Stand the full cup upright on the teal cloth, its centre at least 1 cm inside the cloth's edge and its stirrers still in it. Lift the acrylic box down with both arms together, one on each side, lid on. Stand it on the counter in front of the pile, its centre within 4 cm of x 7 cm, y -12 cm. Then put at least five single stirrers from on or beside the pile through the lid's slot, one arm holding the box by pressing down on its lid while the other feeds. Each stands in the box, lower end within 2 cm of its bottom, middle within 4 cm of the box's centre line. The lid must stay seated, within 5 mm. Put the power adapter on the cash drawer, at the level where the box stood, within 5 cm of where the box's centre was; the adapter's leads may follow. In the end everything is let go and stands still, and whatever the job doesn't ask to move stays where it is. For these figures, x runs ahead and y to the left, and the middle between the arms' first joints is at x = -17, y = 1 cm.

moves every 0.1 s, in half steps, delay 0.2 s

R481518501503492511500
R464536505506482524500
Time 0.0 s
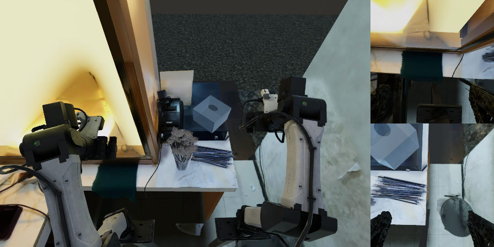C552 R567636349498587549600501502094 L429637324498588547600500505094

R447546507512474534500
R437534511523470539500
R430520515531466541500
R428514516535466542500
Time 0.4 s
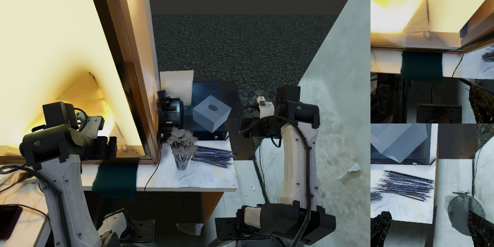C552 R563645348485588545599513507094 L429637324498588547600500505094

R429514519537464541500
R429516519537464541500
R431512519539462541500
R431508519539462539500
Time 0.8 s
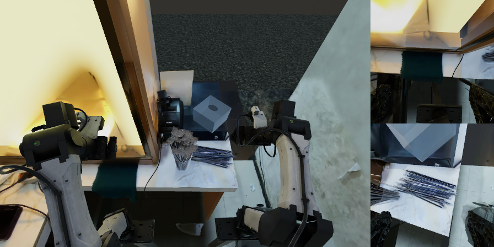C552 R554654348462579548593532520094 L429637324498588547600500505094

R433506518542462538500
R434506514544462538500
R435504510546460537500
R434502508549460535500
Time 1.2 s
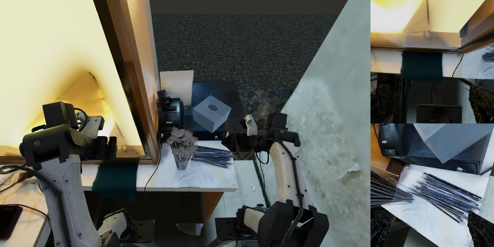C552 R545663349441566547581547535094 L429637324498588547600500505094

R437502504551458534500
R437504502552458532500
R436508498552456530500
R437510496553456528500
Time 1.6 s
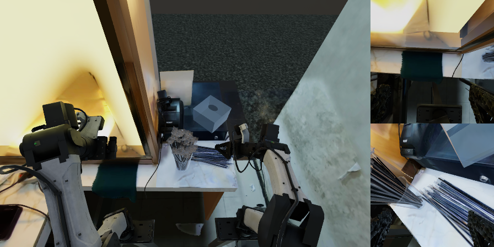C552 R537670349425548546567553553094 L429637324498588547600500505094

R440512491554456524500
R443512489556458523500
R441514487557458519500
R442514483558460515500
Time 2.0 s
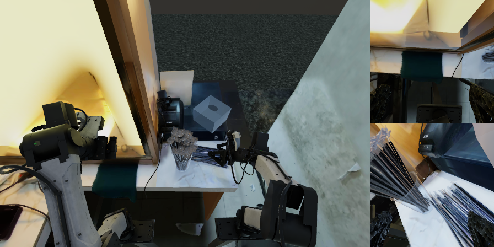C552 R529678347413532538550550571094 L429637324498588547600500505094

R444514485559462511500
R446514486558464509500
R461500492546474506500
R465498491544478505500
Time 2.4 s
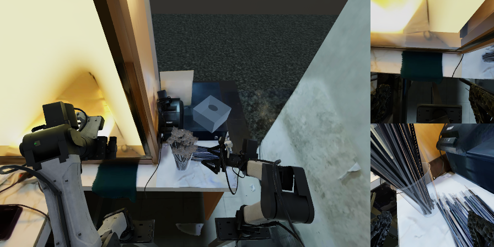C552 R520685345406520528534536587094 L429637324498588547600500505094

R467498491540480504500
R465508485534480503500
R474502487526484503500
R480496491524488502500
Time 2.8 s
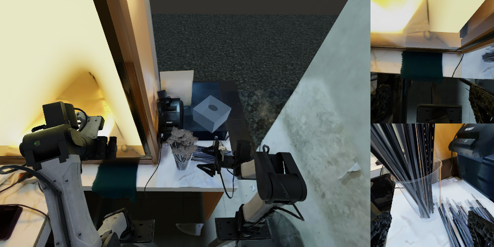C552 R515689344404516522525521595094 L429637324498588547600500505094

R482498491520488503500
R483502487514490504500
R485504486512490503500
R485502486514492502500
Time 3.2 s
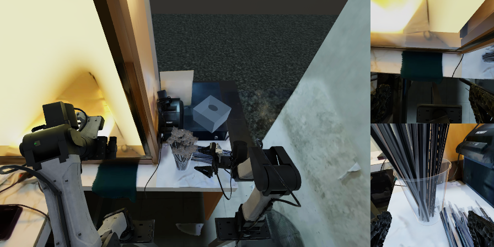C552 R512690344403514519521511597094 L429637324498588547600500505094

R487500488512492501500
R487502488510492501500
R488504491508494500500
R488506491508494500500
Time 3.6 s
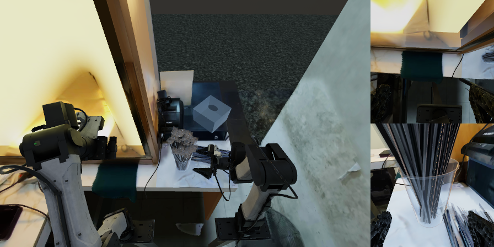C552 R511691342402513517518507598094 L429637324498588547600500505094

R488508491508494500500
R491506494508496500500
R493504494506498500500
R493502494
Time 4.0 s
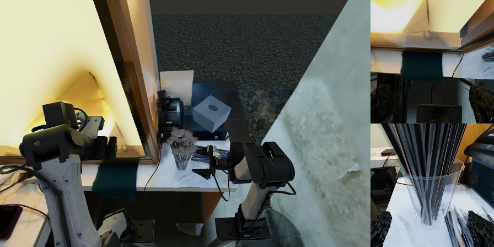C552 R509691342402513516516504599094 L429637324498588547600500505094

R495502495
R497504497
R497504497
R497504497
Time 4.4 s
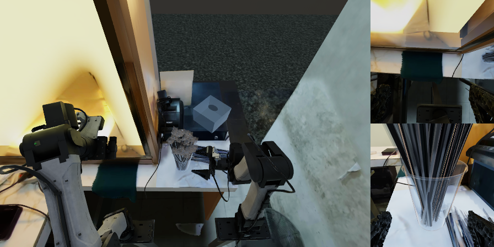C552 R509691342402512515516502599094 L429637324498588547600500505094

R497506497
R497506497
R497506497
R497504497
R497504497
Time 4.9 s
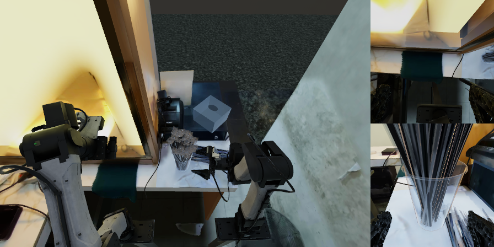C552 R509691342402512515516501599094 L429637324498588547600500505094

R499504498
R499504498
R499504498
R481504503
R462504511
R451504514
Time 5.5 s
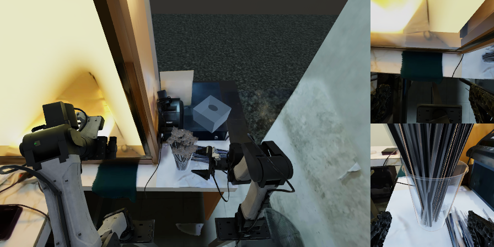C552 R508691342402512515516501599094 L429637324498588547600500505094

R455498523
R463490530506504502500
R478488529508506502500
R481490526506506502500
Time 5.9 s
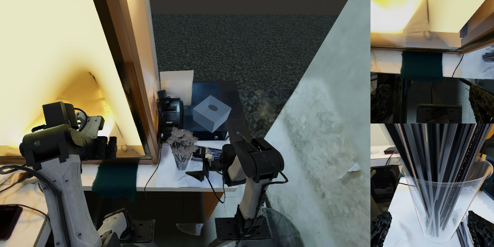C552 R501694341402514512513505599094 L429637324498588547600500505094

R482492522506504502500
R478494519506502502500
R483492518506502502500
R483494518506504502500
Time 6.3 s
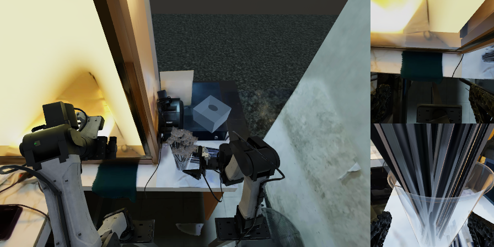C552 R499694342402514513514504599094 L429637324498588547600500505094

R481492518506504502500
R483494516506502502500
R485492517506502502500
R489492518506504502500
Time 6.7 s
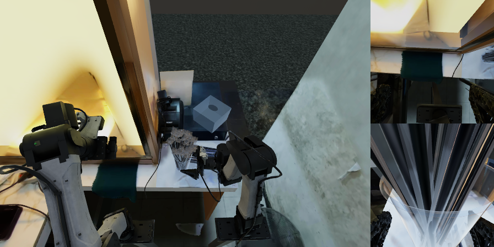C552 R496694343402514513514504599094 L429637324498588547600500505094

R492492514506502502500
R494492515
R495492513
R495492513
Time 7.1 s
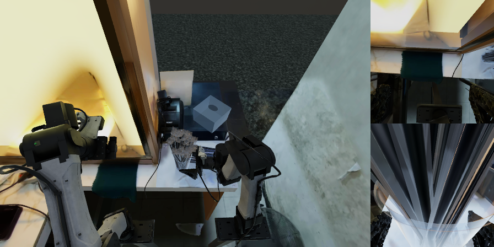C552 R495694343402514513514504599094 L429637324498588547600500505094

R495494513
R495494513
R495492513
R495492513
R495492513
R495492513
R495492513
R495492513
R495492511
R498496506
hold
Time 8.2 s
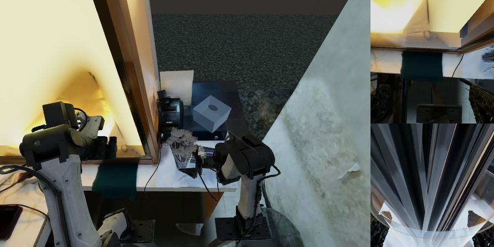C552 R495694344402513514514502599094 L429637324498588547600500505094

hold
hold
R499500502500502500495
R499500502500502500495
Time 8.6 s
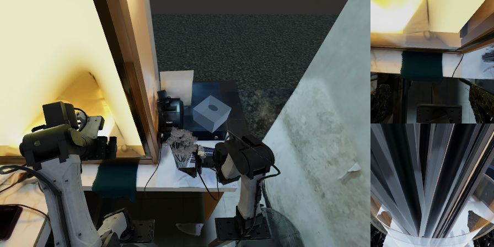C552 R495693345402513514514501599094 L429637324498588547600500505094

R500500500500500500492
R500500500498500499492
R500500500498500499492
R500500500498500499492
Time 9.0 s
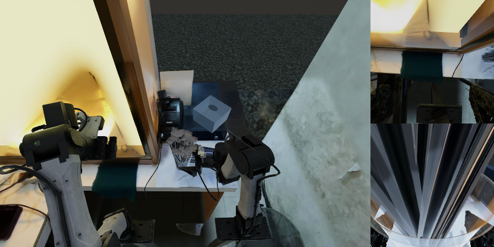C552 R495693345402513515515501599085 L429637324498588547600500505094

R501500498498500499492
R501500498498500499492
R501500498498500499495
R501500498498500499495
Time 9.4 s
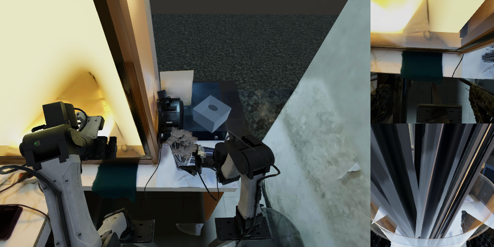C552 R495693345402513515515501599078 L429637324498588547600500505094

R501500498498500499506
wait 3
R493480494
R488458489
R471446476500500500500
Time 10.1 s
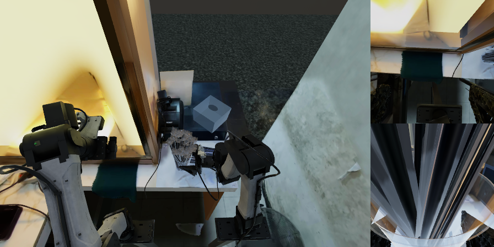C552 R494693345402513515515501599078 L429637324498588547600500505094

R457448466502502501500
R443474456496506499500
R437492455494510498500
R445496467494512498500
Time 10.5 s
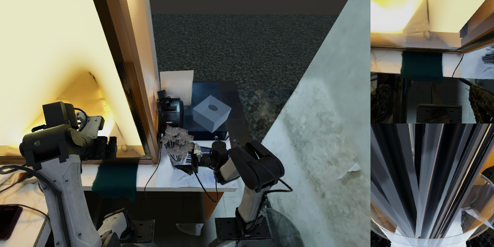C552 R488685341402512513513499599078 L429637324498588547600500505094

R444490475500514500500
R441482481504516501500
R435480479505516503500
R429476488505516503500
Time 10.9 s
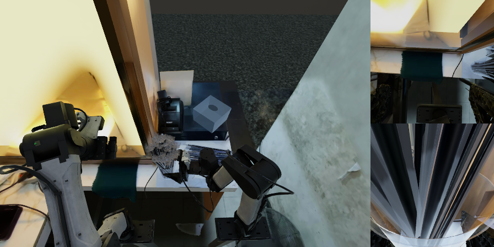C552 R477686332402516512513503599078 L429637324498588547600500505094

R423472503507516506500
R422470515507516506500
R420478523505514505500
R419492526501512502500
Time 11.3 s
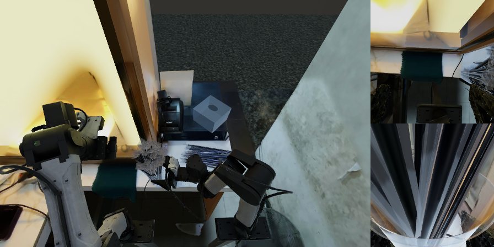C552 R465684326402516514514502599078 L429637324498588547600500505094

R418498528502512501500
R414496527502510501500
R415492525502508501500
R423494525502506501500
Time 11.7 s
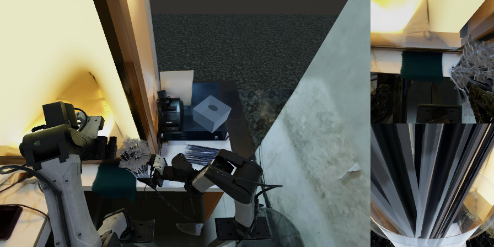C552 R451683327403515517517501599078 L429637324498588547600500505094

R426498522502506501500
R427502520
R436506514
R449506512
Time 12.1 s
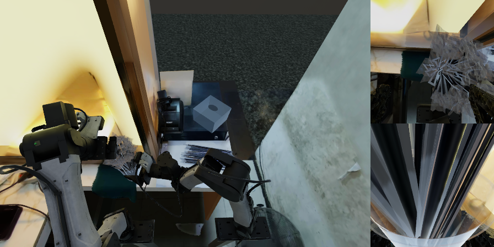C552 R438682330403515518518500598078 L429637324498588547600500505094

R470512511
R480514511
R487518511
R487518511503504505500
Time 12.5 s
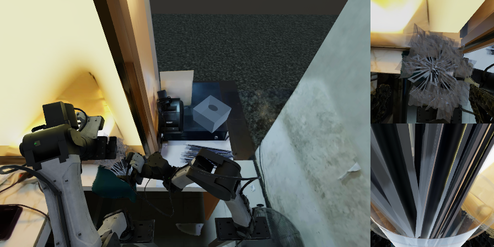C552 R432684330403517518519500598078 L429637324498588547600500505094

R487516509504502507500
R487508509505502512500
R487496509507502514500
R488488507507502514500
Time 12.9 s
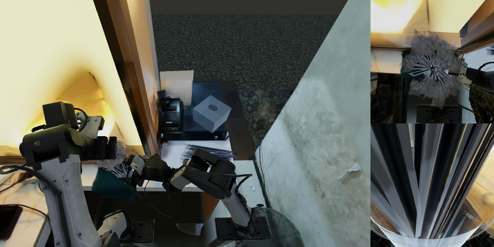C552 R432691330404522519520502598078 L429637324498588547600500505094

R490494508507502512500
R490498506508502510500
R490502506506502510500
R492506506506502508500
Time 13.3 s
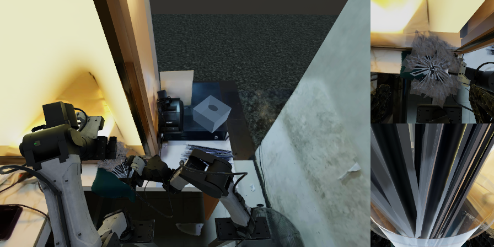C552 R431692330404519519520501598078 L429637324498588547600500505094

R492508506504500507500
R494510507505500505500
R494510507
R495512505
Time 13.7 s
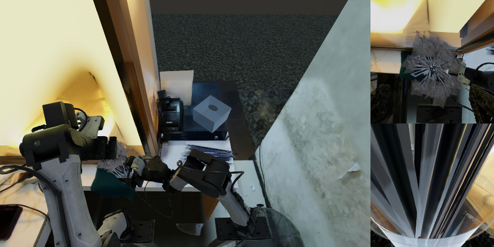C552 R431692330403517519520501598078 L429637324498588547600500505094

R495510505
R497510505
R497510505
R497510505
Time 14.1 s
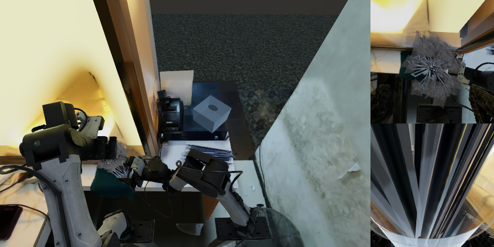C552 R430692331403516519520500598078 L429637324498588547600500505094

R497510505
R497510505
R497510503
R501510502
R502510501
R502510501
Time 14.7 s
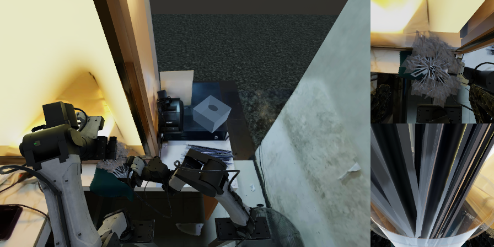C552 R430692331403514520520500598078 L429637324498588547600500505094

R502508501
R502508501
R501508502
R502508501
R502508501
R502508501
R502504501501500498517
R500500500500500500517
R520498495500500500510
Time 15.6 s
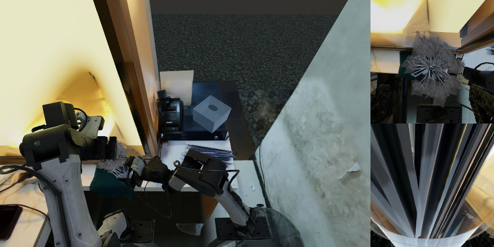C552 R430692331403514520520500598081 L429637324498588547600500505094

R541492492
R560486485
R563464481503498505500
R548428492509500515500
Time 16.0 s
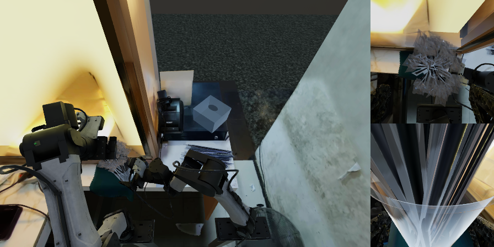C552 R433697329404519519520501598093 L429637324498588547600500505094

R534406495511498521500
R529410493511496521500
R529424491510496517500
R525432490509496515500
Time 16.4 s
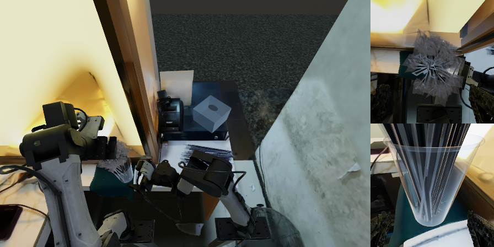C552 R441697328404521521522502598093 L429637324498588547600500505094

R521434489509496515500
R520436489509494515500
R521436491509494515500
R521438491507494514500
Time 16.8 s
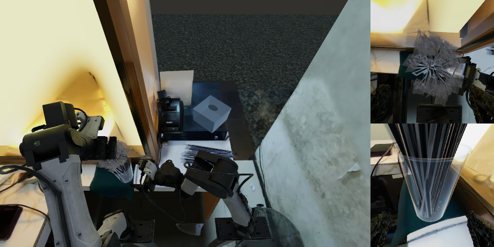C552 R444695327404520521522502598094 L429637324498588547600500505094

R517438492509496515500
R511442490509494513500
R508446492507494512500
R506448491507494512500
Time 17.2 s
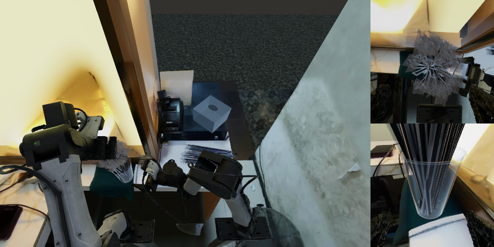C552 R446693327404520521522502598094 L429637324498588547600500505094

R506452493507496512500
R506454493507496512500
R508454494507496512500
R508454494507496512500
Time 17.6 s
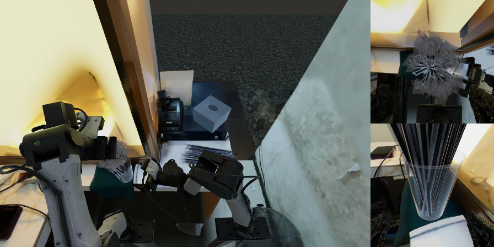C552 R446693327404519521522502598094 L429637324498588547600500505094

R508454494507496512500
R506454493507496512500
R506452493507496512500
R503456495508496510500
R503462495506496510500
R503466495506496508500
R503466497506496508500
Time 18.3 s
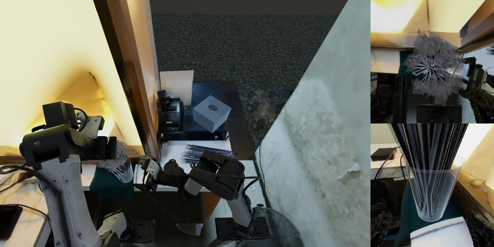C552 R447691326404518521521501598094 L429637324498588547600500505094

R503468495506496508500
R505468497506496508500
R505468497506496508500
R505466497506496508500
R503468495506496508500
R503468495506496508500
R503468495506498508500
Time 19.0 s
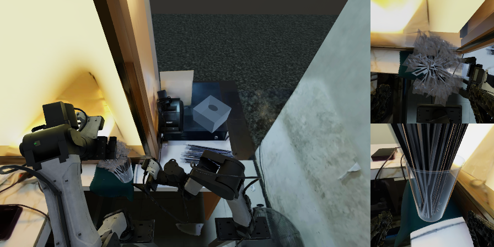C552 R447691326404518520521501598094 L429637324498588547600500505094

R503468495506498508500
R529458509509492498495 L500500500500500500460
R552450524512486487495 L500500500500500500460
R550454523512486487492 L500500500500500500465
R558468515507482481492 L500500500500500500485
R564498502501478471492 L500500500500500500493
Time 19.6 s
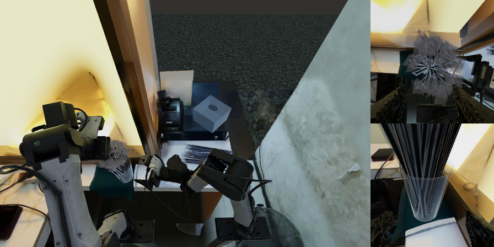C552 R451685331404517521521498598088 L429637324498588547600500505052

R559506495499478473492
R567494505500482475492 L520504501499512502500
R570488510500486477492 L541506502498524506500
R566486515499488479492 L547508502498526508500
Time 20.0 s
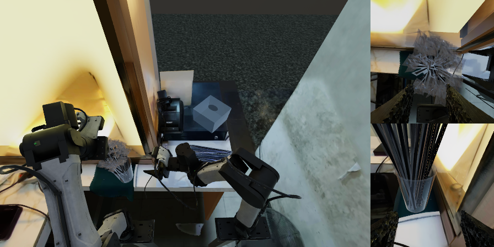C552 R460680335404524516514493599076 L429637324498588547600500505041

R566472523501492482492 L544510497499526510500
R566464534502496484492 L541510494499524510500
R563464527502494484492 L538508496501522511500
R560464522500494485492 L537508499501522511500
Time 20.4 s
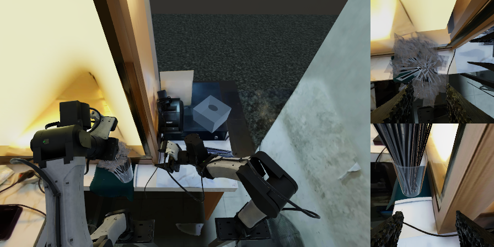C552 R470678340407533515513492599064 L438638324504589546599502487041

R560466522498496485492 L537510501504522509500
R562466524498498485492 L538508504504522509500
R563462529497498487492 L540508506504522509500
R563460529495500486492 L543508509506522510500
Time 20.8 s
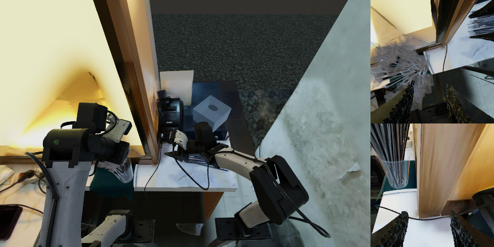C552 R480673349410539519516488598052 L446640324508590543595505470041

R561460528495500488492 L543510511506522510500
R559462526493500488492 L547514516503522511500
R559468526491500487492 L550514521503520511500
R559474528488502489492 L553516526503520511500
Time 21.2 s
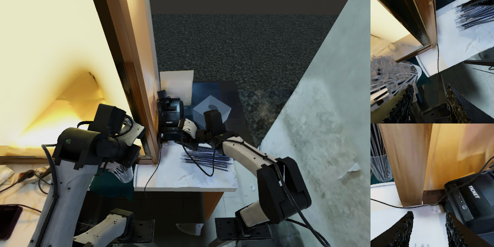C552 R491667359414544526521485597040 L455641323513590542588509454041

R561484528484502490492 L558520532503518511500
R561492528480502489492 L563522537503516511500
R559490528480500491492 L567522538506516510500
R557488527479500493492 L569524545506512510500
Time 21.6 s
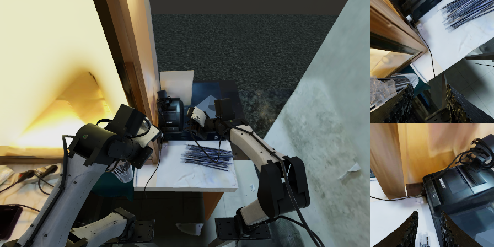C552 R501660369419549532527483595028 L465643325515591540579513440041

R557488525479500494492 L568522547508510508500
R558490523478500496492 L572522550508508508500
R558492523478500498492 L572522558509504504500
R556494523479498501494 L571518562510500503500
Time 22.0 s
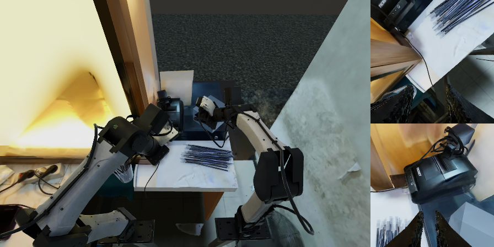C552 R512656379424554535531484594016 L477648329514592537571516431041

R552494522479498503495 L568512565510498501500
R552496524480498505495 L568508571513498497500
R550498523480498507495 L567508577514496495500
R548500523481496510500 L562510578512494495500
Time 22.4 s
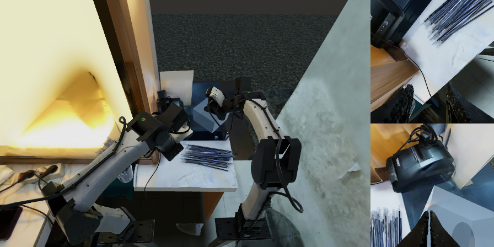C552 R523654389427558537535486592003 L487654336513593535567518428041

R548504523483496510500 L561512584510494492500
R546506520485496511500 L558512585509494490500
R544508520484496512506 L554512586509492488500
R544510520486496513500 L553514588508494484500
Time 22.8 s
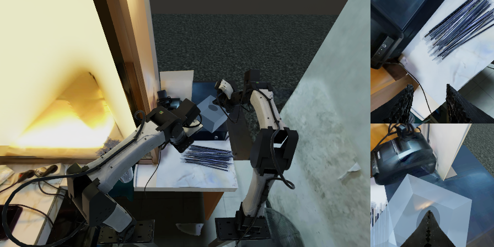C552 R533654398428559538538488592000 L496658346513592537568519429041

R545514518486498513500 L551514592507494481500
R544518515486498513500 L551516590506494479500
R535524509486496513500 L555516591504498476500
R527528507488496513500 L557516591503500474500
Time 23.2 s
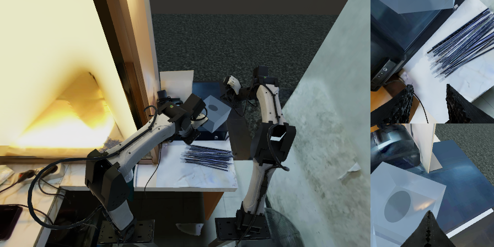C552 R544655407429558540541487590000 L503662358516591539570517431041

R520532501486494515500 L553516588503502474500
R508524492486494515500 L543508565504502478500
R500530492486494515500 L536504551503504480500
R493538488481492516500 L533500542503506482500
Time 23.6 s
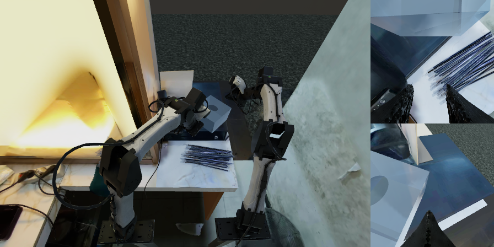C552 R551659413429558541542487590000 L509667370523589539573510433041

R488536489483492516500 L529498541504506485500
R485538488481492516500 L526504542504504486500
R483534479479494515500 L525508540503506488500
R481522478484494514500 L523504537503506488500
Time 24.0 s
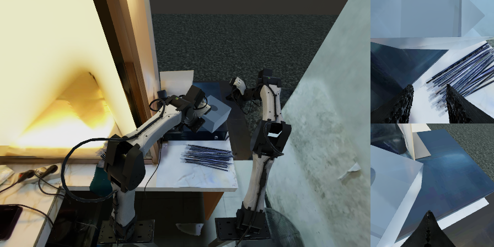C552 R552664415428558539541490591000 L512668375529588538573505432041

R479518478484494514500 L520504534503504488500
R476520479484494514500 L519502532503504488500
R478524480484494514500 L521502532503504488500
R478528480482494514500 L521502532504504491500
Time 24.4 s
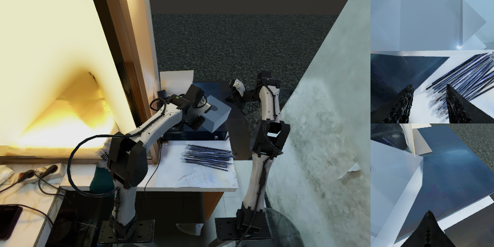C552 R552666415428558538541492591000 L513669378532587538573503432041

R478530480482494514500 L519504532504504491500
R478528480482494514500 L518502527504504493500
R478524480484494514500 L516500527504504493500
R478518480484494514500 L512498524504504493500
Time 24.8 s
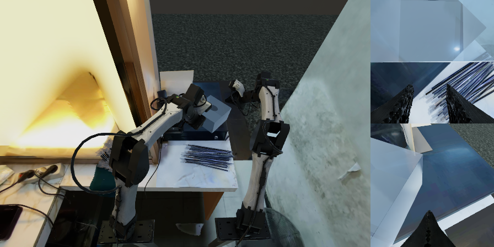C552 R552668415428558537541493591000 L515670380535586538573501431041

R476516479484494514500 L511500520503504495500
R476516479486494515500 L510500517503502495500
R477510477486494513500 L510500517
R477508477486494513500 L510500517
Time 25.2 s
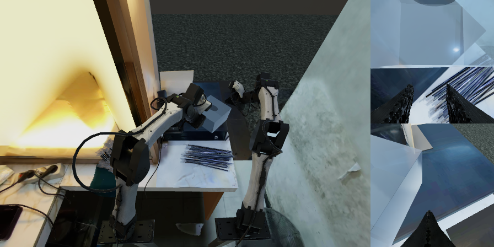C552 R552669415428559536541494591000 L515670381536585538572500431041

R477508477486494513500 L511502515
R477508477486494513500 L511502515
R477508477486494513500 L509502515
R477508477486494513500 L509502515
R477508477486494513500 L509502515
R477508477486494513500 L509502515
R480508480486494513500 L509502515
R484508483489496510500 L509502515
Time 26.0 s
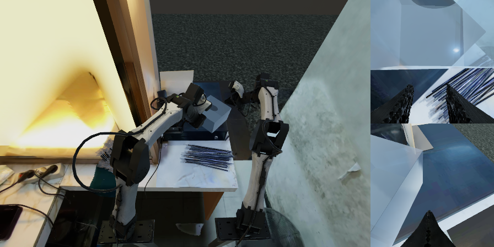C552 R551669415427558535541495591000 L515670382536585538572500431041

R490504489494498507500 L509502515
R494498490 L509502513
R496496491 L506500510
R498492493 L505498505
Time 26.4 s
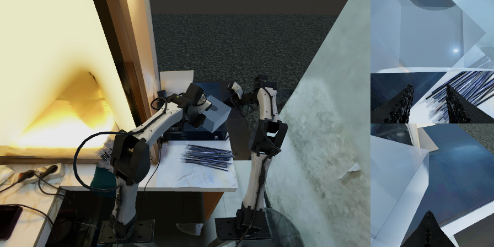C552 R550671413424557532539501592000 L516670382537585538572500431041

R497488495 L503496505
R499490496 L501496504
R499490496 L501496502
R497490495
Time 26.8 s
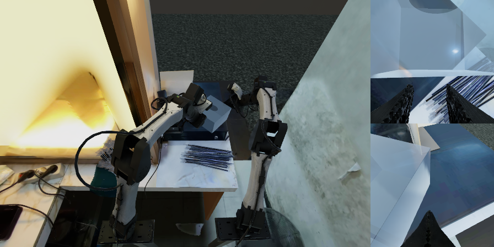C552 R549672413423556531539502592000 L516670383538584539572499431041

R497490495
R499490496
R499490496
R491490494500500500490 L508494500
R484490492 L515490500
R478492490 L513492497
R475482492 L508500492
R481460493511502499500 L505508495495498503500
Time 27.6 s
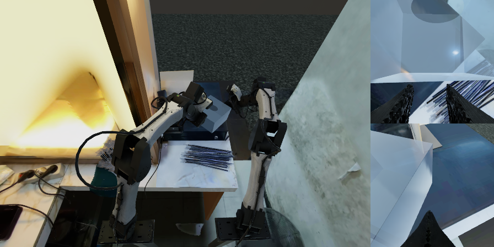C552 R548675412423557529538506592000 L517668384539583540572500431041

R487444495515502498500 L509508498495498503500
R491438494516502496500 L512508501495498503500
R489442493515502498500 L511510499495498505500
R487450488511502499500 L511510497495498503500
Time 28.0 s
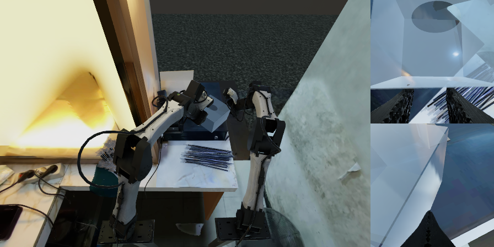C552 R545678410422557527537508592000 L518668386539583541572500431041

R483452485509502498500 L515508500
R482452483507502498500 L517506505
R480452480506500500500 L521504507
R478454480 L521502507
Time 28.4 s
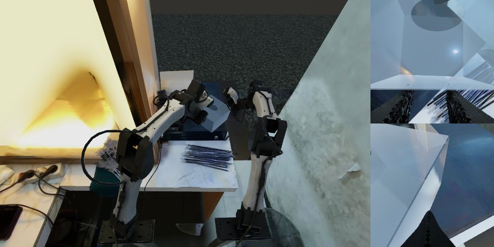C552 R545677410423557530539505592000 L518669386538584539572500431041

R480454482 L521500507
R480456482 L521498507
R480456482 L521496507
R480456482 L521496507
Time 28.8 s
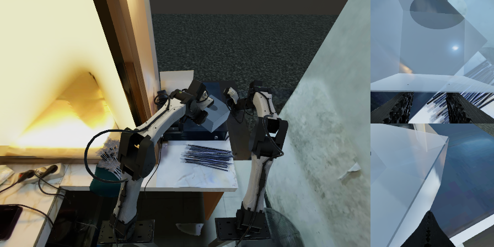C552 R545677410423556531540504592000 L518669386536586537572499431041

R480456482 L521496507
R480456482 L521496507
R480458482 L521496507505498497500
R481464485 L520494509505498497500
R481476487 L517492513507498496500
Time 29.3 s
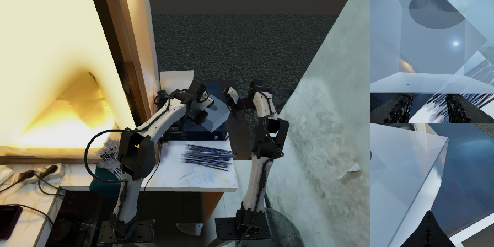C552 R545675410424557532540502592000 L518670385536586536572499431041

R479486486497496505500 L515488514507498496500
R479490486494496507500 L515488514507498496500
R479490486494496507500 L515488514508498494500
R479490486494496507500 L513488514508498494500
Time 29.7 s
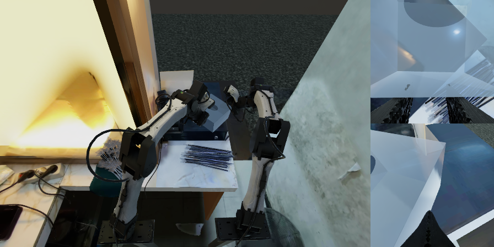C552 R546673410426558534540499591000 L519671385536587535572499431041

R479490486494496507500 L515488514508498494500
R479488486494496507500 L515488514508498494500
R479490486494496507500 L515488514508498494500
R479490486496496507500 L515488514508498494500
R481490487496496507500 L515488514508498494500
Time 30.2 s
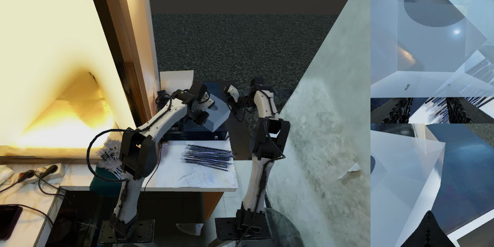C552 R546673410426558534541499591000 L519671385535587535572499431041

R479490486497496505500 L515488514508498494500
R479490486497496505500 L515488514510498494500
R480468480497496505500 L514466510508498494500
R479446476497494505500 L515444506508498494500
R480432464497496505500 L514428495510502494500
R483426454498496506500 L513422489510506494500
R486442436497498505500 L510432478510514492500
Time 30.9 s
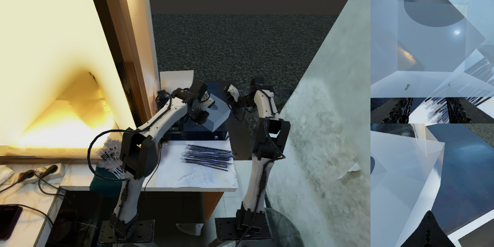C552 R545670410426558534541500591000 L518668385535587534572498431041

R487458422492498508500 L508436469510520492500
R486474410489498510500 L506444462511526490500
R485478407493498513500 L506438460516532488500
R484480403495498513500 L505442456517534484500
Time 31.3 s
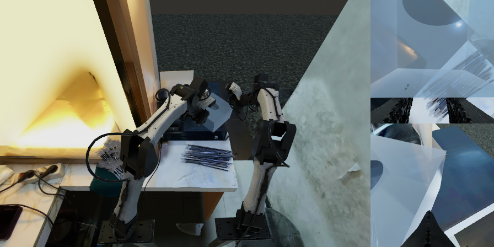C552 R546664403428560536543497590000 L517665380534589530569498428041

R487478408499498512500 L509446459519536482500
R486478412501498513500 L510452461517538482500
R489480416503498511500 L515454467520538480500
R489484416503498511500 L517456467518540480500
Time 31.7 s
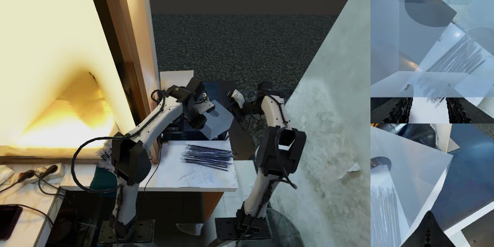C552 R546663389429561535545501589000 L514663370537590523558497419041

R487486414503496513500 L516456463518540480500
R487486414503496513500 L518456461516540477500
R484490411501496513500 L517456457514540477500
R482496411501496513500 L518460453514540477500
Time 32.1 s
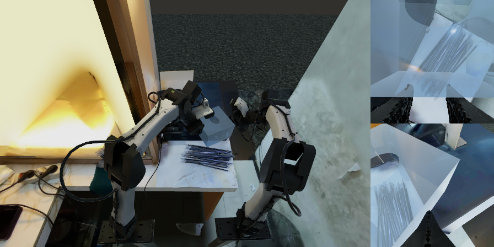C552 R547663377431561538548499588000 L513663363540590516544497410041

R480502410500496515500 L519466449512540476500
R479514408500496515500 L523476444510538476500
R480522410500496515500 L525482443510538476500
R481514437502494515500 L530474458511530474500
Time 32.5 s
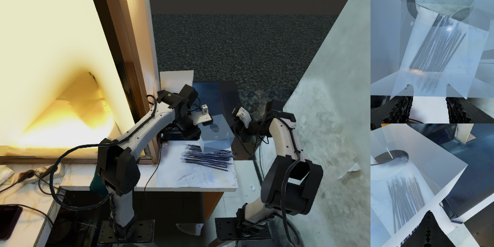C552 R547664364432561540550499587000 L510664356542590510529496405041

R485514445505496514500 L536478458511530472500
R486522443504496516500 L537484452512532470500
R485522445502496515500 L538484450510530470500
R485522445504498516500 L539486444510532470500
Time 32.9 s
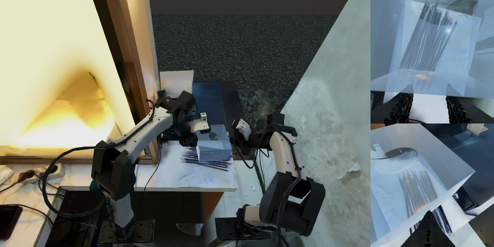C552 R546669352432562540550500587000 L508668350542590504519496402041

R486524443506498516500 L540486440510532470500
R487524447506498516500 L540484440508530471500
R487524447507498514500 L541486436506532470500
R488526443506498516500 L542488434506534470500
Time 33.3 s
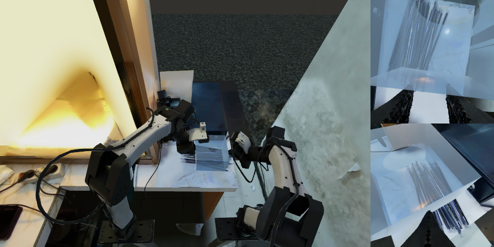C552 R545675342432562540551500586000 L507675345543590501510496401041

R487524447504500516500 L539484436504532470500
R486526443504500516500 L539488430502532469500
R485530438504500516500 L538492427500534469500
R484524448502500517500 L537484431500530469500
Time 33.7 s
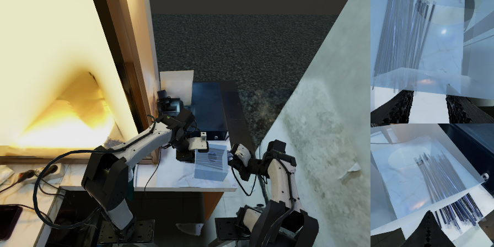C552 R544681333433562541551498586000 L507680339542591498501497400041

R484528450500500516500 L536490433497530470500
R485532455500500516500 L536494435497528470500
R484544457500500516500 L535504437497526470500
R485546463500500516500 L534510441497522470500
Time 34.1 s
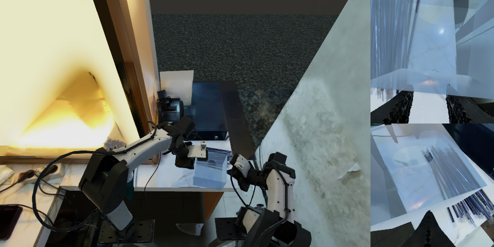C552 R544686325433561542552497586000 L507686334543590494492498400041

R489542479500500515500 L533506453497518470500
R494542492503502513500 L536502464498516468500
R497536503505502512500 L538496473500514469500
R498538508503504513500 L538496475497512470500
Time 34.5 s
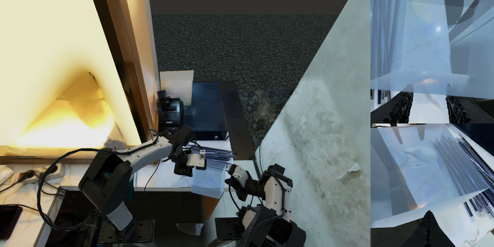C552 R542694319432561541551498586000 L507695329542590492487497401041

R499530510501504513500 L538494481495512472500
R501526513499504510500 L537494485494510476500
R502518517499504510500 L536492491493510478500
R500516515497504510500 L533492492491510477500
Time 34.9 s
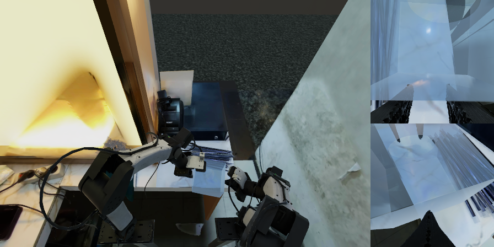C552 R543699321431559543551497586000 L508697330545589493485500401041

R497512512495504511500 L533486492493510480500
R499510510495504511500 L533480494493510480500
R499508510493504511500 L533476494493510480500
R499506510493504511500 L533474494493510480500
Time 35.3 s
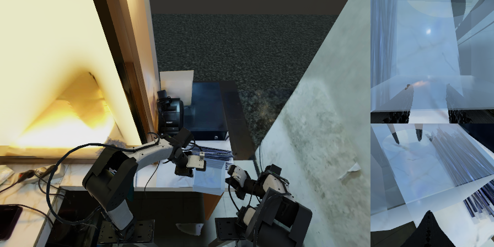C552 R543701323431558543550496586000 L508700331546589493485499401041

R499504510496504509500 L531472492493510480500
R500502508496504509500 L532472488493510480500
R500502508496504509500 L531472485493510480500
R500502506493504511500 L530470481493510480500
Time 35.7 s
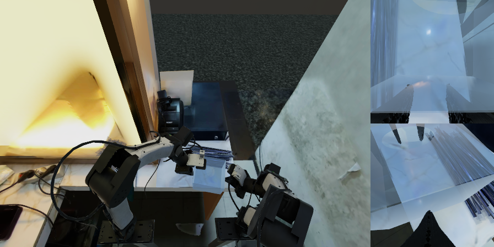C552 R543701324431558543550497586000 L508700334546588493485500401041

R501502504495504511500 L530470481493510480500
R501500504496504509500 L530470479493510480500
R501500504496504509500 L530470479493510480500
R501500504496504509500 L530470479493510480500
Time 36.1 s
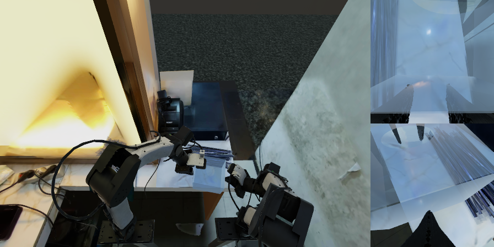C552 R543701325430558542550497586000 L508700334546588493485500401041

R501500504496504509500 L530470481493510480500
R501500504496504509500 L530470481493510480500
R501500504496504509500 L530470481493508480500
R501500504498504508500 L530472481492508481500
R501498502498504506500 L530472479490508481500
R501498502498504506500 L530472481490508481500
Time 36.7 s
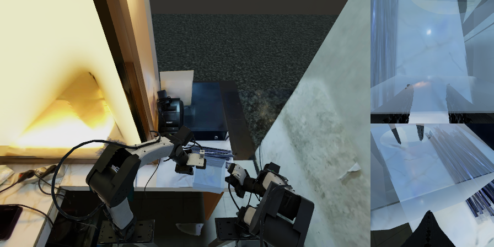C552 R543702325430558542550499586000 L508700334546588493484500401041

R499498502498504506500 L530472481492508481500
R499498502498504506500 L530472479490508481500
R500500500500500500500 L500500500500500500500
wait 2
L503496495
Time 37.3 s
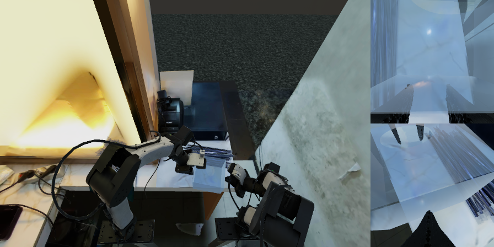C552 R543702325430558542550499586000 L508700334546589493484501401041

L504496493
L504496493
L506496491
L510496492
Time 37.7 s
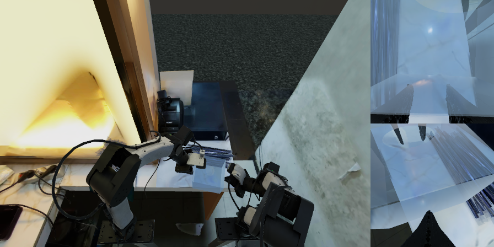C552 R543701325430558541550499587000 L508700335545589494485502401041

L515496491
R504502501 L519496492
R505502503 L519496490
R505502503 L521494491
R507500506 L521494489495500495500
R509500506 L523494490495502495500
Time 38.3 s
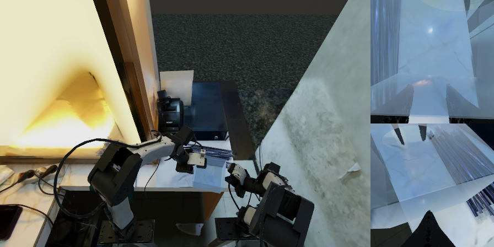C552 R544702325430558542551499586000 L509701336545589495484502401041

R509500506 L523494490493502494500
R509498504 L524492488493502494500
R507498504 L522492485493502494500
R506498502 L519492484493502494500
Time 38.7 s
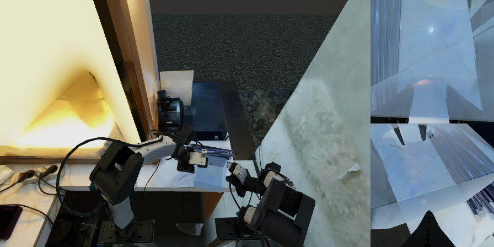C552 R545702326430558542552500586000 L510701337544590496484503401041

L517492484493500496500
L517492484493500496500
L515492483493500496500
L513492483493502496500
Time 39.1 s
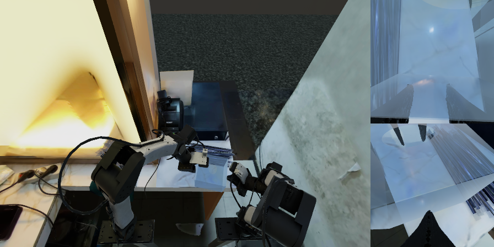C552 R546702326431558543551498586000 L511701337545589496484503401041

R499500498 L513492481493502496500
R499500496 L513492481493502494500
R499500496 L513492481493502494500
R497500495 L513492481493502496500
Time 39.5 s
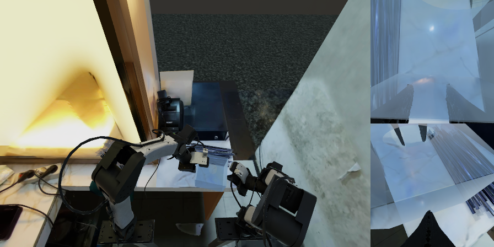C552 R546701327430558543551498586000 L511701337544590496485503401041

R497500497 L513492483493502494500
R497500497 L511492482493502494500
L511492482493502496500
L513492483493502494500
L513492483493502494500
L513492481493502494500
L513492483493502494500
L511492482493502496500
L511492480493502496500
R507500496 L504492485493502496500
R516498496 L497492489495502497500
R526494494 L489490493495502497500
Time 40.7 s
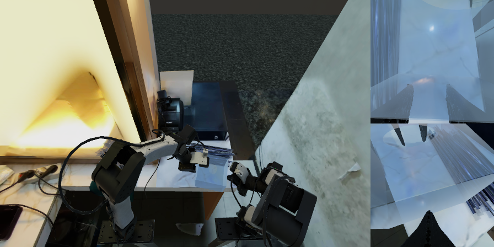C552 R546701326430558542551498586000 L511701337544590496485503401041

R534488496502502499500 L481490495
R537474499505500495500 L470482494
R539462502508500492500 L457478491493502502500
R534448503506498493500 L450462485491502502500
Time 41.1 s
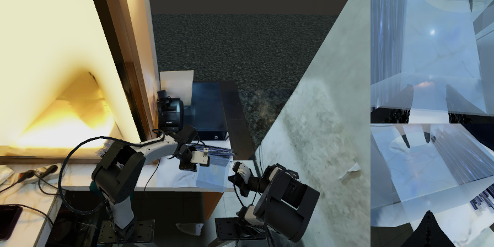C552 R548699325428556541551504586000 L513700338547588497484505401041

R529440501503500495500 L446450476489504501500
R521444499503500495500 L447430464484506498500
R517450498502500492500 L448420453480508497500
R515462498502500492500 L451428448478510498500
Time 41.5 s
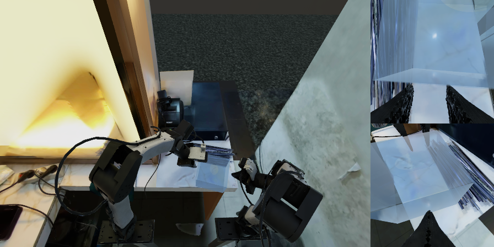C552 R551691326427554542552504585000 L511696342551586498484508402041

R516470500502502492500 L451442442477510500500
R518482501504502491500 L454462440476508504500
R518492503504502491500 L454470440476506504500
R521496506505500489500 L458474446478504505500
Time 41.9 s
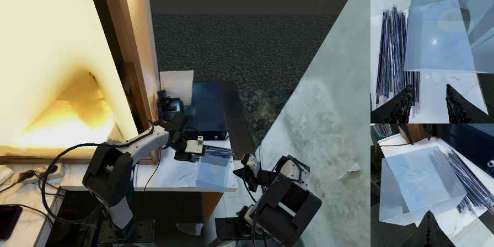C552 R550684325426553541552506585000 L510685342556582496481508402041

R523500506507500487500 L459476450480502505500
R523502508508500486500 L461478453482502506500
R523506506507500487500 L462482455484502506500
R523506508507502487500 L462484455485500509500
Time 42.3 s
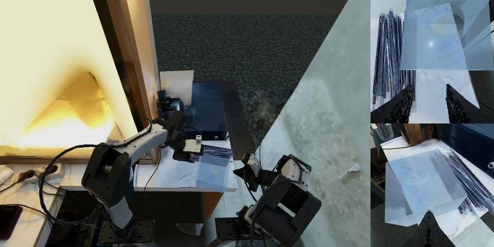C552 R550682325425553540552508585000 L509683341558581491479505402041

R523506508508502486500 L464486457485500509500
R523506508508502486500 L464486457485500509500
R523506508508502486500 L463486459485500509500
R523506508507502487500 L464488457485500509500
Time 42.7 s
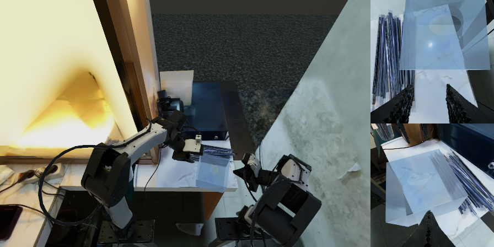C552 R550682325425553540551508585000 L509682340558581491478505403041

R523508508507502487500 L463488459485500509500
R523508508507502487500 L464488457485500509500
R523508508507502487500 L463488459485500509500
R523508508507502487500 L465488460485500509500
R523508508507502487500 L465488460485500509500
R521508507507500487500 L463490459485500509500
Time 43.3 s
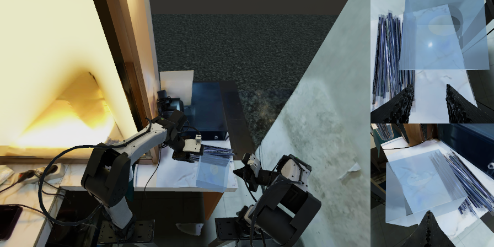C552 R550682325425553541552508585000 L509682340558581491478504403041

R517508506505498487500 L464490457485500509500
R515506506505498489500 L464492457485500509500
R515506506505498489500 L464492457485498509500
R513508505505498489500 L464492457485498509500
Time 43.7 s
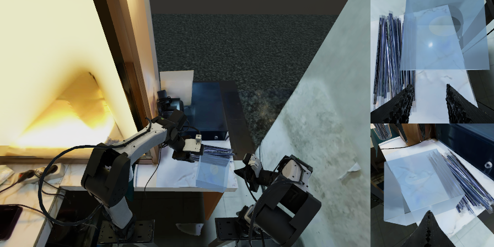C552 R551682325426553542553506585000 L509682340558581491478505403041

R513508505503498488500 L464492457485498509500
R513508505503498488500 L464492457485498509500
R513508505503498488500 L464492457485498509500
R513508505503498490500 L465498458483500510500
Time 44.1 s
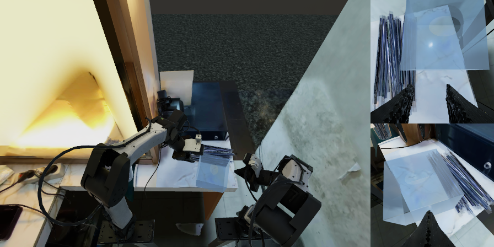C552 R551682325426553542553506585000 L509681340558581491478505403041

R513508505503498490500 L469508461483500510500
R513508505503498488500 L476518465483502510500
R513508505503498490500 L481518468483502508500
R511508505503498490500 L483516471485502509500
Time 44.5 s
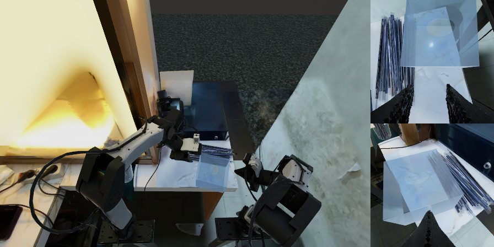C552 R551682325426553542553506585000 L506679339558581492479505402041

R511508505503498490500 L482516473485500509500
R511508505503498490500 L482516473485500509500
R511508505503498490500 L484516473485500509500
R511508505503498490500 L484516473485500509500
R512508503503498490500 L484516473485500509500
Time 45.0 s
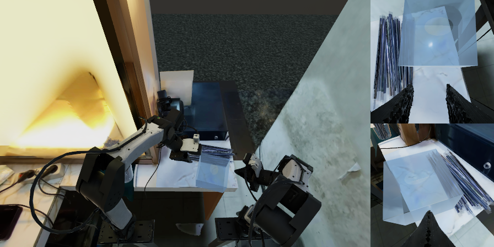C552 R551682325426553542553505585000 L506679339558581491478505402041

R510508501502498492500 L484516473485500509500
R506506500 L484516473485500509500
R504506499 L486514476488500507500
R504504499 L488512482490500506500
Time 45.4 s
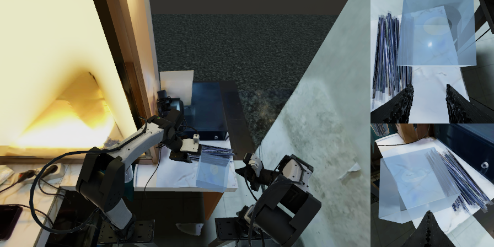C552 R552682326428554543552503585000 L506679338557581490478503402041

R502504499 L492508490495500503500
R502504499 L495504495
R502504499 L497504497
R502504499
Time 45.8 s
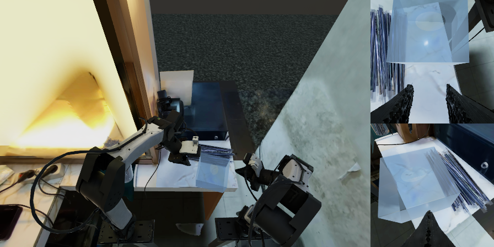C552 R553682326428554543552502585000 L505680335555582487478499402041

R502504499
R502504499
hold
hold
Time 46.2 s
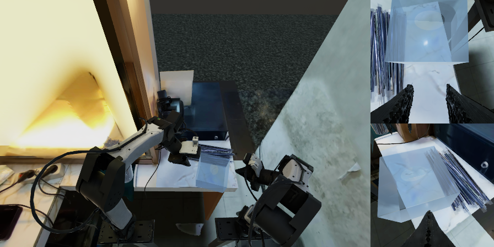C552 R553682326428555543552502585000 L504681335555582486478498402041

hold
R501500498498500499516 L509498496514500504495
R501500498498500499516 L519496492529502508495
R500500500500500500512 L530492497544498507492
L539484508555494504492
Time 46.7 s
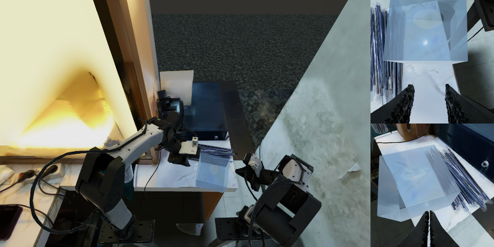C552 R553683326428555542552502585010 L504681334554583486478498402038

L541484525560488501492
L543482534563482498492
L548480539562476493492
L550474540563474488492
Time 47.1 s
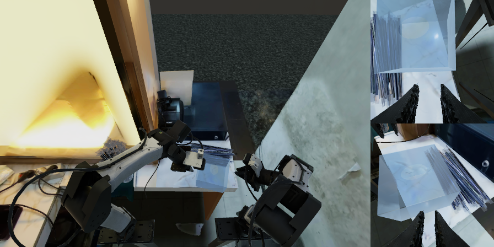C552 R553683326428556542552502585016 L508681328551586501474516405027

R482486514492488498500 L553466543563470481492
R466474526485476496500 L554460545562466475492
R450470534475468492500 L556452546560464468493
R446480533468470490500 L554446545557462463494
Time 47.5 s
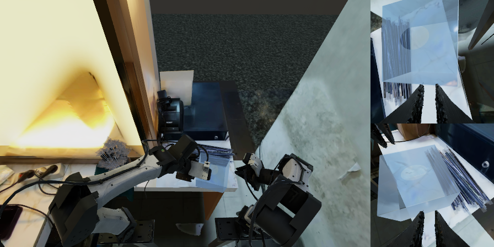C552 R552681327428557539548501587016 L512682326551583523478538410015

R443494529462474486500 L549442542550462459495
R443502529462478480500 L546440539546464456495
R442508530466482471500 L536442536537468460500
R444512533472484464500 L529446532532472463500
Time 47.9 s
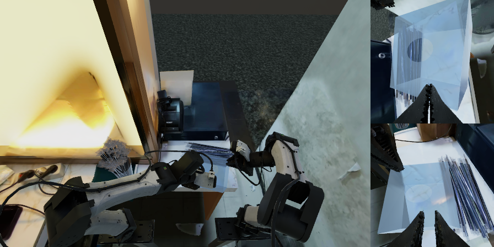C552 R542676333426565517527507596016 L517684325554573542489556418002

R442518539480490460500 L522450528525476467500
R443522543485494455500 L514458524520480470500
R442526549490500452500 L511464520517484473500
R442526555497504450500 L512468518516486477500
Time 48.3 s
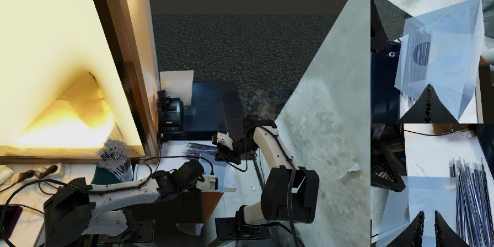C552 R530676337437577498513513598016 L518684325556565552498563422000

R444530556503510447500 L514466516516488479500
R448534557510514447500 L514464516516488479500
R454540556514518446500 L512466516513490481500
R460542560518520447500 L512470516511490480500
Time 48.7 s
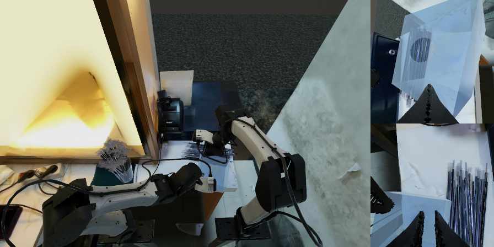C552 R518678343457590494509511599016 L517686325556563554501564424000

R466550557517522449500 L512470516511490482500
R471556556519522451500 L512470516510490484500
R478564552519520451500 L512470516510490484500
R484566547520518456500 L512470516510490484500
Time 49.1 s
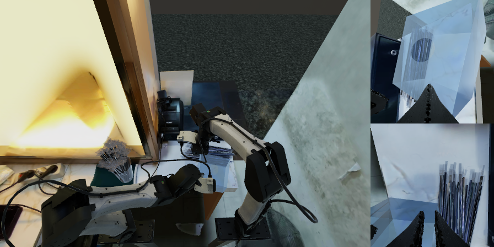C552 R510684347480598499513504599016 L517686325557561555502565424000

R491550541517516467500 L512470516510490484500
R497542534512512476500 L512470516510490486500
R500538531509510482500 L512472516510490486500
R498530524507508487500 L512470516510490486500
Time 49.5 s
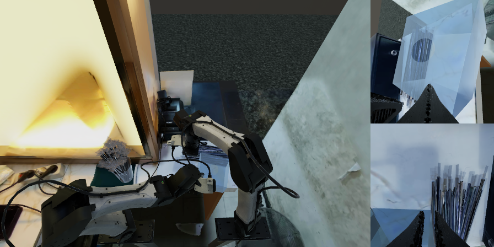C552 R506692351499600503517497599016 L517686325557561555503566425000

R497534518505506489500 L512470516510490486500
R496532515503504490500 L511472515510490486500
R494532515503504490500 L512470516510490486500
R494534515503504490500 L512470516510490486500
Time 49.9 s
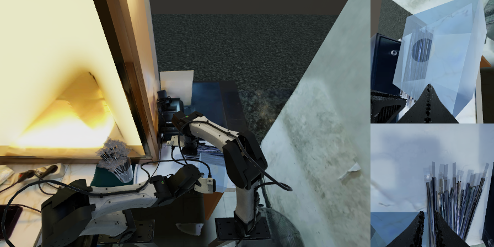C552 R507696353504600504519496598016 L517686325557561555503566425000

R494532515503502490500 L512470516510490486500
R494528515504502491500 L511470515510490486500
R494526515504502491500 L512470516510490486500
R495526513504502491500 L512472516510490486500
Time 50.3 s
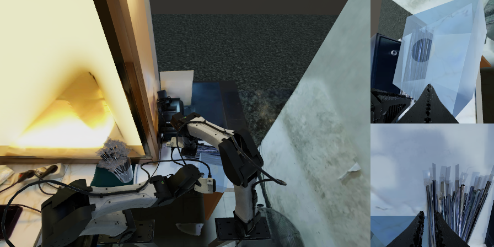C552 R507699353507600502519497598016 L517686325557561555503566425000

R495524513504504493500 L512472516508492486500
R497522512504504493500 L512472516508492486500
R497518512504504493500 L513472514508492486500
R497516512504502493500 L513472514508492486500
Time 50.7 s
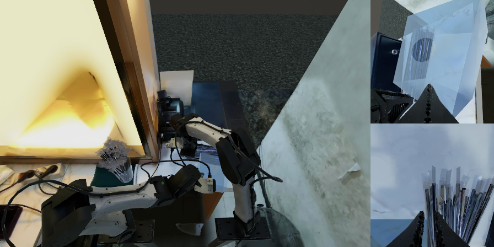C552 R506701353509600501519498598016 L517686325557561556504566425000

R497516512505502495500 L512472516509492488500
R497516510503502495500 L513472514509492488500
R498516508504502493500 L513472514509494488500
R500516508504502493500 L513472514509494488500
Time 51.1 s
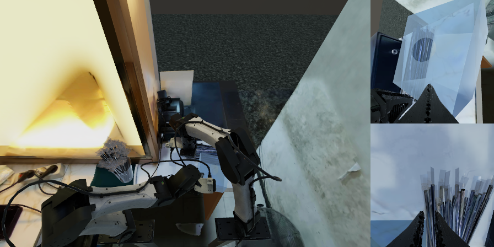C552 R506701354509600501519497598016 L517686325557560556504566425000

R500516508504502493500 L512472516507494487500
R500516508503502495500 L512472516507494487500
R498516508503502495500 L512472516507494487500
R498518508503502495500 L513472514509494488500
R498518508503502495500 L513472514507494487500
R498516508503502495500 L511474513507494487500
R498516508503502495500 L511474513507494487500
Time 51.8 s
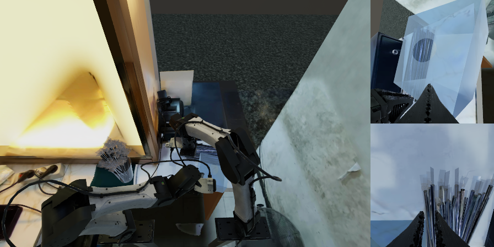C552 R506701354509600501519497598016 L517686325557560556504566425000

R498516508503502495500 L511476513507494489500
R498516508503502495500 L509476513507494489500
R498516508503502495500 L509476513507494489500
R500516506503502495500 L509478513507494489500
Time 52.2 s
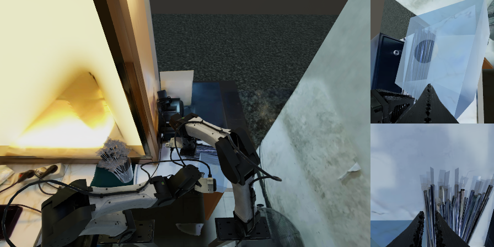C552 R506701354509600501519497598016 L518685325557559556505566425000

R500510506 L509478513507494489500
R501504504 L509478513507494489500
L509478513507494489500
L509478513506494491500
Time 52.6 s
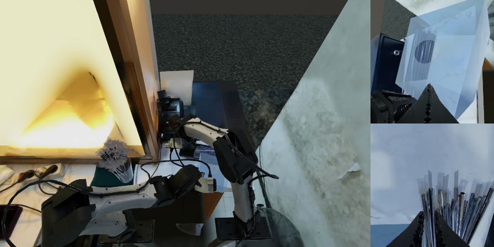C552 R506702354511599502520496598016 L518685325558559557505566425000

L508482510506494493500
L506484508504496493500
L506484508504496493500
L507484506504496493500
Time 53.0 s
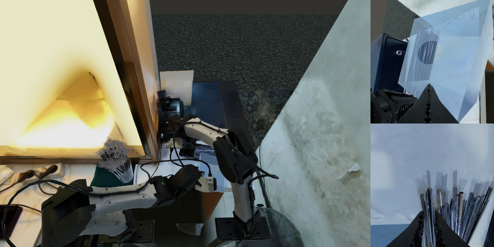C552 R506702355511599503520495598016 L518684326558558558507567426000

L507486506504496493500
L509484506504498493500
L507486506504498493500
L507486506503498495500
L507486506503498495500
L507486506503498495500
L507486506503498495500
L507486506503498495500
R505506495499502498495 L507486506503498495500
R510508492497502497495 L507488506503498495500
R515512491497504497494 L505490503
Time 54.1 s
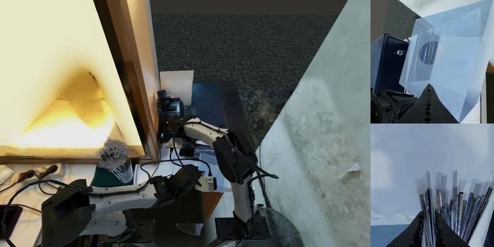C552 R506703355511599503520495598015 L518684326558557558508567426000

R515512489497502497495 L504494501
R520514489495504497495 L504496501
R524516486493504496500 L502498501
R522514487495504497500
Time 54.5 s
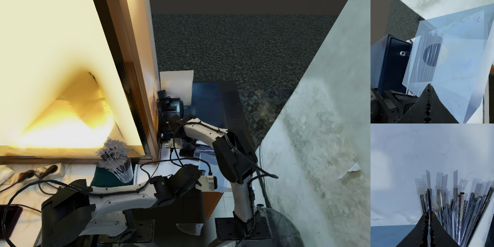C552 R506703354512599503521495598003 L519683326558555560510568427000

R520512487495504497500
R517510490497504497500
R516508494
R516506494
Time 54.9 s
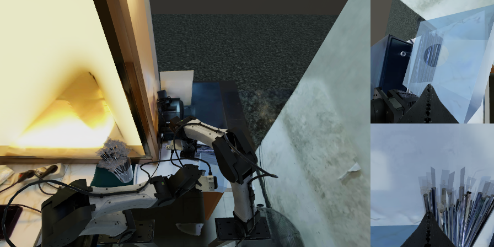C552 R507704353513599501521496598000 L519682327558555560510568427000

R516506494
R516504494
R514504493
R516506494
R516506494
R516504494
R516504494
R517504492
R516504494
R516504494
R514504493
R516506494
R517508492
R517514490497504497500
R517518490495504495500
R517516492495504495500
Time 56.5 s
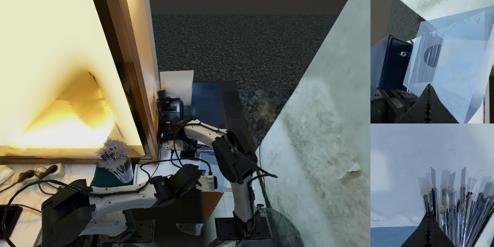C552 R507705353513599501521496598000 L519682327558555560510568427000

R517518492495504495500
R515520491493504496500
R515518491493502496500
R515520489493502496500
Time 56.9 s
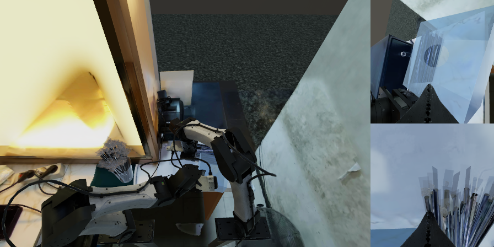C552 R508707352514599500522497598000 L519682327558555560510568427000

R515520489493502496500
R515520489493502496500
R515520489493502496500
R515520489493502496500
R515520489493502496500
R515520489493502496500
R515520489493502496500
R513520489493502496500
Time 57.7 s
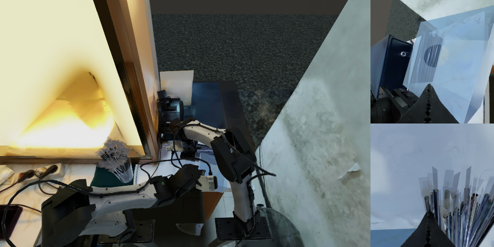C552 R508707353514599500522497597000 L519682327558555560510568427000

R513518489493502496500
R513518489493502496500
R513518489493502496500
R513518489493502496500
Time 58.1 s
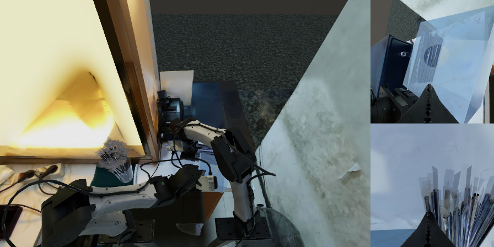C552 R508707353514599500522497597000 L519682327558555560510568427000

R513518489493502496500
R513518489493502496500
R513518489493502496500
R513518489493502496500
R513518489493502496500
R511514490495502497500
R508510494497502497500
R508510494
R508512492
R510512492495502497500
R511514490495502497500
R511514490495502497500
R511516488493502496500
R511516488493502496500
R513518489493502496500
R513518489493502496500
R513518489493502496500
R511518488493502496500
R511518488493502496500
R513518489493502496500
R513518489493502496500
R511518488493502496500
R511518488493502496500
R513518489493502496500
R513518489493502496500
R511518488493502496500
R511518488493502496500
R513518489493502496500
R508514492495502497510
R503512495499502498510
R501510496498502499507
R501512490
R501514490494502498500
R499516487494502498500
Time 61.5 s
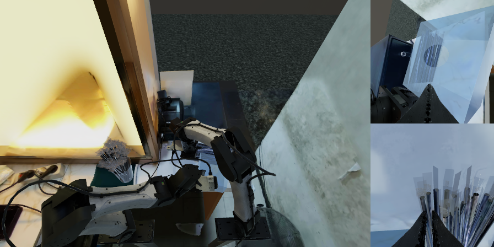C552 R508707354515599502523495597010 L519682327558555560510568427000

R499518487492502498500
R500518485492500498500
R500518485492500498500
R500518485492500498500
R500518485492500498500
R500518485492500498500
R500518485492500498500
R502516486492500498500
R502518486492500498500
R500518485492500498500
R500516485492500498500
R500518485492500498500
R502518486492500498500
R502518486492500498500
R500518485492500498500
R500516485492500498500
R500516485495500497500
R500514484497500497500
R501514482
R501512480497498497500
R502512478
R502512476495498497500
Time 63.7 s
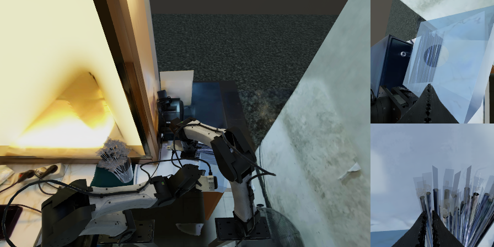C552 R508707354515599502523494597010 L519682327558555560510568427000

R500512475494496498500
R501512473494496498500
R502514476492498498500
R502514478492498498500
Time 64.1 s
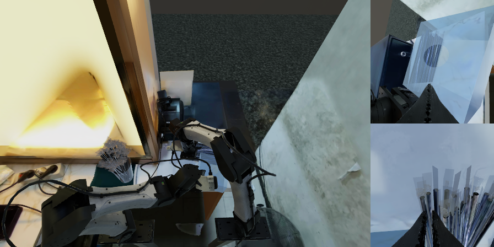C552 R508707354516599503523493597010 L519682327558555560510568427000

R502514478492498498500
R502514478492498498500
R502514478492498498500
R502514478492498498500
R502514478492498498500
R502514478492498498500
R502514478492498498500
R502514478492498498500
R502514478492498498500
R502514478492498498500
R502514478492498498500
R502514478492498498500
R502514478492498498500
R498486493503500503500
R496458509512502509500
R493440513517502513500
R488422513523502516500
R483418510523500516500
R480418511523498516500
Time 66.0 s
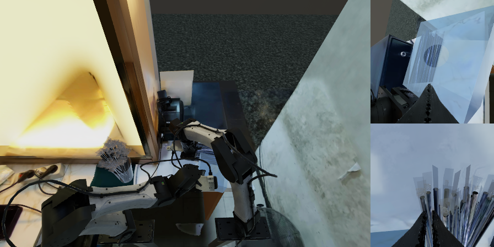C552 R508706354515599505523492597010 L519682327558555560510568427000

R481440508515498512500
R483458502510496509500
R484474500507496504500
R486484498505496503500
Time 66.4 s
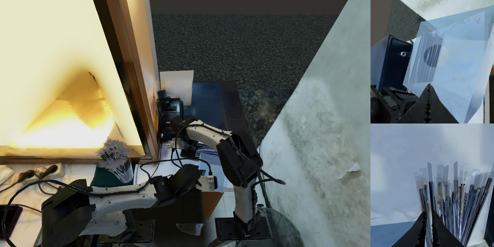C552 R508702354512599509524489596010 L519682327558555560510568427000

R486488498503498503500
R490494499502498501500
R492500498
R492500498500498500500
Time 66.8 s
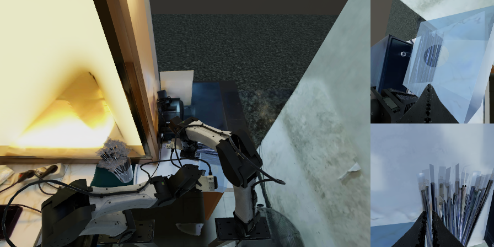C552 R507702354512599509523489597010 L519682327558555560510568427000

R492498498
R490498497500498500500
R490496499
R490494499
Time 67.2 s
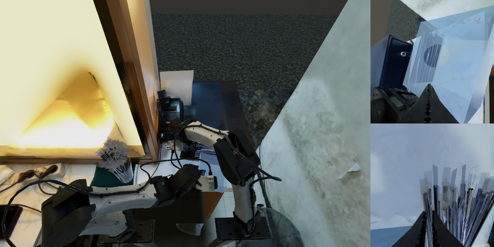C552 R508705353514599506523490597010 L519682327558555560510568427000

R489486501
R489482501
R489482501
R489482501
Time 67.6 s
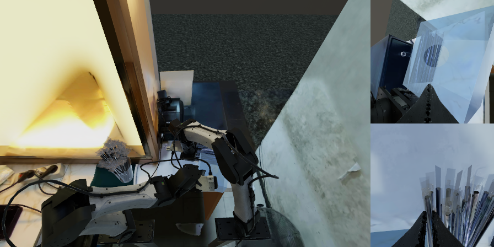C552 R508706353515599505523492597010 L519682327558555560510568427000

R489482501
R489482501
R489482501
R491484504
R495484505
R495484505
R495484505
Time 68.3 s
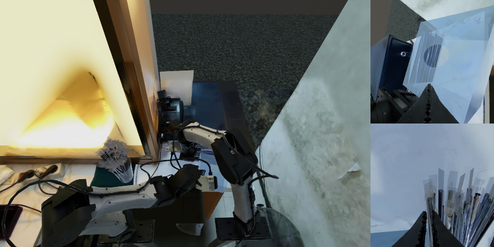C552 R507706353515599505522492597010 L519682327558555560510568427000

R495484505
R495484505
R495484505
R495484505
R497484505
R497484505
R497486505
R497490505
R497490503
R497490503
R497490503
R497492503
R497492503
R499494504
R499494504
R497494503
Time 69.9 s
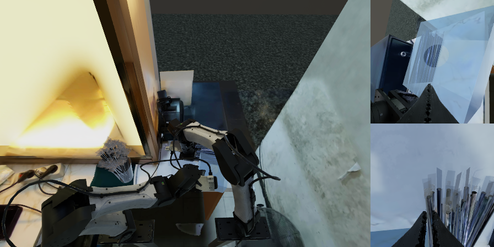C552 R507705353514599506522491597010 L519682327558555560510568427000

R497494503
R497494503
R499494504
R499494504
R497494503
R497496503
R499496504
R501502504498492499500
R505508505497484497500
R505508505497484497500
R505514503497488497500
R506520502495492497500
R506520502495494497500
R506524500493494494500
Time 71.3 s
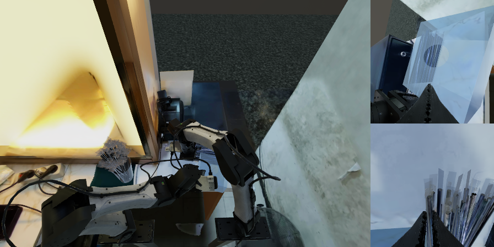C552 R507705353514599507518491598010 L519682327558555560510568427000

R509530498493496494500
R509530498491496494500
R509534496491496494500
R509534496491496494500
R509534496492496492500
R511534497490496491500
R512534495490496491500
R511534497491496494500
R509530496491496494500
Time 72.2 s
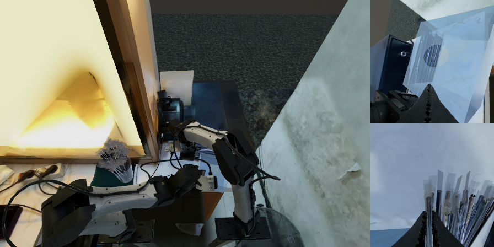C552 R507705353513599507517491598010 L519682327558555560510568427000

R509530496491496494500
R509530496491496494500
R511530497491498494500
R509530496491498494500
R507526496493498494500
R505520497495496495500
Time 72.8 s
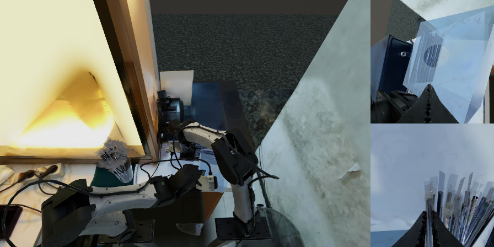C552 R507706353514599506516492598010 L519682327558555560510568427000

R507520498495498495500
R507520498495498495500
R509520498495498495500
R507520498495498495500
R507520498495498495500
R507520498495498497500
R509518498495498495500
R509520498495498495500
R507520498495498495500
R507516498
R504512499497500497500
R506514500
R507514498
R507516498495498497500
R507518498495498497500
R507518498495498495500
R507520498495498495500
R507520498495498495500
R509518498495498495500
R509518498495498495500
R509520498495498495500
R507518498495498495500
R507518498495498495500
R507518498495498495500
R509518498495498495500
R509518498495498495500
R507516498495498497500
R507514498
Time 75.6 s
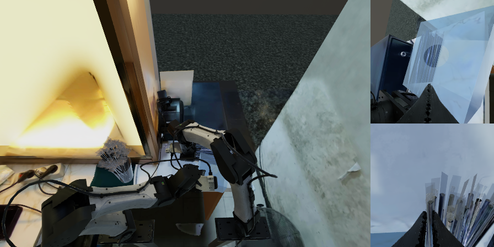C552 R507707353515599505516493598010 L519682327558555560510568428000

R505514497
R505514497
R505514497
R505514497
R505512497
R505514497
R504512499
R504510499
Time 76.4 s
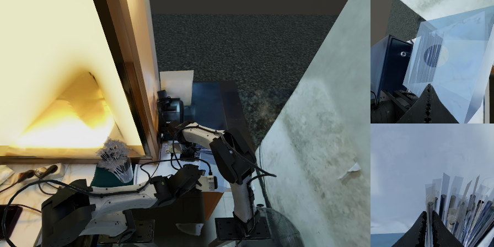C552 R507708353515599505515493599010 L519682327558555560510568428000

R504510499
R504510499
R504510499
R504508499
R504508499
R502508499
R504508499
R504508499
R504508499
R502504499500502500495
R502502501502502501495
R501502496500502500495
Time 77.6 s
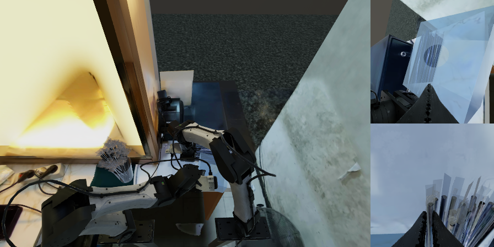C552 R507708353515599505514493599007 L519682327558555560510568428000

R501502496
R501502496
R501502496
R501502496500502500506
R501502496
R501502496
R501502496
R501502496
R501502496
R501502496
R501502496
R501502496
R499476498505500505500
R494450498512500509500
R494448500512500511500
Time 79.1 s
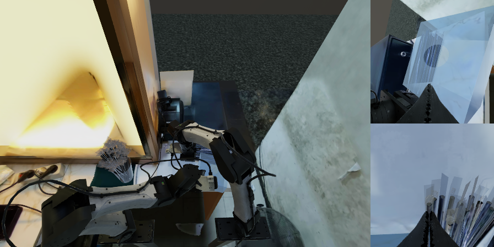C552 R507708353515599505515492599004 L519682327558555560510568428000

R493448504512500511500
R491458510510500509500
R492472506507500506500
R493478504505500505500
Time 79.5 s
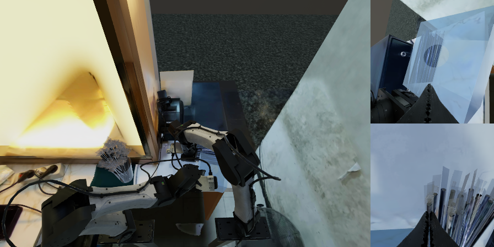C552 R508706352514599507515491598004 L519682327558555560510568428000

R493478504505500505500
R493478504505500505500
R492476506505498505500
R492476506505498505500
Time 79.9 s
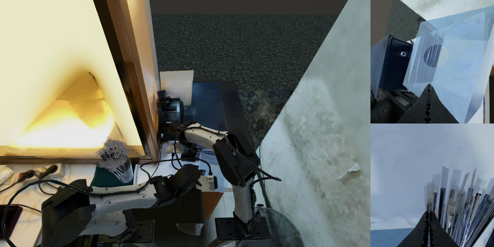C552 R508706352514599507516491598004 L519682327558555560510568428000

R492476506505498505500
R492476506505498505500
R492476506505498505500
R492476506505498505500
R492478506505500505500
R493480504
R495484505
R495490503
R495492503
R495492503
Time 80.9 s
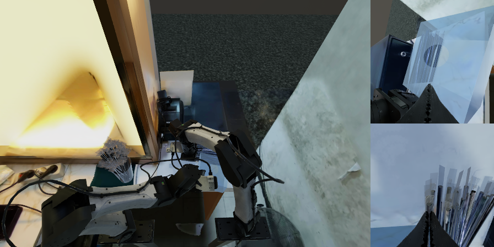C552 R508704353513599509516489598004 L519682327558555560510568428000

R495492503
R495492503
R495492503
R495492503
R497492503
R497492503
R497494503
R497494503
R497496503
R498496501
R498496501
R499496502
hold
R499496502
hold
R498496501
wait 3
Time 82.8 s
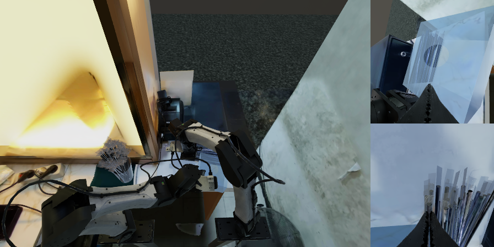C552 R507704353512599510516489598004 L519682327558555560510568428000

hold
R496478501503496503500 L500506500498502501500
R491456502511492507500 L501514498497502503500
R487438503514482510500 L501520498497502505500
R484430504515472512500 L501524498496502507500
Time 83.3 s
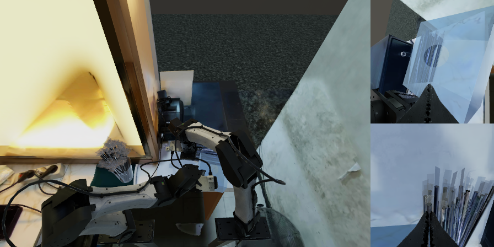C552 R507702354511599511516487598004 L519682327558555560510568427000

R485436502516464510500 L498520499497502505500
R484442500514456508500 L498518499497502505500
R485442496514452510500 L497516497497502505500
R486440492513450512500 L493518494496502507500
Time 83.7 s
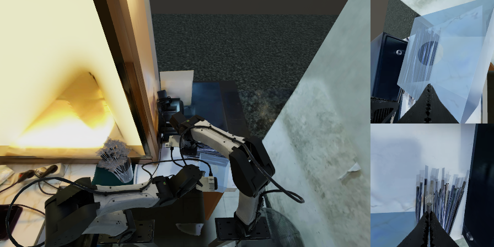C552 R505690355502598522507478597004 L519685326557557559508567427000

R490434481512454516500 L491520494496502509500
R497434472509456521500 L487522493493502511500
R504440460506464526500 L487522493493502511500
R511448451499470529500 L487522493493502511500
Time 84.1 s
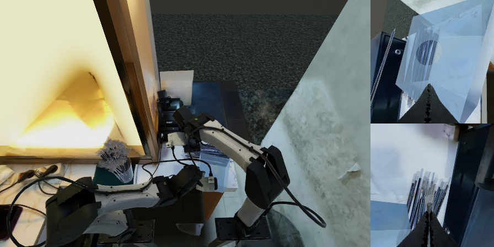C552 R503676354489595531488468594004 L519686326556558559508567426000

R507474456494478521500 L488522491493502511500
R504476452491484527500 L488522491493502511500
R504478445488490532500 L490522491493502511500
R504488452487492526500 L490522491494502509500
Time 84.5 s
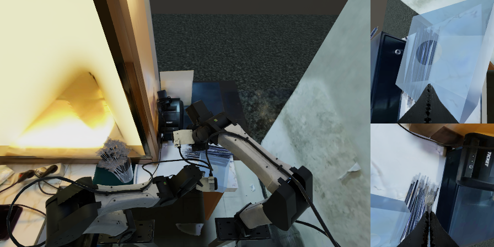C552 R505663349471589534483460590004 L519686326556558559508567426000

R502474451488496532500 L490522491494502509500
R499470450486498538500 L490522491496502509500
R502464445484502545500 L490522491494502509500
R501454442483506549500 L489522493494502509500
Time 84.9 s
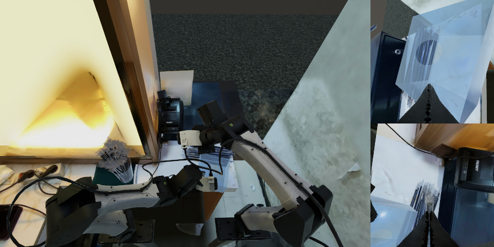C552 R507655343457584533487458590004 L519686326556558559507567426000

R494452443483506551500 L487522493496502509500
R491454446480506553500 L490522491494502509500
R487480462480502538500 L490522491494502509500
R488482466480500536500 L490522491494502509500
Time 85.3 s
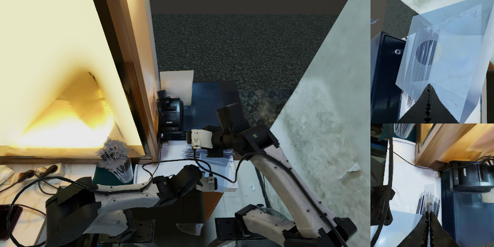C552 R510645335440572535501458591004 L519686326556558559507567426000

R487484470481500534500 L490522491496502509500
R491484471481502534500 L490522491496502509500
R489490479485500527500 L490522491494502509500
R486492482483498525500 L489522493496502509500
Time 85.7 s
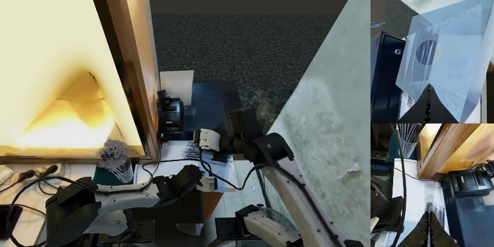C552 R510639329430563534511463592004 L519686326556558559507567426000

R487498486481498524500 L489522493496502509500
R488500489481498524500 L490522491496502509500
R488498489484498523500 L489522493494502509500
R486504496483498518500 L489522493494502509500
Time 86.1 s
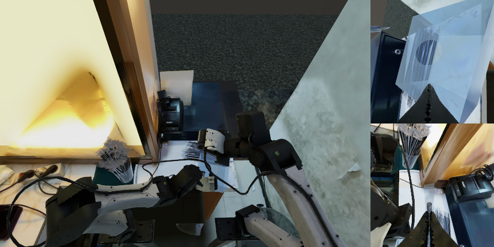C552 R511635325424556532516468593004 L519686326556558559507567426000

R484512504482498514500 L489522493496502509500
R487520511482498512500 L490522491496502509500
R486522515483498510500 L490522491494502509500
R487522517483498508500 L489522493494502509500
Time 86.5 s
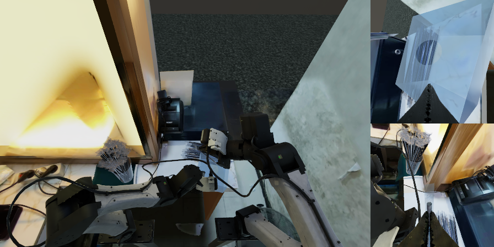C552 R510634323420553530519474595004 L519686326556558559507567426000

R485520519485496509500 L489522493496502509500
R487520517485498509500 L490522491496502509500
R487518517488498507500 L490522491496502509500
R487520517488498507500 L490522491494502509500
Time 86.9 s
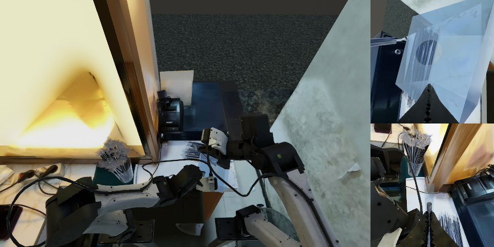C552 R510634323419552529520478596004 L519686326556558559507567426000

R487518517490498506500 L487522493496502509500
R490518516492496506500 L487522493496502509500
R490516516493496504500 L490522491494502509500
R490516516495496505500 L490522491494502509500
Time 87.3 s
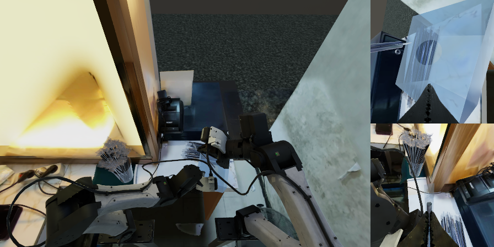C552 R510635324419552527520481596004 L519686326556558559507567426000

R488516513495496505500 L490522491496502509500
R488514513495496505500 L490522491496502509500
R488514513495496505500 L490522491494502509500
R488514513495496505500 L489522493496502509500
R488514513495496505500 L489522493496502509500
R488514513495496505500 L490522491496502509500
R490512514497498503500 L489522493496502509500
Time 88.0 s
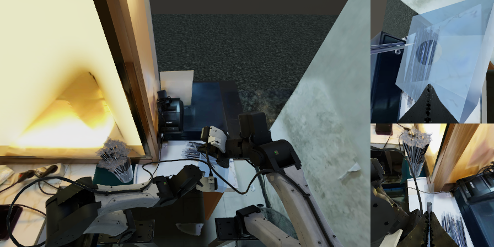C552 R510635324419552526520483596004 L519686326556558559507567426000

R493504511 L489522493494502509500
R496500507 L487522493494502509500
R497496503 L490522491496502509500
R497496503 L490522491496502509500
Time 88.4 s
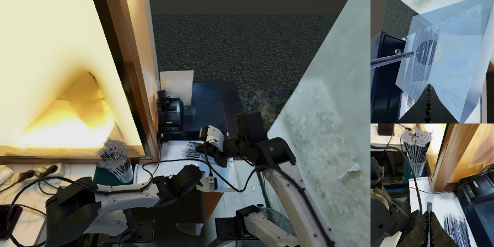C552 R509638325418552524520486597004 L519686326556558559507567426000

R497498503 L490522491494502509500
R499498502 L489522493496502509500
L489522493496502509500
L490522491496502509500
R500504508498502501500 L489522493496502509500
R500508516492504498500 L489522493496502509500
R500512525490504497500 L489522493494502509500
R499514529490504497500 L490522491494502509500
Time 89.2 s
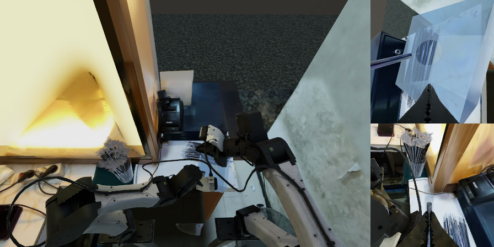C552 R508638326418552524520486597004 L519686326556558559507567426000

R501510527492504498500 L490522491496502509500
R502506525494504498500 L490522491496502509500
R506508526494506498500 L490522491494502509500
R505510528492506498500 L487522493496502509500
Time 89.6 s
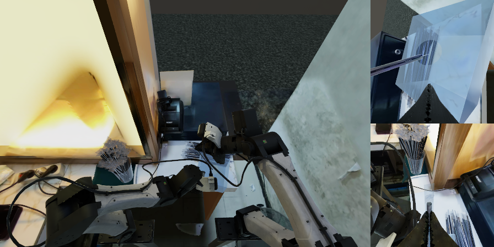C552 R508642329420555522521493597004 L519686326556558559507567426000

R507514529490506497500 L489522493496502509500
R507518529490506497500 L490522491496502509500
R510520523492506498500 L490522491494502509500
R514522516496504499500 L489522493494502509500
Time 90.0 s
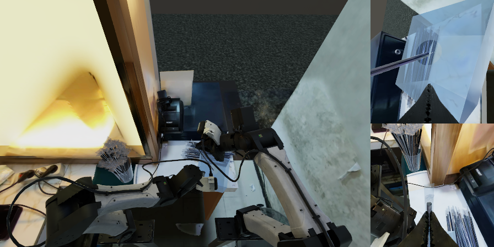C552 R509646333421558520524498597004 L519686326556558559507567426000

R519530505504502501500 L489522493496502509500
R524542494508498502500 L490522491496502509500
R525542482517494505500 L490522491496502509500
R523526477526490505500 L489522493494502509500
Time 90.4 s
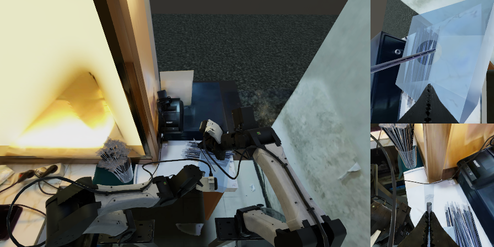C552 R512651335422559521528503596004 L519686326556558559507567426000

R516514477530488506500 L487522493494502509500
R507504487524490504500 L489522493496502509500
R505506489522490504500 L490522491496502509500
R505506489520492503500 L490522491496502509500
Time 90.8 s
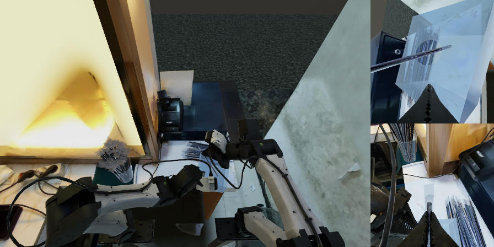C552 R516657332421556524527497596004 L519686326556558559507567426000

R507508487518494503500 L489522493494502509500
R505506489518494503500 L487522493494502509500
R504504491516494502500 L489522493496502509500
R502502492512494501500 L490522491496502509500
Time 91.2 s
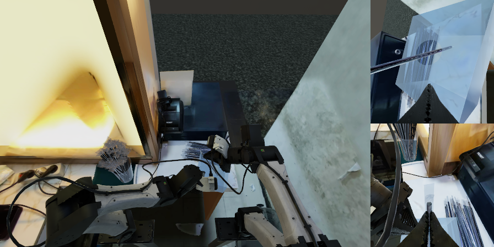C552 R517660330420554526525491596004 L519686326556558559507567426000

R502502492512494501500 L490522491496502509500
R504506491514494502500 L490522491494502509500
R504504491512496501500 L487522493494502509500
R502500494510496501500 L489522493496502509500
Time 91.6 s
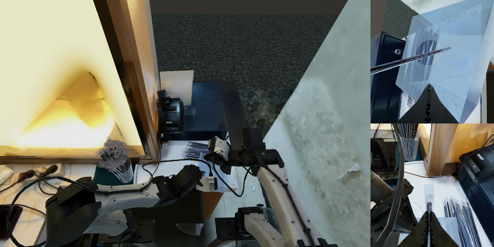C552 R518661330419552527524488596004 L519686326556558559507567426000

R499494498508496500500 L490522491496502509500
R499496498506496502500 L490522491496502509500
R499496496 L489522493494502509500
R499496496 L487522493494502509500
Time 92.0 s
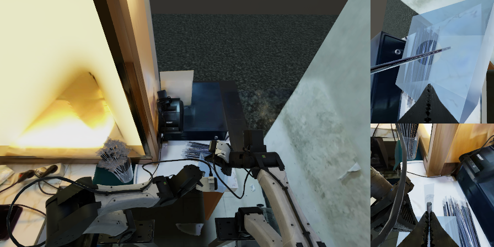C552 R518662329419551528524485596004 L519686326556558559507567426000

R499498496 L489522493496502509500
R499498496 L490522491496502509500
R499498496 L490522491494502509500
R499498496 L490522491494502509500
R499498496 L489522493496502509500
R499498496 L490522491496502509500
R499498496 L490522491494502509500
R499498496502498499517 L489522493494502509500
R501498498502498499517 L489522493496502509500
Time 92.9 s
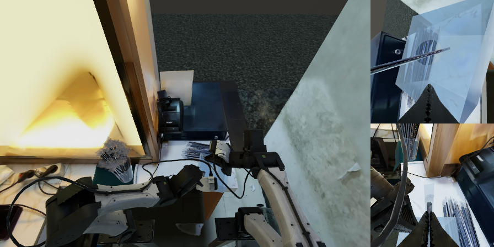C552 R518661329418551528523485596004 L519686326556558559507567426000

R501500498500500500511 L490522491496502509500
L490522491496502509500
L489522493496502509500
L489522493496502509500
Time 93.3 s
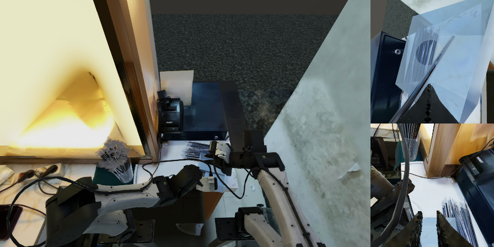C552 R518661329418550528522483596020 L519686326556558559507567426000

R506478502 L489522493496502509500
R511456505 L490522491494502509500
R511464528493502486500 L489522493494502509500
R508480548484504473500 L490522491496502509500
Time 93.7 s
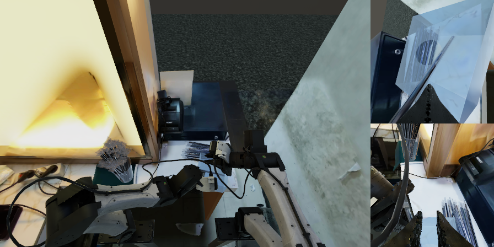C552 R519660329418550529523483596020 L519686326556558559507567426000

R504514557475508460500 L490522491496502509500
R505540559469510451500 L490522491494502509500
R506554557467514446500 L487522493496502509500
R508548556471516443500 L489522493496502509500
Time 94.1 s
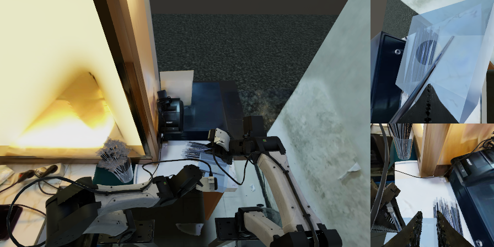C552 R519656337423558526521484596020 L519686326556558559507567426000

R506552555474516442500 L490522491494502509500
R507556551476516440500 L490522491496502509500
R506560547481516437500 L490522491496502509500
R507558545484516436500 L490522491496502509500
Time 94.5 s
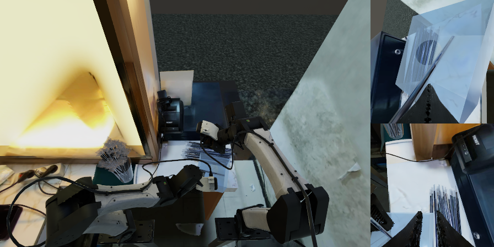C552 R516663347439577519520491598020 L519686326556558559507567426000

R508556541488514435500 L487522493494502509500
R510556540492514434500 L487522493496502509500
R512556534497514433500 L489522493496502509500
R511554530501512432500 L490522491496502509500
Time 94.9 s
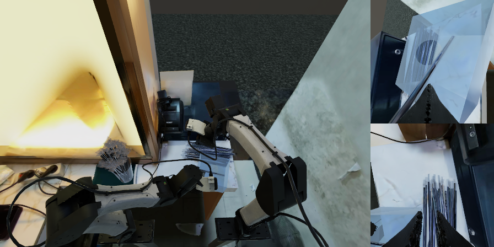C552 R512671354460591515519492598020 L519686326556558559507567426000

R512556526501512432500 L489522493496502509500
R514560524503510435500 L489522493496502509500
R518566519500508436500 L489520493496502509500
R521568514500506438500 L490520491496502509500
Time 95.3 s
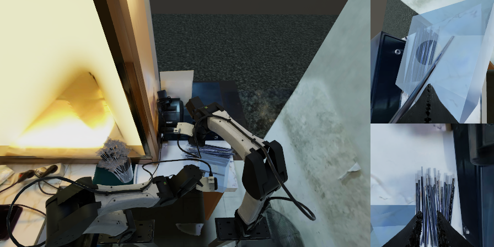C552 R508679358484598515517488598020 L519686326556558559507567426000

R524546510500506451500 L490520491496502509500
R527536507500506461500 L489520493496502509500
R530528504498506467500 L489522493496502509500
R526522503499504473500 L489522493496502509500
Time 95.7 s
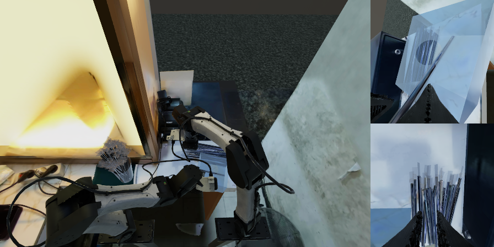C552 R507690359505599513514487598020 L519686326556558559507567426000

R523526500494504474500 L489520493496502509500
R521526497494502474500 L489522493496502509500
R521526497494502474500 L490522491494502509500
R522524495494502476500 L490520491496502509500
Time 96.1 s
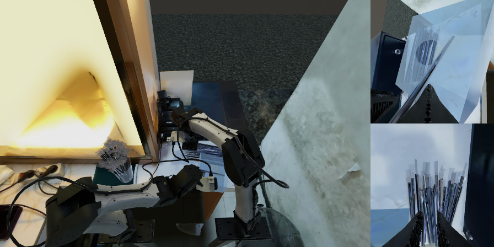C552 R508693360510599512514487598020 L519686326556558559507567426000

R521520497496502476500 L490520491496502509500
R521518497496502476500 L490522491494502509500
R521520497496502476500 L489522493496502509500
R519520497496500476500 L489522493496502509500
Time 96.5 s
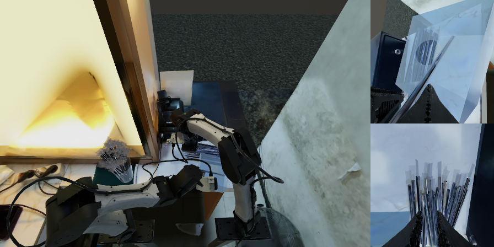C552 R508696359512599509514489598020 L519686326556558559507567426000

R519516497495500478500 L490522491496502509500
R519512497497500479500 L489520493496502509500
R519508499497500479500 L489522493494502509500
R519506499499500479500 L489520493496502509500
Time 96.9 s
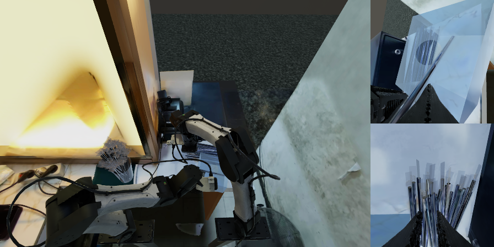C552 R509699359514599507514491599020 L519686326556558559507567426000

R519506499499500479500 L490520491496502509500
R519504497499500479500 L490520491496502509500
R519504497499500479500 L489522493496502509500
R519504497499500481500 L489522493496502509500
R519504497499500481500 L489522493496502509500
R519504497499500481500 L489522493496502509500
R519504497499500481500 L489522493496502509500
R519504497499500481500 L490520491496502509500
R517504498499502481500 L490520491496502509500
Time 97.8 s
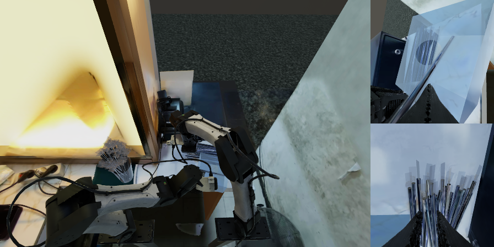C552 R509699359515599508514490599020 L519686326556558559507567426000

R515502498498502485500 L489520493496502509500
R513500499499502489500 L487522493496502509500
R511498499500500494500 L489522493496502509500
R509498498 L490522491496502509500
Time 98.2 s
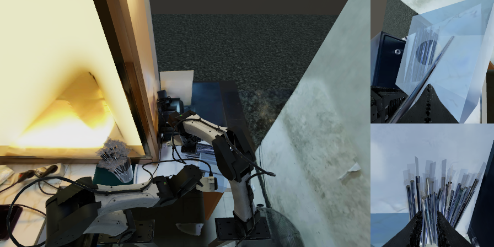C552 R510700359521598507513490599020 L519686326556558559507567426000

R509500498 L489520493496502509500
R507498498 L489522493494502509500
R507498498 L489520493496502509500
R507498498 L490520491496502509500
R507500498 L490522491496502509500
R507498498 L489522493496502509500
R507500498 L489520493496502509500
R507500498 L489520493494502509500
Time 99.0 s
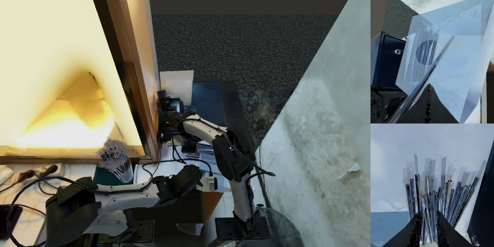C552 R510700359522597507513490599020 L519686326556558559507567426000

R507500498 L489520493496502509500
R505500497 L490520491496502509500
R503504497 L490522491496502509500
R497510495 L490522491494502509500
R500516494497500497500 L489522493496502509500
R500522494 L489520493496502509500
R503522495 L490522491496502509500
R503522495495502497500 L489520493496502509500
R504524493495502497500 L489522493496502509500
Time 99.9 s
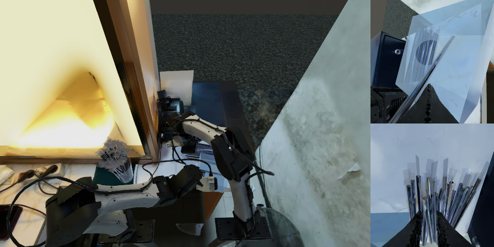C552 R510700359523597507513490599020 L519686326556558559507567426000

R504526493495502497500 L489522493496502509500
R503522495495502497500 L489522493496502509500
R503518495 L489520493496502509500
R503516495 L490522491496502509500
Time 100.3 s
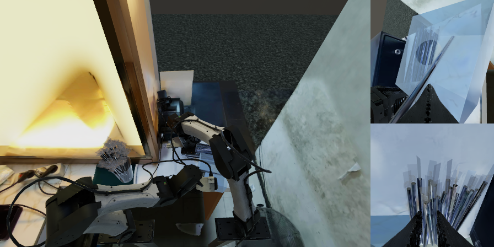C552 R510702359524597505513492599020 L519686326556558559507567426000

R503512497 L490520491496502509500
R503512497 L489522493494502509500
R503512497 L489520493496502509500
R503512497 L489522493496502509500
R503512497 L490522491496502509500
R501512496 L489520493496502509500
R501510496 L489520493496502509500
R501508496 L489522493496502509500
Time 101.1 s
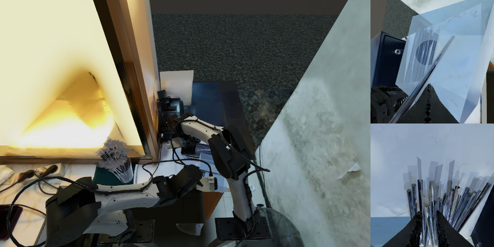C552 R510703358524597504513493599020 L519686326556558559507567426000

R501506496 L490522491496502509500
R501506496 L490522491494502509500
R501506496 L489520493496502509500
R501506496 L489520493496502509500
R501506496 L490522491494502509500
R501506498 L490520491496502509500
L490520491496502509500
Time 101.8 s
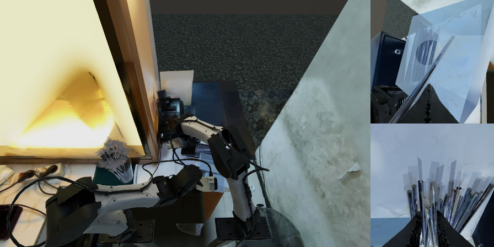C552 R511704358525597503513493599020 L519686326556558559507567426000

L490522491496502509500
L489522493496502509500
R502504501 L487522493496502509500
R504506499500504500500 L487522493494502509500
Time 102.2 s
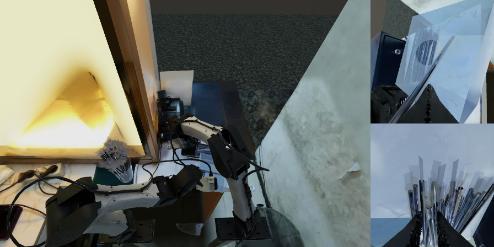C552 R511704358525597503513493599020 L519686326556558559507567426000

R504506499 L489522493494502509500
R504506499 L490520491496502509500
R504506499 L490520491496502509500
R504506499 L490522491496502509500
R504506499 L489522493494502509500
R502506499 L489520493496502509500
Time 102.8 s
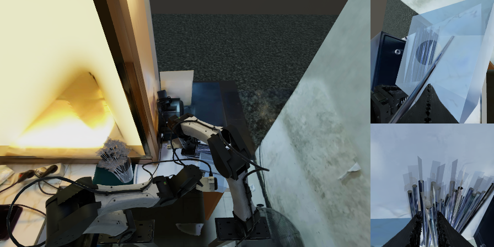C552 R511704358525597503514493599020 L519686326556558559507567426000

R502506499 L489522493496502509500
R501506498 L490520491496502509500
R501506498 L489520493494502509500
R501506498 L489520493496502509500
R502506499 L489522493496502509500
R502506499 L490522491496502509500
R502506499 L490520491494502509500
R501504498500500500495 L489520493496502509500
R502500501502502501495 L489522493496502509500
R502502499500502500492 L490520491496502509500
R503502497500502500493 L490520491496502509500
R502502494498502501494 L489520493496502509500
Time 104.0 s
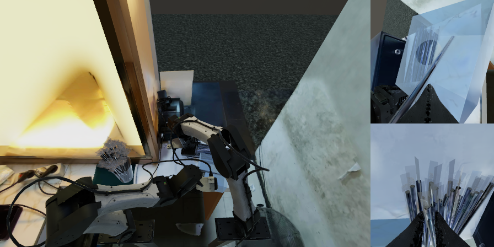C552 R511704358526597504515492599015 L519686326556558559507567426000

R500502492496500501495 L489522493494502509500
R501502490496500501495 L489520493496502509500
R501502490496500501495 L490522491496502509500
R501502490496500501495 L490522491496502509500
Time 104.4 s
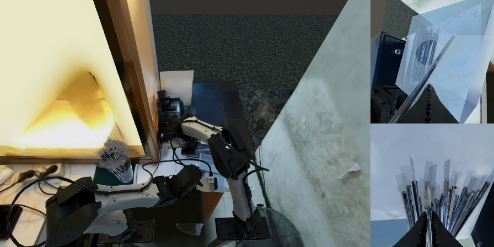C552 R511704359526596506515490598007 L519686326556558559507567426000

R501502490 L489520493496502509500
R501502490 L489522493496502509500
R501502490495502503500 L489520493496502509500
R501502490495502503506 L489520493496502509500
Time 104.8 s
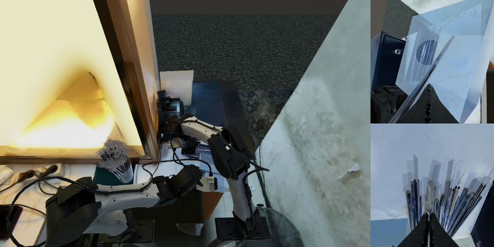C552 R511704359527596506515490598004 L519686326556558559507567426000

R499502489 L489522493496502509500
R499502489 L490522491496502509500
R496476491500500506500 L490520491496502509500
R492450492507498512500 L489520493496502509500
R492448492507498512500 L489520493496502509500
R490446497509500513500 L489522493496502509500
R486456505507500512500 L489522493494502509500
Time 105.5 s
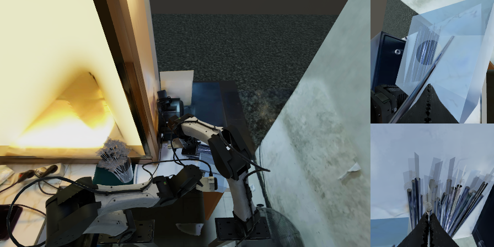C552 R512704358527596506515490598004 L519686326556558559507567426000

R489466503506500510500 L489522493496502509500
R489474501504500509500 L490520491496502509500
R489474501504500509500 L490520491496502509500
R489472501504500509500 L489522493494502509500
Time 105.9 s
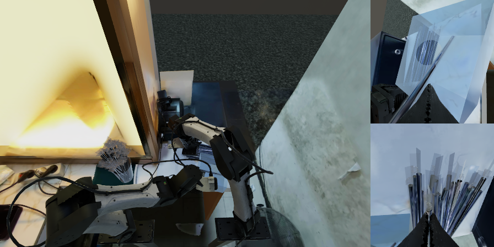C552 R512703358526596507516489598004 L519686326556558559507567426000

R489470503504500509500 L489522493494502509500
R489470503504500509500 L489520493496502509500
R489470503504500509500 L490520491496502509500
R487470503504500509500 L490520491496502509500
R487470503504500509500 L490522491496502509500
R488470505504500509500 L489522493496502509500
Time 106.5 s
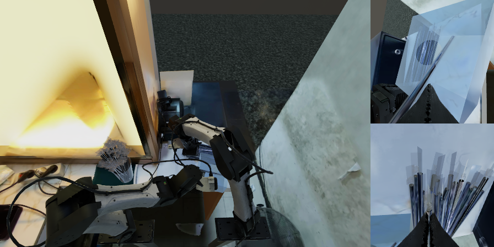C552 R512703358526596506516489598004 L519686326556558559507567426000

R488470505504500507500 L489520493496502509500
R488470505504500507500 L487522493494502509500
R488470505504500507500 L489522493496502509500
R490470506504500507500 L490522491496502509500
R490470506504500507500 L490522491496502509500
R487442509511496513500 L489520493496502509500
R483412510516490519500 L489520493496502509500
R483376510518482525500 L489522493494502509500
R488354507517472531500 L489520493494502509500
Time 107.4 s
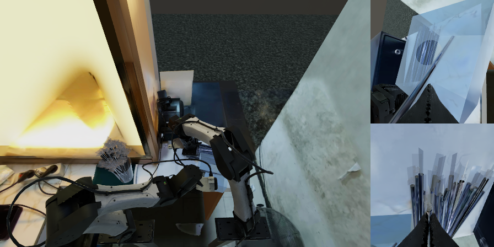C552 R512702358525597507516489598004 L519686326556558559507567426000

R493344488512464534500 L490520491496502509500
R498342475509460536500 L490522491496502509500
R501348449508460539500 L490522491496502509500
R498354429507460543500 L489520493496502509500
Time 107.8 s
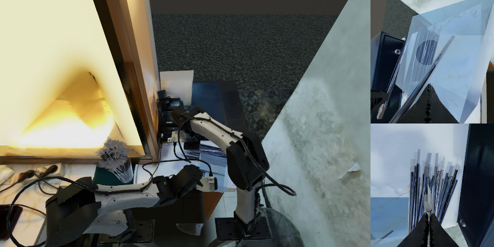C552 R510685358511598517508482598004 L519686326556558559507567426000

R495364414506468547500 L489520493494502509500
R496380406505474551500 L489522493496502509500
R497398406503482552500 L489520493496502509500
R496406412502488554500 L490520491496502509500
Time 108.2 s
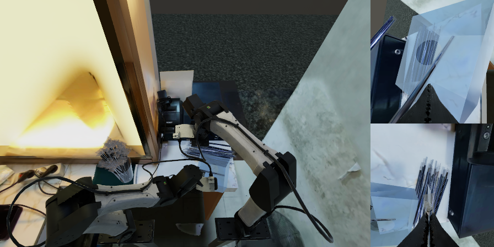C552 R511663350487596523498476597004 L519686326556558559507567426000

R492410421504492557500 L490520491496502509500
R488410427505496559500 L490522491496502509500
R486412428503498561500 L489520493496502509500
R483410431502500563500 L487522493494502509500
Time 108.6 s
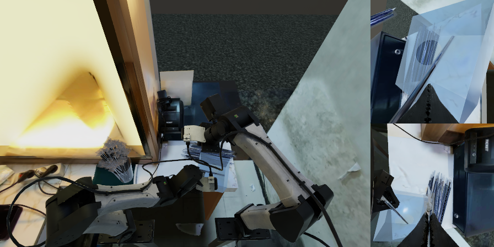C552 R513651338464590525501474596004 L519686326556558559507567426000

R479418439498500562500 L489522493496502509500
R477426446495500559500 L489522493496502509500
R473446468494498546500 L490520491496502509500
R472460487495498534500 L489522493494502509500
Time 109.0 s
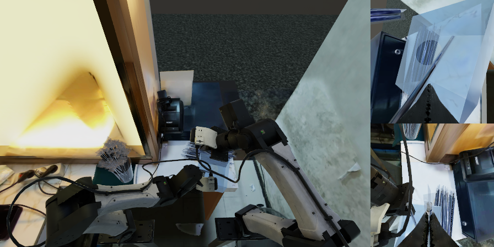C552 R513642328444579526511476596004 L519686326556558559507567426000

R474470497497496526500 L489520493496502509500
R476474504501496521500 L489520493496502509500
R480476507501496519500 L490520491496502509500
R479478509502496517500 L490522491496502509500
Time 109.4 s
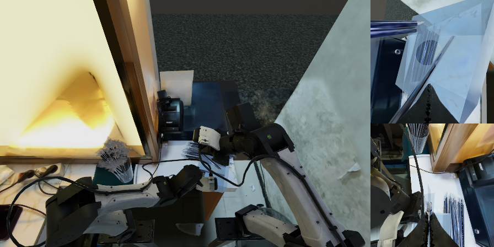C552 R512640324436573522515485598004 L519686326556558559507567426000

R481478510504496516500 L490522491494502509500
R483476510506496516500 L489520493496502509500
R483474510507498514500 L489520493496502509500
R485474511507498514500 L490522491496502509500
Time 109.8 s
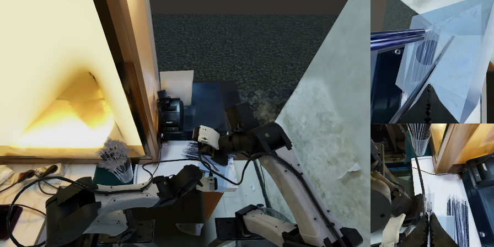C552 R511641324434573519516489598004 L519686326556558559507567426000

R485474509509496513500 L489522493494502509500
R485474509509496513500 L489522493496502509500
R485474509509496513500 L489520493496502509500
R485474509509496513500 L490522491496502509500
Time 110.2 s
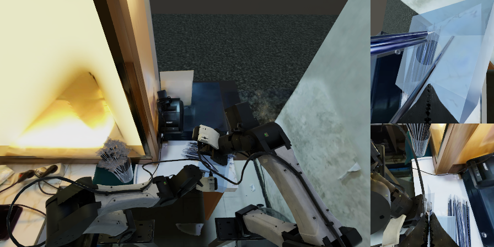C552 R510641325434572518517490598004 L519686326556558559507567426000

R485474509509496513500 L490520491496502509500
R485474509511496513500 L489522493496502509500
R485474509511496513500 L489522493496502509500
R490476508510496511500 L489520493496502509500
R491478504508496508500 L489522493494502509500
R493478504508498508500 L489522493496502509500
R493478504508498508500 L490520491496502509500
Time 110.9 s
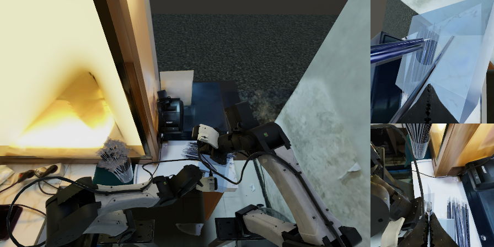C552 R510640325432571519516489598004 L519686326556558559507567426000

R493478504508498508500 L490522491496502509500
R493478504508496508500 L489520493494502509500
R493478504508496508500 L489522493494502509500
R493478504508496508500 L489520493496502509500
R493480504509498506500 L490520491496502509500
R493480504509498506500 L490522491496502509500
R493480504509498506500 L489520493496502509500
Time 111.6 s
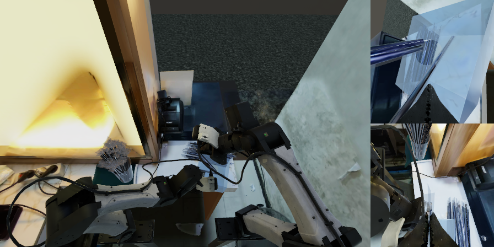C552 R509640325432570519516490598004 L519686326556558559507567426000

R493482502507498506500 L489520493496502509500
R493482502507498506500 L489522493496502509500
R496482501507498506500 L490520491496502509500
R496482501507498506500 L489522493496502509500
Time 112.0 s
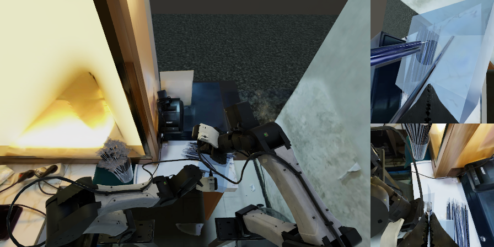C552 R509640325431570519516489598004 L519686326556558559507567426000

R496482501507498506500 L489522493496502509500
R496482501507498506500 L489520493494502509500
R495482503507498506500 L490522491494502509500
R495484503507498504500 L490520491496502509500
R498484501507498504500 L490520491496502509500
R498484501507498504500 L490520491494502509500
R498486501505498503500 L489522493494502509500
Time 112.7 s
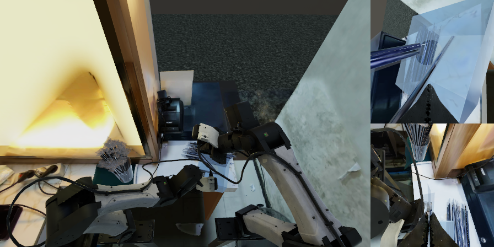C552 R509639325430569519516489598004 L519686326556558559507567426000

R498486501505498503500 L489522493496502509500
R498486501505498503500 L490520491496502509500
R498486501505498503500 L490522491496502509500
R498486501505498503500 L489520493496502509500
R498486501507498504500 L489520493496502509500
R498486501505498503500 L489522493496502509500
R498488501506498502500 L490522491496502509500
R498488501506500502500 L489522493496502509500
R498488501506500502500 L489522493494502509500
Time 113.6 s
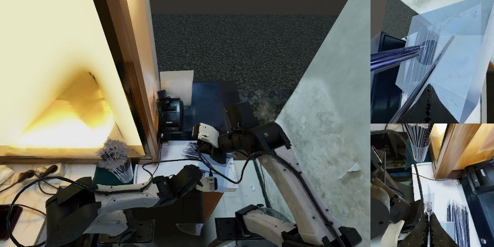C552 R509639325430569519516490598004 L519686326556558559507567426000

R499488502506500502500 L489520493496502509500
R499488502506500502500 L490522491496502509500
R499488502506498502500 L490520491496502509500
R501502511498502499500 L489520493496502509500
R501516519490506497500 L489520493494502509500
R501524527486506496500 L489522493496502509500
R500526531487506495500 L490520491496502509500
R500524531489506495500 L490520491496502509500
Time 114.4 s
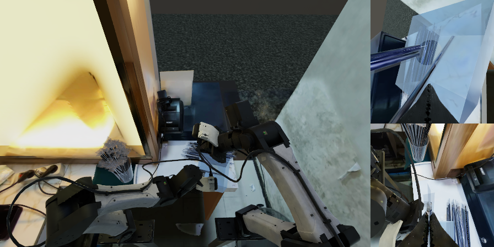C552 R509640327431570518517491598004 L519686326556558559507567426000

R501520529488506497500 L489522493496502509500
R501520529490506497500 L487522493496502509500
R502518532490506497500 L489520493496502509500
R504518526494504498500 L490522491494502509500
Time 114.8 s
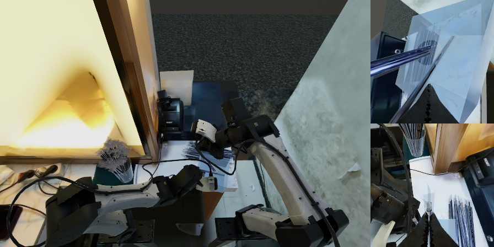C552 R509646332433573514520499598004 L519686326556558559507567426000

R509520521 L489522493496502509500
R515524506505500503500 L490520491496502509500
R523536491509496504500 L490520491496502509500
R527542476515492506500 L489522493496502509500
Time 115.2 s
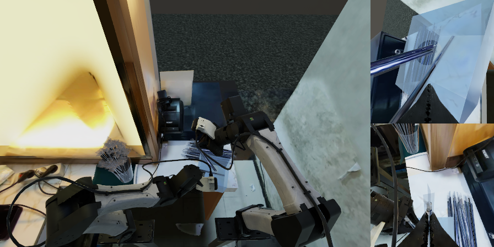C552 R511649336434574514523502597004 L519686326556558559507567426000

R524528473523490508500 L489522493494502509500
R517518473527488509500 L489522493496502509500
R506508483521488507500 L490520491496502509500
R503510488517490506500 L490522491496502509500
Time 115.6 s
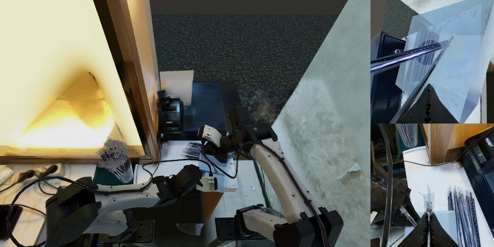C552 R516656333433572517523499597004 L519686326556558559507567426000

R503510490515490504500 L489522493494502509500
R506516485514492504500 L489520493496502509500
R506512485514492504500 L489522493496502509500
R506512485514494504500 L490522491496502509500
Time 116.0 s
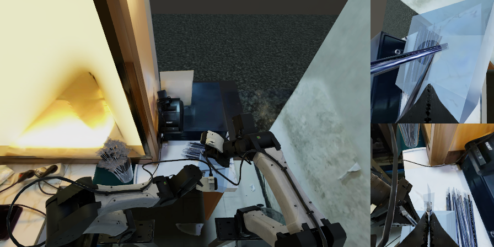C552 R517658331430569520520493598004 L519686326556558559507567426000

R503508488510494503500 L489522493496502509500
R503508488510494503500 L489520493496502509500
R503508490510494503500 L489520493496502509500
R503510488508496502500 L490520491494502509500
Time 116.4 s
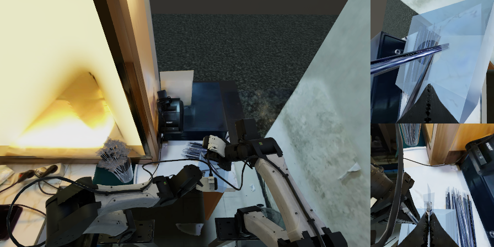C552 R518660330429567522519488597004 L519686326556558559507567426000

R501504490506496502500 L490522491494502509500
R498502493 L490520491496502509500
R498502493 L490520491496502509500
R500502494 L490522491494502509500
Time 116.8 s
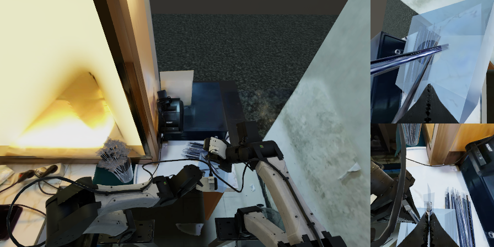C552 R519661329429566523518486597004 L519686326556558559507567426000

R498502491 L489520493496502509500
R498504491 L489520493496502509500
R500504492 L490520491494502509500
R500504492 L489520493496502509500
R498504491 L490520491496502509500
R498504491 L490522491496502509500
R498504491 L489520493496502509500
R498504491 L489522493494502509500
R498504491500498500514 L489522493496502509500
R500502492500498500513 L490520491496502509500
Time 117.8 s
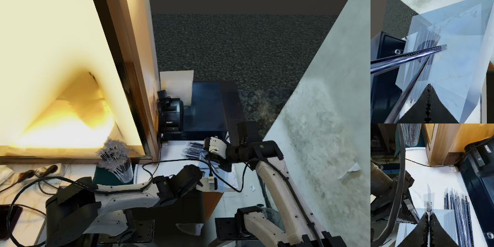C552 R519661330428566524518485597004 L519686326556558559507567426000

R499500496500498500508 L490520491496502509500
R499502496 L489520493496502509500
R499502496 L489520493496502509500
R499500496 L489520493496502509500
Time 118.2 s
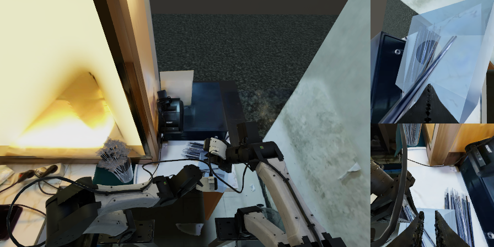C552 R519661329428566524518485597016 L519686326556558559507567426000

R504480499 L489522493496502509500
R510458501 L489522493496502509500
R512466526495506488500 L489520493496502509500
R509488546488512476500 L490520491496502509500
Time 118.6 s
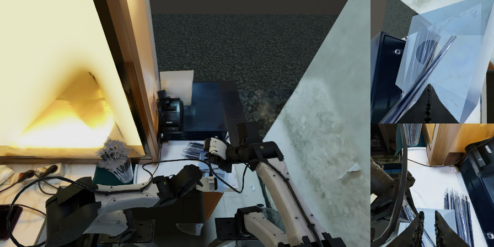C552 R519660330428565524518484597016 L519686326556558559507567426000

R504524555479520463500 L490520491494502509500
R508546558475526454500 L489522493496502509500
R509550560478530449500 L490520491496502509500
R510550565483534446500 L491522487494502509500
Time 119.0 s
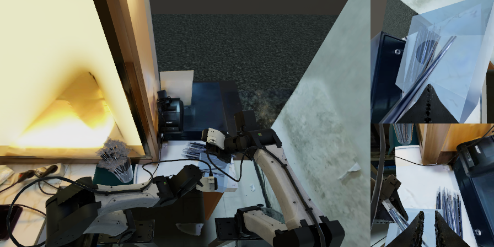C552 R518658337434572524519485597016 L519686326556558559507567426000

R507552562487534445500 L489522485496502509500
R505554559492534444500 L489522485496502509500
R504556555496532443500 L490522483496500509500
R502556554501532442500 L490522481494500509500
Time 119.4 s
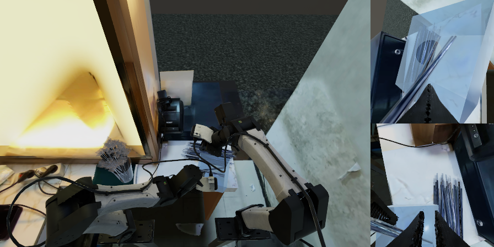C552 R515666344454587520524491597016 L519686326556558559507567426000

R501556552507530442500 L489522480494500509500
R498554549511530441500 L488522482494500509500
R497558543513526443500 L488522482494500509500
R498560539515522444500 L489522480494500509500
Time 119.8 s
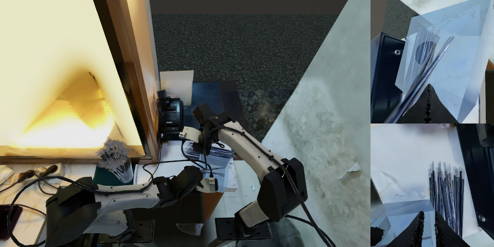C552 R512677348479596518529488595016 L519686326556558559507568427000

R500566531514518446500 L488522482494500509500
R504564526513514450500 L488522482492500508500
R506544524512512462500 L488522484492500508500
R511532520510508470500 L488520484492500508500
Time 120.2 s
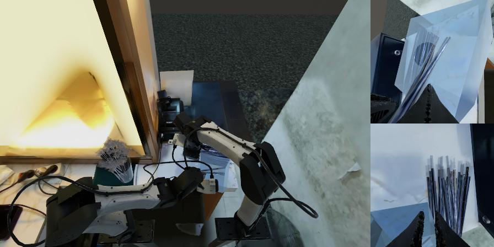C552 R508689350503598519529481594016 L519686325556558559507568427000

R514524516508506475500 L488520484494500507500
R513516514507504479500 L488518484494502507500
R512522509504502478500 L487520486494502507500
R513524505501502480500 L487522486494502509500
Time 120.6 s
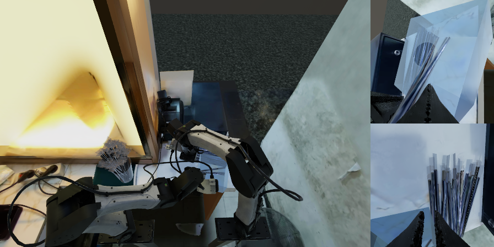C552 R508695350514597518529478593016 L519686325556558559507568427000

R513524505501502480500 L487520486494502509500
R513520505501502480500 L487520486494502509500
R514518504503502480500 L487522486492502508500
R514518504503500480500 L487522486492502508500
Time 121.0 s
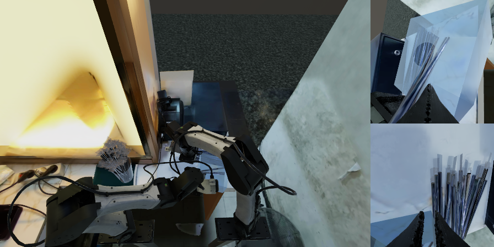C552 R508699350516597516528479594016 L519686325556558559507568427000

R514518504503500480500 L488520484494502509500
R515518504501500480500 L487520486494502507500
R518518503501500480500 L487520486494502507500
R517514505503502482500 L487520486494502509500
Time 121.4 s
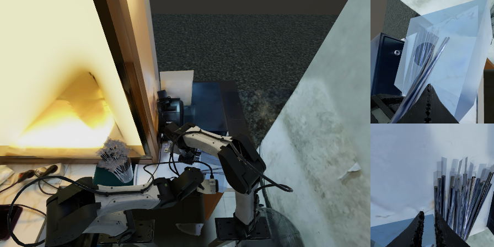C552 R507701349518597516527480594016 L519686325556558559507568427000

R517508505505502483500 L488522484492502508500
R517506505505500483500 L487522486494502509500
R517506505505500483500 L487520486494502509500
R517506505503500482500 L487520486494502509500
R517506505503500482500 L487522486492502508500
R517506505503500482500 L487520486494502509500
R517506505505500483500 L487520486494502507500
R517506505505500483500 L487520486494502507500
R517502505504502485500 L487520486494502509500
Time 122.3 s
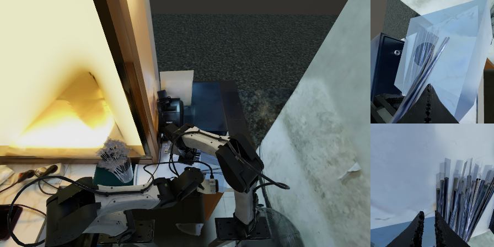C552 R507702349519597515527481594016 L519686325556558559507568427000

R515500504504502486500 L487522486494502509500
R515502504504502486500 L487520486494502509500
R515502504504502486500 L487522486492502508500
R515500504504502486500 L487520486494502509500
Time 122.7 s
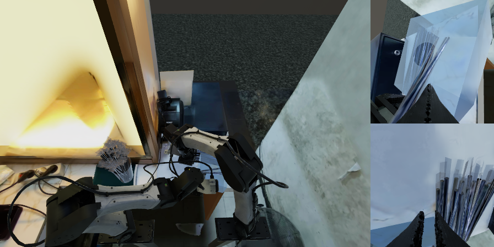C552 R508703349521597515526480594016 L519686325556558559507568427000

R515500504503502488500 L488520484494502509500
R514500504501502488500 L487520486494502509500
R514500504501500488500 L487520486494502507500
R514500504503500488500 L487520486494502507500
R514500504503500488500 L487522486492502508500
R514500504503500488500 L487520486492502508500
R514500504503502488500 L488520484494502509500
R513506505500504494500 L487520486494502507500
R513510507499506498500 L487520486494502507500
R512518509497506497500 L487520486494502509500
R511524507495506495500 L488522484492502508500
R511526505496506493500 L487520486494502509500
R509524504496504493500 L487520486494502509500
R509520506496504493500 L487520486494502507500
R509516506498504493500 L487520486494502507500
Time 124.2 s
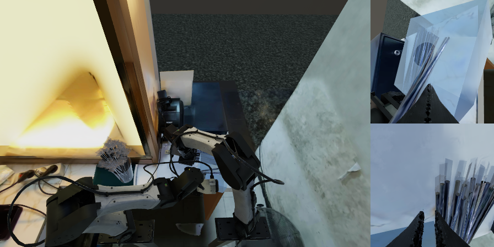C552 R508705350522597514527481594016 L519686325556558559507568427000

R509514506498504493500 L487522486492502508500
R506510508497504495500 L488522484492502508500
R506510508499504496500 L487520486494502509500
R506508508499504496500 L487520486494502509500
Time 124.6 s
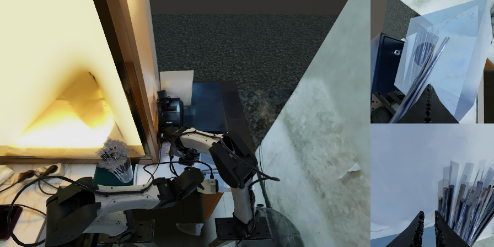C552 R508708350523597512527482594016 L519686325556558559507568427000

R509506506499504496500 L487520486494502507500
R509506506499504496500 L487520486494502507500
R509506506499504496500 L487522486492502508500
R507504506499504496500 L487522486492502508500
R507504504497504495500 L488520484494502509500
R507504504497504495500 L487520486494502509500
R507504504499504496500 L487520486494502507500
R510504503497504495500 L487520486494502507500
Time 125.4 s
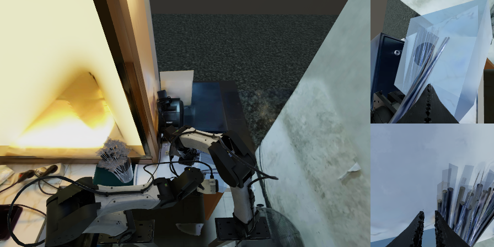C552 R508708350523597512528482594016 L519686325556558559507568427000

R510504503497504495500 L487520486494502509500
R510504503499504496500 L487522486492502508500
R510504503500504494500 L487522486494502509500
R510504503500504494500 L487520486494502509500
R510504503500504494500 L487520486492502508500
R506498502499502498495 L487522486492502508500
R502492501498502501495 L487520486494502507500
R502488501496502501500 L487520486494502507500
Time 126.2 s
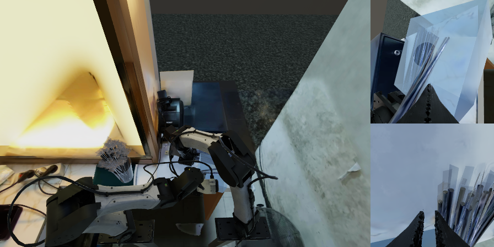C552 R508708350523597512528482594015 L519686325556558559507568427000

R502484501494502500500 L487520486494502509500
R504486501491502502500 L487522486492502508500
R511490497488502499500 L487522486494502509500
R519498492485500496500 L487520486494502509500
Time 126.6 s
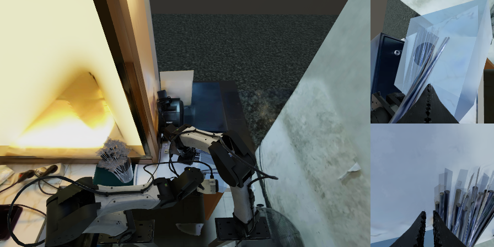C552 R507707352520597512529482594012 L519686325556558559507568427000

R519500490483498495500 L487520486494502509500
R519504490483498495500 L487522486494502509500
R519504490483496495500 L487520486494502509500
R519504490483496494500 L487520486494502509500
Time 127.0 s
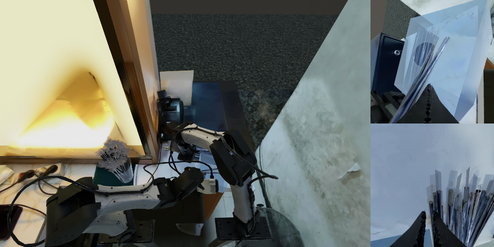C552 R507706353518598509531485594012 L519686325556558559507568427000

R519502492483496494500 L487522486492502508500
R517504490485496494500 L487520486494502509500
R520504489487496495500 L487520486494502509500
R518504486487496493500 L487520486494502509500
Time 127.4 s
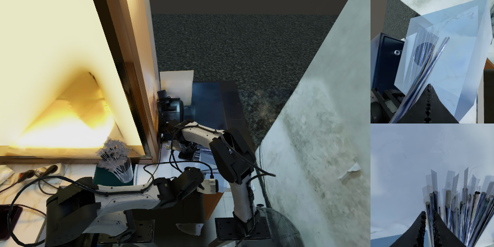C552 R507707354517598506531489594012 L519686325556558559507568427000

R518504486489498493500 L487520486494502507500
R518504486489498493500 L487520486494502507500
R518504486490498491500 L487518486494502507500
R518504486490498491500 L489518487494502507500
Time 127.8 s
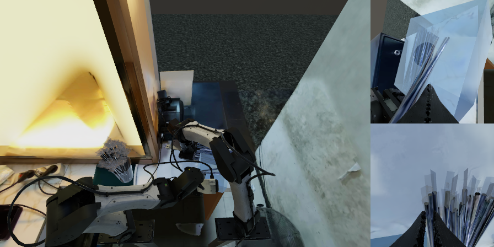C552 R508707354516598505531490595012 L519686325556558559507568427000

R518504486490498491500 L489518487494502507500
R518504486490498491500 L489518487494502507500
R518504486490498491500 L489518487494502507500
R516504488489498493500 L489518487494502507500
R514504487491498494500 L489518487494500507500
R511504490495500495500 L490518489495500505500
R508504492 L490518491495500505500
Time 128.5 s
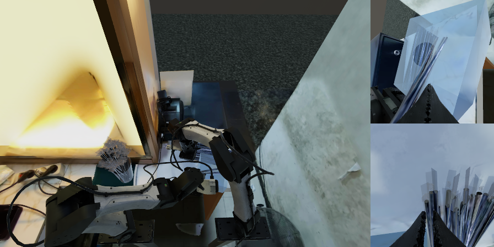C552 R509707354518598503530492595012 L519686324556559559507568427000

R506504491 L491518494495500505500
R506504493 L489518493497500505500
R506504493 L491518494497500505500
R505502495 L491518494497500505500
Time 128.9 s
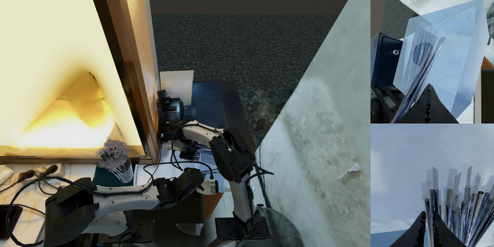C552 R509707353519598502530492595012 L519686324556559559507567426000

R503500497 L491518496497500505500
R503500497 L491518494497500505500
R503500497 L491518494497500505500
R503500497 L491518494497500505500
R503500497 L491518494497500505500
R503500497 L491518496497500505500
R503500497 L491516496497500505500
R503500497 L491516496497502505500
L491516494497502505500
R503500497 L491516494497502505500
L491516496497502505500
R502504499 L491518494497502505500
R502508499502502501500 L491516496497502505500
R502510499 L491516494497502505500
R500510500 L491518494497502505500
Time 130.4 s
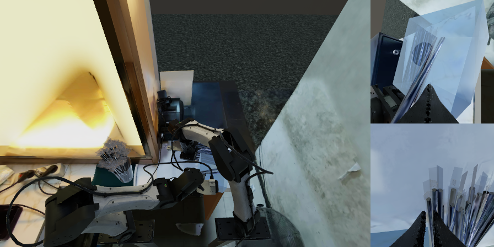C552 R510708353520598501530493595012 L519686324556559559507567426000

R495508505 L491516494497502505500
R495510505 L491516496497502505500
R492510506 L491516496497502505500
R488510505503502505500 L491516494497502505500
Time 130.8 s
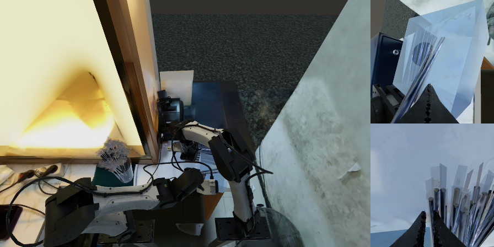C552 R510708352520598500530494595012 L519686324556559558507567426000

R486510507505502505500 L491516494497502505500
R481510508504502507500 L491518494497502505500
R479510509504502507500 L491516496497502505500
R476510512506502508500 L491518496497502505500
R474510514506502510500 L491516496497502505500
R469510515506502510500 L491516494497502505500
R467510516507502512500 L491518494497502505500
R462510517507502514500 L491516496497502505500
R459510516507502514500 L491516496497502505500
R456510518506502516500 L491518494497502505500
R452510518508502517500 L491518494497502505500
R447510519508500519500 L491516496497502505500
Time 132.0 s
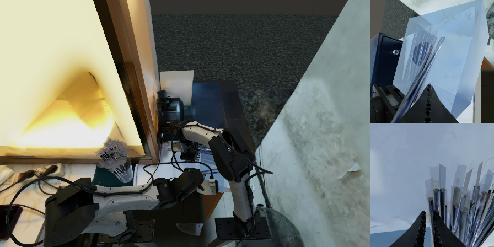C552 R510708352520598500531494595012 L519686324556559558507567426000

R445510521508500519500 L491516496497502505500
R445510521508500519500 L491516496497502505500
R447510521508500519500 L491516494497502505500
R449510522508500519500 L491516496497502505500
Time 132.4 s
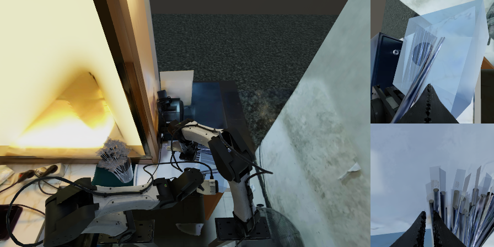C552 R509708352519598500531494595012 L519686324556559558507567426000

R449510520508500519500 L491516496497500505500
R449510520508500519500 L491516496497500505500
R451510520506500516500 L491516496497500505500
R453510521506500516500 L491516496497502505500
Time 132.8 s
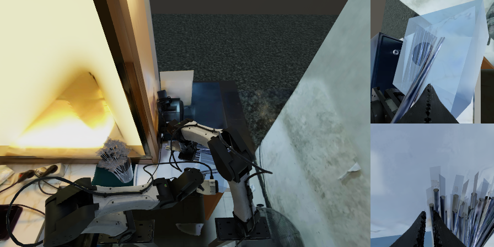C552 R507708353517598501532494595012 L519686324556559558507567426000

R454510519506500516500 L491516496497500505500
R458510518507500514500 L491516496497500505500
R459510516507500514500 L491516496497500505500
R459510516507500514500 L491516496497502505500
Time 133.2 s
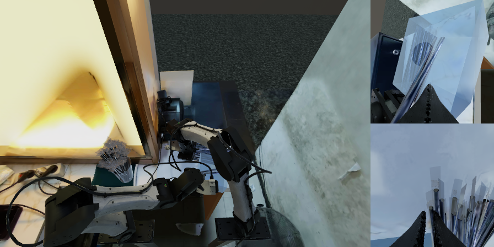C552 R506708353516599501532494595012 L519686324556559558507567426000

R459510516507500514500 L491516496497500505500
R461510517507500514500 L493516496497502505500
R461510517507498514500 L493516496497500505500
R463510515505498514500 L493516496497500505500
R467508514505498512500 L493516496497500505500
R467508514503500511500 L493516496497502505500
R469508515503500511500 L493516496497502505500
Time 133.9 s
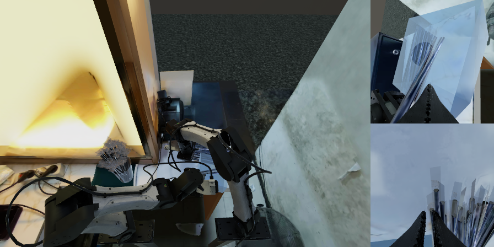C552 R506708353516599502532493595012 L519686324556559558507567426000

R470510513503500511500 L493516496497502505500
R472510511504498509500 L493516496497502505500
R474510512504500509500 L493516496497502505500
R474510512504500509500 L493516496497502505500
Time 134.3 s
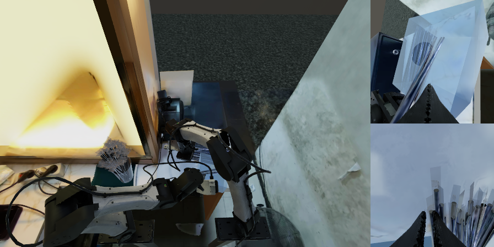C552 R505708354515599502532494595012 L519686324556559558507567426000

R474510512504500509500 L493516494497502505500
R474508512504500509500 L493514494498502506500
R474510512504500509500 L493516494498502506500
R474510512504500509500 L493516496497502505500
R474508512504498509500 L493516496497500505500
R474508512504498509500 L493514496498500506500
R474508512504498509500 L495516495498502506500
R474508512504500509500 L493514496498500506500
R470508513505500514500 L493516496498500506500
R468508512504500516500 L493516496497500505500
R468508512506500516500 L493514496497500505500
R464508511506500518500 L493516496498500506500
R462508513507500522500 L493516496498500506500
R459508514506500524500 L493514496498500506500
R460510512507500522500 L493516496497500505500
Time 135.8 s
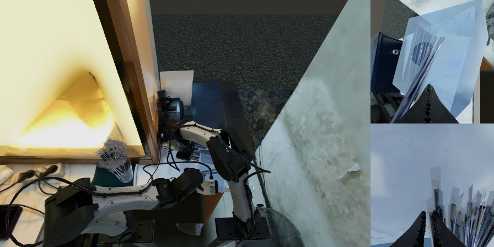C552 R504708354513599502532494594012 L519686324556559558507567426000

R467508508505498520500 L493516496498500506500
R476500506504498516500 L493516496498500506500
R485488502503500511500 L493516496497500505500
R484480504505500514500 L493516496498500506500
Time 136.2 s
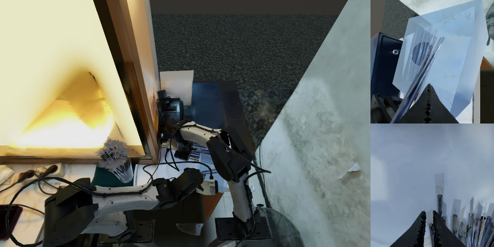C552 R500709355507600504533494594012 L519686324556559558507567426000

R484474504505500514500 L493514496498500506500
R486472507505500514500 L493514496498500506500
R491468510506500510500 L493514496498500506500
R496470515506500508500 L493516496497500505500
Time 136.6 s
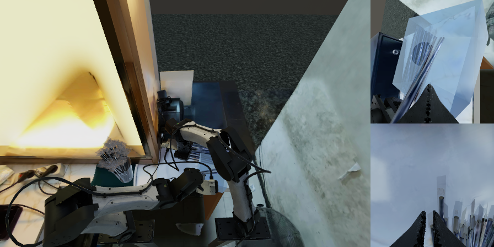C552 R499709355504600503533496594012 L519686324556559558507567426000

R497470518509500506500 L493514496498500506500
R495472517509498506500 L493516496498500506500
R495474517509498506500 L493514496498500506500
R495474519509498506500 L493514496498500506500
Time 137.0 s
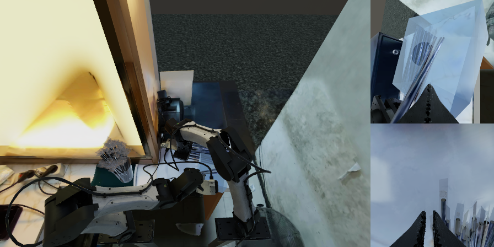C552 R499709355503600502533497594012 L519686324556559558507567426000

R495476519509498506500 L493516496498500506500
R495476519509498506500 L493516496498500506500
R495476519509498506500 L493514496498500506500
R495476519509498506500 L493516496498500506500
R497476520509500506500 L493514496497500505500
R495476517509500506500 L493516496498500506500
R496476515509500506500 L493516496498500506500
R495476513507500504500 L493516496497500505500
R495476511507500504500 L493516496497500505500
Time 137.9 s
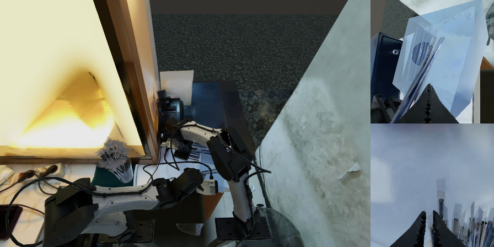C552 R499709355502600503533497594012 L519686324556559558507567426000

R495476511507500504500 L493516496498500506500
R495478511507500504500 L493516496498500506500
R495478511507500504500 L493516496498500506500
R495478511507500504500 L493516496498500506500
R495478511507500504500 L493514496498500506500
R495478511507500504500 L493514496498500506500
R495478511507500504500 L493516496498500506500
R496478509505500503500 L493516496498500506500
R498484508 L493516496497500505500
R501492504 L493516496497500505500
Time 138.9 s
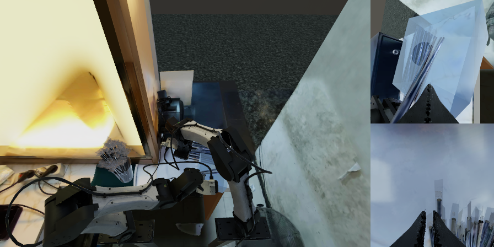C552 R498708356501600504533495594012 L519686324556559558507567426000

L493516496498500506500
R504502499 L493514496498500506500
R504502499 L493516496498500506500
R504502499 L493516496497500505500
R504502499 L493516496498500506500
R504502499 L493516496498500506500
R502502499 L493516496498500506500
L493514496498500506500
L493516496497500505500
L493516496497500505500
R503496503502502501507 L493516496498500506500
R504492509504504501507 L493516496498500506500
R505490512503504503500 L493514496498500506500
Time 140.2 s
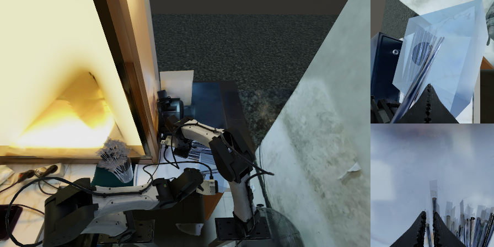C552 R498706357500600506533494594013 L519686324556559558507567426000

R504486516505506503500 L493516496497500505500
R502486515505504503500 L493516496498500506500
R499486512505504503500 L493514496498500506500
R498490508 L493514496498500506500
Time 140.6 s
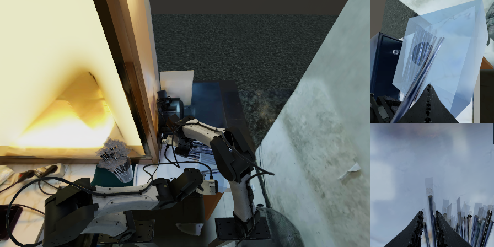C552 R499706358500600506534494594018 L519686324556559558507567426000

R497492505 L493516496498500506500
R497494505 L493516496498500506500
R497494505 L493516496497500505500
R497494505 L493514496498500506500
R497494505 L493514496498500506500
R497494505 L493514496498500506500
R498494506 L493514496498500506500
R499494504 L493514496498500506500
R499496502 L493516496498500506500
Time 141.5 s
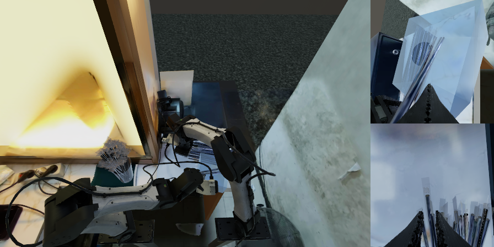C552 R499705359499600507535493594018 L519686324556559558507567426000

L493516496498500506500
L493516496497500505500
L493514496498500506500
R502506501 L493516496498500506500
R502512499499502498500 L493516496498500506500
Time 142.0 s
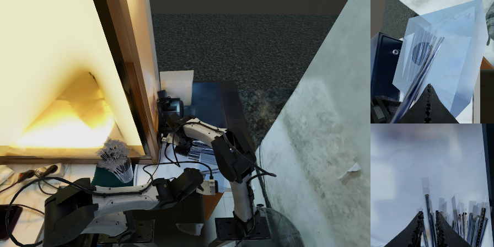C552 R499704359499600508535493593018 L519686324556559558507567426000

R503520497497502497500 L493514496498500506500
R503526495495502495500 L493514496498500506500
R506528493493500494500 L493516496498500506500
R506534493493500494500 L493514496498500506500
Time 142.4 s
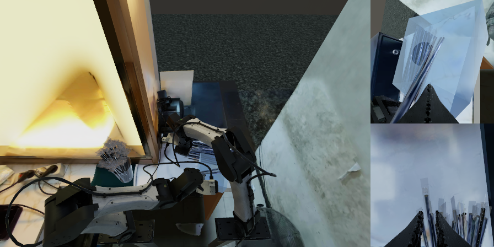C552 R499704359498600508536493593018 L519686324556559558507567426000

R506540491491500494500 L493514496498500506500
R506542491489500493500 L493516496498500506500
R507544489489500493500 L493516496498500506500
R509548488490500491500 L493516496498500506500
R509548488488500491500 L493514496498500506500
R509550488488500491500 L493516496498500506500
R509548488488500491500 L493516496498500506500
R509546488490500491500 L493514496498500506500
R509542490490500491500 L493514496498500506500
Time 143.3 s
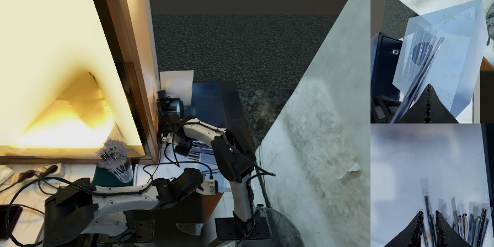C552 R499705359499600508536493593018 L519686324556559558507567426000

R509542490490500491500 L493516496498500506500
R509542490489500493500 L493516496498500506500
R507542489489500493500 L493514496498500506500
R507542489489500493500 L493516496498500506500
R509542490490500491500 L493514496498500506500
R509542490490500491500 L493514496498500506500
R509542490490500491500 L493514496498500506500
R509542490490500491500 L493514496498500506500
R509542490489500493500 L493516496498500506500
R507536489491500494500 L493516496498500506500
R506526491493500494500 L493516496498500506500
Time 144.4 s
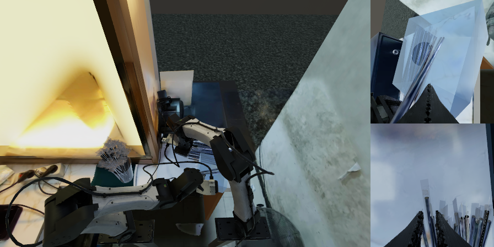C552 R499706359500600507536494593018 L519686324556559558507567426000

R506526493493500494500 L493514496498500506500
R506526493493500494500 L493516496498500506500
R504526493495500497500 L493516496498500506500
R504526493495500497500 L493516496498500506500
R504526493495500497500 L493516496498500506500
R506526491493500494500 L493516496498500506500
R506526491493500494500 L493516496498500506500
R506526491493500494500 L493516496498500506500
R506526493493500496500 L493516496498500506500
R503518495497500497500 L493516496498500506500
R503508497 L493516496498500506500
R502506499 L493516496498500506500
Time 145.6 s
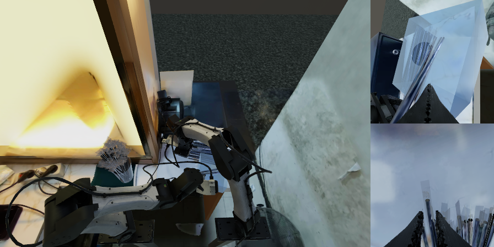C552 R499708359500600505536495593018 L519686324556559558507567426000

R503508497 L493514496498500506500
R503510497 L493516496498500506500
R503510497 L493514496498500506500
R503512497 L493514496498500506500
R503514495 L493516496498500506500
R504514493 L495514497498500506500
R504516493495500497500 L493516496498500506500
R506518491495498497500 L493514496498500506500
R506518491495498497500 L493514496498500506500
R504518493 L493516496498500506500
R506518493495498497500 L493516496498500506500
R506518493495498497500 L493514496498500506500
R506518493495498497500 L493516496498500506500
R506518493 L495514497498500506500
R506518493 L493516496498500506500
R505516495 L493514496498500506500
R505514495 L493516496498500506500
R503514495 L493516496498500506500
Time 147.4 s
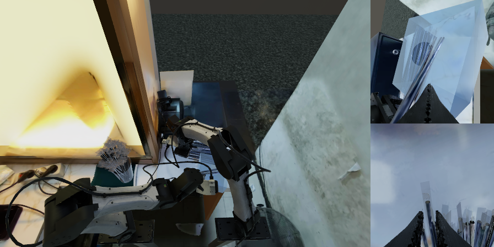C552 R499709359501600505536495593018 L519686324556559558507567426000

R505514495 L493516496498500506500
R505514495 L493514496498500506500
R505512495 L493514496498500506500
R503512495 L493516496498500506500
R503512495 L493516496498500506500
R505512495 L493516496498500506500
R505512495 L493514496498500506500
R505512495 L493516496498500506500
R505514495 L493516496498500506500
R505514495 L493514496498500506500
R503514495 L493514496498500506500
R503512495 L493514496498500506500
R503512495 L493516496498500506500
R503512495 L493516496498500506500
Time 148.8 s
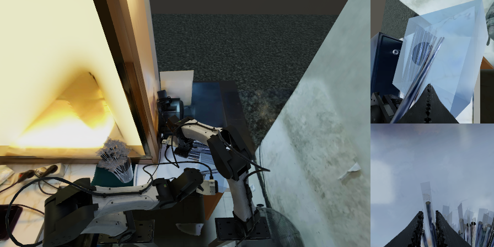C552 R499709359501600505536495593018 L519686324556559558507567426000

R503512495 L493514496498500506500
R505512495 L493516496498500506500
R505512495 L493516496498500506500
R505512495 L493516496498500506500
R505512495 L495516497498500506500
R505512495 L493516496498500506500
R505512495 L493514496498500506500
R506512493 L493514496498500506500
R505510495 L493516496498500506500
R505510495 L495514497498500506500
R505510495 L493514496498500506500
R503508497499502498495 L493514496498500506500
R502504499500502500495 L493516496498500506500
R502504499500502500493 L495514497498500506500
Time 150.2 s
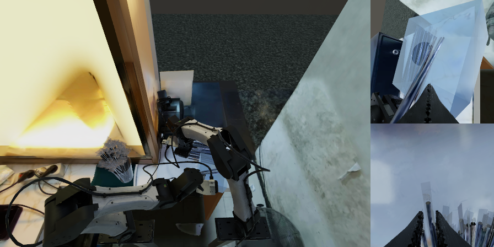C552 R499709359501600505535495593017 L519686324556559558507567426000

R504504501501502498494 L493516496498500506500
R504504501501502498495 L493514496498500506500
R505504503502504499495 L495514497498500506500
R505504505503504497495 L495514497498500506500
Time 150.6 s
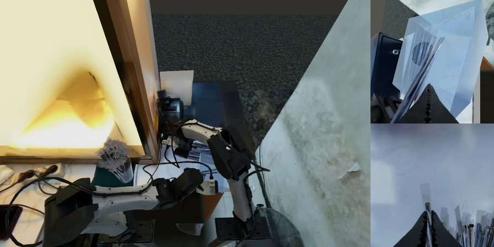C552 R499709358500600503535497594007 L519686324556559558507567426000

R505504505 L493516496498500506500
R505504505503506497500 L493516496498500506500
R505504505503506497506 L493516496498500506500
R505504505503506497500 L495514497498500506500
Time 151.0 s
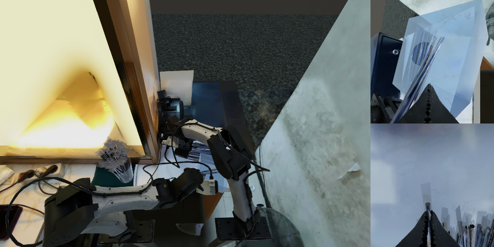C552 R499709358500600503534497594005 L519686324556559558507567426000

R505504505503506497500 L495514497498500506500
R505504503503506497500 L495516497498500506500
R505504505503506497500 L495514497498500506500
R505504503502506499500 L492516498498500506500
R504502501502506499500 L495514497498500506500
R502502499 L495514497498500506500
R500500494502504499500 L495514497498500506500
R498498491502502499500 L494514498498500506500
R497498487 L495514497498500506500
R496496484502500499500 L495514497498500506500
R498496485 L495514497498500506500
R496496483 L494516498498500506500
R496496483 L492516498498500506500
R496496483 L495514497498500506500
R496496483 L495514497498500506500
R496496483 L495514497498500506500
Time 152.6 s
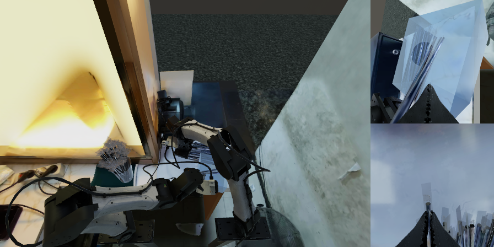C552 R499709358501600504533496594005 L519686323556559558507567426000

R496496483 L494516498498500506500
R496496483 L495516497498500506500
R496496483 L495514497498500506500
R496496483 L495514497498500506500
R496496483 L494514498498500506500
R496496483 L495514497498500506500
R496496483 L495514497498500506500
R496496483 L495514497498500506500
R496496483 L495516497498500506500
R494480484500498500500 L495516497498500506500
R492464483500494500500 L495514497498500506500
R489454485500490500500 L495514497498500506500
R487444486502486501500 L494516498498500506500
R487440488501486502500 L495514497498500506500
R488442491501486502500 L495514497498500506500
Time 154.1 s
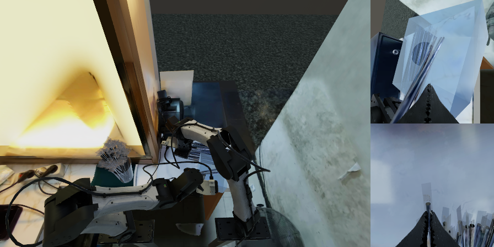C552 R499709358501600504532496595005 L519686323556559558507567426000

R490450489501490502500 L494514498498500506500
R490458489501492502500 L494514498498500506500
R490460489501494502500 L495516497498500506500
R490460489501494502500 L495514497498500506500
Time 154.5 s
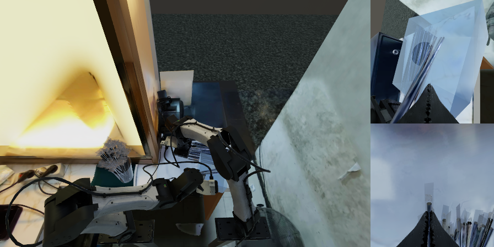C552 R498707358501600504528496596004 L519686323556559558507567426000

R490460489501494502500 L495514497498500506500
R490460489501494502500 L494516498498500506500
R490460489501496502500 L495514497498500506500
R490460489 L495514497498500506500
R490462491 L495514497498500506500
R494464492 L495514497498500506500
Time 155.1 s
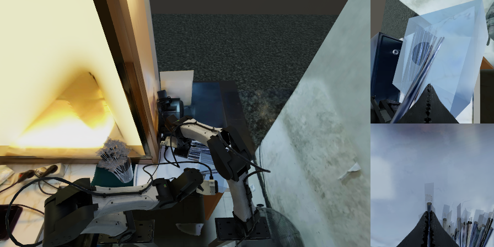C552 R498707357502600504527496596004 L519686323556559558507567426000

R494466492 L495514497498500506500
R493466494 L495516497498500506500
R493466494 L495516497498500506500
R494466492 L495514497498500506500
R494466492 L494514498498500506500
R493466494 L494516498498500506500
R493466494 L495514497498500506500
R493466494 L495516497498500506500
R493466494 L495516497498500506500
R498444493506496508500 L494514498498500506500
R503424495511494513500 L494514498498500506500
R508410500513486520500 L495516497498500506500
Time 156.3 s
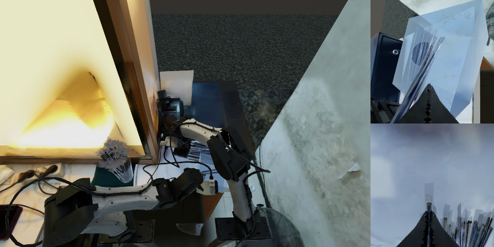C552 R498706357502600503526496596004 L519686323556559558507567426000

R514410504513478522500 L495516497498500506500
R518426503507468522500 L494514498498500506500
R522440502504462524500 L494514498498500506500
R520442495504458526500 L495514497498500506500
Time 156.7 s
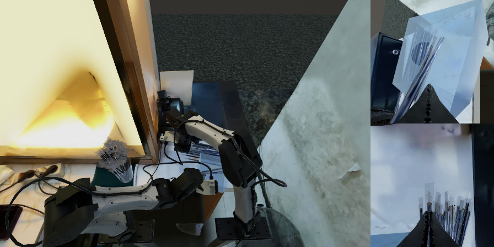C552 R497693358493599511520490597004 L519686323556559558507567426000

R515434489509454529500 L495514497498500506500
R510424478512452534500 L495514497498500506500
R508420469513452537500 L495514497498500506500
R505416456515458539500 L494514498498500506500
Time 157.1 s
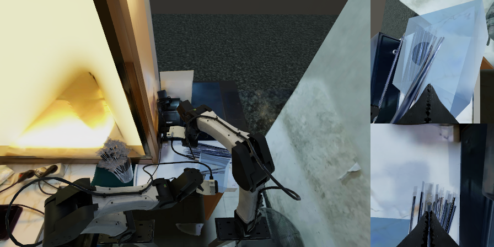C552 R502684360481597512505488599004 L519686323556559558507567426000

R502414443516462543500 L494516498498500506500
R502412430515470547500 L495514497498500506500
R499408423516478550500 L495514497498500506500
R497406423515488554500 L494514498498500506500
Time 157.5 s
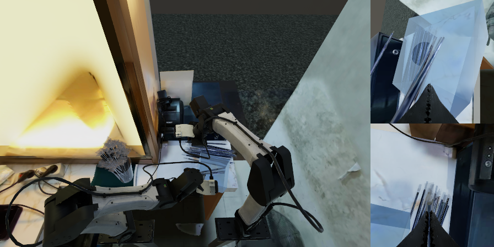C552 R505672354463592515490480598004 L519686323556559558507567426000

R497408425515494555500 L494514498498500506500
R497410433512500557500 L495514497498500506500
R496412443512506559500 L495514497498500506500
R494412453509510560500 L494514498498500506500
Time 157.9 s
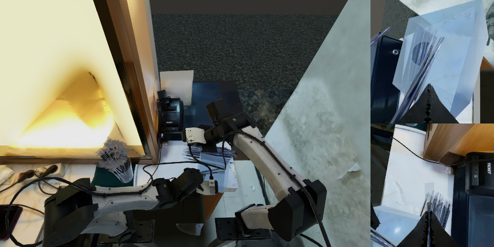C552 R507658341444581519491471595004 L519686323556559558507567426000

R493412457509512562500 L495514497498500506500
R492412459506510564500 L495514497498500506500
R493412457504508563500 L494514498498500506500
R490422460499506560500 L494514498498500506500
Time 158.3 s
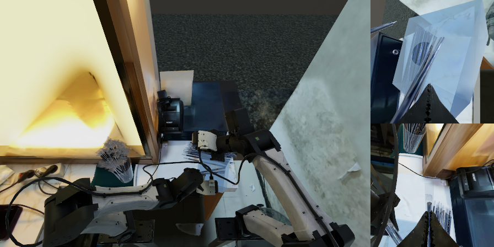C552 R510648332428565527506468594004 L519686323556559558507567426000

R487432462496502557500 L495514497498500506500
R485454479492500546500 L495514497498500506500
R485470496491498533500 L495514497498500506500
R486480507494496523500 L494514498498500506500
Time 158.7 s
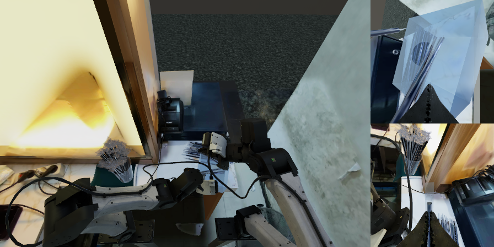C552 R511639325417547531520473594004 L519686323556559558507567426000

R489486512497496520500 L494516498498500506500
R491488510500496516500 L495514497498500506500
R491490510500496515500 L495514497498500506500
R491490510503496513500 L495516497498500506500
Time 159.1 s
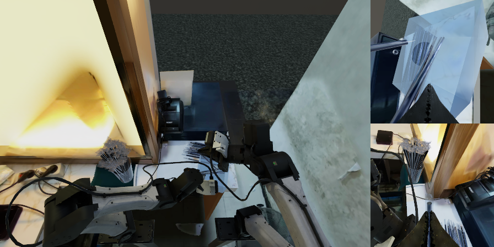C552 R510638323414542529523481596004 L519686323556559558507567426000

R491490512503496513500 L492516498498500506500
R493490513505496512500 L494514498498500506500
R493490511505496512500 L495514497498500506500
R493488511508498510500 L495514497498500506500
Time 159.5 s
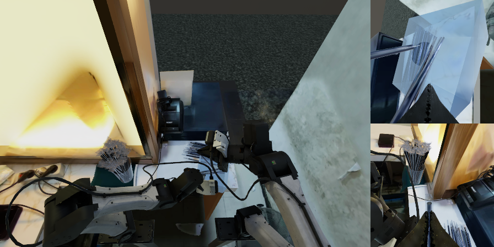C552 R510638324413541527523484596004 L519686323556559558507567426000

R494488509508496510500 L494514498498500506500
R494488509508496510500 L495514497498500506500
R494488509508496508500 L494514498498500506500
R494488509508496508500 L494516498498500506500
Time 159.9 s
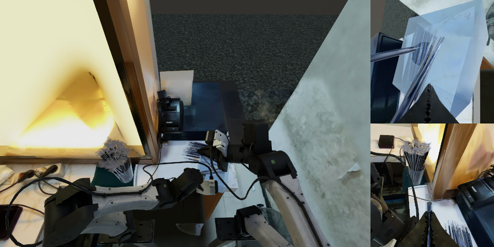C552 R510638324413540527523486596004 L519686323556559558507567426000

R494488509508496508500 L495514497498500506500
R494488509508496508500 L495516497498500506500
R494488509510496509500 L494516498498500506500
R494486509510496509500 L495514497498500506500
R494488509508498508500 L495516497498500506500
R496488507508498508500 L494514498498500506500
R496490507507498506500 L494514498498500506500
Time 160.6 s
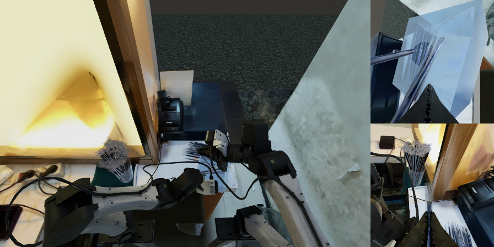C552 R509638324412540527523485596004 L519686323556559558507567426000

R496490507507498506500 L495516497498500506500
R496490507507498506500 L495514497498500506500
R496490507507498506500 L494514498498500506500
R496490507507498506500 L495514497498500506500
R496490507507498506500 L495514497498500506500
R496488507507498506500 L494516498498500506500
R496488507507498506500 L495516497498500506500
R497488505507498506500 L495514497498500506500
R500502515499502502500 L495514497498500506500
R503514521490504499500 L494514498498500506500
R505520530486506498500 L494514498498500506500
R504520534486506498500 L495514497498500506500
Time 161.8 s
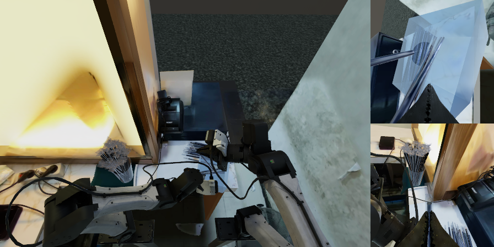C552 R509639325412540527523486596004 L519686323556559558507567426000

R504514532488506499500 L495516497498500506500
R504510534490506499500 L495516497498500506500
R506504533492506500500 L494514498498500506500
R505504534492506500500 L494514498498500506500
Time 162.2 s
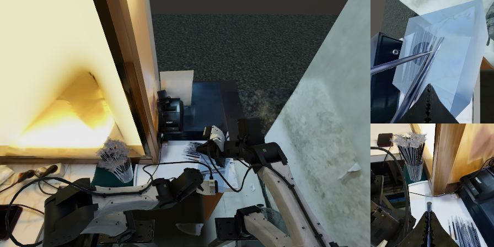C552 R509645330414545524525497597004 L519686323556559558507567426000

R505506534494506500500 L495514497498500506500
R506508533494506500500 L495514497498500506500
R510508525 L494514498498500506500
R513510520503504503500 L495516497498500506500
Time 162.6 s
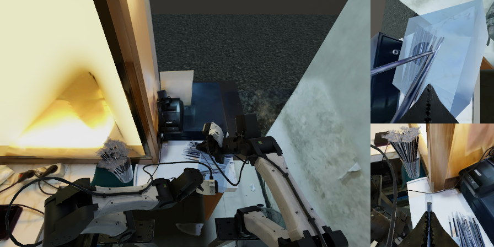C552 R510649334415548522527504596004 L519686323556559558507567426000

R519516505515500506500 L495516497498500506500
R523526491523496508500 L494514498498500506500
R523530477531492508500 L495514497498500506500
R517514475539490510500 L495516497498500506500
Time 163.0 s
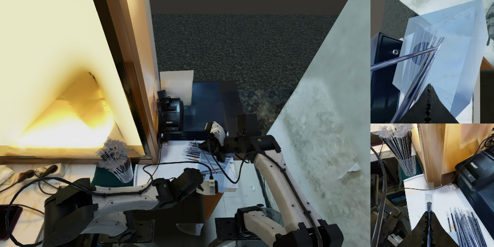C552 R513653336416549524531507595004 L519686323556559558507567426000

R512502478541488511500 L494514498498500506500
R505494489535490509500 L494514498498500506500
R502494492531490508500 L495516497498500506500
R500496492529492508500 L495516497498500506500
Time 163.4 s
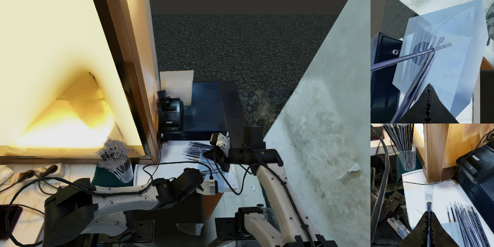C552 R517659332415545528530499595004 L519686323556559558507567426000

R503500490527492507500 L494514498498500506500
R502498492525492507500 L494514498498500506500
R502496494525492507500 L495516497498500506500
R500498494525494507500 L495514497498500506500
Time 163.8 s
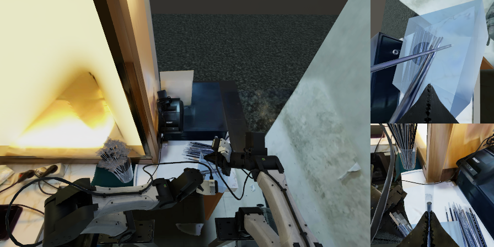C552 R518661330414542529529493595004 L519686323556559558507567426000

R500500492525494507500 L494514498498500506500
R500494494521494506500 L494514498498500506500
R500488500519494505500 L495514497498500506500
R498486501515494504500 L495516497498500506500
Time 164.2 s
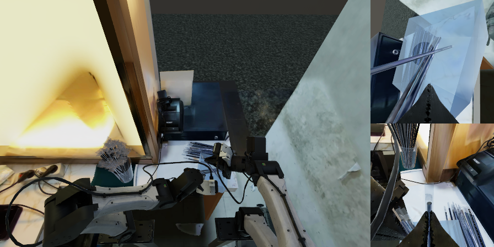C552 R519663328414540531528488595004 L519686323556559558507567426000

R498488501513494505500 L494516498498500506500
R498488501513496505500 L494514498498500506500
R498488501511496505500 L495514497498500506500
R498490501511496505500 L495516497498500506500
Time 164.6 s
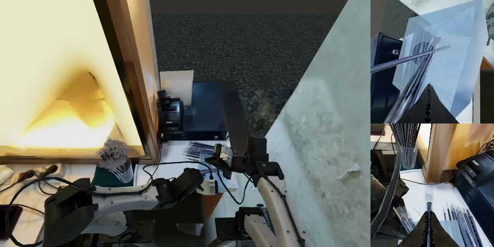C552 R519663328413539531528486595004 L519686323556559558507567426000

R498490501511496505500 L494516498498500506500
R498490501511496505500 L494514498498500506500
R498490501511496505500 L495514497498500506500
R498490501511496505500 L495516497498500506500
R498490501509496504500 L494514498498500506500
R498492499508498502500 L494514498498500506500
R498494499506498502500 L494514498498500506500
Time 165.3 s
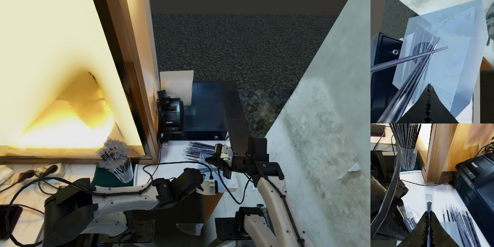C552 R519662328413537531527484595004 L519686323556559558507567426000

L495514497498500506500
L495516497498500506500
L494514498498500506500
L494514498498500506500
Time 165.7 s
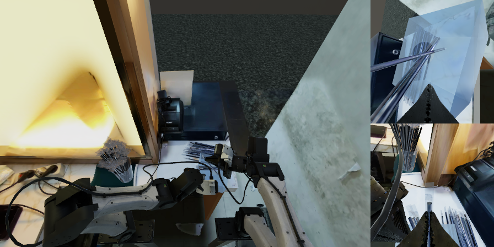C552 R519661329412536532527482595004 L519686323556559558507567426000

L495516497498500506500
L495514497498500506500
L494514498498500506500
R500500500500500500514 L494514498498500506500
R500500500500500500511 L495514497498500506500
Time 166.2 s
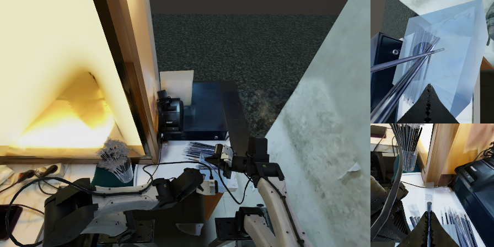C552 R519661328412535531526482595004 L519686323556559558507567426000

R500500500500500500505 L495516497498500506500
L494514498498500506500
L494514498498500506500
L495516497498500506500
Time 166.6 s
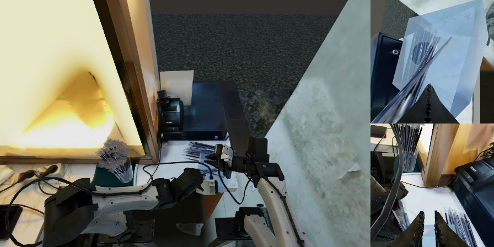C552 R519661328412535532526481595015 L519686323556559558507567426000

R505478503 L495514497498500506500
R511456507 L494514498498500506500
R511464528491504487500 L494514498498500506500
R507478543482506475500 L495516497498500506500
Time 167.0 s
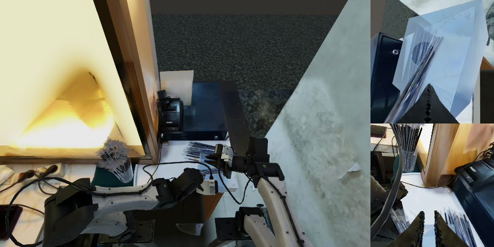C552 R519660329412535532527480594015 L519686323556559558507567426000

R503514552468510463500 L495514497498500506500
R502538554463512453500 L495514497498500506500
R505548553464514449500 L494514498498500506500
R507548551465516445500 L494516498498500506500
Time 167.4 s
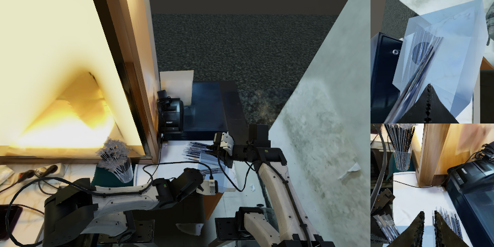C552 R519656336416544531525482595015 L519686323556559558507567426000

R506552547465516443500 L494514498498500506500
R505556545466516441500 L495514497498500506500
R506558541468516440500 L495516497498500506500
R506558539471516439500 L494516498498500506500
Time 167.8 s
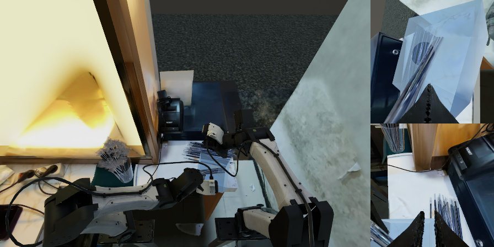C552 R517661345428565524523489597015 L519686323556559558507567426000

R506558539475518438500 L494516498498500506500
R507558537477518436500 L495516497498500506500
R508558533482520435500 L495514497498500506500
R510556532484520434500 L494514498498500506500
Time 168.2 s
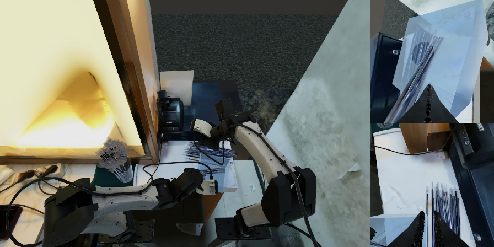C552 R513669352447583517522494597015 L519686323556559558507567426000

R509554527489522433500 L494514498498500506500
R511554528492524434500 L495514497498500506500
R511562520492522434500 L495514497498500506500
R513568512492520436500 L494514498498500506500
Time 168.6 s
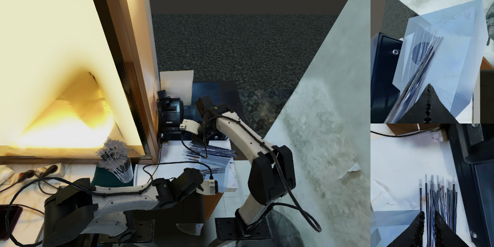C552 R509676357470594514524494597015 L519686323556559558507567426000

R514576502492516436500 L494516498498500506500
R516576496493512440500 L495516497498500506500
R522554495494510451500 L495514497498500506500
R527540492494508461500 L494514498498500506500
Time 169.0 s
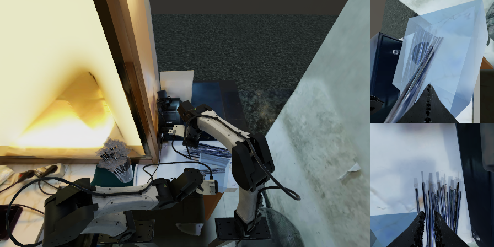C552 R505688359494599510526492596015 L519686323556559558507567426000

R529532491494506467500 L494514498498500506500
R527524492495504472500 L495516497498500506500
R524528488492502473500 L495516497498500506500
R522530485491502473500 L494514498498500506500
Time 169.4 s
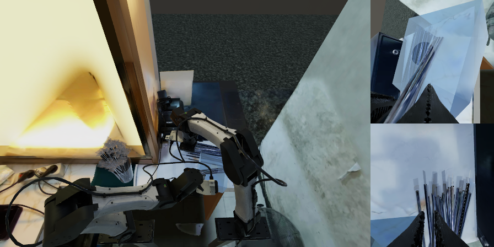C552 R505695358505600507527492596015 L519686323556559558507567426000

R525528484490502475500 L494514498498500506500
R525528484490502475500 L495514497498500506500
R525524484492500475500 L495516497498500506500
R525524482492500475500 L494514498498500506500
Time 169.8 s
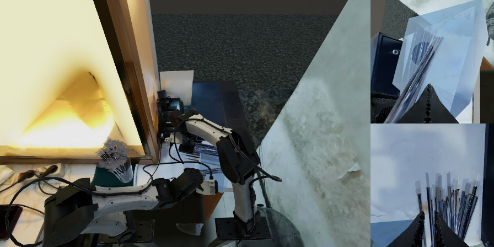C552 R505698357507600505526494596015 L519686323556559558507567426000

R525526482491500473500 L494514498498500506500
R526530480491500473500 L495514497498500506500
R527526482491500473500 L495516497498500506500
R527520482492502475500 L494514498498500506500
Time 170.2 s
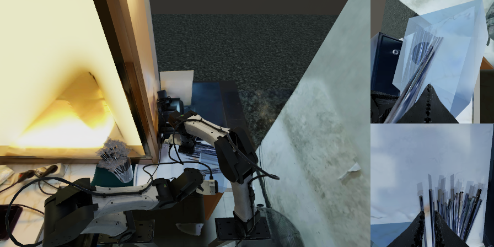C552 R505700356509600503525495597015 L519686323556559558507567426000

R529514485494502476500 L494514498498500506500
R528512487494502476500 L495516497498500506500
R528512487494502476500 L494514498498500506500
R528512487493502478500 L494516498498500506500
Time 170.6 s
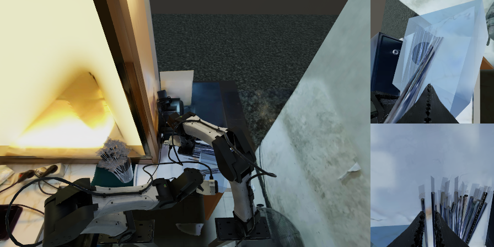C552 R505701356510599502525496597015 L519686323556559558507567426000

R528512487493500478500 L495516497498500506500
R528510487493500478500 L494514498498500506500
R528510487493500478500 L494514498498500506500
R528510487493500478500 L495514497498500506500
R528510487493502478500 L495514497498500506500
R528510487493500478500 L494514498498500506500
R524508488495500480500 L494514498498500506500
R521502491498500483500 L494514498498500506500
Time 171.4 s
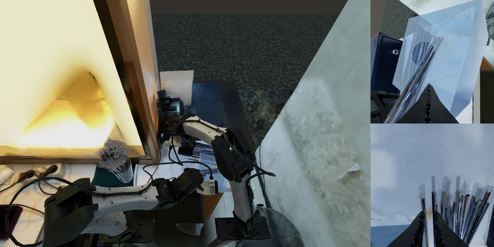C552 R505702355512599501525496597015 L519686323556559558507567426000

R521502491498500483500 L494514498498500506500
R521502491498502483500 L495516497498500506500
R521502491498502483500 L495516497498500506500
R519502490498502485500 L495516497498500506500
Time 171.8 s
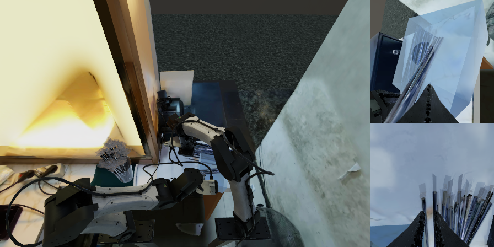C552 R506703355513599500525496597015 L519686323556559558507567426000

R519502490496500484500 L494516498498500506500
R519502490496500484500 L494514498498500506500
R519502490496500484500 L495514497498500506500
R519502490498500485500 L495516497498500506500
R519502490498500485500 L494514498498500506500
R520508489496502491500 L494514498498500506500
R519514484495504495500 L494514498498500506500
R521524483493504494500 L495516497498500506500
R518526486494504492500 L495514497498500506500
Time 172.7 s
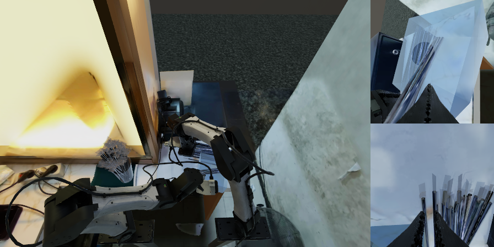C552 R506703355514599500525497597015 L519686323556559558507567426000

R510520492495502495500 L495514497498500506500
R510520494496502493500 L494516498498500506500
R511526490492502492500 L494516498498500506500
R513530489490502489500 L495514497498500506500
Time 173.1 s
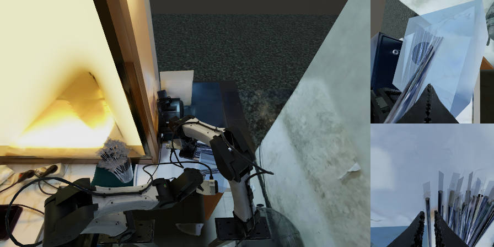C552 R507705353515599498525498597015 L519686323556559558507567426000

R514532487490502489500 L495516497498500506500
R513528489492502490500 L494514498498500506500
R513522491494502492500 L494514498498500506500
R513520491494502492500 L495514497498500506500
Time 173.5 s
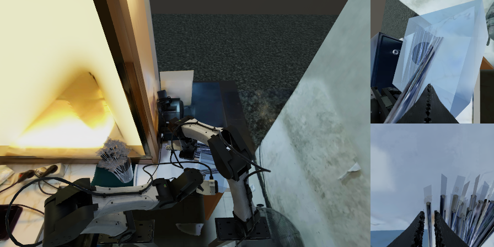C552 R507707353516599496525499597015 L519686323556559558507567426000

R513520491494502492500 L494514498498500506500
R513520489494502492500 L494516498498500506500
R513518489494502492500 L494514498498500506500
R513518489494502492500 L494514498498500506500
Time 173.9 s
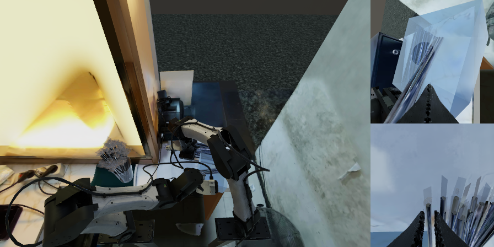C552 R507708353516599496525500597015 L519686323556559558507567426000

R513516489494502492500 L494514498498500506500
R513516489494502492500 L495516497498500506500
R513516489494502492500 L495516497498500506500
R513516489494502492500 L494514498498500506500
R513516489494502492500 L494514498498500506500
R513514491494502492500 L495514497498500506500
R510510492496502493500 L495516497498500506500
R510508492495502495500 L494516498498500506500
R510508492495502495500 L494514498498500506500
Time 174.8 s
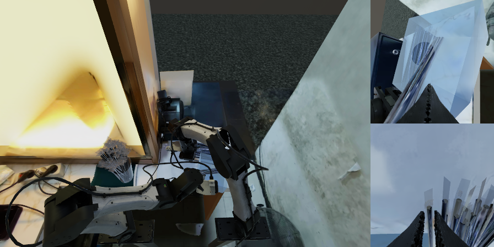C552 R508709353517598495525500597015 L519686323556559558507567426000

R510508492495502495500 L495514497498500506500
R510508492495502495500 L494514498498500506500
R510508492495502495500 L494514498498500506500
R510508492495502495500 L494516498498500506500
R510508492495500495500 L494516498498500506500
R510508492495500495500 L495514497498500506500
R510508492495500495500 L495514497498500506500
R510502494499502498500 L494514498498500506500
R509496496502502501500 L494514498498500506500
R513496497 L494516498498500506500
R516496496 L495514497498500506500
R516498496 L495514497498500506500
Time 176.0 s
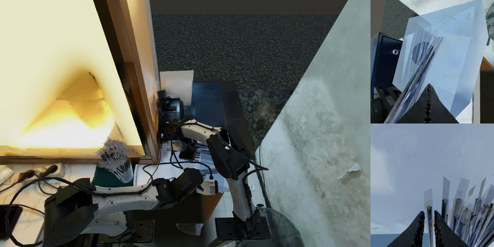C552 R508709353517598495526500597015 L519686323556559558507567426000

R516498496 L494514498498500506500
R516500496 L494516498498500506500
R516502496 L495516497498500506500
R516504496 L495514497498500506500
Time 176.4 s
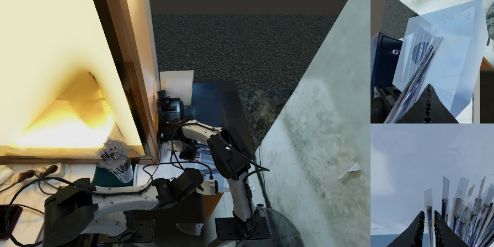C552 R508709353516599496526500596015 L519686323556559558507567426000

R514506495 L494514498498500506500
R514506495 L494514498498500506500
R516506496 L494514498498500506500
R516506496 L494514498498500506500
R514506495 L495514497498500506500
R516506496 L495514497498500506500
R516506496 L494514498498500506500
R516506496 L494516498498500506500
R516506496 L495514497498500506500
R514506495 L494514498498500506500
R516506496 L494516498498500506500
R516506496 L494514498498500506500
R516506496 L495514497498500506500
R516506496 L495514497498500506500
R514498495 L494514498498500506500
R511492497502502501500 L494516498498500506500
R511490497 L495514497498500506500
R511488497 L495514497498500506500
R514488495 L494514498498500506500
R514488495 L494514498498500506500
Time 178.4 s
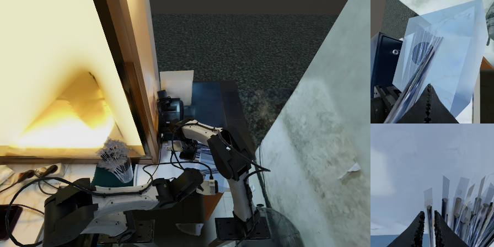C552 R508709353516599496527499596015 L519686323556559558507567426000

R514488495 L495514497498500506500
R511488497 L495514497498500506500
R511490497 L494514498498500506500
R508490500 L494516498498500506500
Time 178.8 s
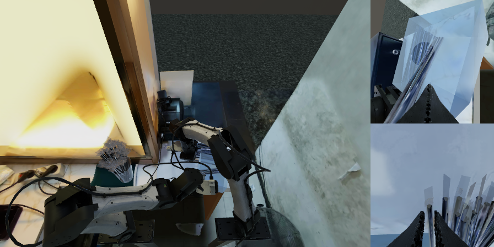C552 R508709352516599496527500596015 L519686323556559558507567426000

R508492500 L495514497498500506500
R508494500 L494514498498500506500
R506496502 L494514498498500506500
R506498502 L495516497498500506500
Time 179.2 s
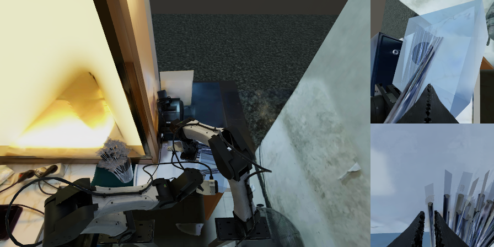C552 R509709352516599496527500596015 L519686323556559558507567426000

R506500502 L494514498498500506500
R506502502 L494514498498500506500
R506504502 L494514498498500506500
R506504502 L495516497498500506500
R506506502 L495514497498500506500
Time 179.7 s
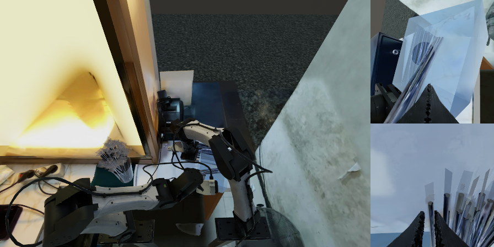C552 R509709352515599496527500596015 L519686323556559558507567426000

R506506502 L494514498498500506500
R506506502 L494514498498500506500
R506506502 L495516497498500506500
R506506502 L494516498498500506500
R506506502 L494514498498500506500
R506506502 L494514498498500506500
R506506502 L495516497498500506500
R506506502 L494514498498500506500
R506506502 L495516497498500506500
R506506502 L494516498498500506500
R506506502 L494516498498500506500
R506506502 L494514498498500506500
R506506502 L495514497498500506500
R506506502 L495514497498500506500
R504504501501502498495 L494516498498500506500
R504504501500502500495 L494516498498500506500
R502504501502502501495 L495516497498500506500
R503502503502502499495 L494514498498500506500
R503504503502502499495 L494514498498500506500
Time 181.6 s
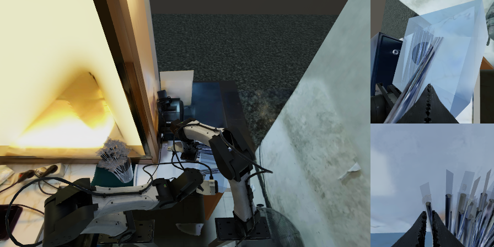C552 R509709351515599495528501596009 L519686323556559558507567426000

R503504503502502499495 L494514498498500506500
R502504501 L494516498498500506500
L494516498498500506500
R502504499 L492516498498500506500
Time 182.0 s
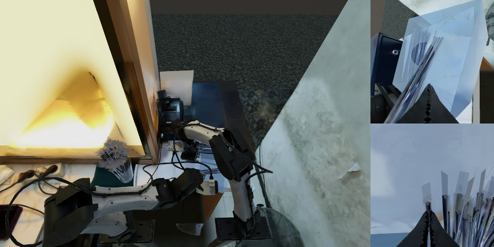C552 R509709352515599497528499596004 L519686323556559558507566426000

R502504499500502500506 L492514498498500506500
L494514498498500506500
R502504499 L494516498498500506500
L494514498498500506500
L494514498498500506500
L494516498498500506500
R498480501505500503500 L494516498498500506500
R493456502512498509500 L494514498498500506500
R491430510515490512500 L494514498498500506500
R489404518518482517500 L494514498498500506500
R490382524517472521500 L494516498498500506500
R493370527517462523500 L494514498498500506500
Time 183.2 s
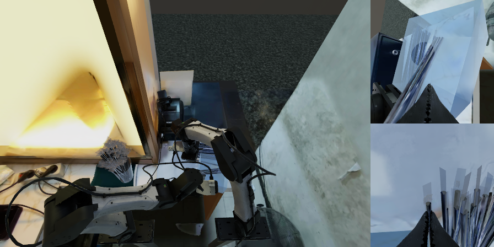C552 R510707352514599500527497596004 L519686323556559558507566426000

R495362526517454523500 L494514498498500506500
R494356523518446525500 L494514498498500506500
R493354504517444529500 L494514498498500506500
R493354488517444531500 L494516498498500506500
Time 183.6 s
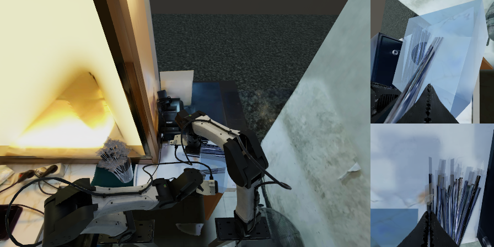C552 R511694356505600506514493599004 L519686323556559558507566426000

R491356464517452538500 L494516498498500506500
R488358449518456544500 L494514498498500506500
R484364436518466550500 L494514498498500506500
R485376424516474552500 L494514498498500506500
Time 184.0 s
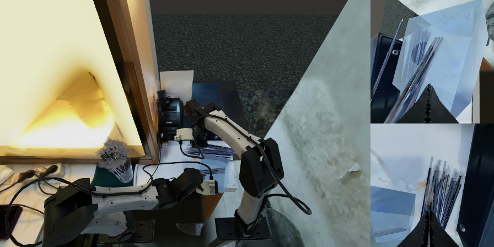C552 R512678354490599511496489599004 L519686323556559558507566426000

R484390419513484553500 L494514498498500506500
R483396423513492555500 L494516498498500506500
R483396431514498557500 L494514498498500506500
R483394438515502560500 L494516498498500506500
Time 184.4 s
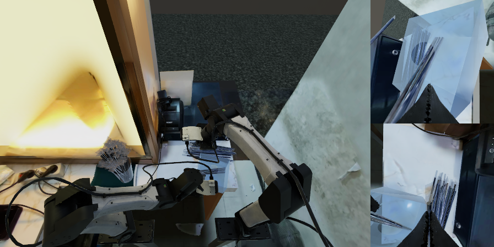C552 R512663345467593516492481598004 L519686323556559558507566426000

R482394444515506562500 L494514498498500506500
R478392449517508562500 L494514498498500506500
R475392452518506565500 L494514498498500506500
R475388454520506565500 L494516498498500506500
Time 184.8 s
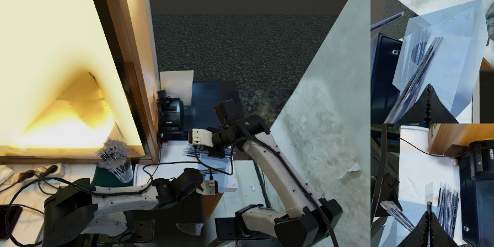C552 R513653334447583520502478598004 L519686323556559558507566426000

R474398458515504562500 L494516498498500506500
R472404464514500559500 L494516498498500506500
R472426480508498548500 L494514498498500506500
R475442493507496535500 L494514498498500506500
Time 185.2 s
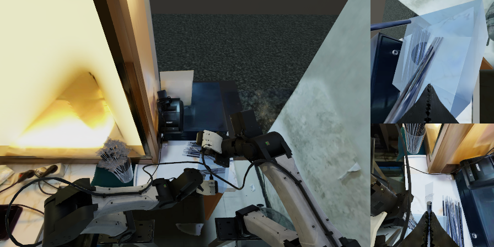C552 R513644326431567526516479597004 L519686323556559558507566426000

R477450502510494525500 L494514498498500506500
R480456505511494521500 L494514498498500506500
R481460508512494518500 L494516498498500506500
R483462508512494518500 L494516498498500506500
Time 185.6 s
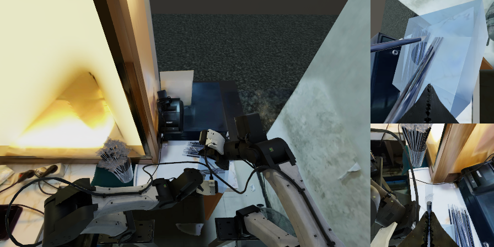C552 R511642324423559524520487597004 L519686323556559558507566426000

R483460508512494516500 L494516498498500506500
R486460507515494514500 L494514498498500506500
R486460507515494512500 L494514498498500506500
R486458505517494513500 L494514498498500506500
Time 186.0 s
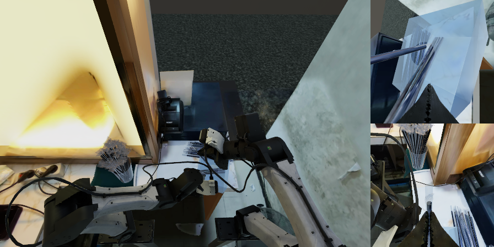C552 R510643325422558522521491597004 L519686323556559558507566426000

R488458505517494513500 L494514498498500506500
R488458505519494513500 L494514498498500506500
R488458505520494511500 L494514498498500506500
R489460503520494511500 L494514498498500506500
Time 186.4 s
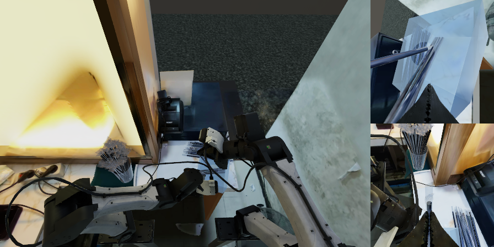C552 R510643325421558522521492597004 L519686323556559558507566426000

R489458503520494511500 L494516498498500506500
R489458503520494511500 L494514498498500506500
R489458503520494511500 L494516498498500506500
R489458503520494511500 L494516498498500506500
R489456503520494511500 L494514498498500506500
R489456503520494511500 L494514498498500506500
R489456503520494511500 L494514498498500506500
R489456503520494511500 L494516498498500506500
R489456503520494511500 L494514498498500506500
R489460501518494509500 L494514498498500506500
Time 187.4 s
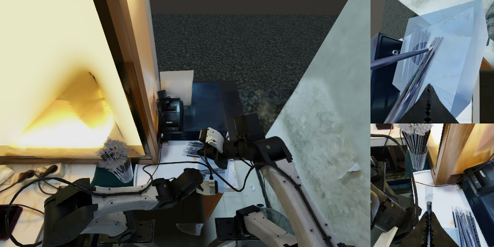C552 R510643325421557522521492597004 L519686323556559558507566426000

R494466500515496506500 L494514498498500506500
R496472499513498505500 L494514498498500506500
R496474499510498503500 L494514498498500506500
R497476497510498503500 L494514498498500506500
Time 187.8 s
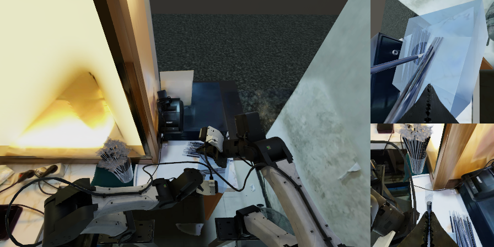C552 R509641326419554523520489597004 L519686323556559558507566426000

R499478498508498502500 L494514498498500506500
R499478498508498502500 L494514498498500506500
R499478498508498502500 L494516498498500506500
R497478497508498502500 L494514498498500506500
R499478498508498502500 L494514498498500506500
R499478498508498502500 L494514498498500506500
R499478498508498502500 L494514498498500506500
R499478498508498502500 L494514498498500506500
R499478498508498502500 L494514498498500506500
R499482498508498502500 L494514498498500506500
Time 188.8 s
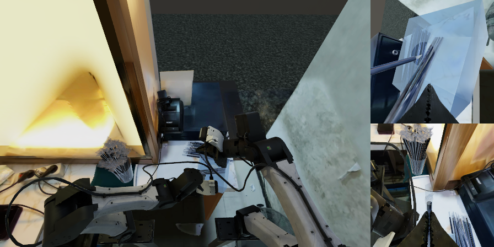C552 R509640326419553523520489597004 L519686323556559558507566426000

R499486498506500502500 L494514498498500506500
R499486498506500502500 L494514498498500506500
R499486498506500502500 L494514498498500506500
R500488500 L494514498498500506500
R500488500 L494514498498500506500
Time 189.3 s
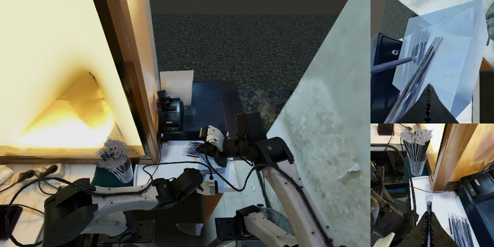C552 R509639326418553523520488597004 L519686323556559558507566426000

R500490500 L494514498498500506500
R498490499 L494514498498500506500
R498490499 L494514498498500506500
R501490498 L494514498498500506500
R500490500 L494514498498500506500
R501490498 L494514498498500506500
R499490498 L494514498498500506500
R502502509498502499500 L494514498498500506500
R505516520490506497500 L494516498498500506500
R508524527486508496500 L494514498498500506500
R508528533485508496500 L494514498498500506500
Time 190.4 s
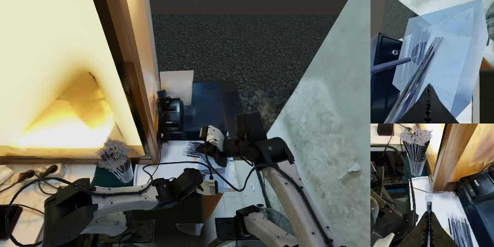C552 R509639326418553524520488597004 L519686323556559558507566426000

R508528531486508496500 L494514498498500506500
R507526529486508496500 L494514498498500506500
R508524527486508496500 L494514498498500506500
R509526529486508496500 L494516498498500506500
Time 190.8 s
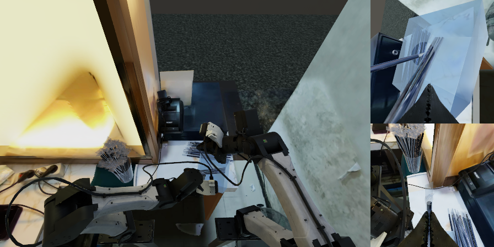C552 R510643331420556523524494597004 L519686323556559558507566426000

R512530524490506497500 L494516498498500506500
R516532519494504498500 L494514498498500506500
R519538505502500501500 L494514498498500506500
R520550493508496500500 L494514498498500506500
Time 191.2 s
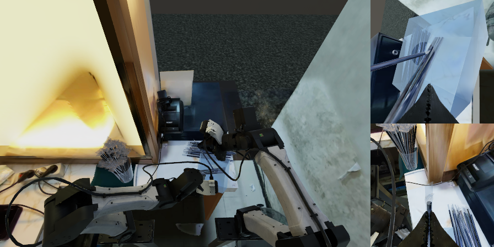C552 R512647334422558523528500596004 L519686323556559558507566426000

R522554481514490502500 L494514498498500506500
R519540476522488502500 L494514498498500506500
R514528477524488502500 L494514498498500506500
R506516483520490501500 L494514498498500506500
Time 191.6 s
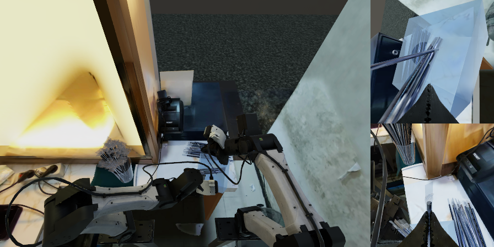C552 R516655334422558524529500596004 L519686323556559558507566426000

R504516486516490502500 L494514498498500506500
R503516488514492502500 L494514498498500506500
R505520487512492501500 L494516498498500506500
R506520485512494501500 L494516498498500506500
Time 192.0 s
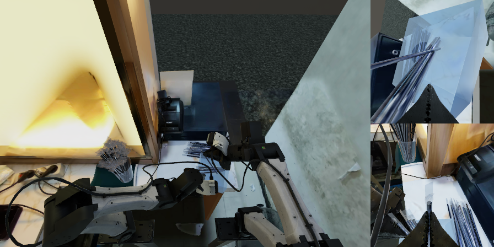C552 R517657331420554526526492596004 L519686323556559558507566426000

R505518487512494501500 L494514498498500506500
R505518487510494501500 L494516498498500506500
R504518486510494501500 L494516498498500506500
R503514488508494500500 L494514498498500506500
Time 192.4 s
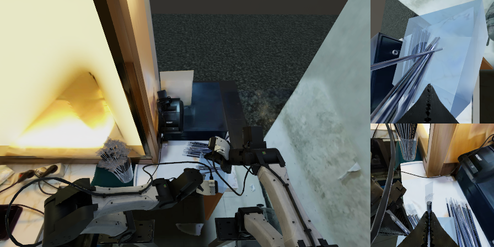C552 R518660330419553527525487596004 L519686323556559558507566426000

R501510490506496500500 L494516498498500506500
R500506494 L494514498498500506500
R500508494 L494514498498500506500
R500508494 L494516498498500506500
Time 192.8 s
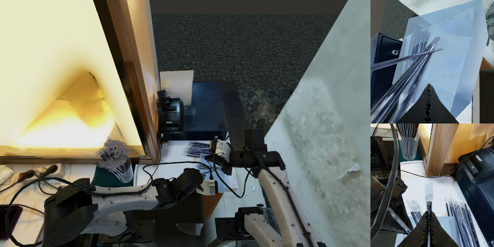C552 R519661329419551528524484596004 L519686323556559558507566426000

R500510494 L494514498498500506500
R500510494 L494514498498500506500
R500510494 L494514498498500506500
R500510492 L494514498498500506500
R500510492 L494516498498500506500
R500506494 L494514498498500506500
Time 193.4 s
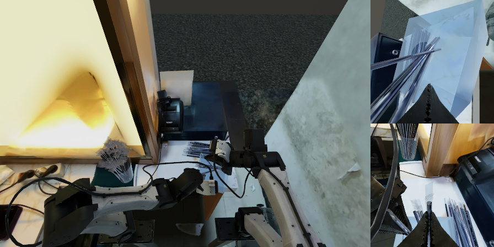C552 R519661329419551529523483596004 L519686323556559558507566426000

R500504494 L494516498498500506500
R500504494 L494514498498500506500
R500504494 L494516498498500506500
R500504494 L494514498498500506500
R500504494 L494514498498500506500
R500504494 L494514498498500506500
R499504496 L494514498498500506500
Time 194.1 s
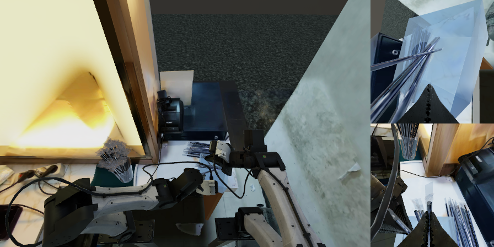C552 R519661329419551529523483596004 L519686323556559558507566426000

R501504498 L494514498498500506500
R501504498 L494514498498500506500
L494516498498500506500
L494516498498500506500
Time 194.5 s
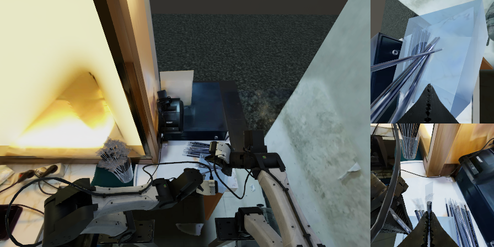C552 R519661329419551528522482596004 L519686323556559558507566426000

L494514498498500506500
L494514498498500506500
R501502498498500499514 L494516498498500506500
R501502498498500499513 L494514498498500506500
R501502498498500499508 L494514498498500506500
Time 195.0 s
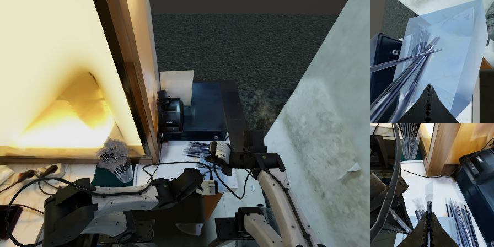C552 R519661329419551528522482596006 L519686323556559558507566426000

L494514498498500506500
L494516498498500506500
L494516498498500506500
R506480502 L494514498498500506500
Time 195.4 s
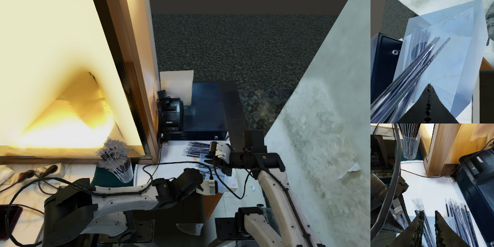C552 R519661329419551528522482596016 L519686323556559558507566426000

R511458505 L494514498498500506500
R505462534495500486500 L494516498498500506500
R497476561494498474500 L494516498498500506500
R496498557495500472500 L494514498498500506500
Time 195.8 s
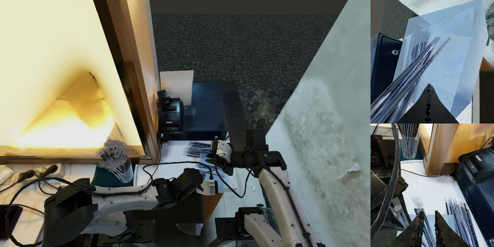C552 R520659330419552529523483596016 L519686323556559558507566426000

R492526562491502463500 L494514498498500506500
R491538566489504454500 L494514498498500506500
R491522560496504462500 L494514498498500506500
R490532563495508457500 L494514498498500506500
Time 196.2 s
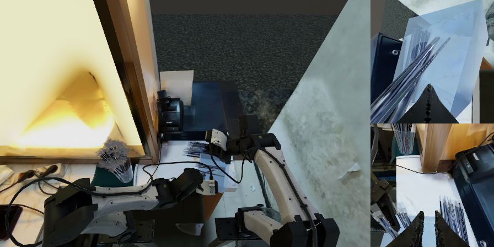C552 R517659338425562523517485597016 L519686323556559558507566426000

R487542565493512455500 L494514498498500506500
R487534559494510459500 L494516498498500506500
R484542562495514457500 L494514498498500506500
R484546562496516453500 L494514498498500506500
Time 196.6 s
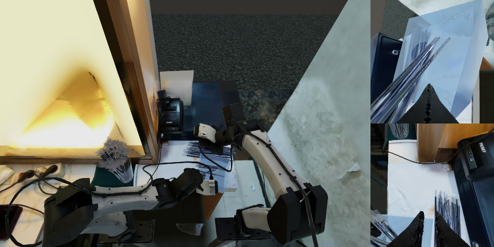C552 R513664346436575518512487598016 L519686323556559558507566426000

R484536554498514460500 L494514498498500506500
R484546554499516456500 L494516498498500506500
R484552554500520452500 L494514498498500506500
R485540548502516461500 L494516498498500506500
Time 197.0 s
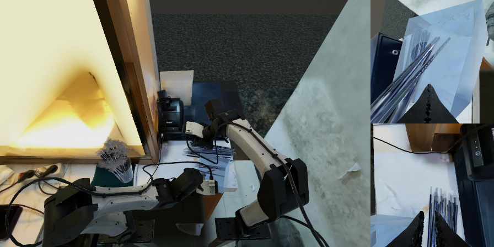C552 R508671353451586515511488599016 L519686323556559558507566426000

R489552543500518459500 L494514498498500506500
R494560538499520456500 L494514498498500506500
R497546536501518463500 L494514498498500506500
R495560526499516465500 L494514498498500506500
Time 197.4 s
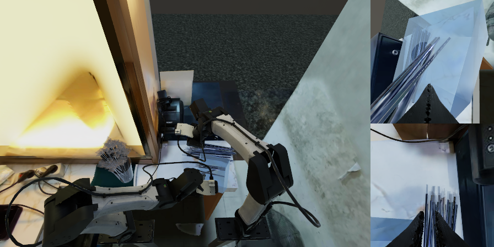C552 R504679357466593514511489599016 L519686323556559558507566426000

R503562521499516465500 L494516498498500506500
R502556523500514467500 L494514498498500506500
R506552516499510471500 L494516498498500506500
R512542511498508477500 L494514498498500506500
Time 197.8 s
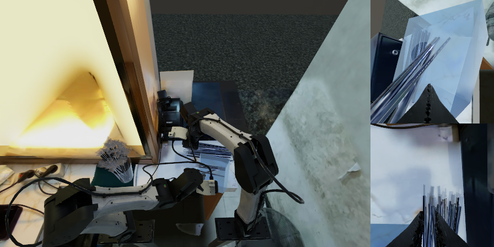C552 R501689359480597511514491599016 L519686323556559558507566426000

R513526512501508482500 L494514498498500506500
R512528509498506483500 L494516498498500506500
R511530507498506483500 L494514498498500506500
R511528505498506483500 L494514498498500506500
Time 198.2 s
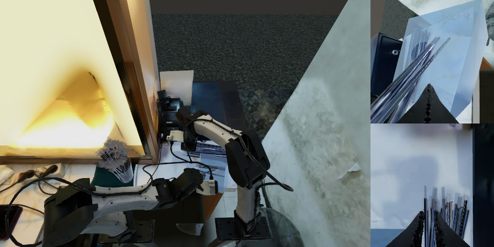C552 R502695359486599508515494599016 L519686323556559558507566426000

R511528505498506483500 L494514498498500506500
R512526503498504483500 L494514498498500506500
R512526503498504485500 L494514498498500506500
R512528503498504483500 L494514498498500506500
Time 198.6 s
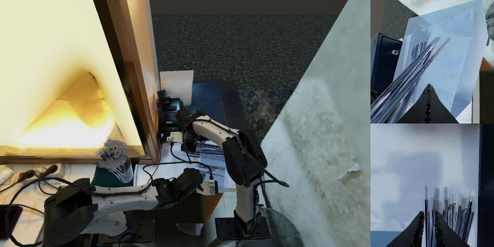C552 R502698359489599506515496599016 L519686323556559558507566426000

R512526501498504483500 L494514498498500506500
R512524501498504485500 L494514498498500506500
R512522501500504485500 L494514498498500506500
R512518503500502485500 L494514498498500506500
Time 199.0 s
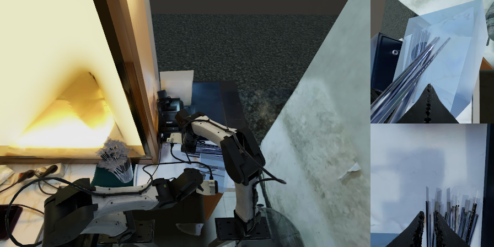C552 R502700358490599504515498599016 L519686323556559558507566426000

R512518503500502485500 L494516498498500506500
R512518503500502485500 L494514498498500506500
R512516503502502486500 L494514498498500506500
R512514503502502486500 L494514498498500506500
R510510503501502488500 L494516498498500506500
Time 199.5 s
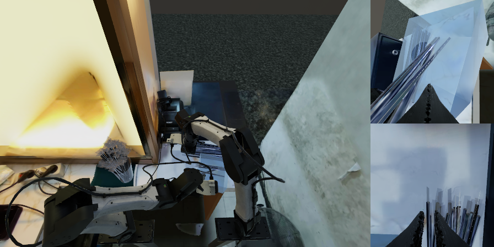C552 R503701358491600503515498599016 L519686323556559558507566426000

R508508502501502490500 L494514498498500506500
R506508502501502490500 L494514498498500506500
R506508502501502490500 L494514498498500506500
R506506502503502490500 L494516498498500506500
R506506502503502490500 L494514498498500506500
R506506502503504490500 L494514498498500506500
R508506502502504492500 L494514498498500506500
R508506502500504492500 L494516498498500506500
R508506502502502492500 L494514498498500506500
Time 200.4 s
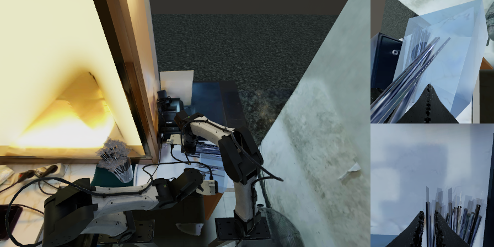C552 R503702358493600503515498599016 L519686323556559558507566426000

R507506504502502492500 L494514498498500506500
R510510501500504494500 L494514498498500506500
R513512497497506497500 L494514498498500506500
R516522496495506497500 L494514498498500506500
R512528493493504494500 L494516498498500506500
R512528495493504494500 L494514498498500506500
R509532496493504494500 L494514498498500506500
R510532494493504494500 L494514498498500506500
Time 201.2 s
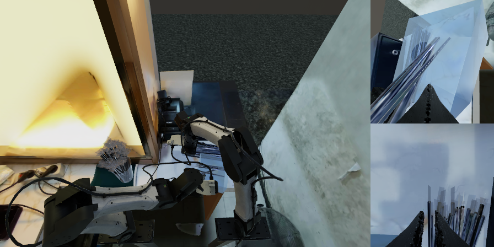C552 R504703358493600502516499599016 L519686323556559558507566426000

R510530494493504494500 L494516498498500506500
R509528496493504494500 L494514498498500506500
R509528496493504494500 L494514498498500506500
R509526496495504495500 L494516498498500506500
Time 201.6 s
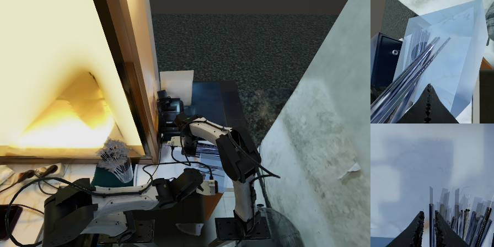C552 R504706357495600500516501599016 L519686323556559558507566426000

R509522498495504495500 L494516498498500506500
R509518498497504495500 L494514498498500506500
R509516498 L494514498498500506500
R508516500 L494516498498500506500
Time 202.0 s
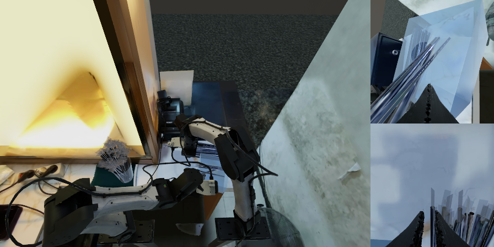C552 R504707357496600498516502599016 L519686323556559558507566426000

R508514500 L494514498498500506500
R506514500 L494514498498500506500
R506514500 L494514498498500506500
R508514500 L494516498498500506500
R508514500 L494514498498500506500
R506514500 L494514498498500506500
R508514500 L494514498498500506500
R508514500 L494516498498500506500
R508514500 L494516498498500506500
R506514500 L494514498498500506500
R508514500 L494514498498500506500
R508510502 L494514498498500506500
R508508502 L494514498498500506500
R508510502 L494516498498500506500
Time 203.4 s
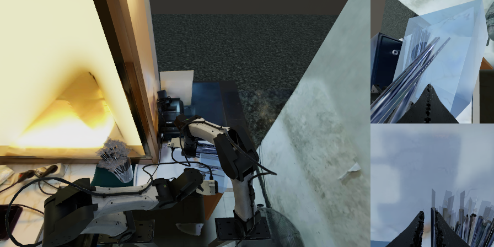C552 R504708356496600498516503599016 L519686323556559558507566426000

R506510502 L494516498498500506500
R506510502 L494514498498500506500
R506510502 L494514498498500506500
R506510502 L494514498498500506500
R506510502 L494516498498500506500
R505508503 L494516498498500506500
R505504503 L494514498498500506500
R503502503 L494514498498500506500
R503500503 L494514498498500506500
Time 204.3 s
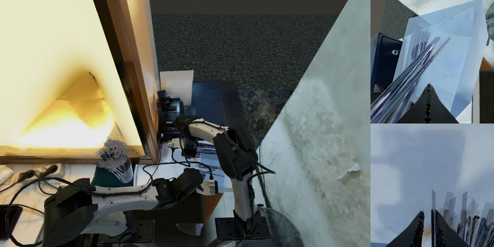C552 R505709356497600497517504598016 L519686323556559558507566426000

R503500503 L494516498498500506500
R503500503 L494516498498500506500
R503500503 L494514498498500506500
R503500503 L494514498498500506500
R503500503 L494516498498500506500
L494514498498500506500
L494514498498500506500
L494516498498500506500
L494514498498500506500
L494514498498500506500
R501500502500502500495 L494514498498500506500
R502502501500502500495 L494514498498500506500
R502500501500502500494 L494516498498500506500
R501500498500502500495 L494516498498500506500
R499500496498500499495 L494514498498500506500
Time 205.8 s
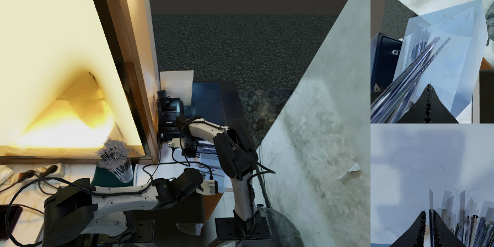C552 R505709357497600497518503598011 L519686323556559558507566426000

R500500494498500499495 L494514498498500506500
R500500492 L494514498498500506500
R500500492 L494514498498500506500
R500500492 L494514498498500506500
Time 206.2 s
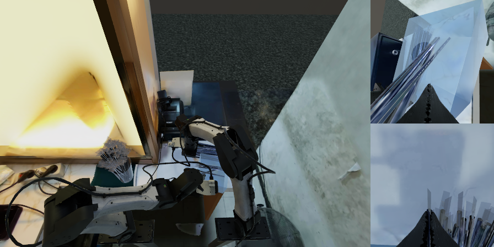C552 R505709357497600498519502598004 L519686323556559558507566426000

R500500492498500499506 L494514498498500506500
R500500492 L494514498498500506500
R500500492 L494514498498500506500
R500500492 L494516498498500506500
R500500492 L494514498498500506500
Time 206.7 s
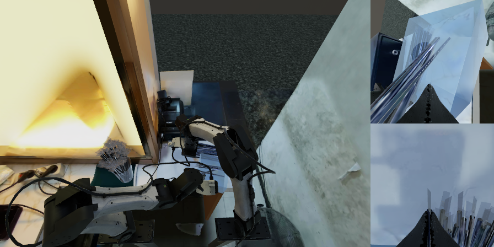C552 R505709357497600498519502598005 L519686323556559558507566426000

R500500492 L494514498498500506500
R497498495 L494516498498500506500
R497496497500502500500 L494514498498500506500
R497496497 L494514498498500506500
R495496495 L494514498498500506500
R493496494 L494514498498500506500
R492496492 L494514498498500506500
R490496491 L494516498498500506500
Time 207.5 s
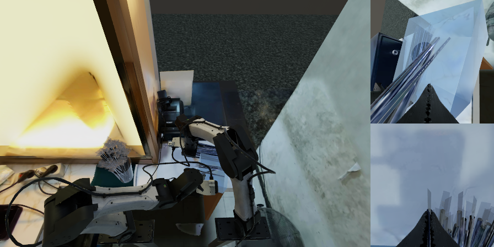C552 R505709357497600498521502598005 L519686323556559558507566426000

R488496489 L494514498498500506500
R487496488 L494514498498500506500
R487496488 L494514498498500506500
R485496486 L494514498498500506500
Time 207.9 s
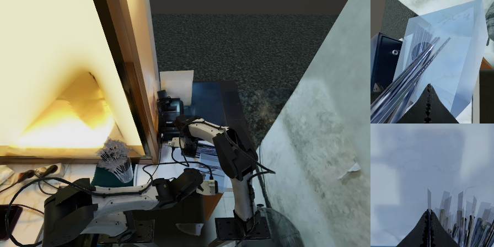C552 R505709357498600499522501598005 L519686323556559558507566426000

R483496485 L494514498498500506500
R481496485 L494516498498500506500
R482498483 L494514498498500506500
R482498483 L494514498498500506500
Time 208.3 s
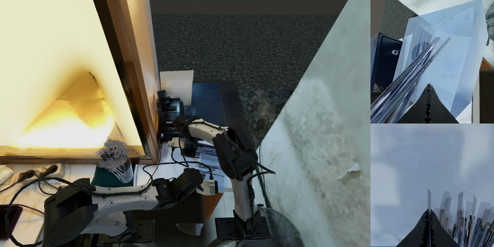C552 R505709357499600500522500597005 L519686323556559558507566426000

R482498483 L494516498498500506500
R481498485 L494514498498500506500
R481498485497496503500 L494514498498500506500
R481498485497496503500 L494516498498500506500
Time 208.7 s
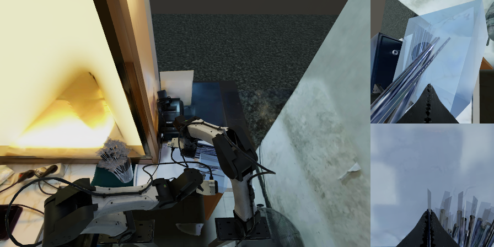C552 R505709357500600500522500597005 L519686323556559558507566426000

R481498485497496505500 L494516498498500506500
R483498485497496505500 L494514498498500506500
R483498485497496505500 L494514498498500506500
R483498485495496505500 L494516498498500506500
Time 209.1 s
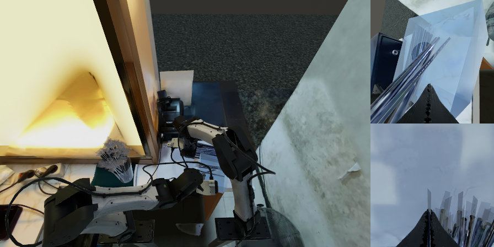C552 R505709357500600501522499597005 L519686323556559558507566426000

R483498485495496505500 L494516498498500506500
R483498485495496505500 L494514498498500506500
R483498485495496505500 L494514498498500506500
R483498485495496505500 L494514498498500506500
R483498485495496505500 L494514498498500506500
R483498485495496505500 L494516498498500506500
R481494485495496505500 L494514498498500506500
R481488485495496505500 L494514498498500506500
R480488482495496505500 L494514498498500506500
R483486485497496503500 L494516498498500506500
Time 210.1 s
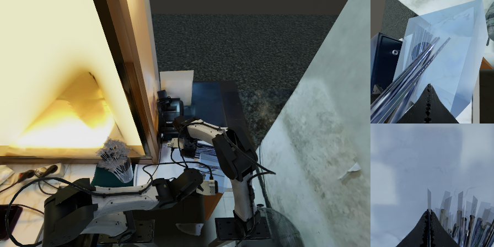C552 R504709357500600501522499598005 L519686323556559558507566426000

R487486486497496503500 L494514498498500506500
R487486486497496503500 L494514498498500506500
R487488486497496503500 L494516498498500506500
R486488484497496503500 L494514498498500506500
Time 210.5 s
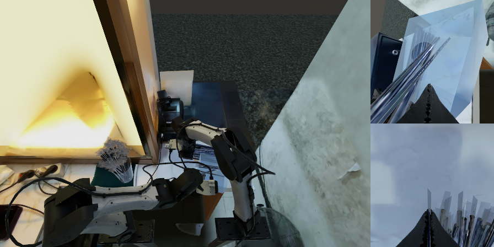C552 R502709355499600500520500598005 L519686323556559558507566426000

R486490484497496503500 L494514498498500506500
R484492483497496503500 L494514498498500506500
R486494484497496503500 L494516498498500506500
R486496484497496503500 L494516498498500506500
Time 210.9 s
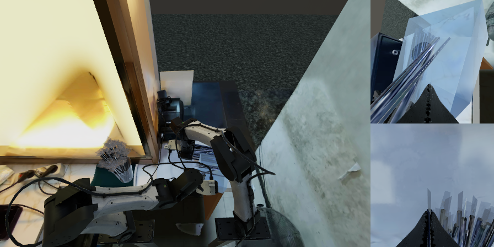C552 R502709355499600500519500598005 L519686323556559558507566426000

R487496486495496503500 L494516498498500506500
R489496487495496505500 L494514498498500506500
R488496489497496505500 L494514498498500506500
R488496489497496503500 L494514498498500506500
R488496489495496503500 L494514498498500506500
R488496489495496505500 L494514498498500506500
R488496489495496505500 L494516498498500506500
R488496489497496505500 L494514498498500506500
R488496489497498503500 L494514498498500506500
R488496489495498503500 L494514498498500506500
R488496489495496505500 L494516498498500506500
R488496489497496505500 L494516498498500506500
R488496489497496505500 L494514498498500506500
R495498495498500501514 L494514498498500506500
R502502501500502500509 L494514498498500506500
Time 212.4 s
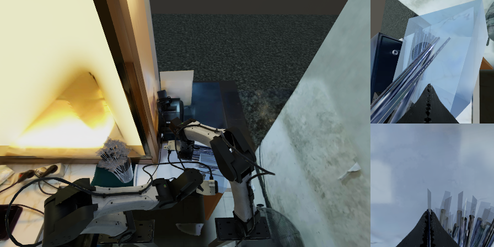C552 R501709354500600501518500598005 L519686323556559558507566426000

R500480500505502503500 L494516498498500506500
R498456499511500507500 L494516498498500506500
R498434501516500510500 L494514498498500506500
R494412509521500516500 L494516498498500506500
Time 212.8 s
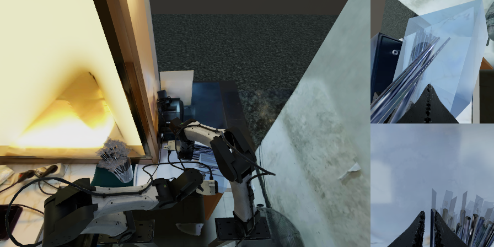C552 R501709354500600501519499598014 L519686323556559558507566426000

R491400518524502519500 L494514498498500506500
R493400521526502519500 L494514498498500506500
R495422517519502513500 L494514498498500506500
R498440514516502510500 L494516498498500506500
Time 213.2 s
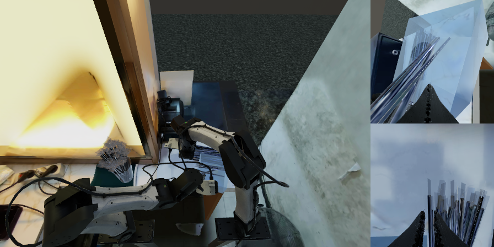C552 R501701353494600508519493598014 L519686323556559558507566426000

R499458512511502507500 L494516498498500506500
R499464510509502506500 L494516498498500506500
R497466510509502506500 L494514498498500506500
R497466510509502506500 L494514498498500506500
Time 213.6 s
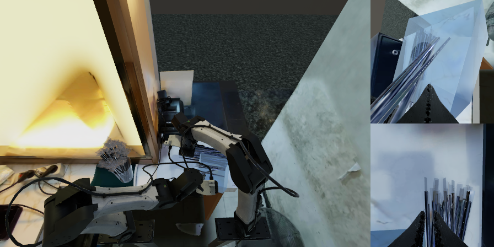C552 R501696354491599512519490598014 L519686323556559558507566426000

R497466510509502506500 L494516498498500506500
R497466512509502506500 L494514498498500506500
R497466512509500506500 L494514498498500506500
R497470512509500506500 L494516498498500506500
R497474510507500504500 L494514498498500506500
R497478510505500503500 L494516498498500506500
R497478510505500503500 L494514498498500506500
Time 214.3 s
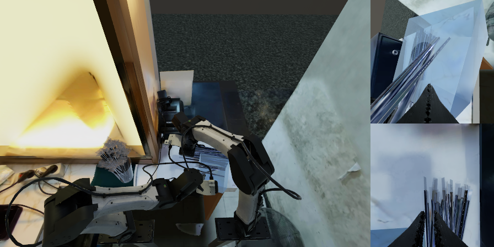C552 R501694354490599513520489597014 L519686323556559558507566426000

R497478510505500503500 L494514498498500506500
R497478510505500503500 L494514498498500506500
R497478510505500503500 L494516498498500506500
R497478510505500503500 L494516498498500506500
R497480510505500503500 L494514498498500506500
R497484510 L494516498498500506500
R498488508 L494514498498500506500
R498492506 L494514498498500506500
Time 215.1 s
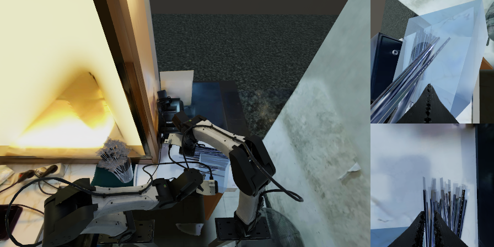C552 R501693354489598514520488597014 L519686323556559558507566426000

R498492506 L494514498498500506500
R498494506 L494516498498500506500
R498494506 L494514498498500506500
R498494506 L494516498498500506500
R498494506 L494514498498500506500
R498494506 L494514498498500506500
R498494506 L494514498498500506500
R499496504 L494514498498500506500
L494514498498500506500
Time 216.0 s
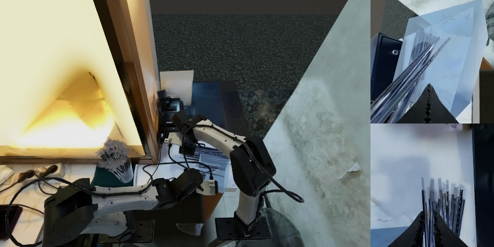C552 R501692355489598515520487597014 L519686323556559558507566426000

L494514498498500506500
L494516498498500506500
R501488511505514503540 L494514498498500506500
R501476521511530507540 L494514498498500506500
R500464531517542513539 L494516498498500506500
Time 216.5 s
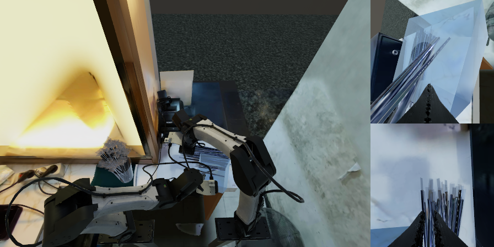C552 R501692355489598516521487597023 L519686323556559558507566426000

R500456539521550516520 L494516498498500506500
R497452545525552517510 L494514498498500506500
R493452552526554519500 L494514498498500506500
R487450559529554522500 L498494499501502498500
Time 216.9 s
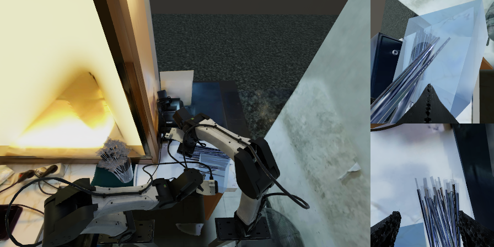C552 R501687357488597521537484592072 L519686323556559558507566426000

R484446562533552525500 L504474501503502490500
R479440565538550528500 L508454502505502483500
R474434568539546531500 L513436505508502477500
R469428572543544534500 L518426511511500474500
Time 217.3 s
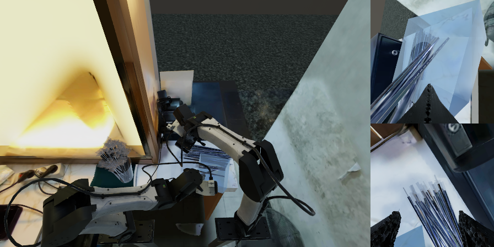C552 R502682362488594533559480578072 L518686322557559557506566425000

R464426575544540536500 L523418514514498471500
R457420580548536539500 L526414519516496469500
R452412581551532542500 L527412522517496467500
R447408585551530544500 L529412524519496468500
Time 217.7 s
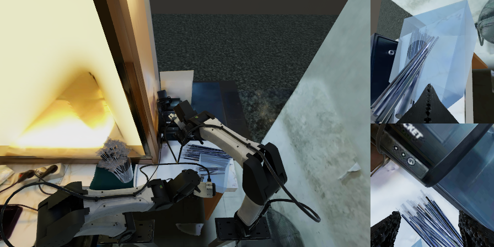C552 R500674369486586549575477562072 L517686320558561554504564423000

R446408587551528549500 L530410526519496468500
R439412592549524552500 L523406516519496468500
R430418595548520554500 L515402506519496468500
R435436582539516547500 L507398496519494466500
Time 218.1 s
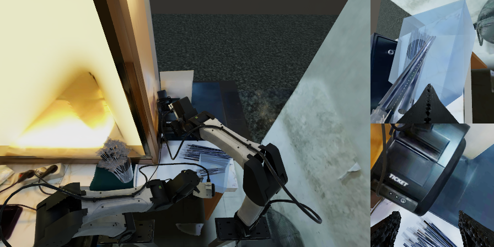C552 R495666379480573565586481547072 L516686320558561554504564423000

R440456571533512540500 L504396491519494466500
R450476557525508529500 L500394485519492466500
R456484549521506524500 L496396491519488468500
R463488540518504519500 L499402502519486468500
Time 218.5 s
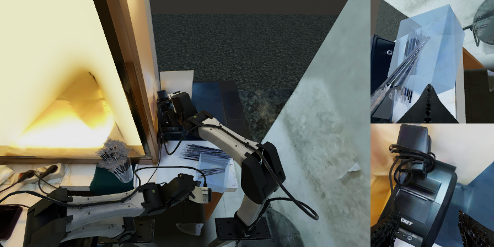C552 R489657387472558577592491539072 L513684314560561551502563423000

R466488535516504517500 L502406507516484469500
R467488531514504516500 L501410511516484469500
R470492529513502514500 L506408510516484469500
R470496527512502511500 L509406513517484465500
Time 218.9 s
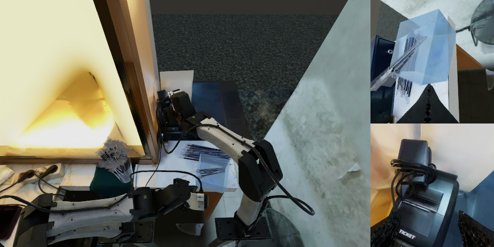C552 R487656390471553579592495538072 L509682309561561551501564423000

R470496527512502511500 L512408516517484465500
R471496525512502511500 L514406516517486465500
R471496525512502511500 L516406519515486465500
R471496525512502511500 L521408522515486465500
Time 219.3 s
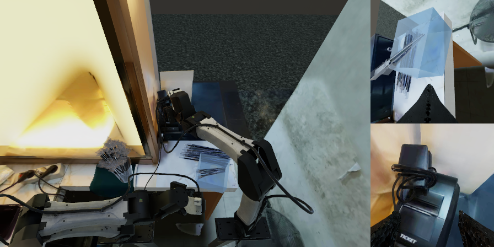C552 R486656391470552580593496537072 L507681306560561552500564424000

R468496527513502514500 L525408525516486463500
R468496527513502514500 L528406526516486463500
R468496527512502511500 L530406526516488461500
R471500523510500511500 L530406526516488461500
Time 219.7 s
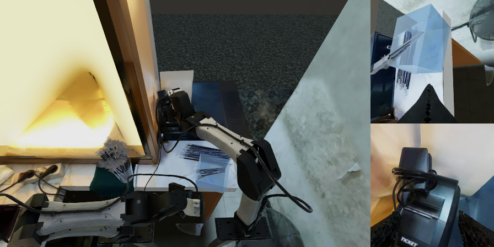C552 R486655392469550581593497537072 L505681305559562552500565424000

R474500522510500509500 L533404525516488461500
R474500520510500509500 L532406527516488461500
R474500520510500509500 L533406525516488461500
R474502520508500508500 L532406527514488460500
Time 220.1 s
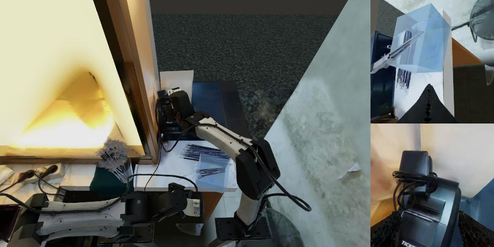C552 R485655392469549581593498536072 L505681305558562553500565424000

R475502518508500508500 L532406527514488460500
R475502518508500508500 L532406527514488460500
R475502518508500508500 L533406525514488460500
R475502518508500508500 L533406525516488461500
R475502518508500508500 L533408525514490462500
R477500517509500506500 L534410521514492462500
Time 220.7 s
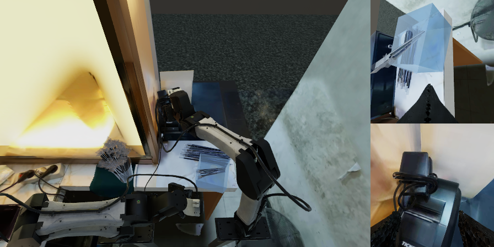C552 R485655393469549582593498536072 L505681305558561554501565424000

R482492512509500506500 L534410521514492462500
R489484510509502506500 L534412519514492462500
R494480509509502506500 L534412521513492464500
R496482507507502506500 L534414521513492464500
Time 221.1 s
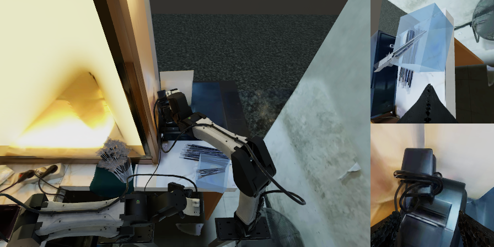C552 R483657394468548581593499537072 L505680306558561554502566425000

R496484507507502504500 L534414519512492464500
R496486507507502504500 L534414519512492464500
R496486507507502504500 L534414519513492464500
R497486505505502503500 L534414519513492464500
R498488506505502503500 L534414519513492464500
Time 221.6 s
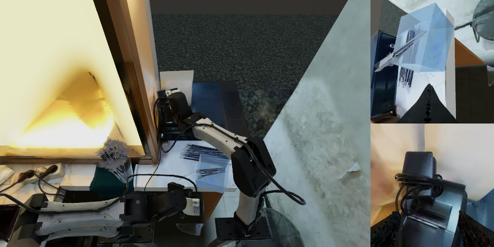C552 R483657394468547582593500537072 L505680306558560555502566425000

R498488506506502502500 L534414519512492464500
R498488506506502502500 L534414519512492464500
R498488506506502502500 L537416518512494464500
R498488506506502502500 L537416516512494464500
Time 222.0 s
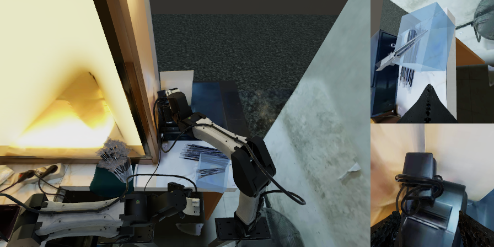C552 R482656394468547582593500537072 L504680306558560555503566425000

R498488506506502502500 L537416516512496464500
R498490506 L537416516510496463500
R499492504 L537418516510496463500
R499494504 L537418516509496465500
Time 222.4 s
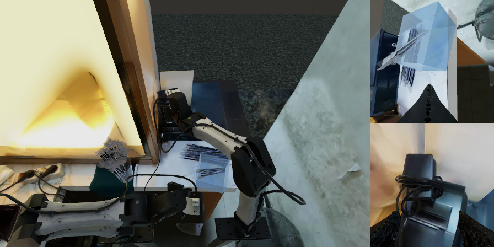C552 R482656394468546583593500536072 L504680306557560556503567426000

L538418514509496465500
L538418514509496465500
L538418514509496465500
L537418516509496465500
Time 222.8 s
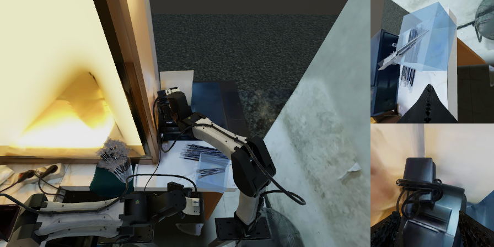C552 R482655395468545583593500536072 L504680306558560556503567426000

L538418514509496465500
L536426513509496467500
L532434512508496469500
L529436514508496469500
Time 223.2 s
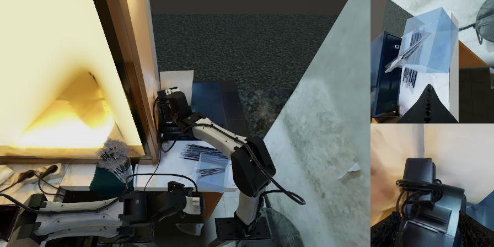C552 R482655395468545583593500536072 L505678307559558556505567426000

L529436514508496471500
L530436512508496471500
L530438512509498471500
L530438512508496471500
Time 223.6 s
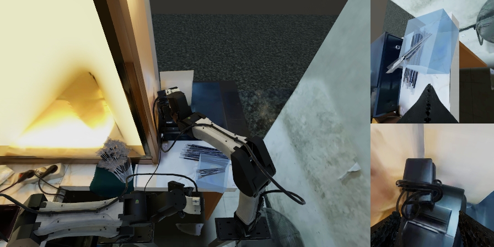C552 R482655395468545584593500536072 L505677307559558556505567426000

L500500500500500500500
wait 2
L509488504502500492500
L514482504503500488500
L515482504503500488500
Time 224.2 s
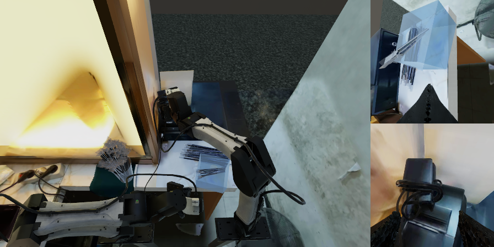C552 R482655395468545584593500536072 L504679306556561556502567426000

L516482502503500488500
R491508520 L515482504503500488500
R482516539501502498500 L514482504503500488500
R485518535 L514482504503500488500
R489522534 L514482504503500488500
R494518531 L514482504503500488500
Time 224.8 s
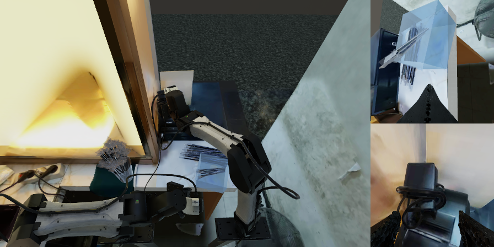C552 R480656398468544584593500536072 L504680306556561556502567426000

R493510535 L514482504503500488500
R497510526 L514482504503500488500
R501512521 L514484504503500490500
R503510521 L512488503502500492500
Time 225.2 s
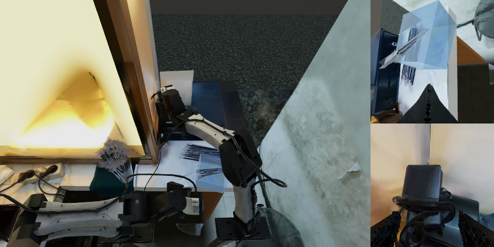C552 R476659403468545584593500536072 L504679306557560556503567426000

R504508524 L508492502
R505508520 L504496501
R505510520 L504496501
R505510520 L504498501
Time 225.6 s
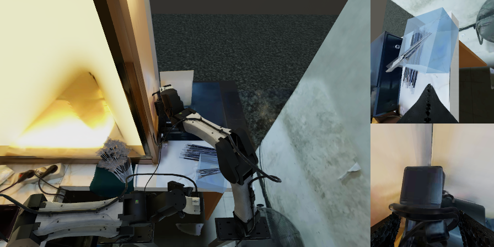C552 R475660405468545584594499535072 L505678307559558556505567426000

R505508520 L504498501
R506510516 L504498501
R507508514
R506508510
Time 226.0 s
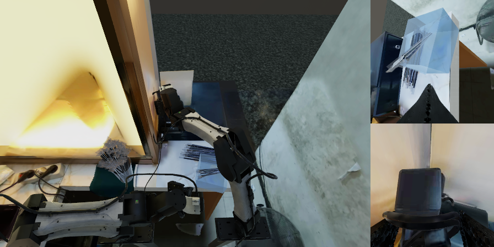C552 R475661407469544584594499535072 L505678307559558556505567426000

R506506508
R507506506
R507506506
R507506506
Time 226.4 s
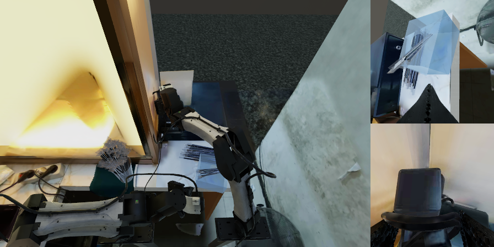C552 R475661408469544584594499535072 L505677307560557557506567426000

R507506506
R507508506
R505506505
R503506505
R501506502
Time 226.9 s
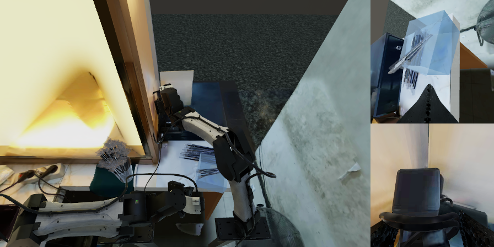C552 R475661408469544584594499535072 L506677307560557557506567426000

R499506502
R500506500
R500506500
R500506500
R502506501
R500506500
R500506500
R502506501
R500504500
R500506500498500499460
R500506500498500499460
R495506497498496501460
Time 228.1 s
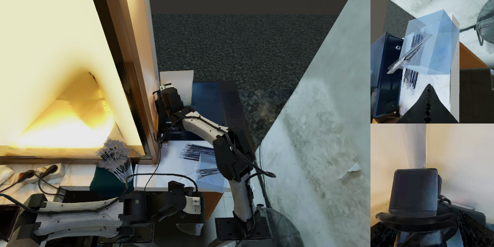C552 R476661409471544585594498534063 L506677307559557557506567426000

R489506493498496501460
R489506493498496501460
R491506494498496501460
R491506494
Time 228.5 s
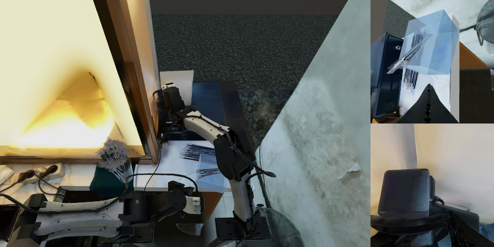C552 R477661410471544585594499533048 L506677307559557557506567426000

R491506494
R491506494
R491506494
R491506494
R491506494
R493506494
R493506494
R493506494
R495506495
R495506495
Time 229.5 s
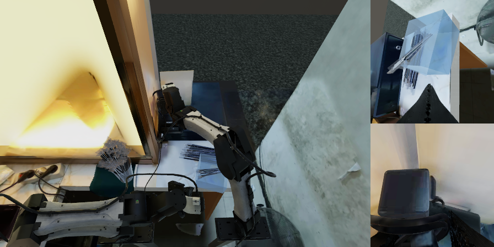C552 R477661410471544585594499533048 L506677307559557557506567426000

R495506495
R495506495
R495506495
R495506495
R495506495
R501482490
R508456484
R528442478498504499490
R546428473498510499490
R574420470500518500490
R598414472502528501490
R586418479507526504490
R604424488510536503490
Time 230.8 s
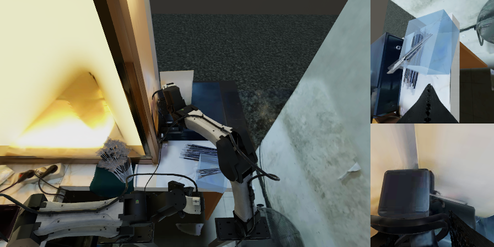C552 R479660407472549583594499533048 L506677307559557557506567426000

R622436492512544501490
R630444494510546501490
R636444494512548501490
R638440493514550502490
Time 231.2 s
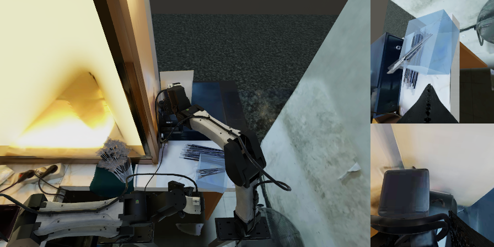C552 R488658404479550584597499525048 L506677307559557557506567426000

R631438491516548502490
R629446490516548502490
R629454490516546500490
R612456492518540501490
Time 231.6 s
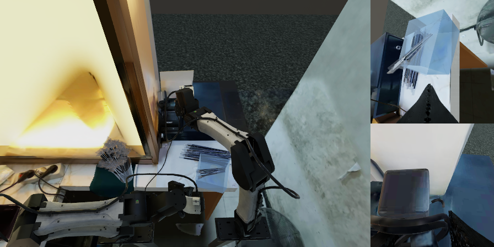C552 R502660403493551585600498509048 L506677307559557557506567426000

R607462493520538501490
R605466494524536504490
R590454496524532504490
R587460500526530505490
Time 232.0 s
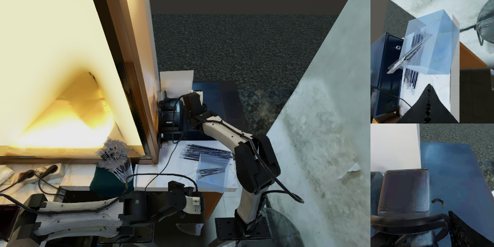C552 R513667401505554584600495498048 L506677307559557557506567426000

R584466501528528505490
R575464499526526505490
R574470501526526503490
R571468504528524503490
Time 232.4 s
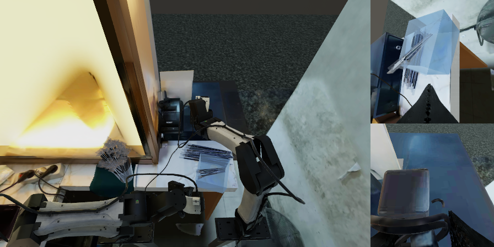C552 R522674399510554583599495491048 L506677307559557557506567426000

R561460503526522503490
R561466505524522502490
R554464508526522503490
R550464507524520502490
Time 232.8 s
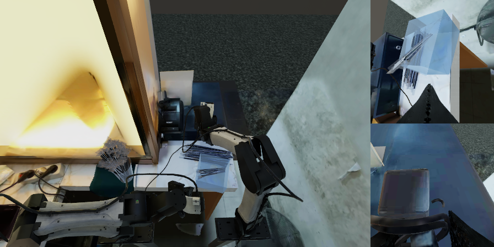C552 R527680397513554583599496487048 L506677307559557557506567426000

R548472506520520501490
R543474509519518499490
R541480509517518498490
R540482506515518498490
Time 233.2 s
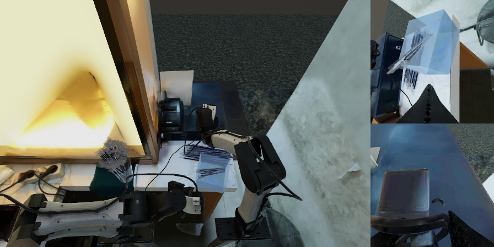C552 R529682397514551585599498486048 L506677307559557557506567426000

R540486506513518497490
R540492506513518497490
R540492506511518497490
R540494504509518496490
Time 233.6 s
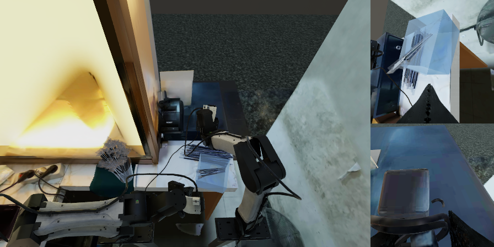C552 R529682398513549586599499485048 L506677307559557557506567426000

R541500502507518496490
R541502500505518495490
R541504500505518495490
R540504498503516495490
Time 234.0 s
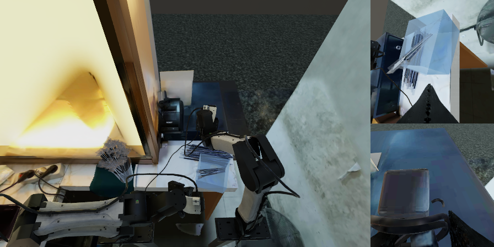C552 R529682398513546588599500485048 L506677307559557557506567426000

R540506496502516494490
R540506496502516494490
R540506496502516494490
R540506496502516494490
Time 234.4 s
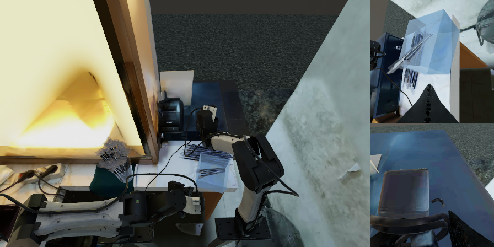C552 R529682399513545588599501485048 L506677307559557557506567426000

R540506496500516494490
R540506496500516494490
R540506496500516494490
R540504496500516494490
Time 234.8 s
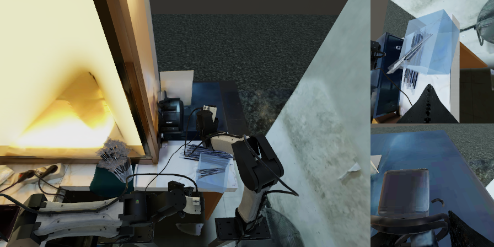C552 R529682399513545588599501485048 L506677307559557557506567426000

R540506496500516494490
R540506496500516494490
R540506496500516494490
R540506496500516494490
R540506496500516494490
R538506496500516494490
R530504495500512494490
R518504494499508496490
R510504494
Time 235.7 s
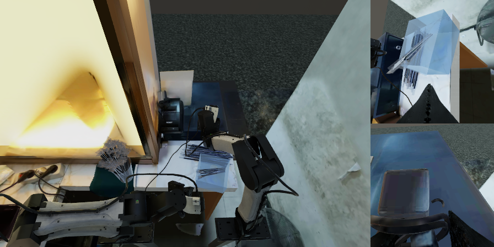C552 R532683399518544588598500480048 L506677307559557557506567426000

R507504496
R507504496
R507504496
R505502495
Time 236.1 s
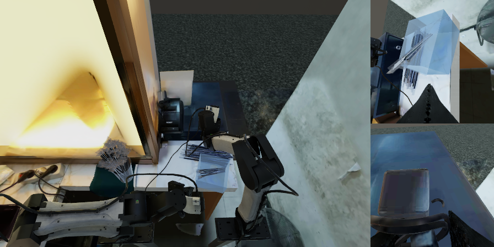C552 R533683399520544588598499479047 L506677307559557557506567426000

R505504495
R505504495
R505504495
R505504495
R505504495
R505504497
R503502497
R503502497
R501502496
R501502498
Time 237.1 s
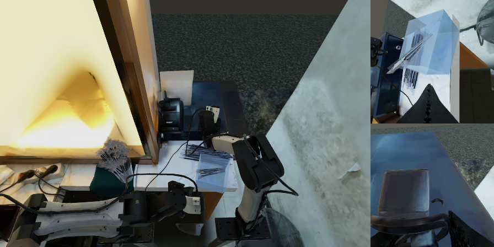C552 R534683399521543588597499478047 L506677307559557557506567426000

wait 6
R501502498498500499534
R500500500500500500534
R500500500500500500528
hold
R494490484
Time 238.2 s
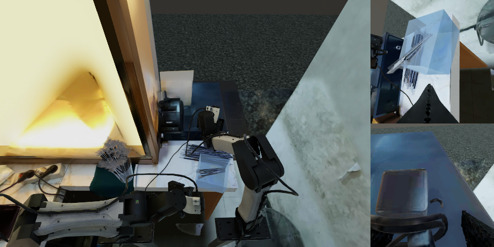C552 R534683399521543588597499477080 L506677307559557557506567426000

R490480466
R486464451
R485450440
R479430439
R481416439
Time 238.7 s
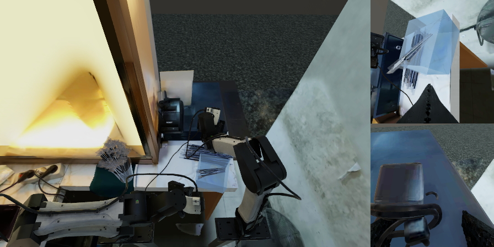C552 R534682395523544587597498476080 L506677307559557557506567426000

R485418445
R490426450
R494440459
R494444467
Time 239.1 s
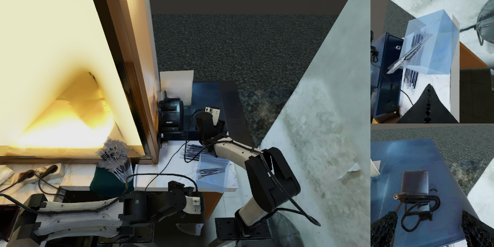C552 R531672387522543588597498477080 L506677307559557557506567426000

R491446477
R489444487505498503500
R489444493509498506500
R488448497509498506500
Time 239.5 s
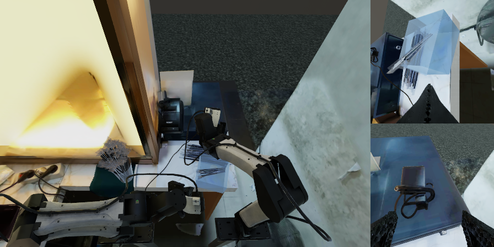C552 R532670382523546586597495476080 L506677307559557557506567426000

R488448499511498507500
R487448501511498507500
R487448501511498507500
R487448501511498507500
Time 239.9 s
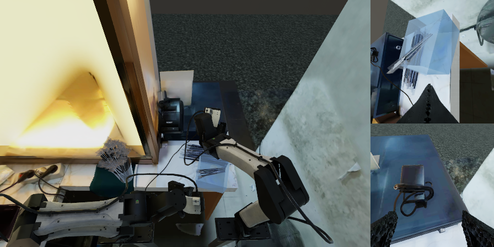C552 R532670381524547585597494476080 L506677307559557557506567426000

R487448501511496507500
R487448501511496507500
R487448503513496507500
R487448503513496507500
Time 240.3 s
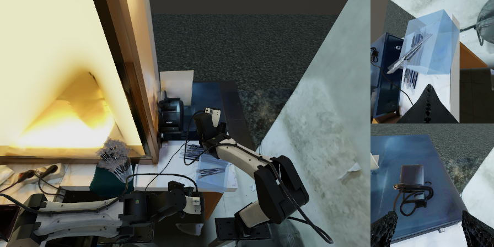C552 R532670381524547585597494476080 L506677307559557557506567426000

R487448501513496507500
R487448501513496507500
R487448501513496507500
R500500500500500500500
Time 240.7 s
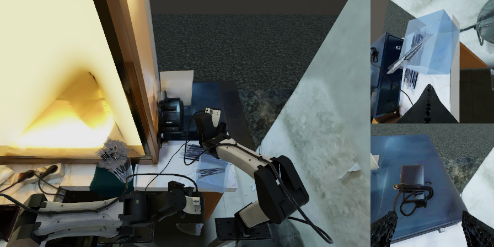C552 R532670381524547585597494476080 L506677307559557557506567426000

hold
hold
hold
hold
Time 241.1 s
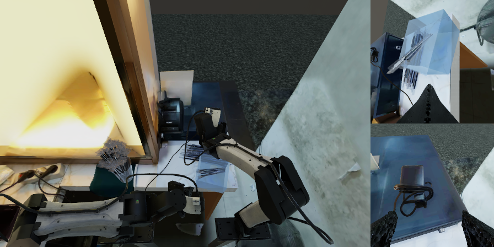C552 R532669381524547585597495476080 L506677307559557557506567426000

hold
hold
hold
hold
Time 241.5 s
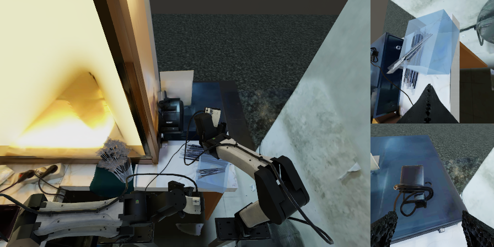C552 R532669381524547585597495476080 L506677307559557557506567426000

hold
hold
hold
hold
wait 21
done
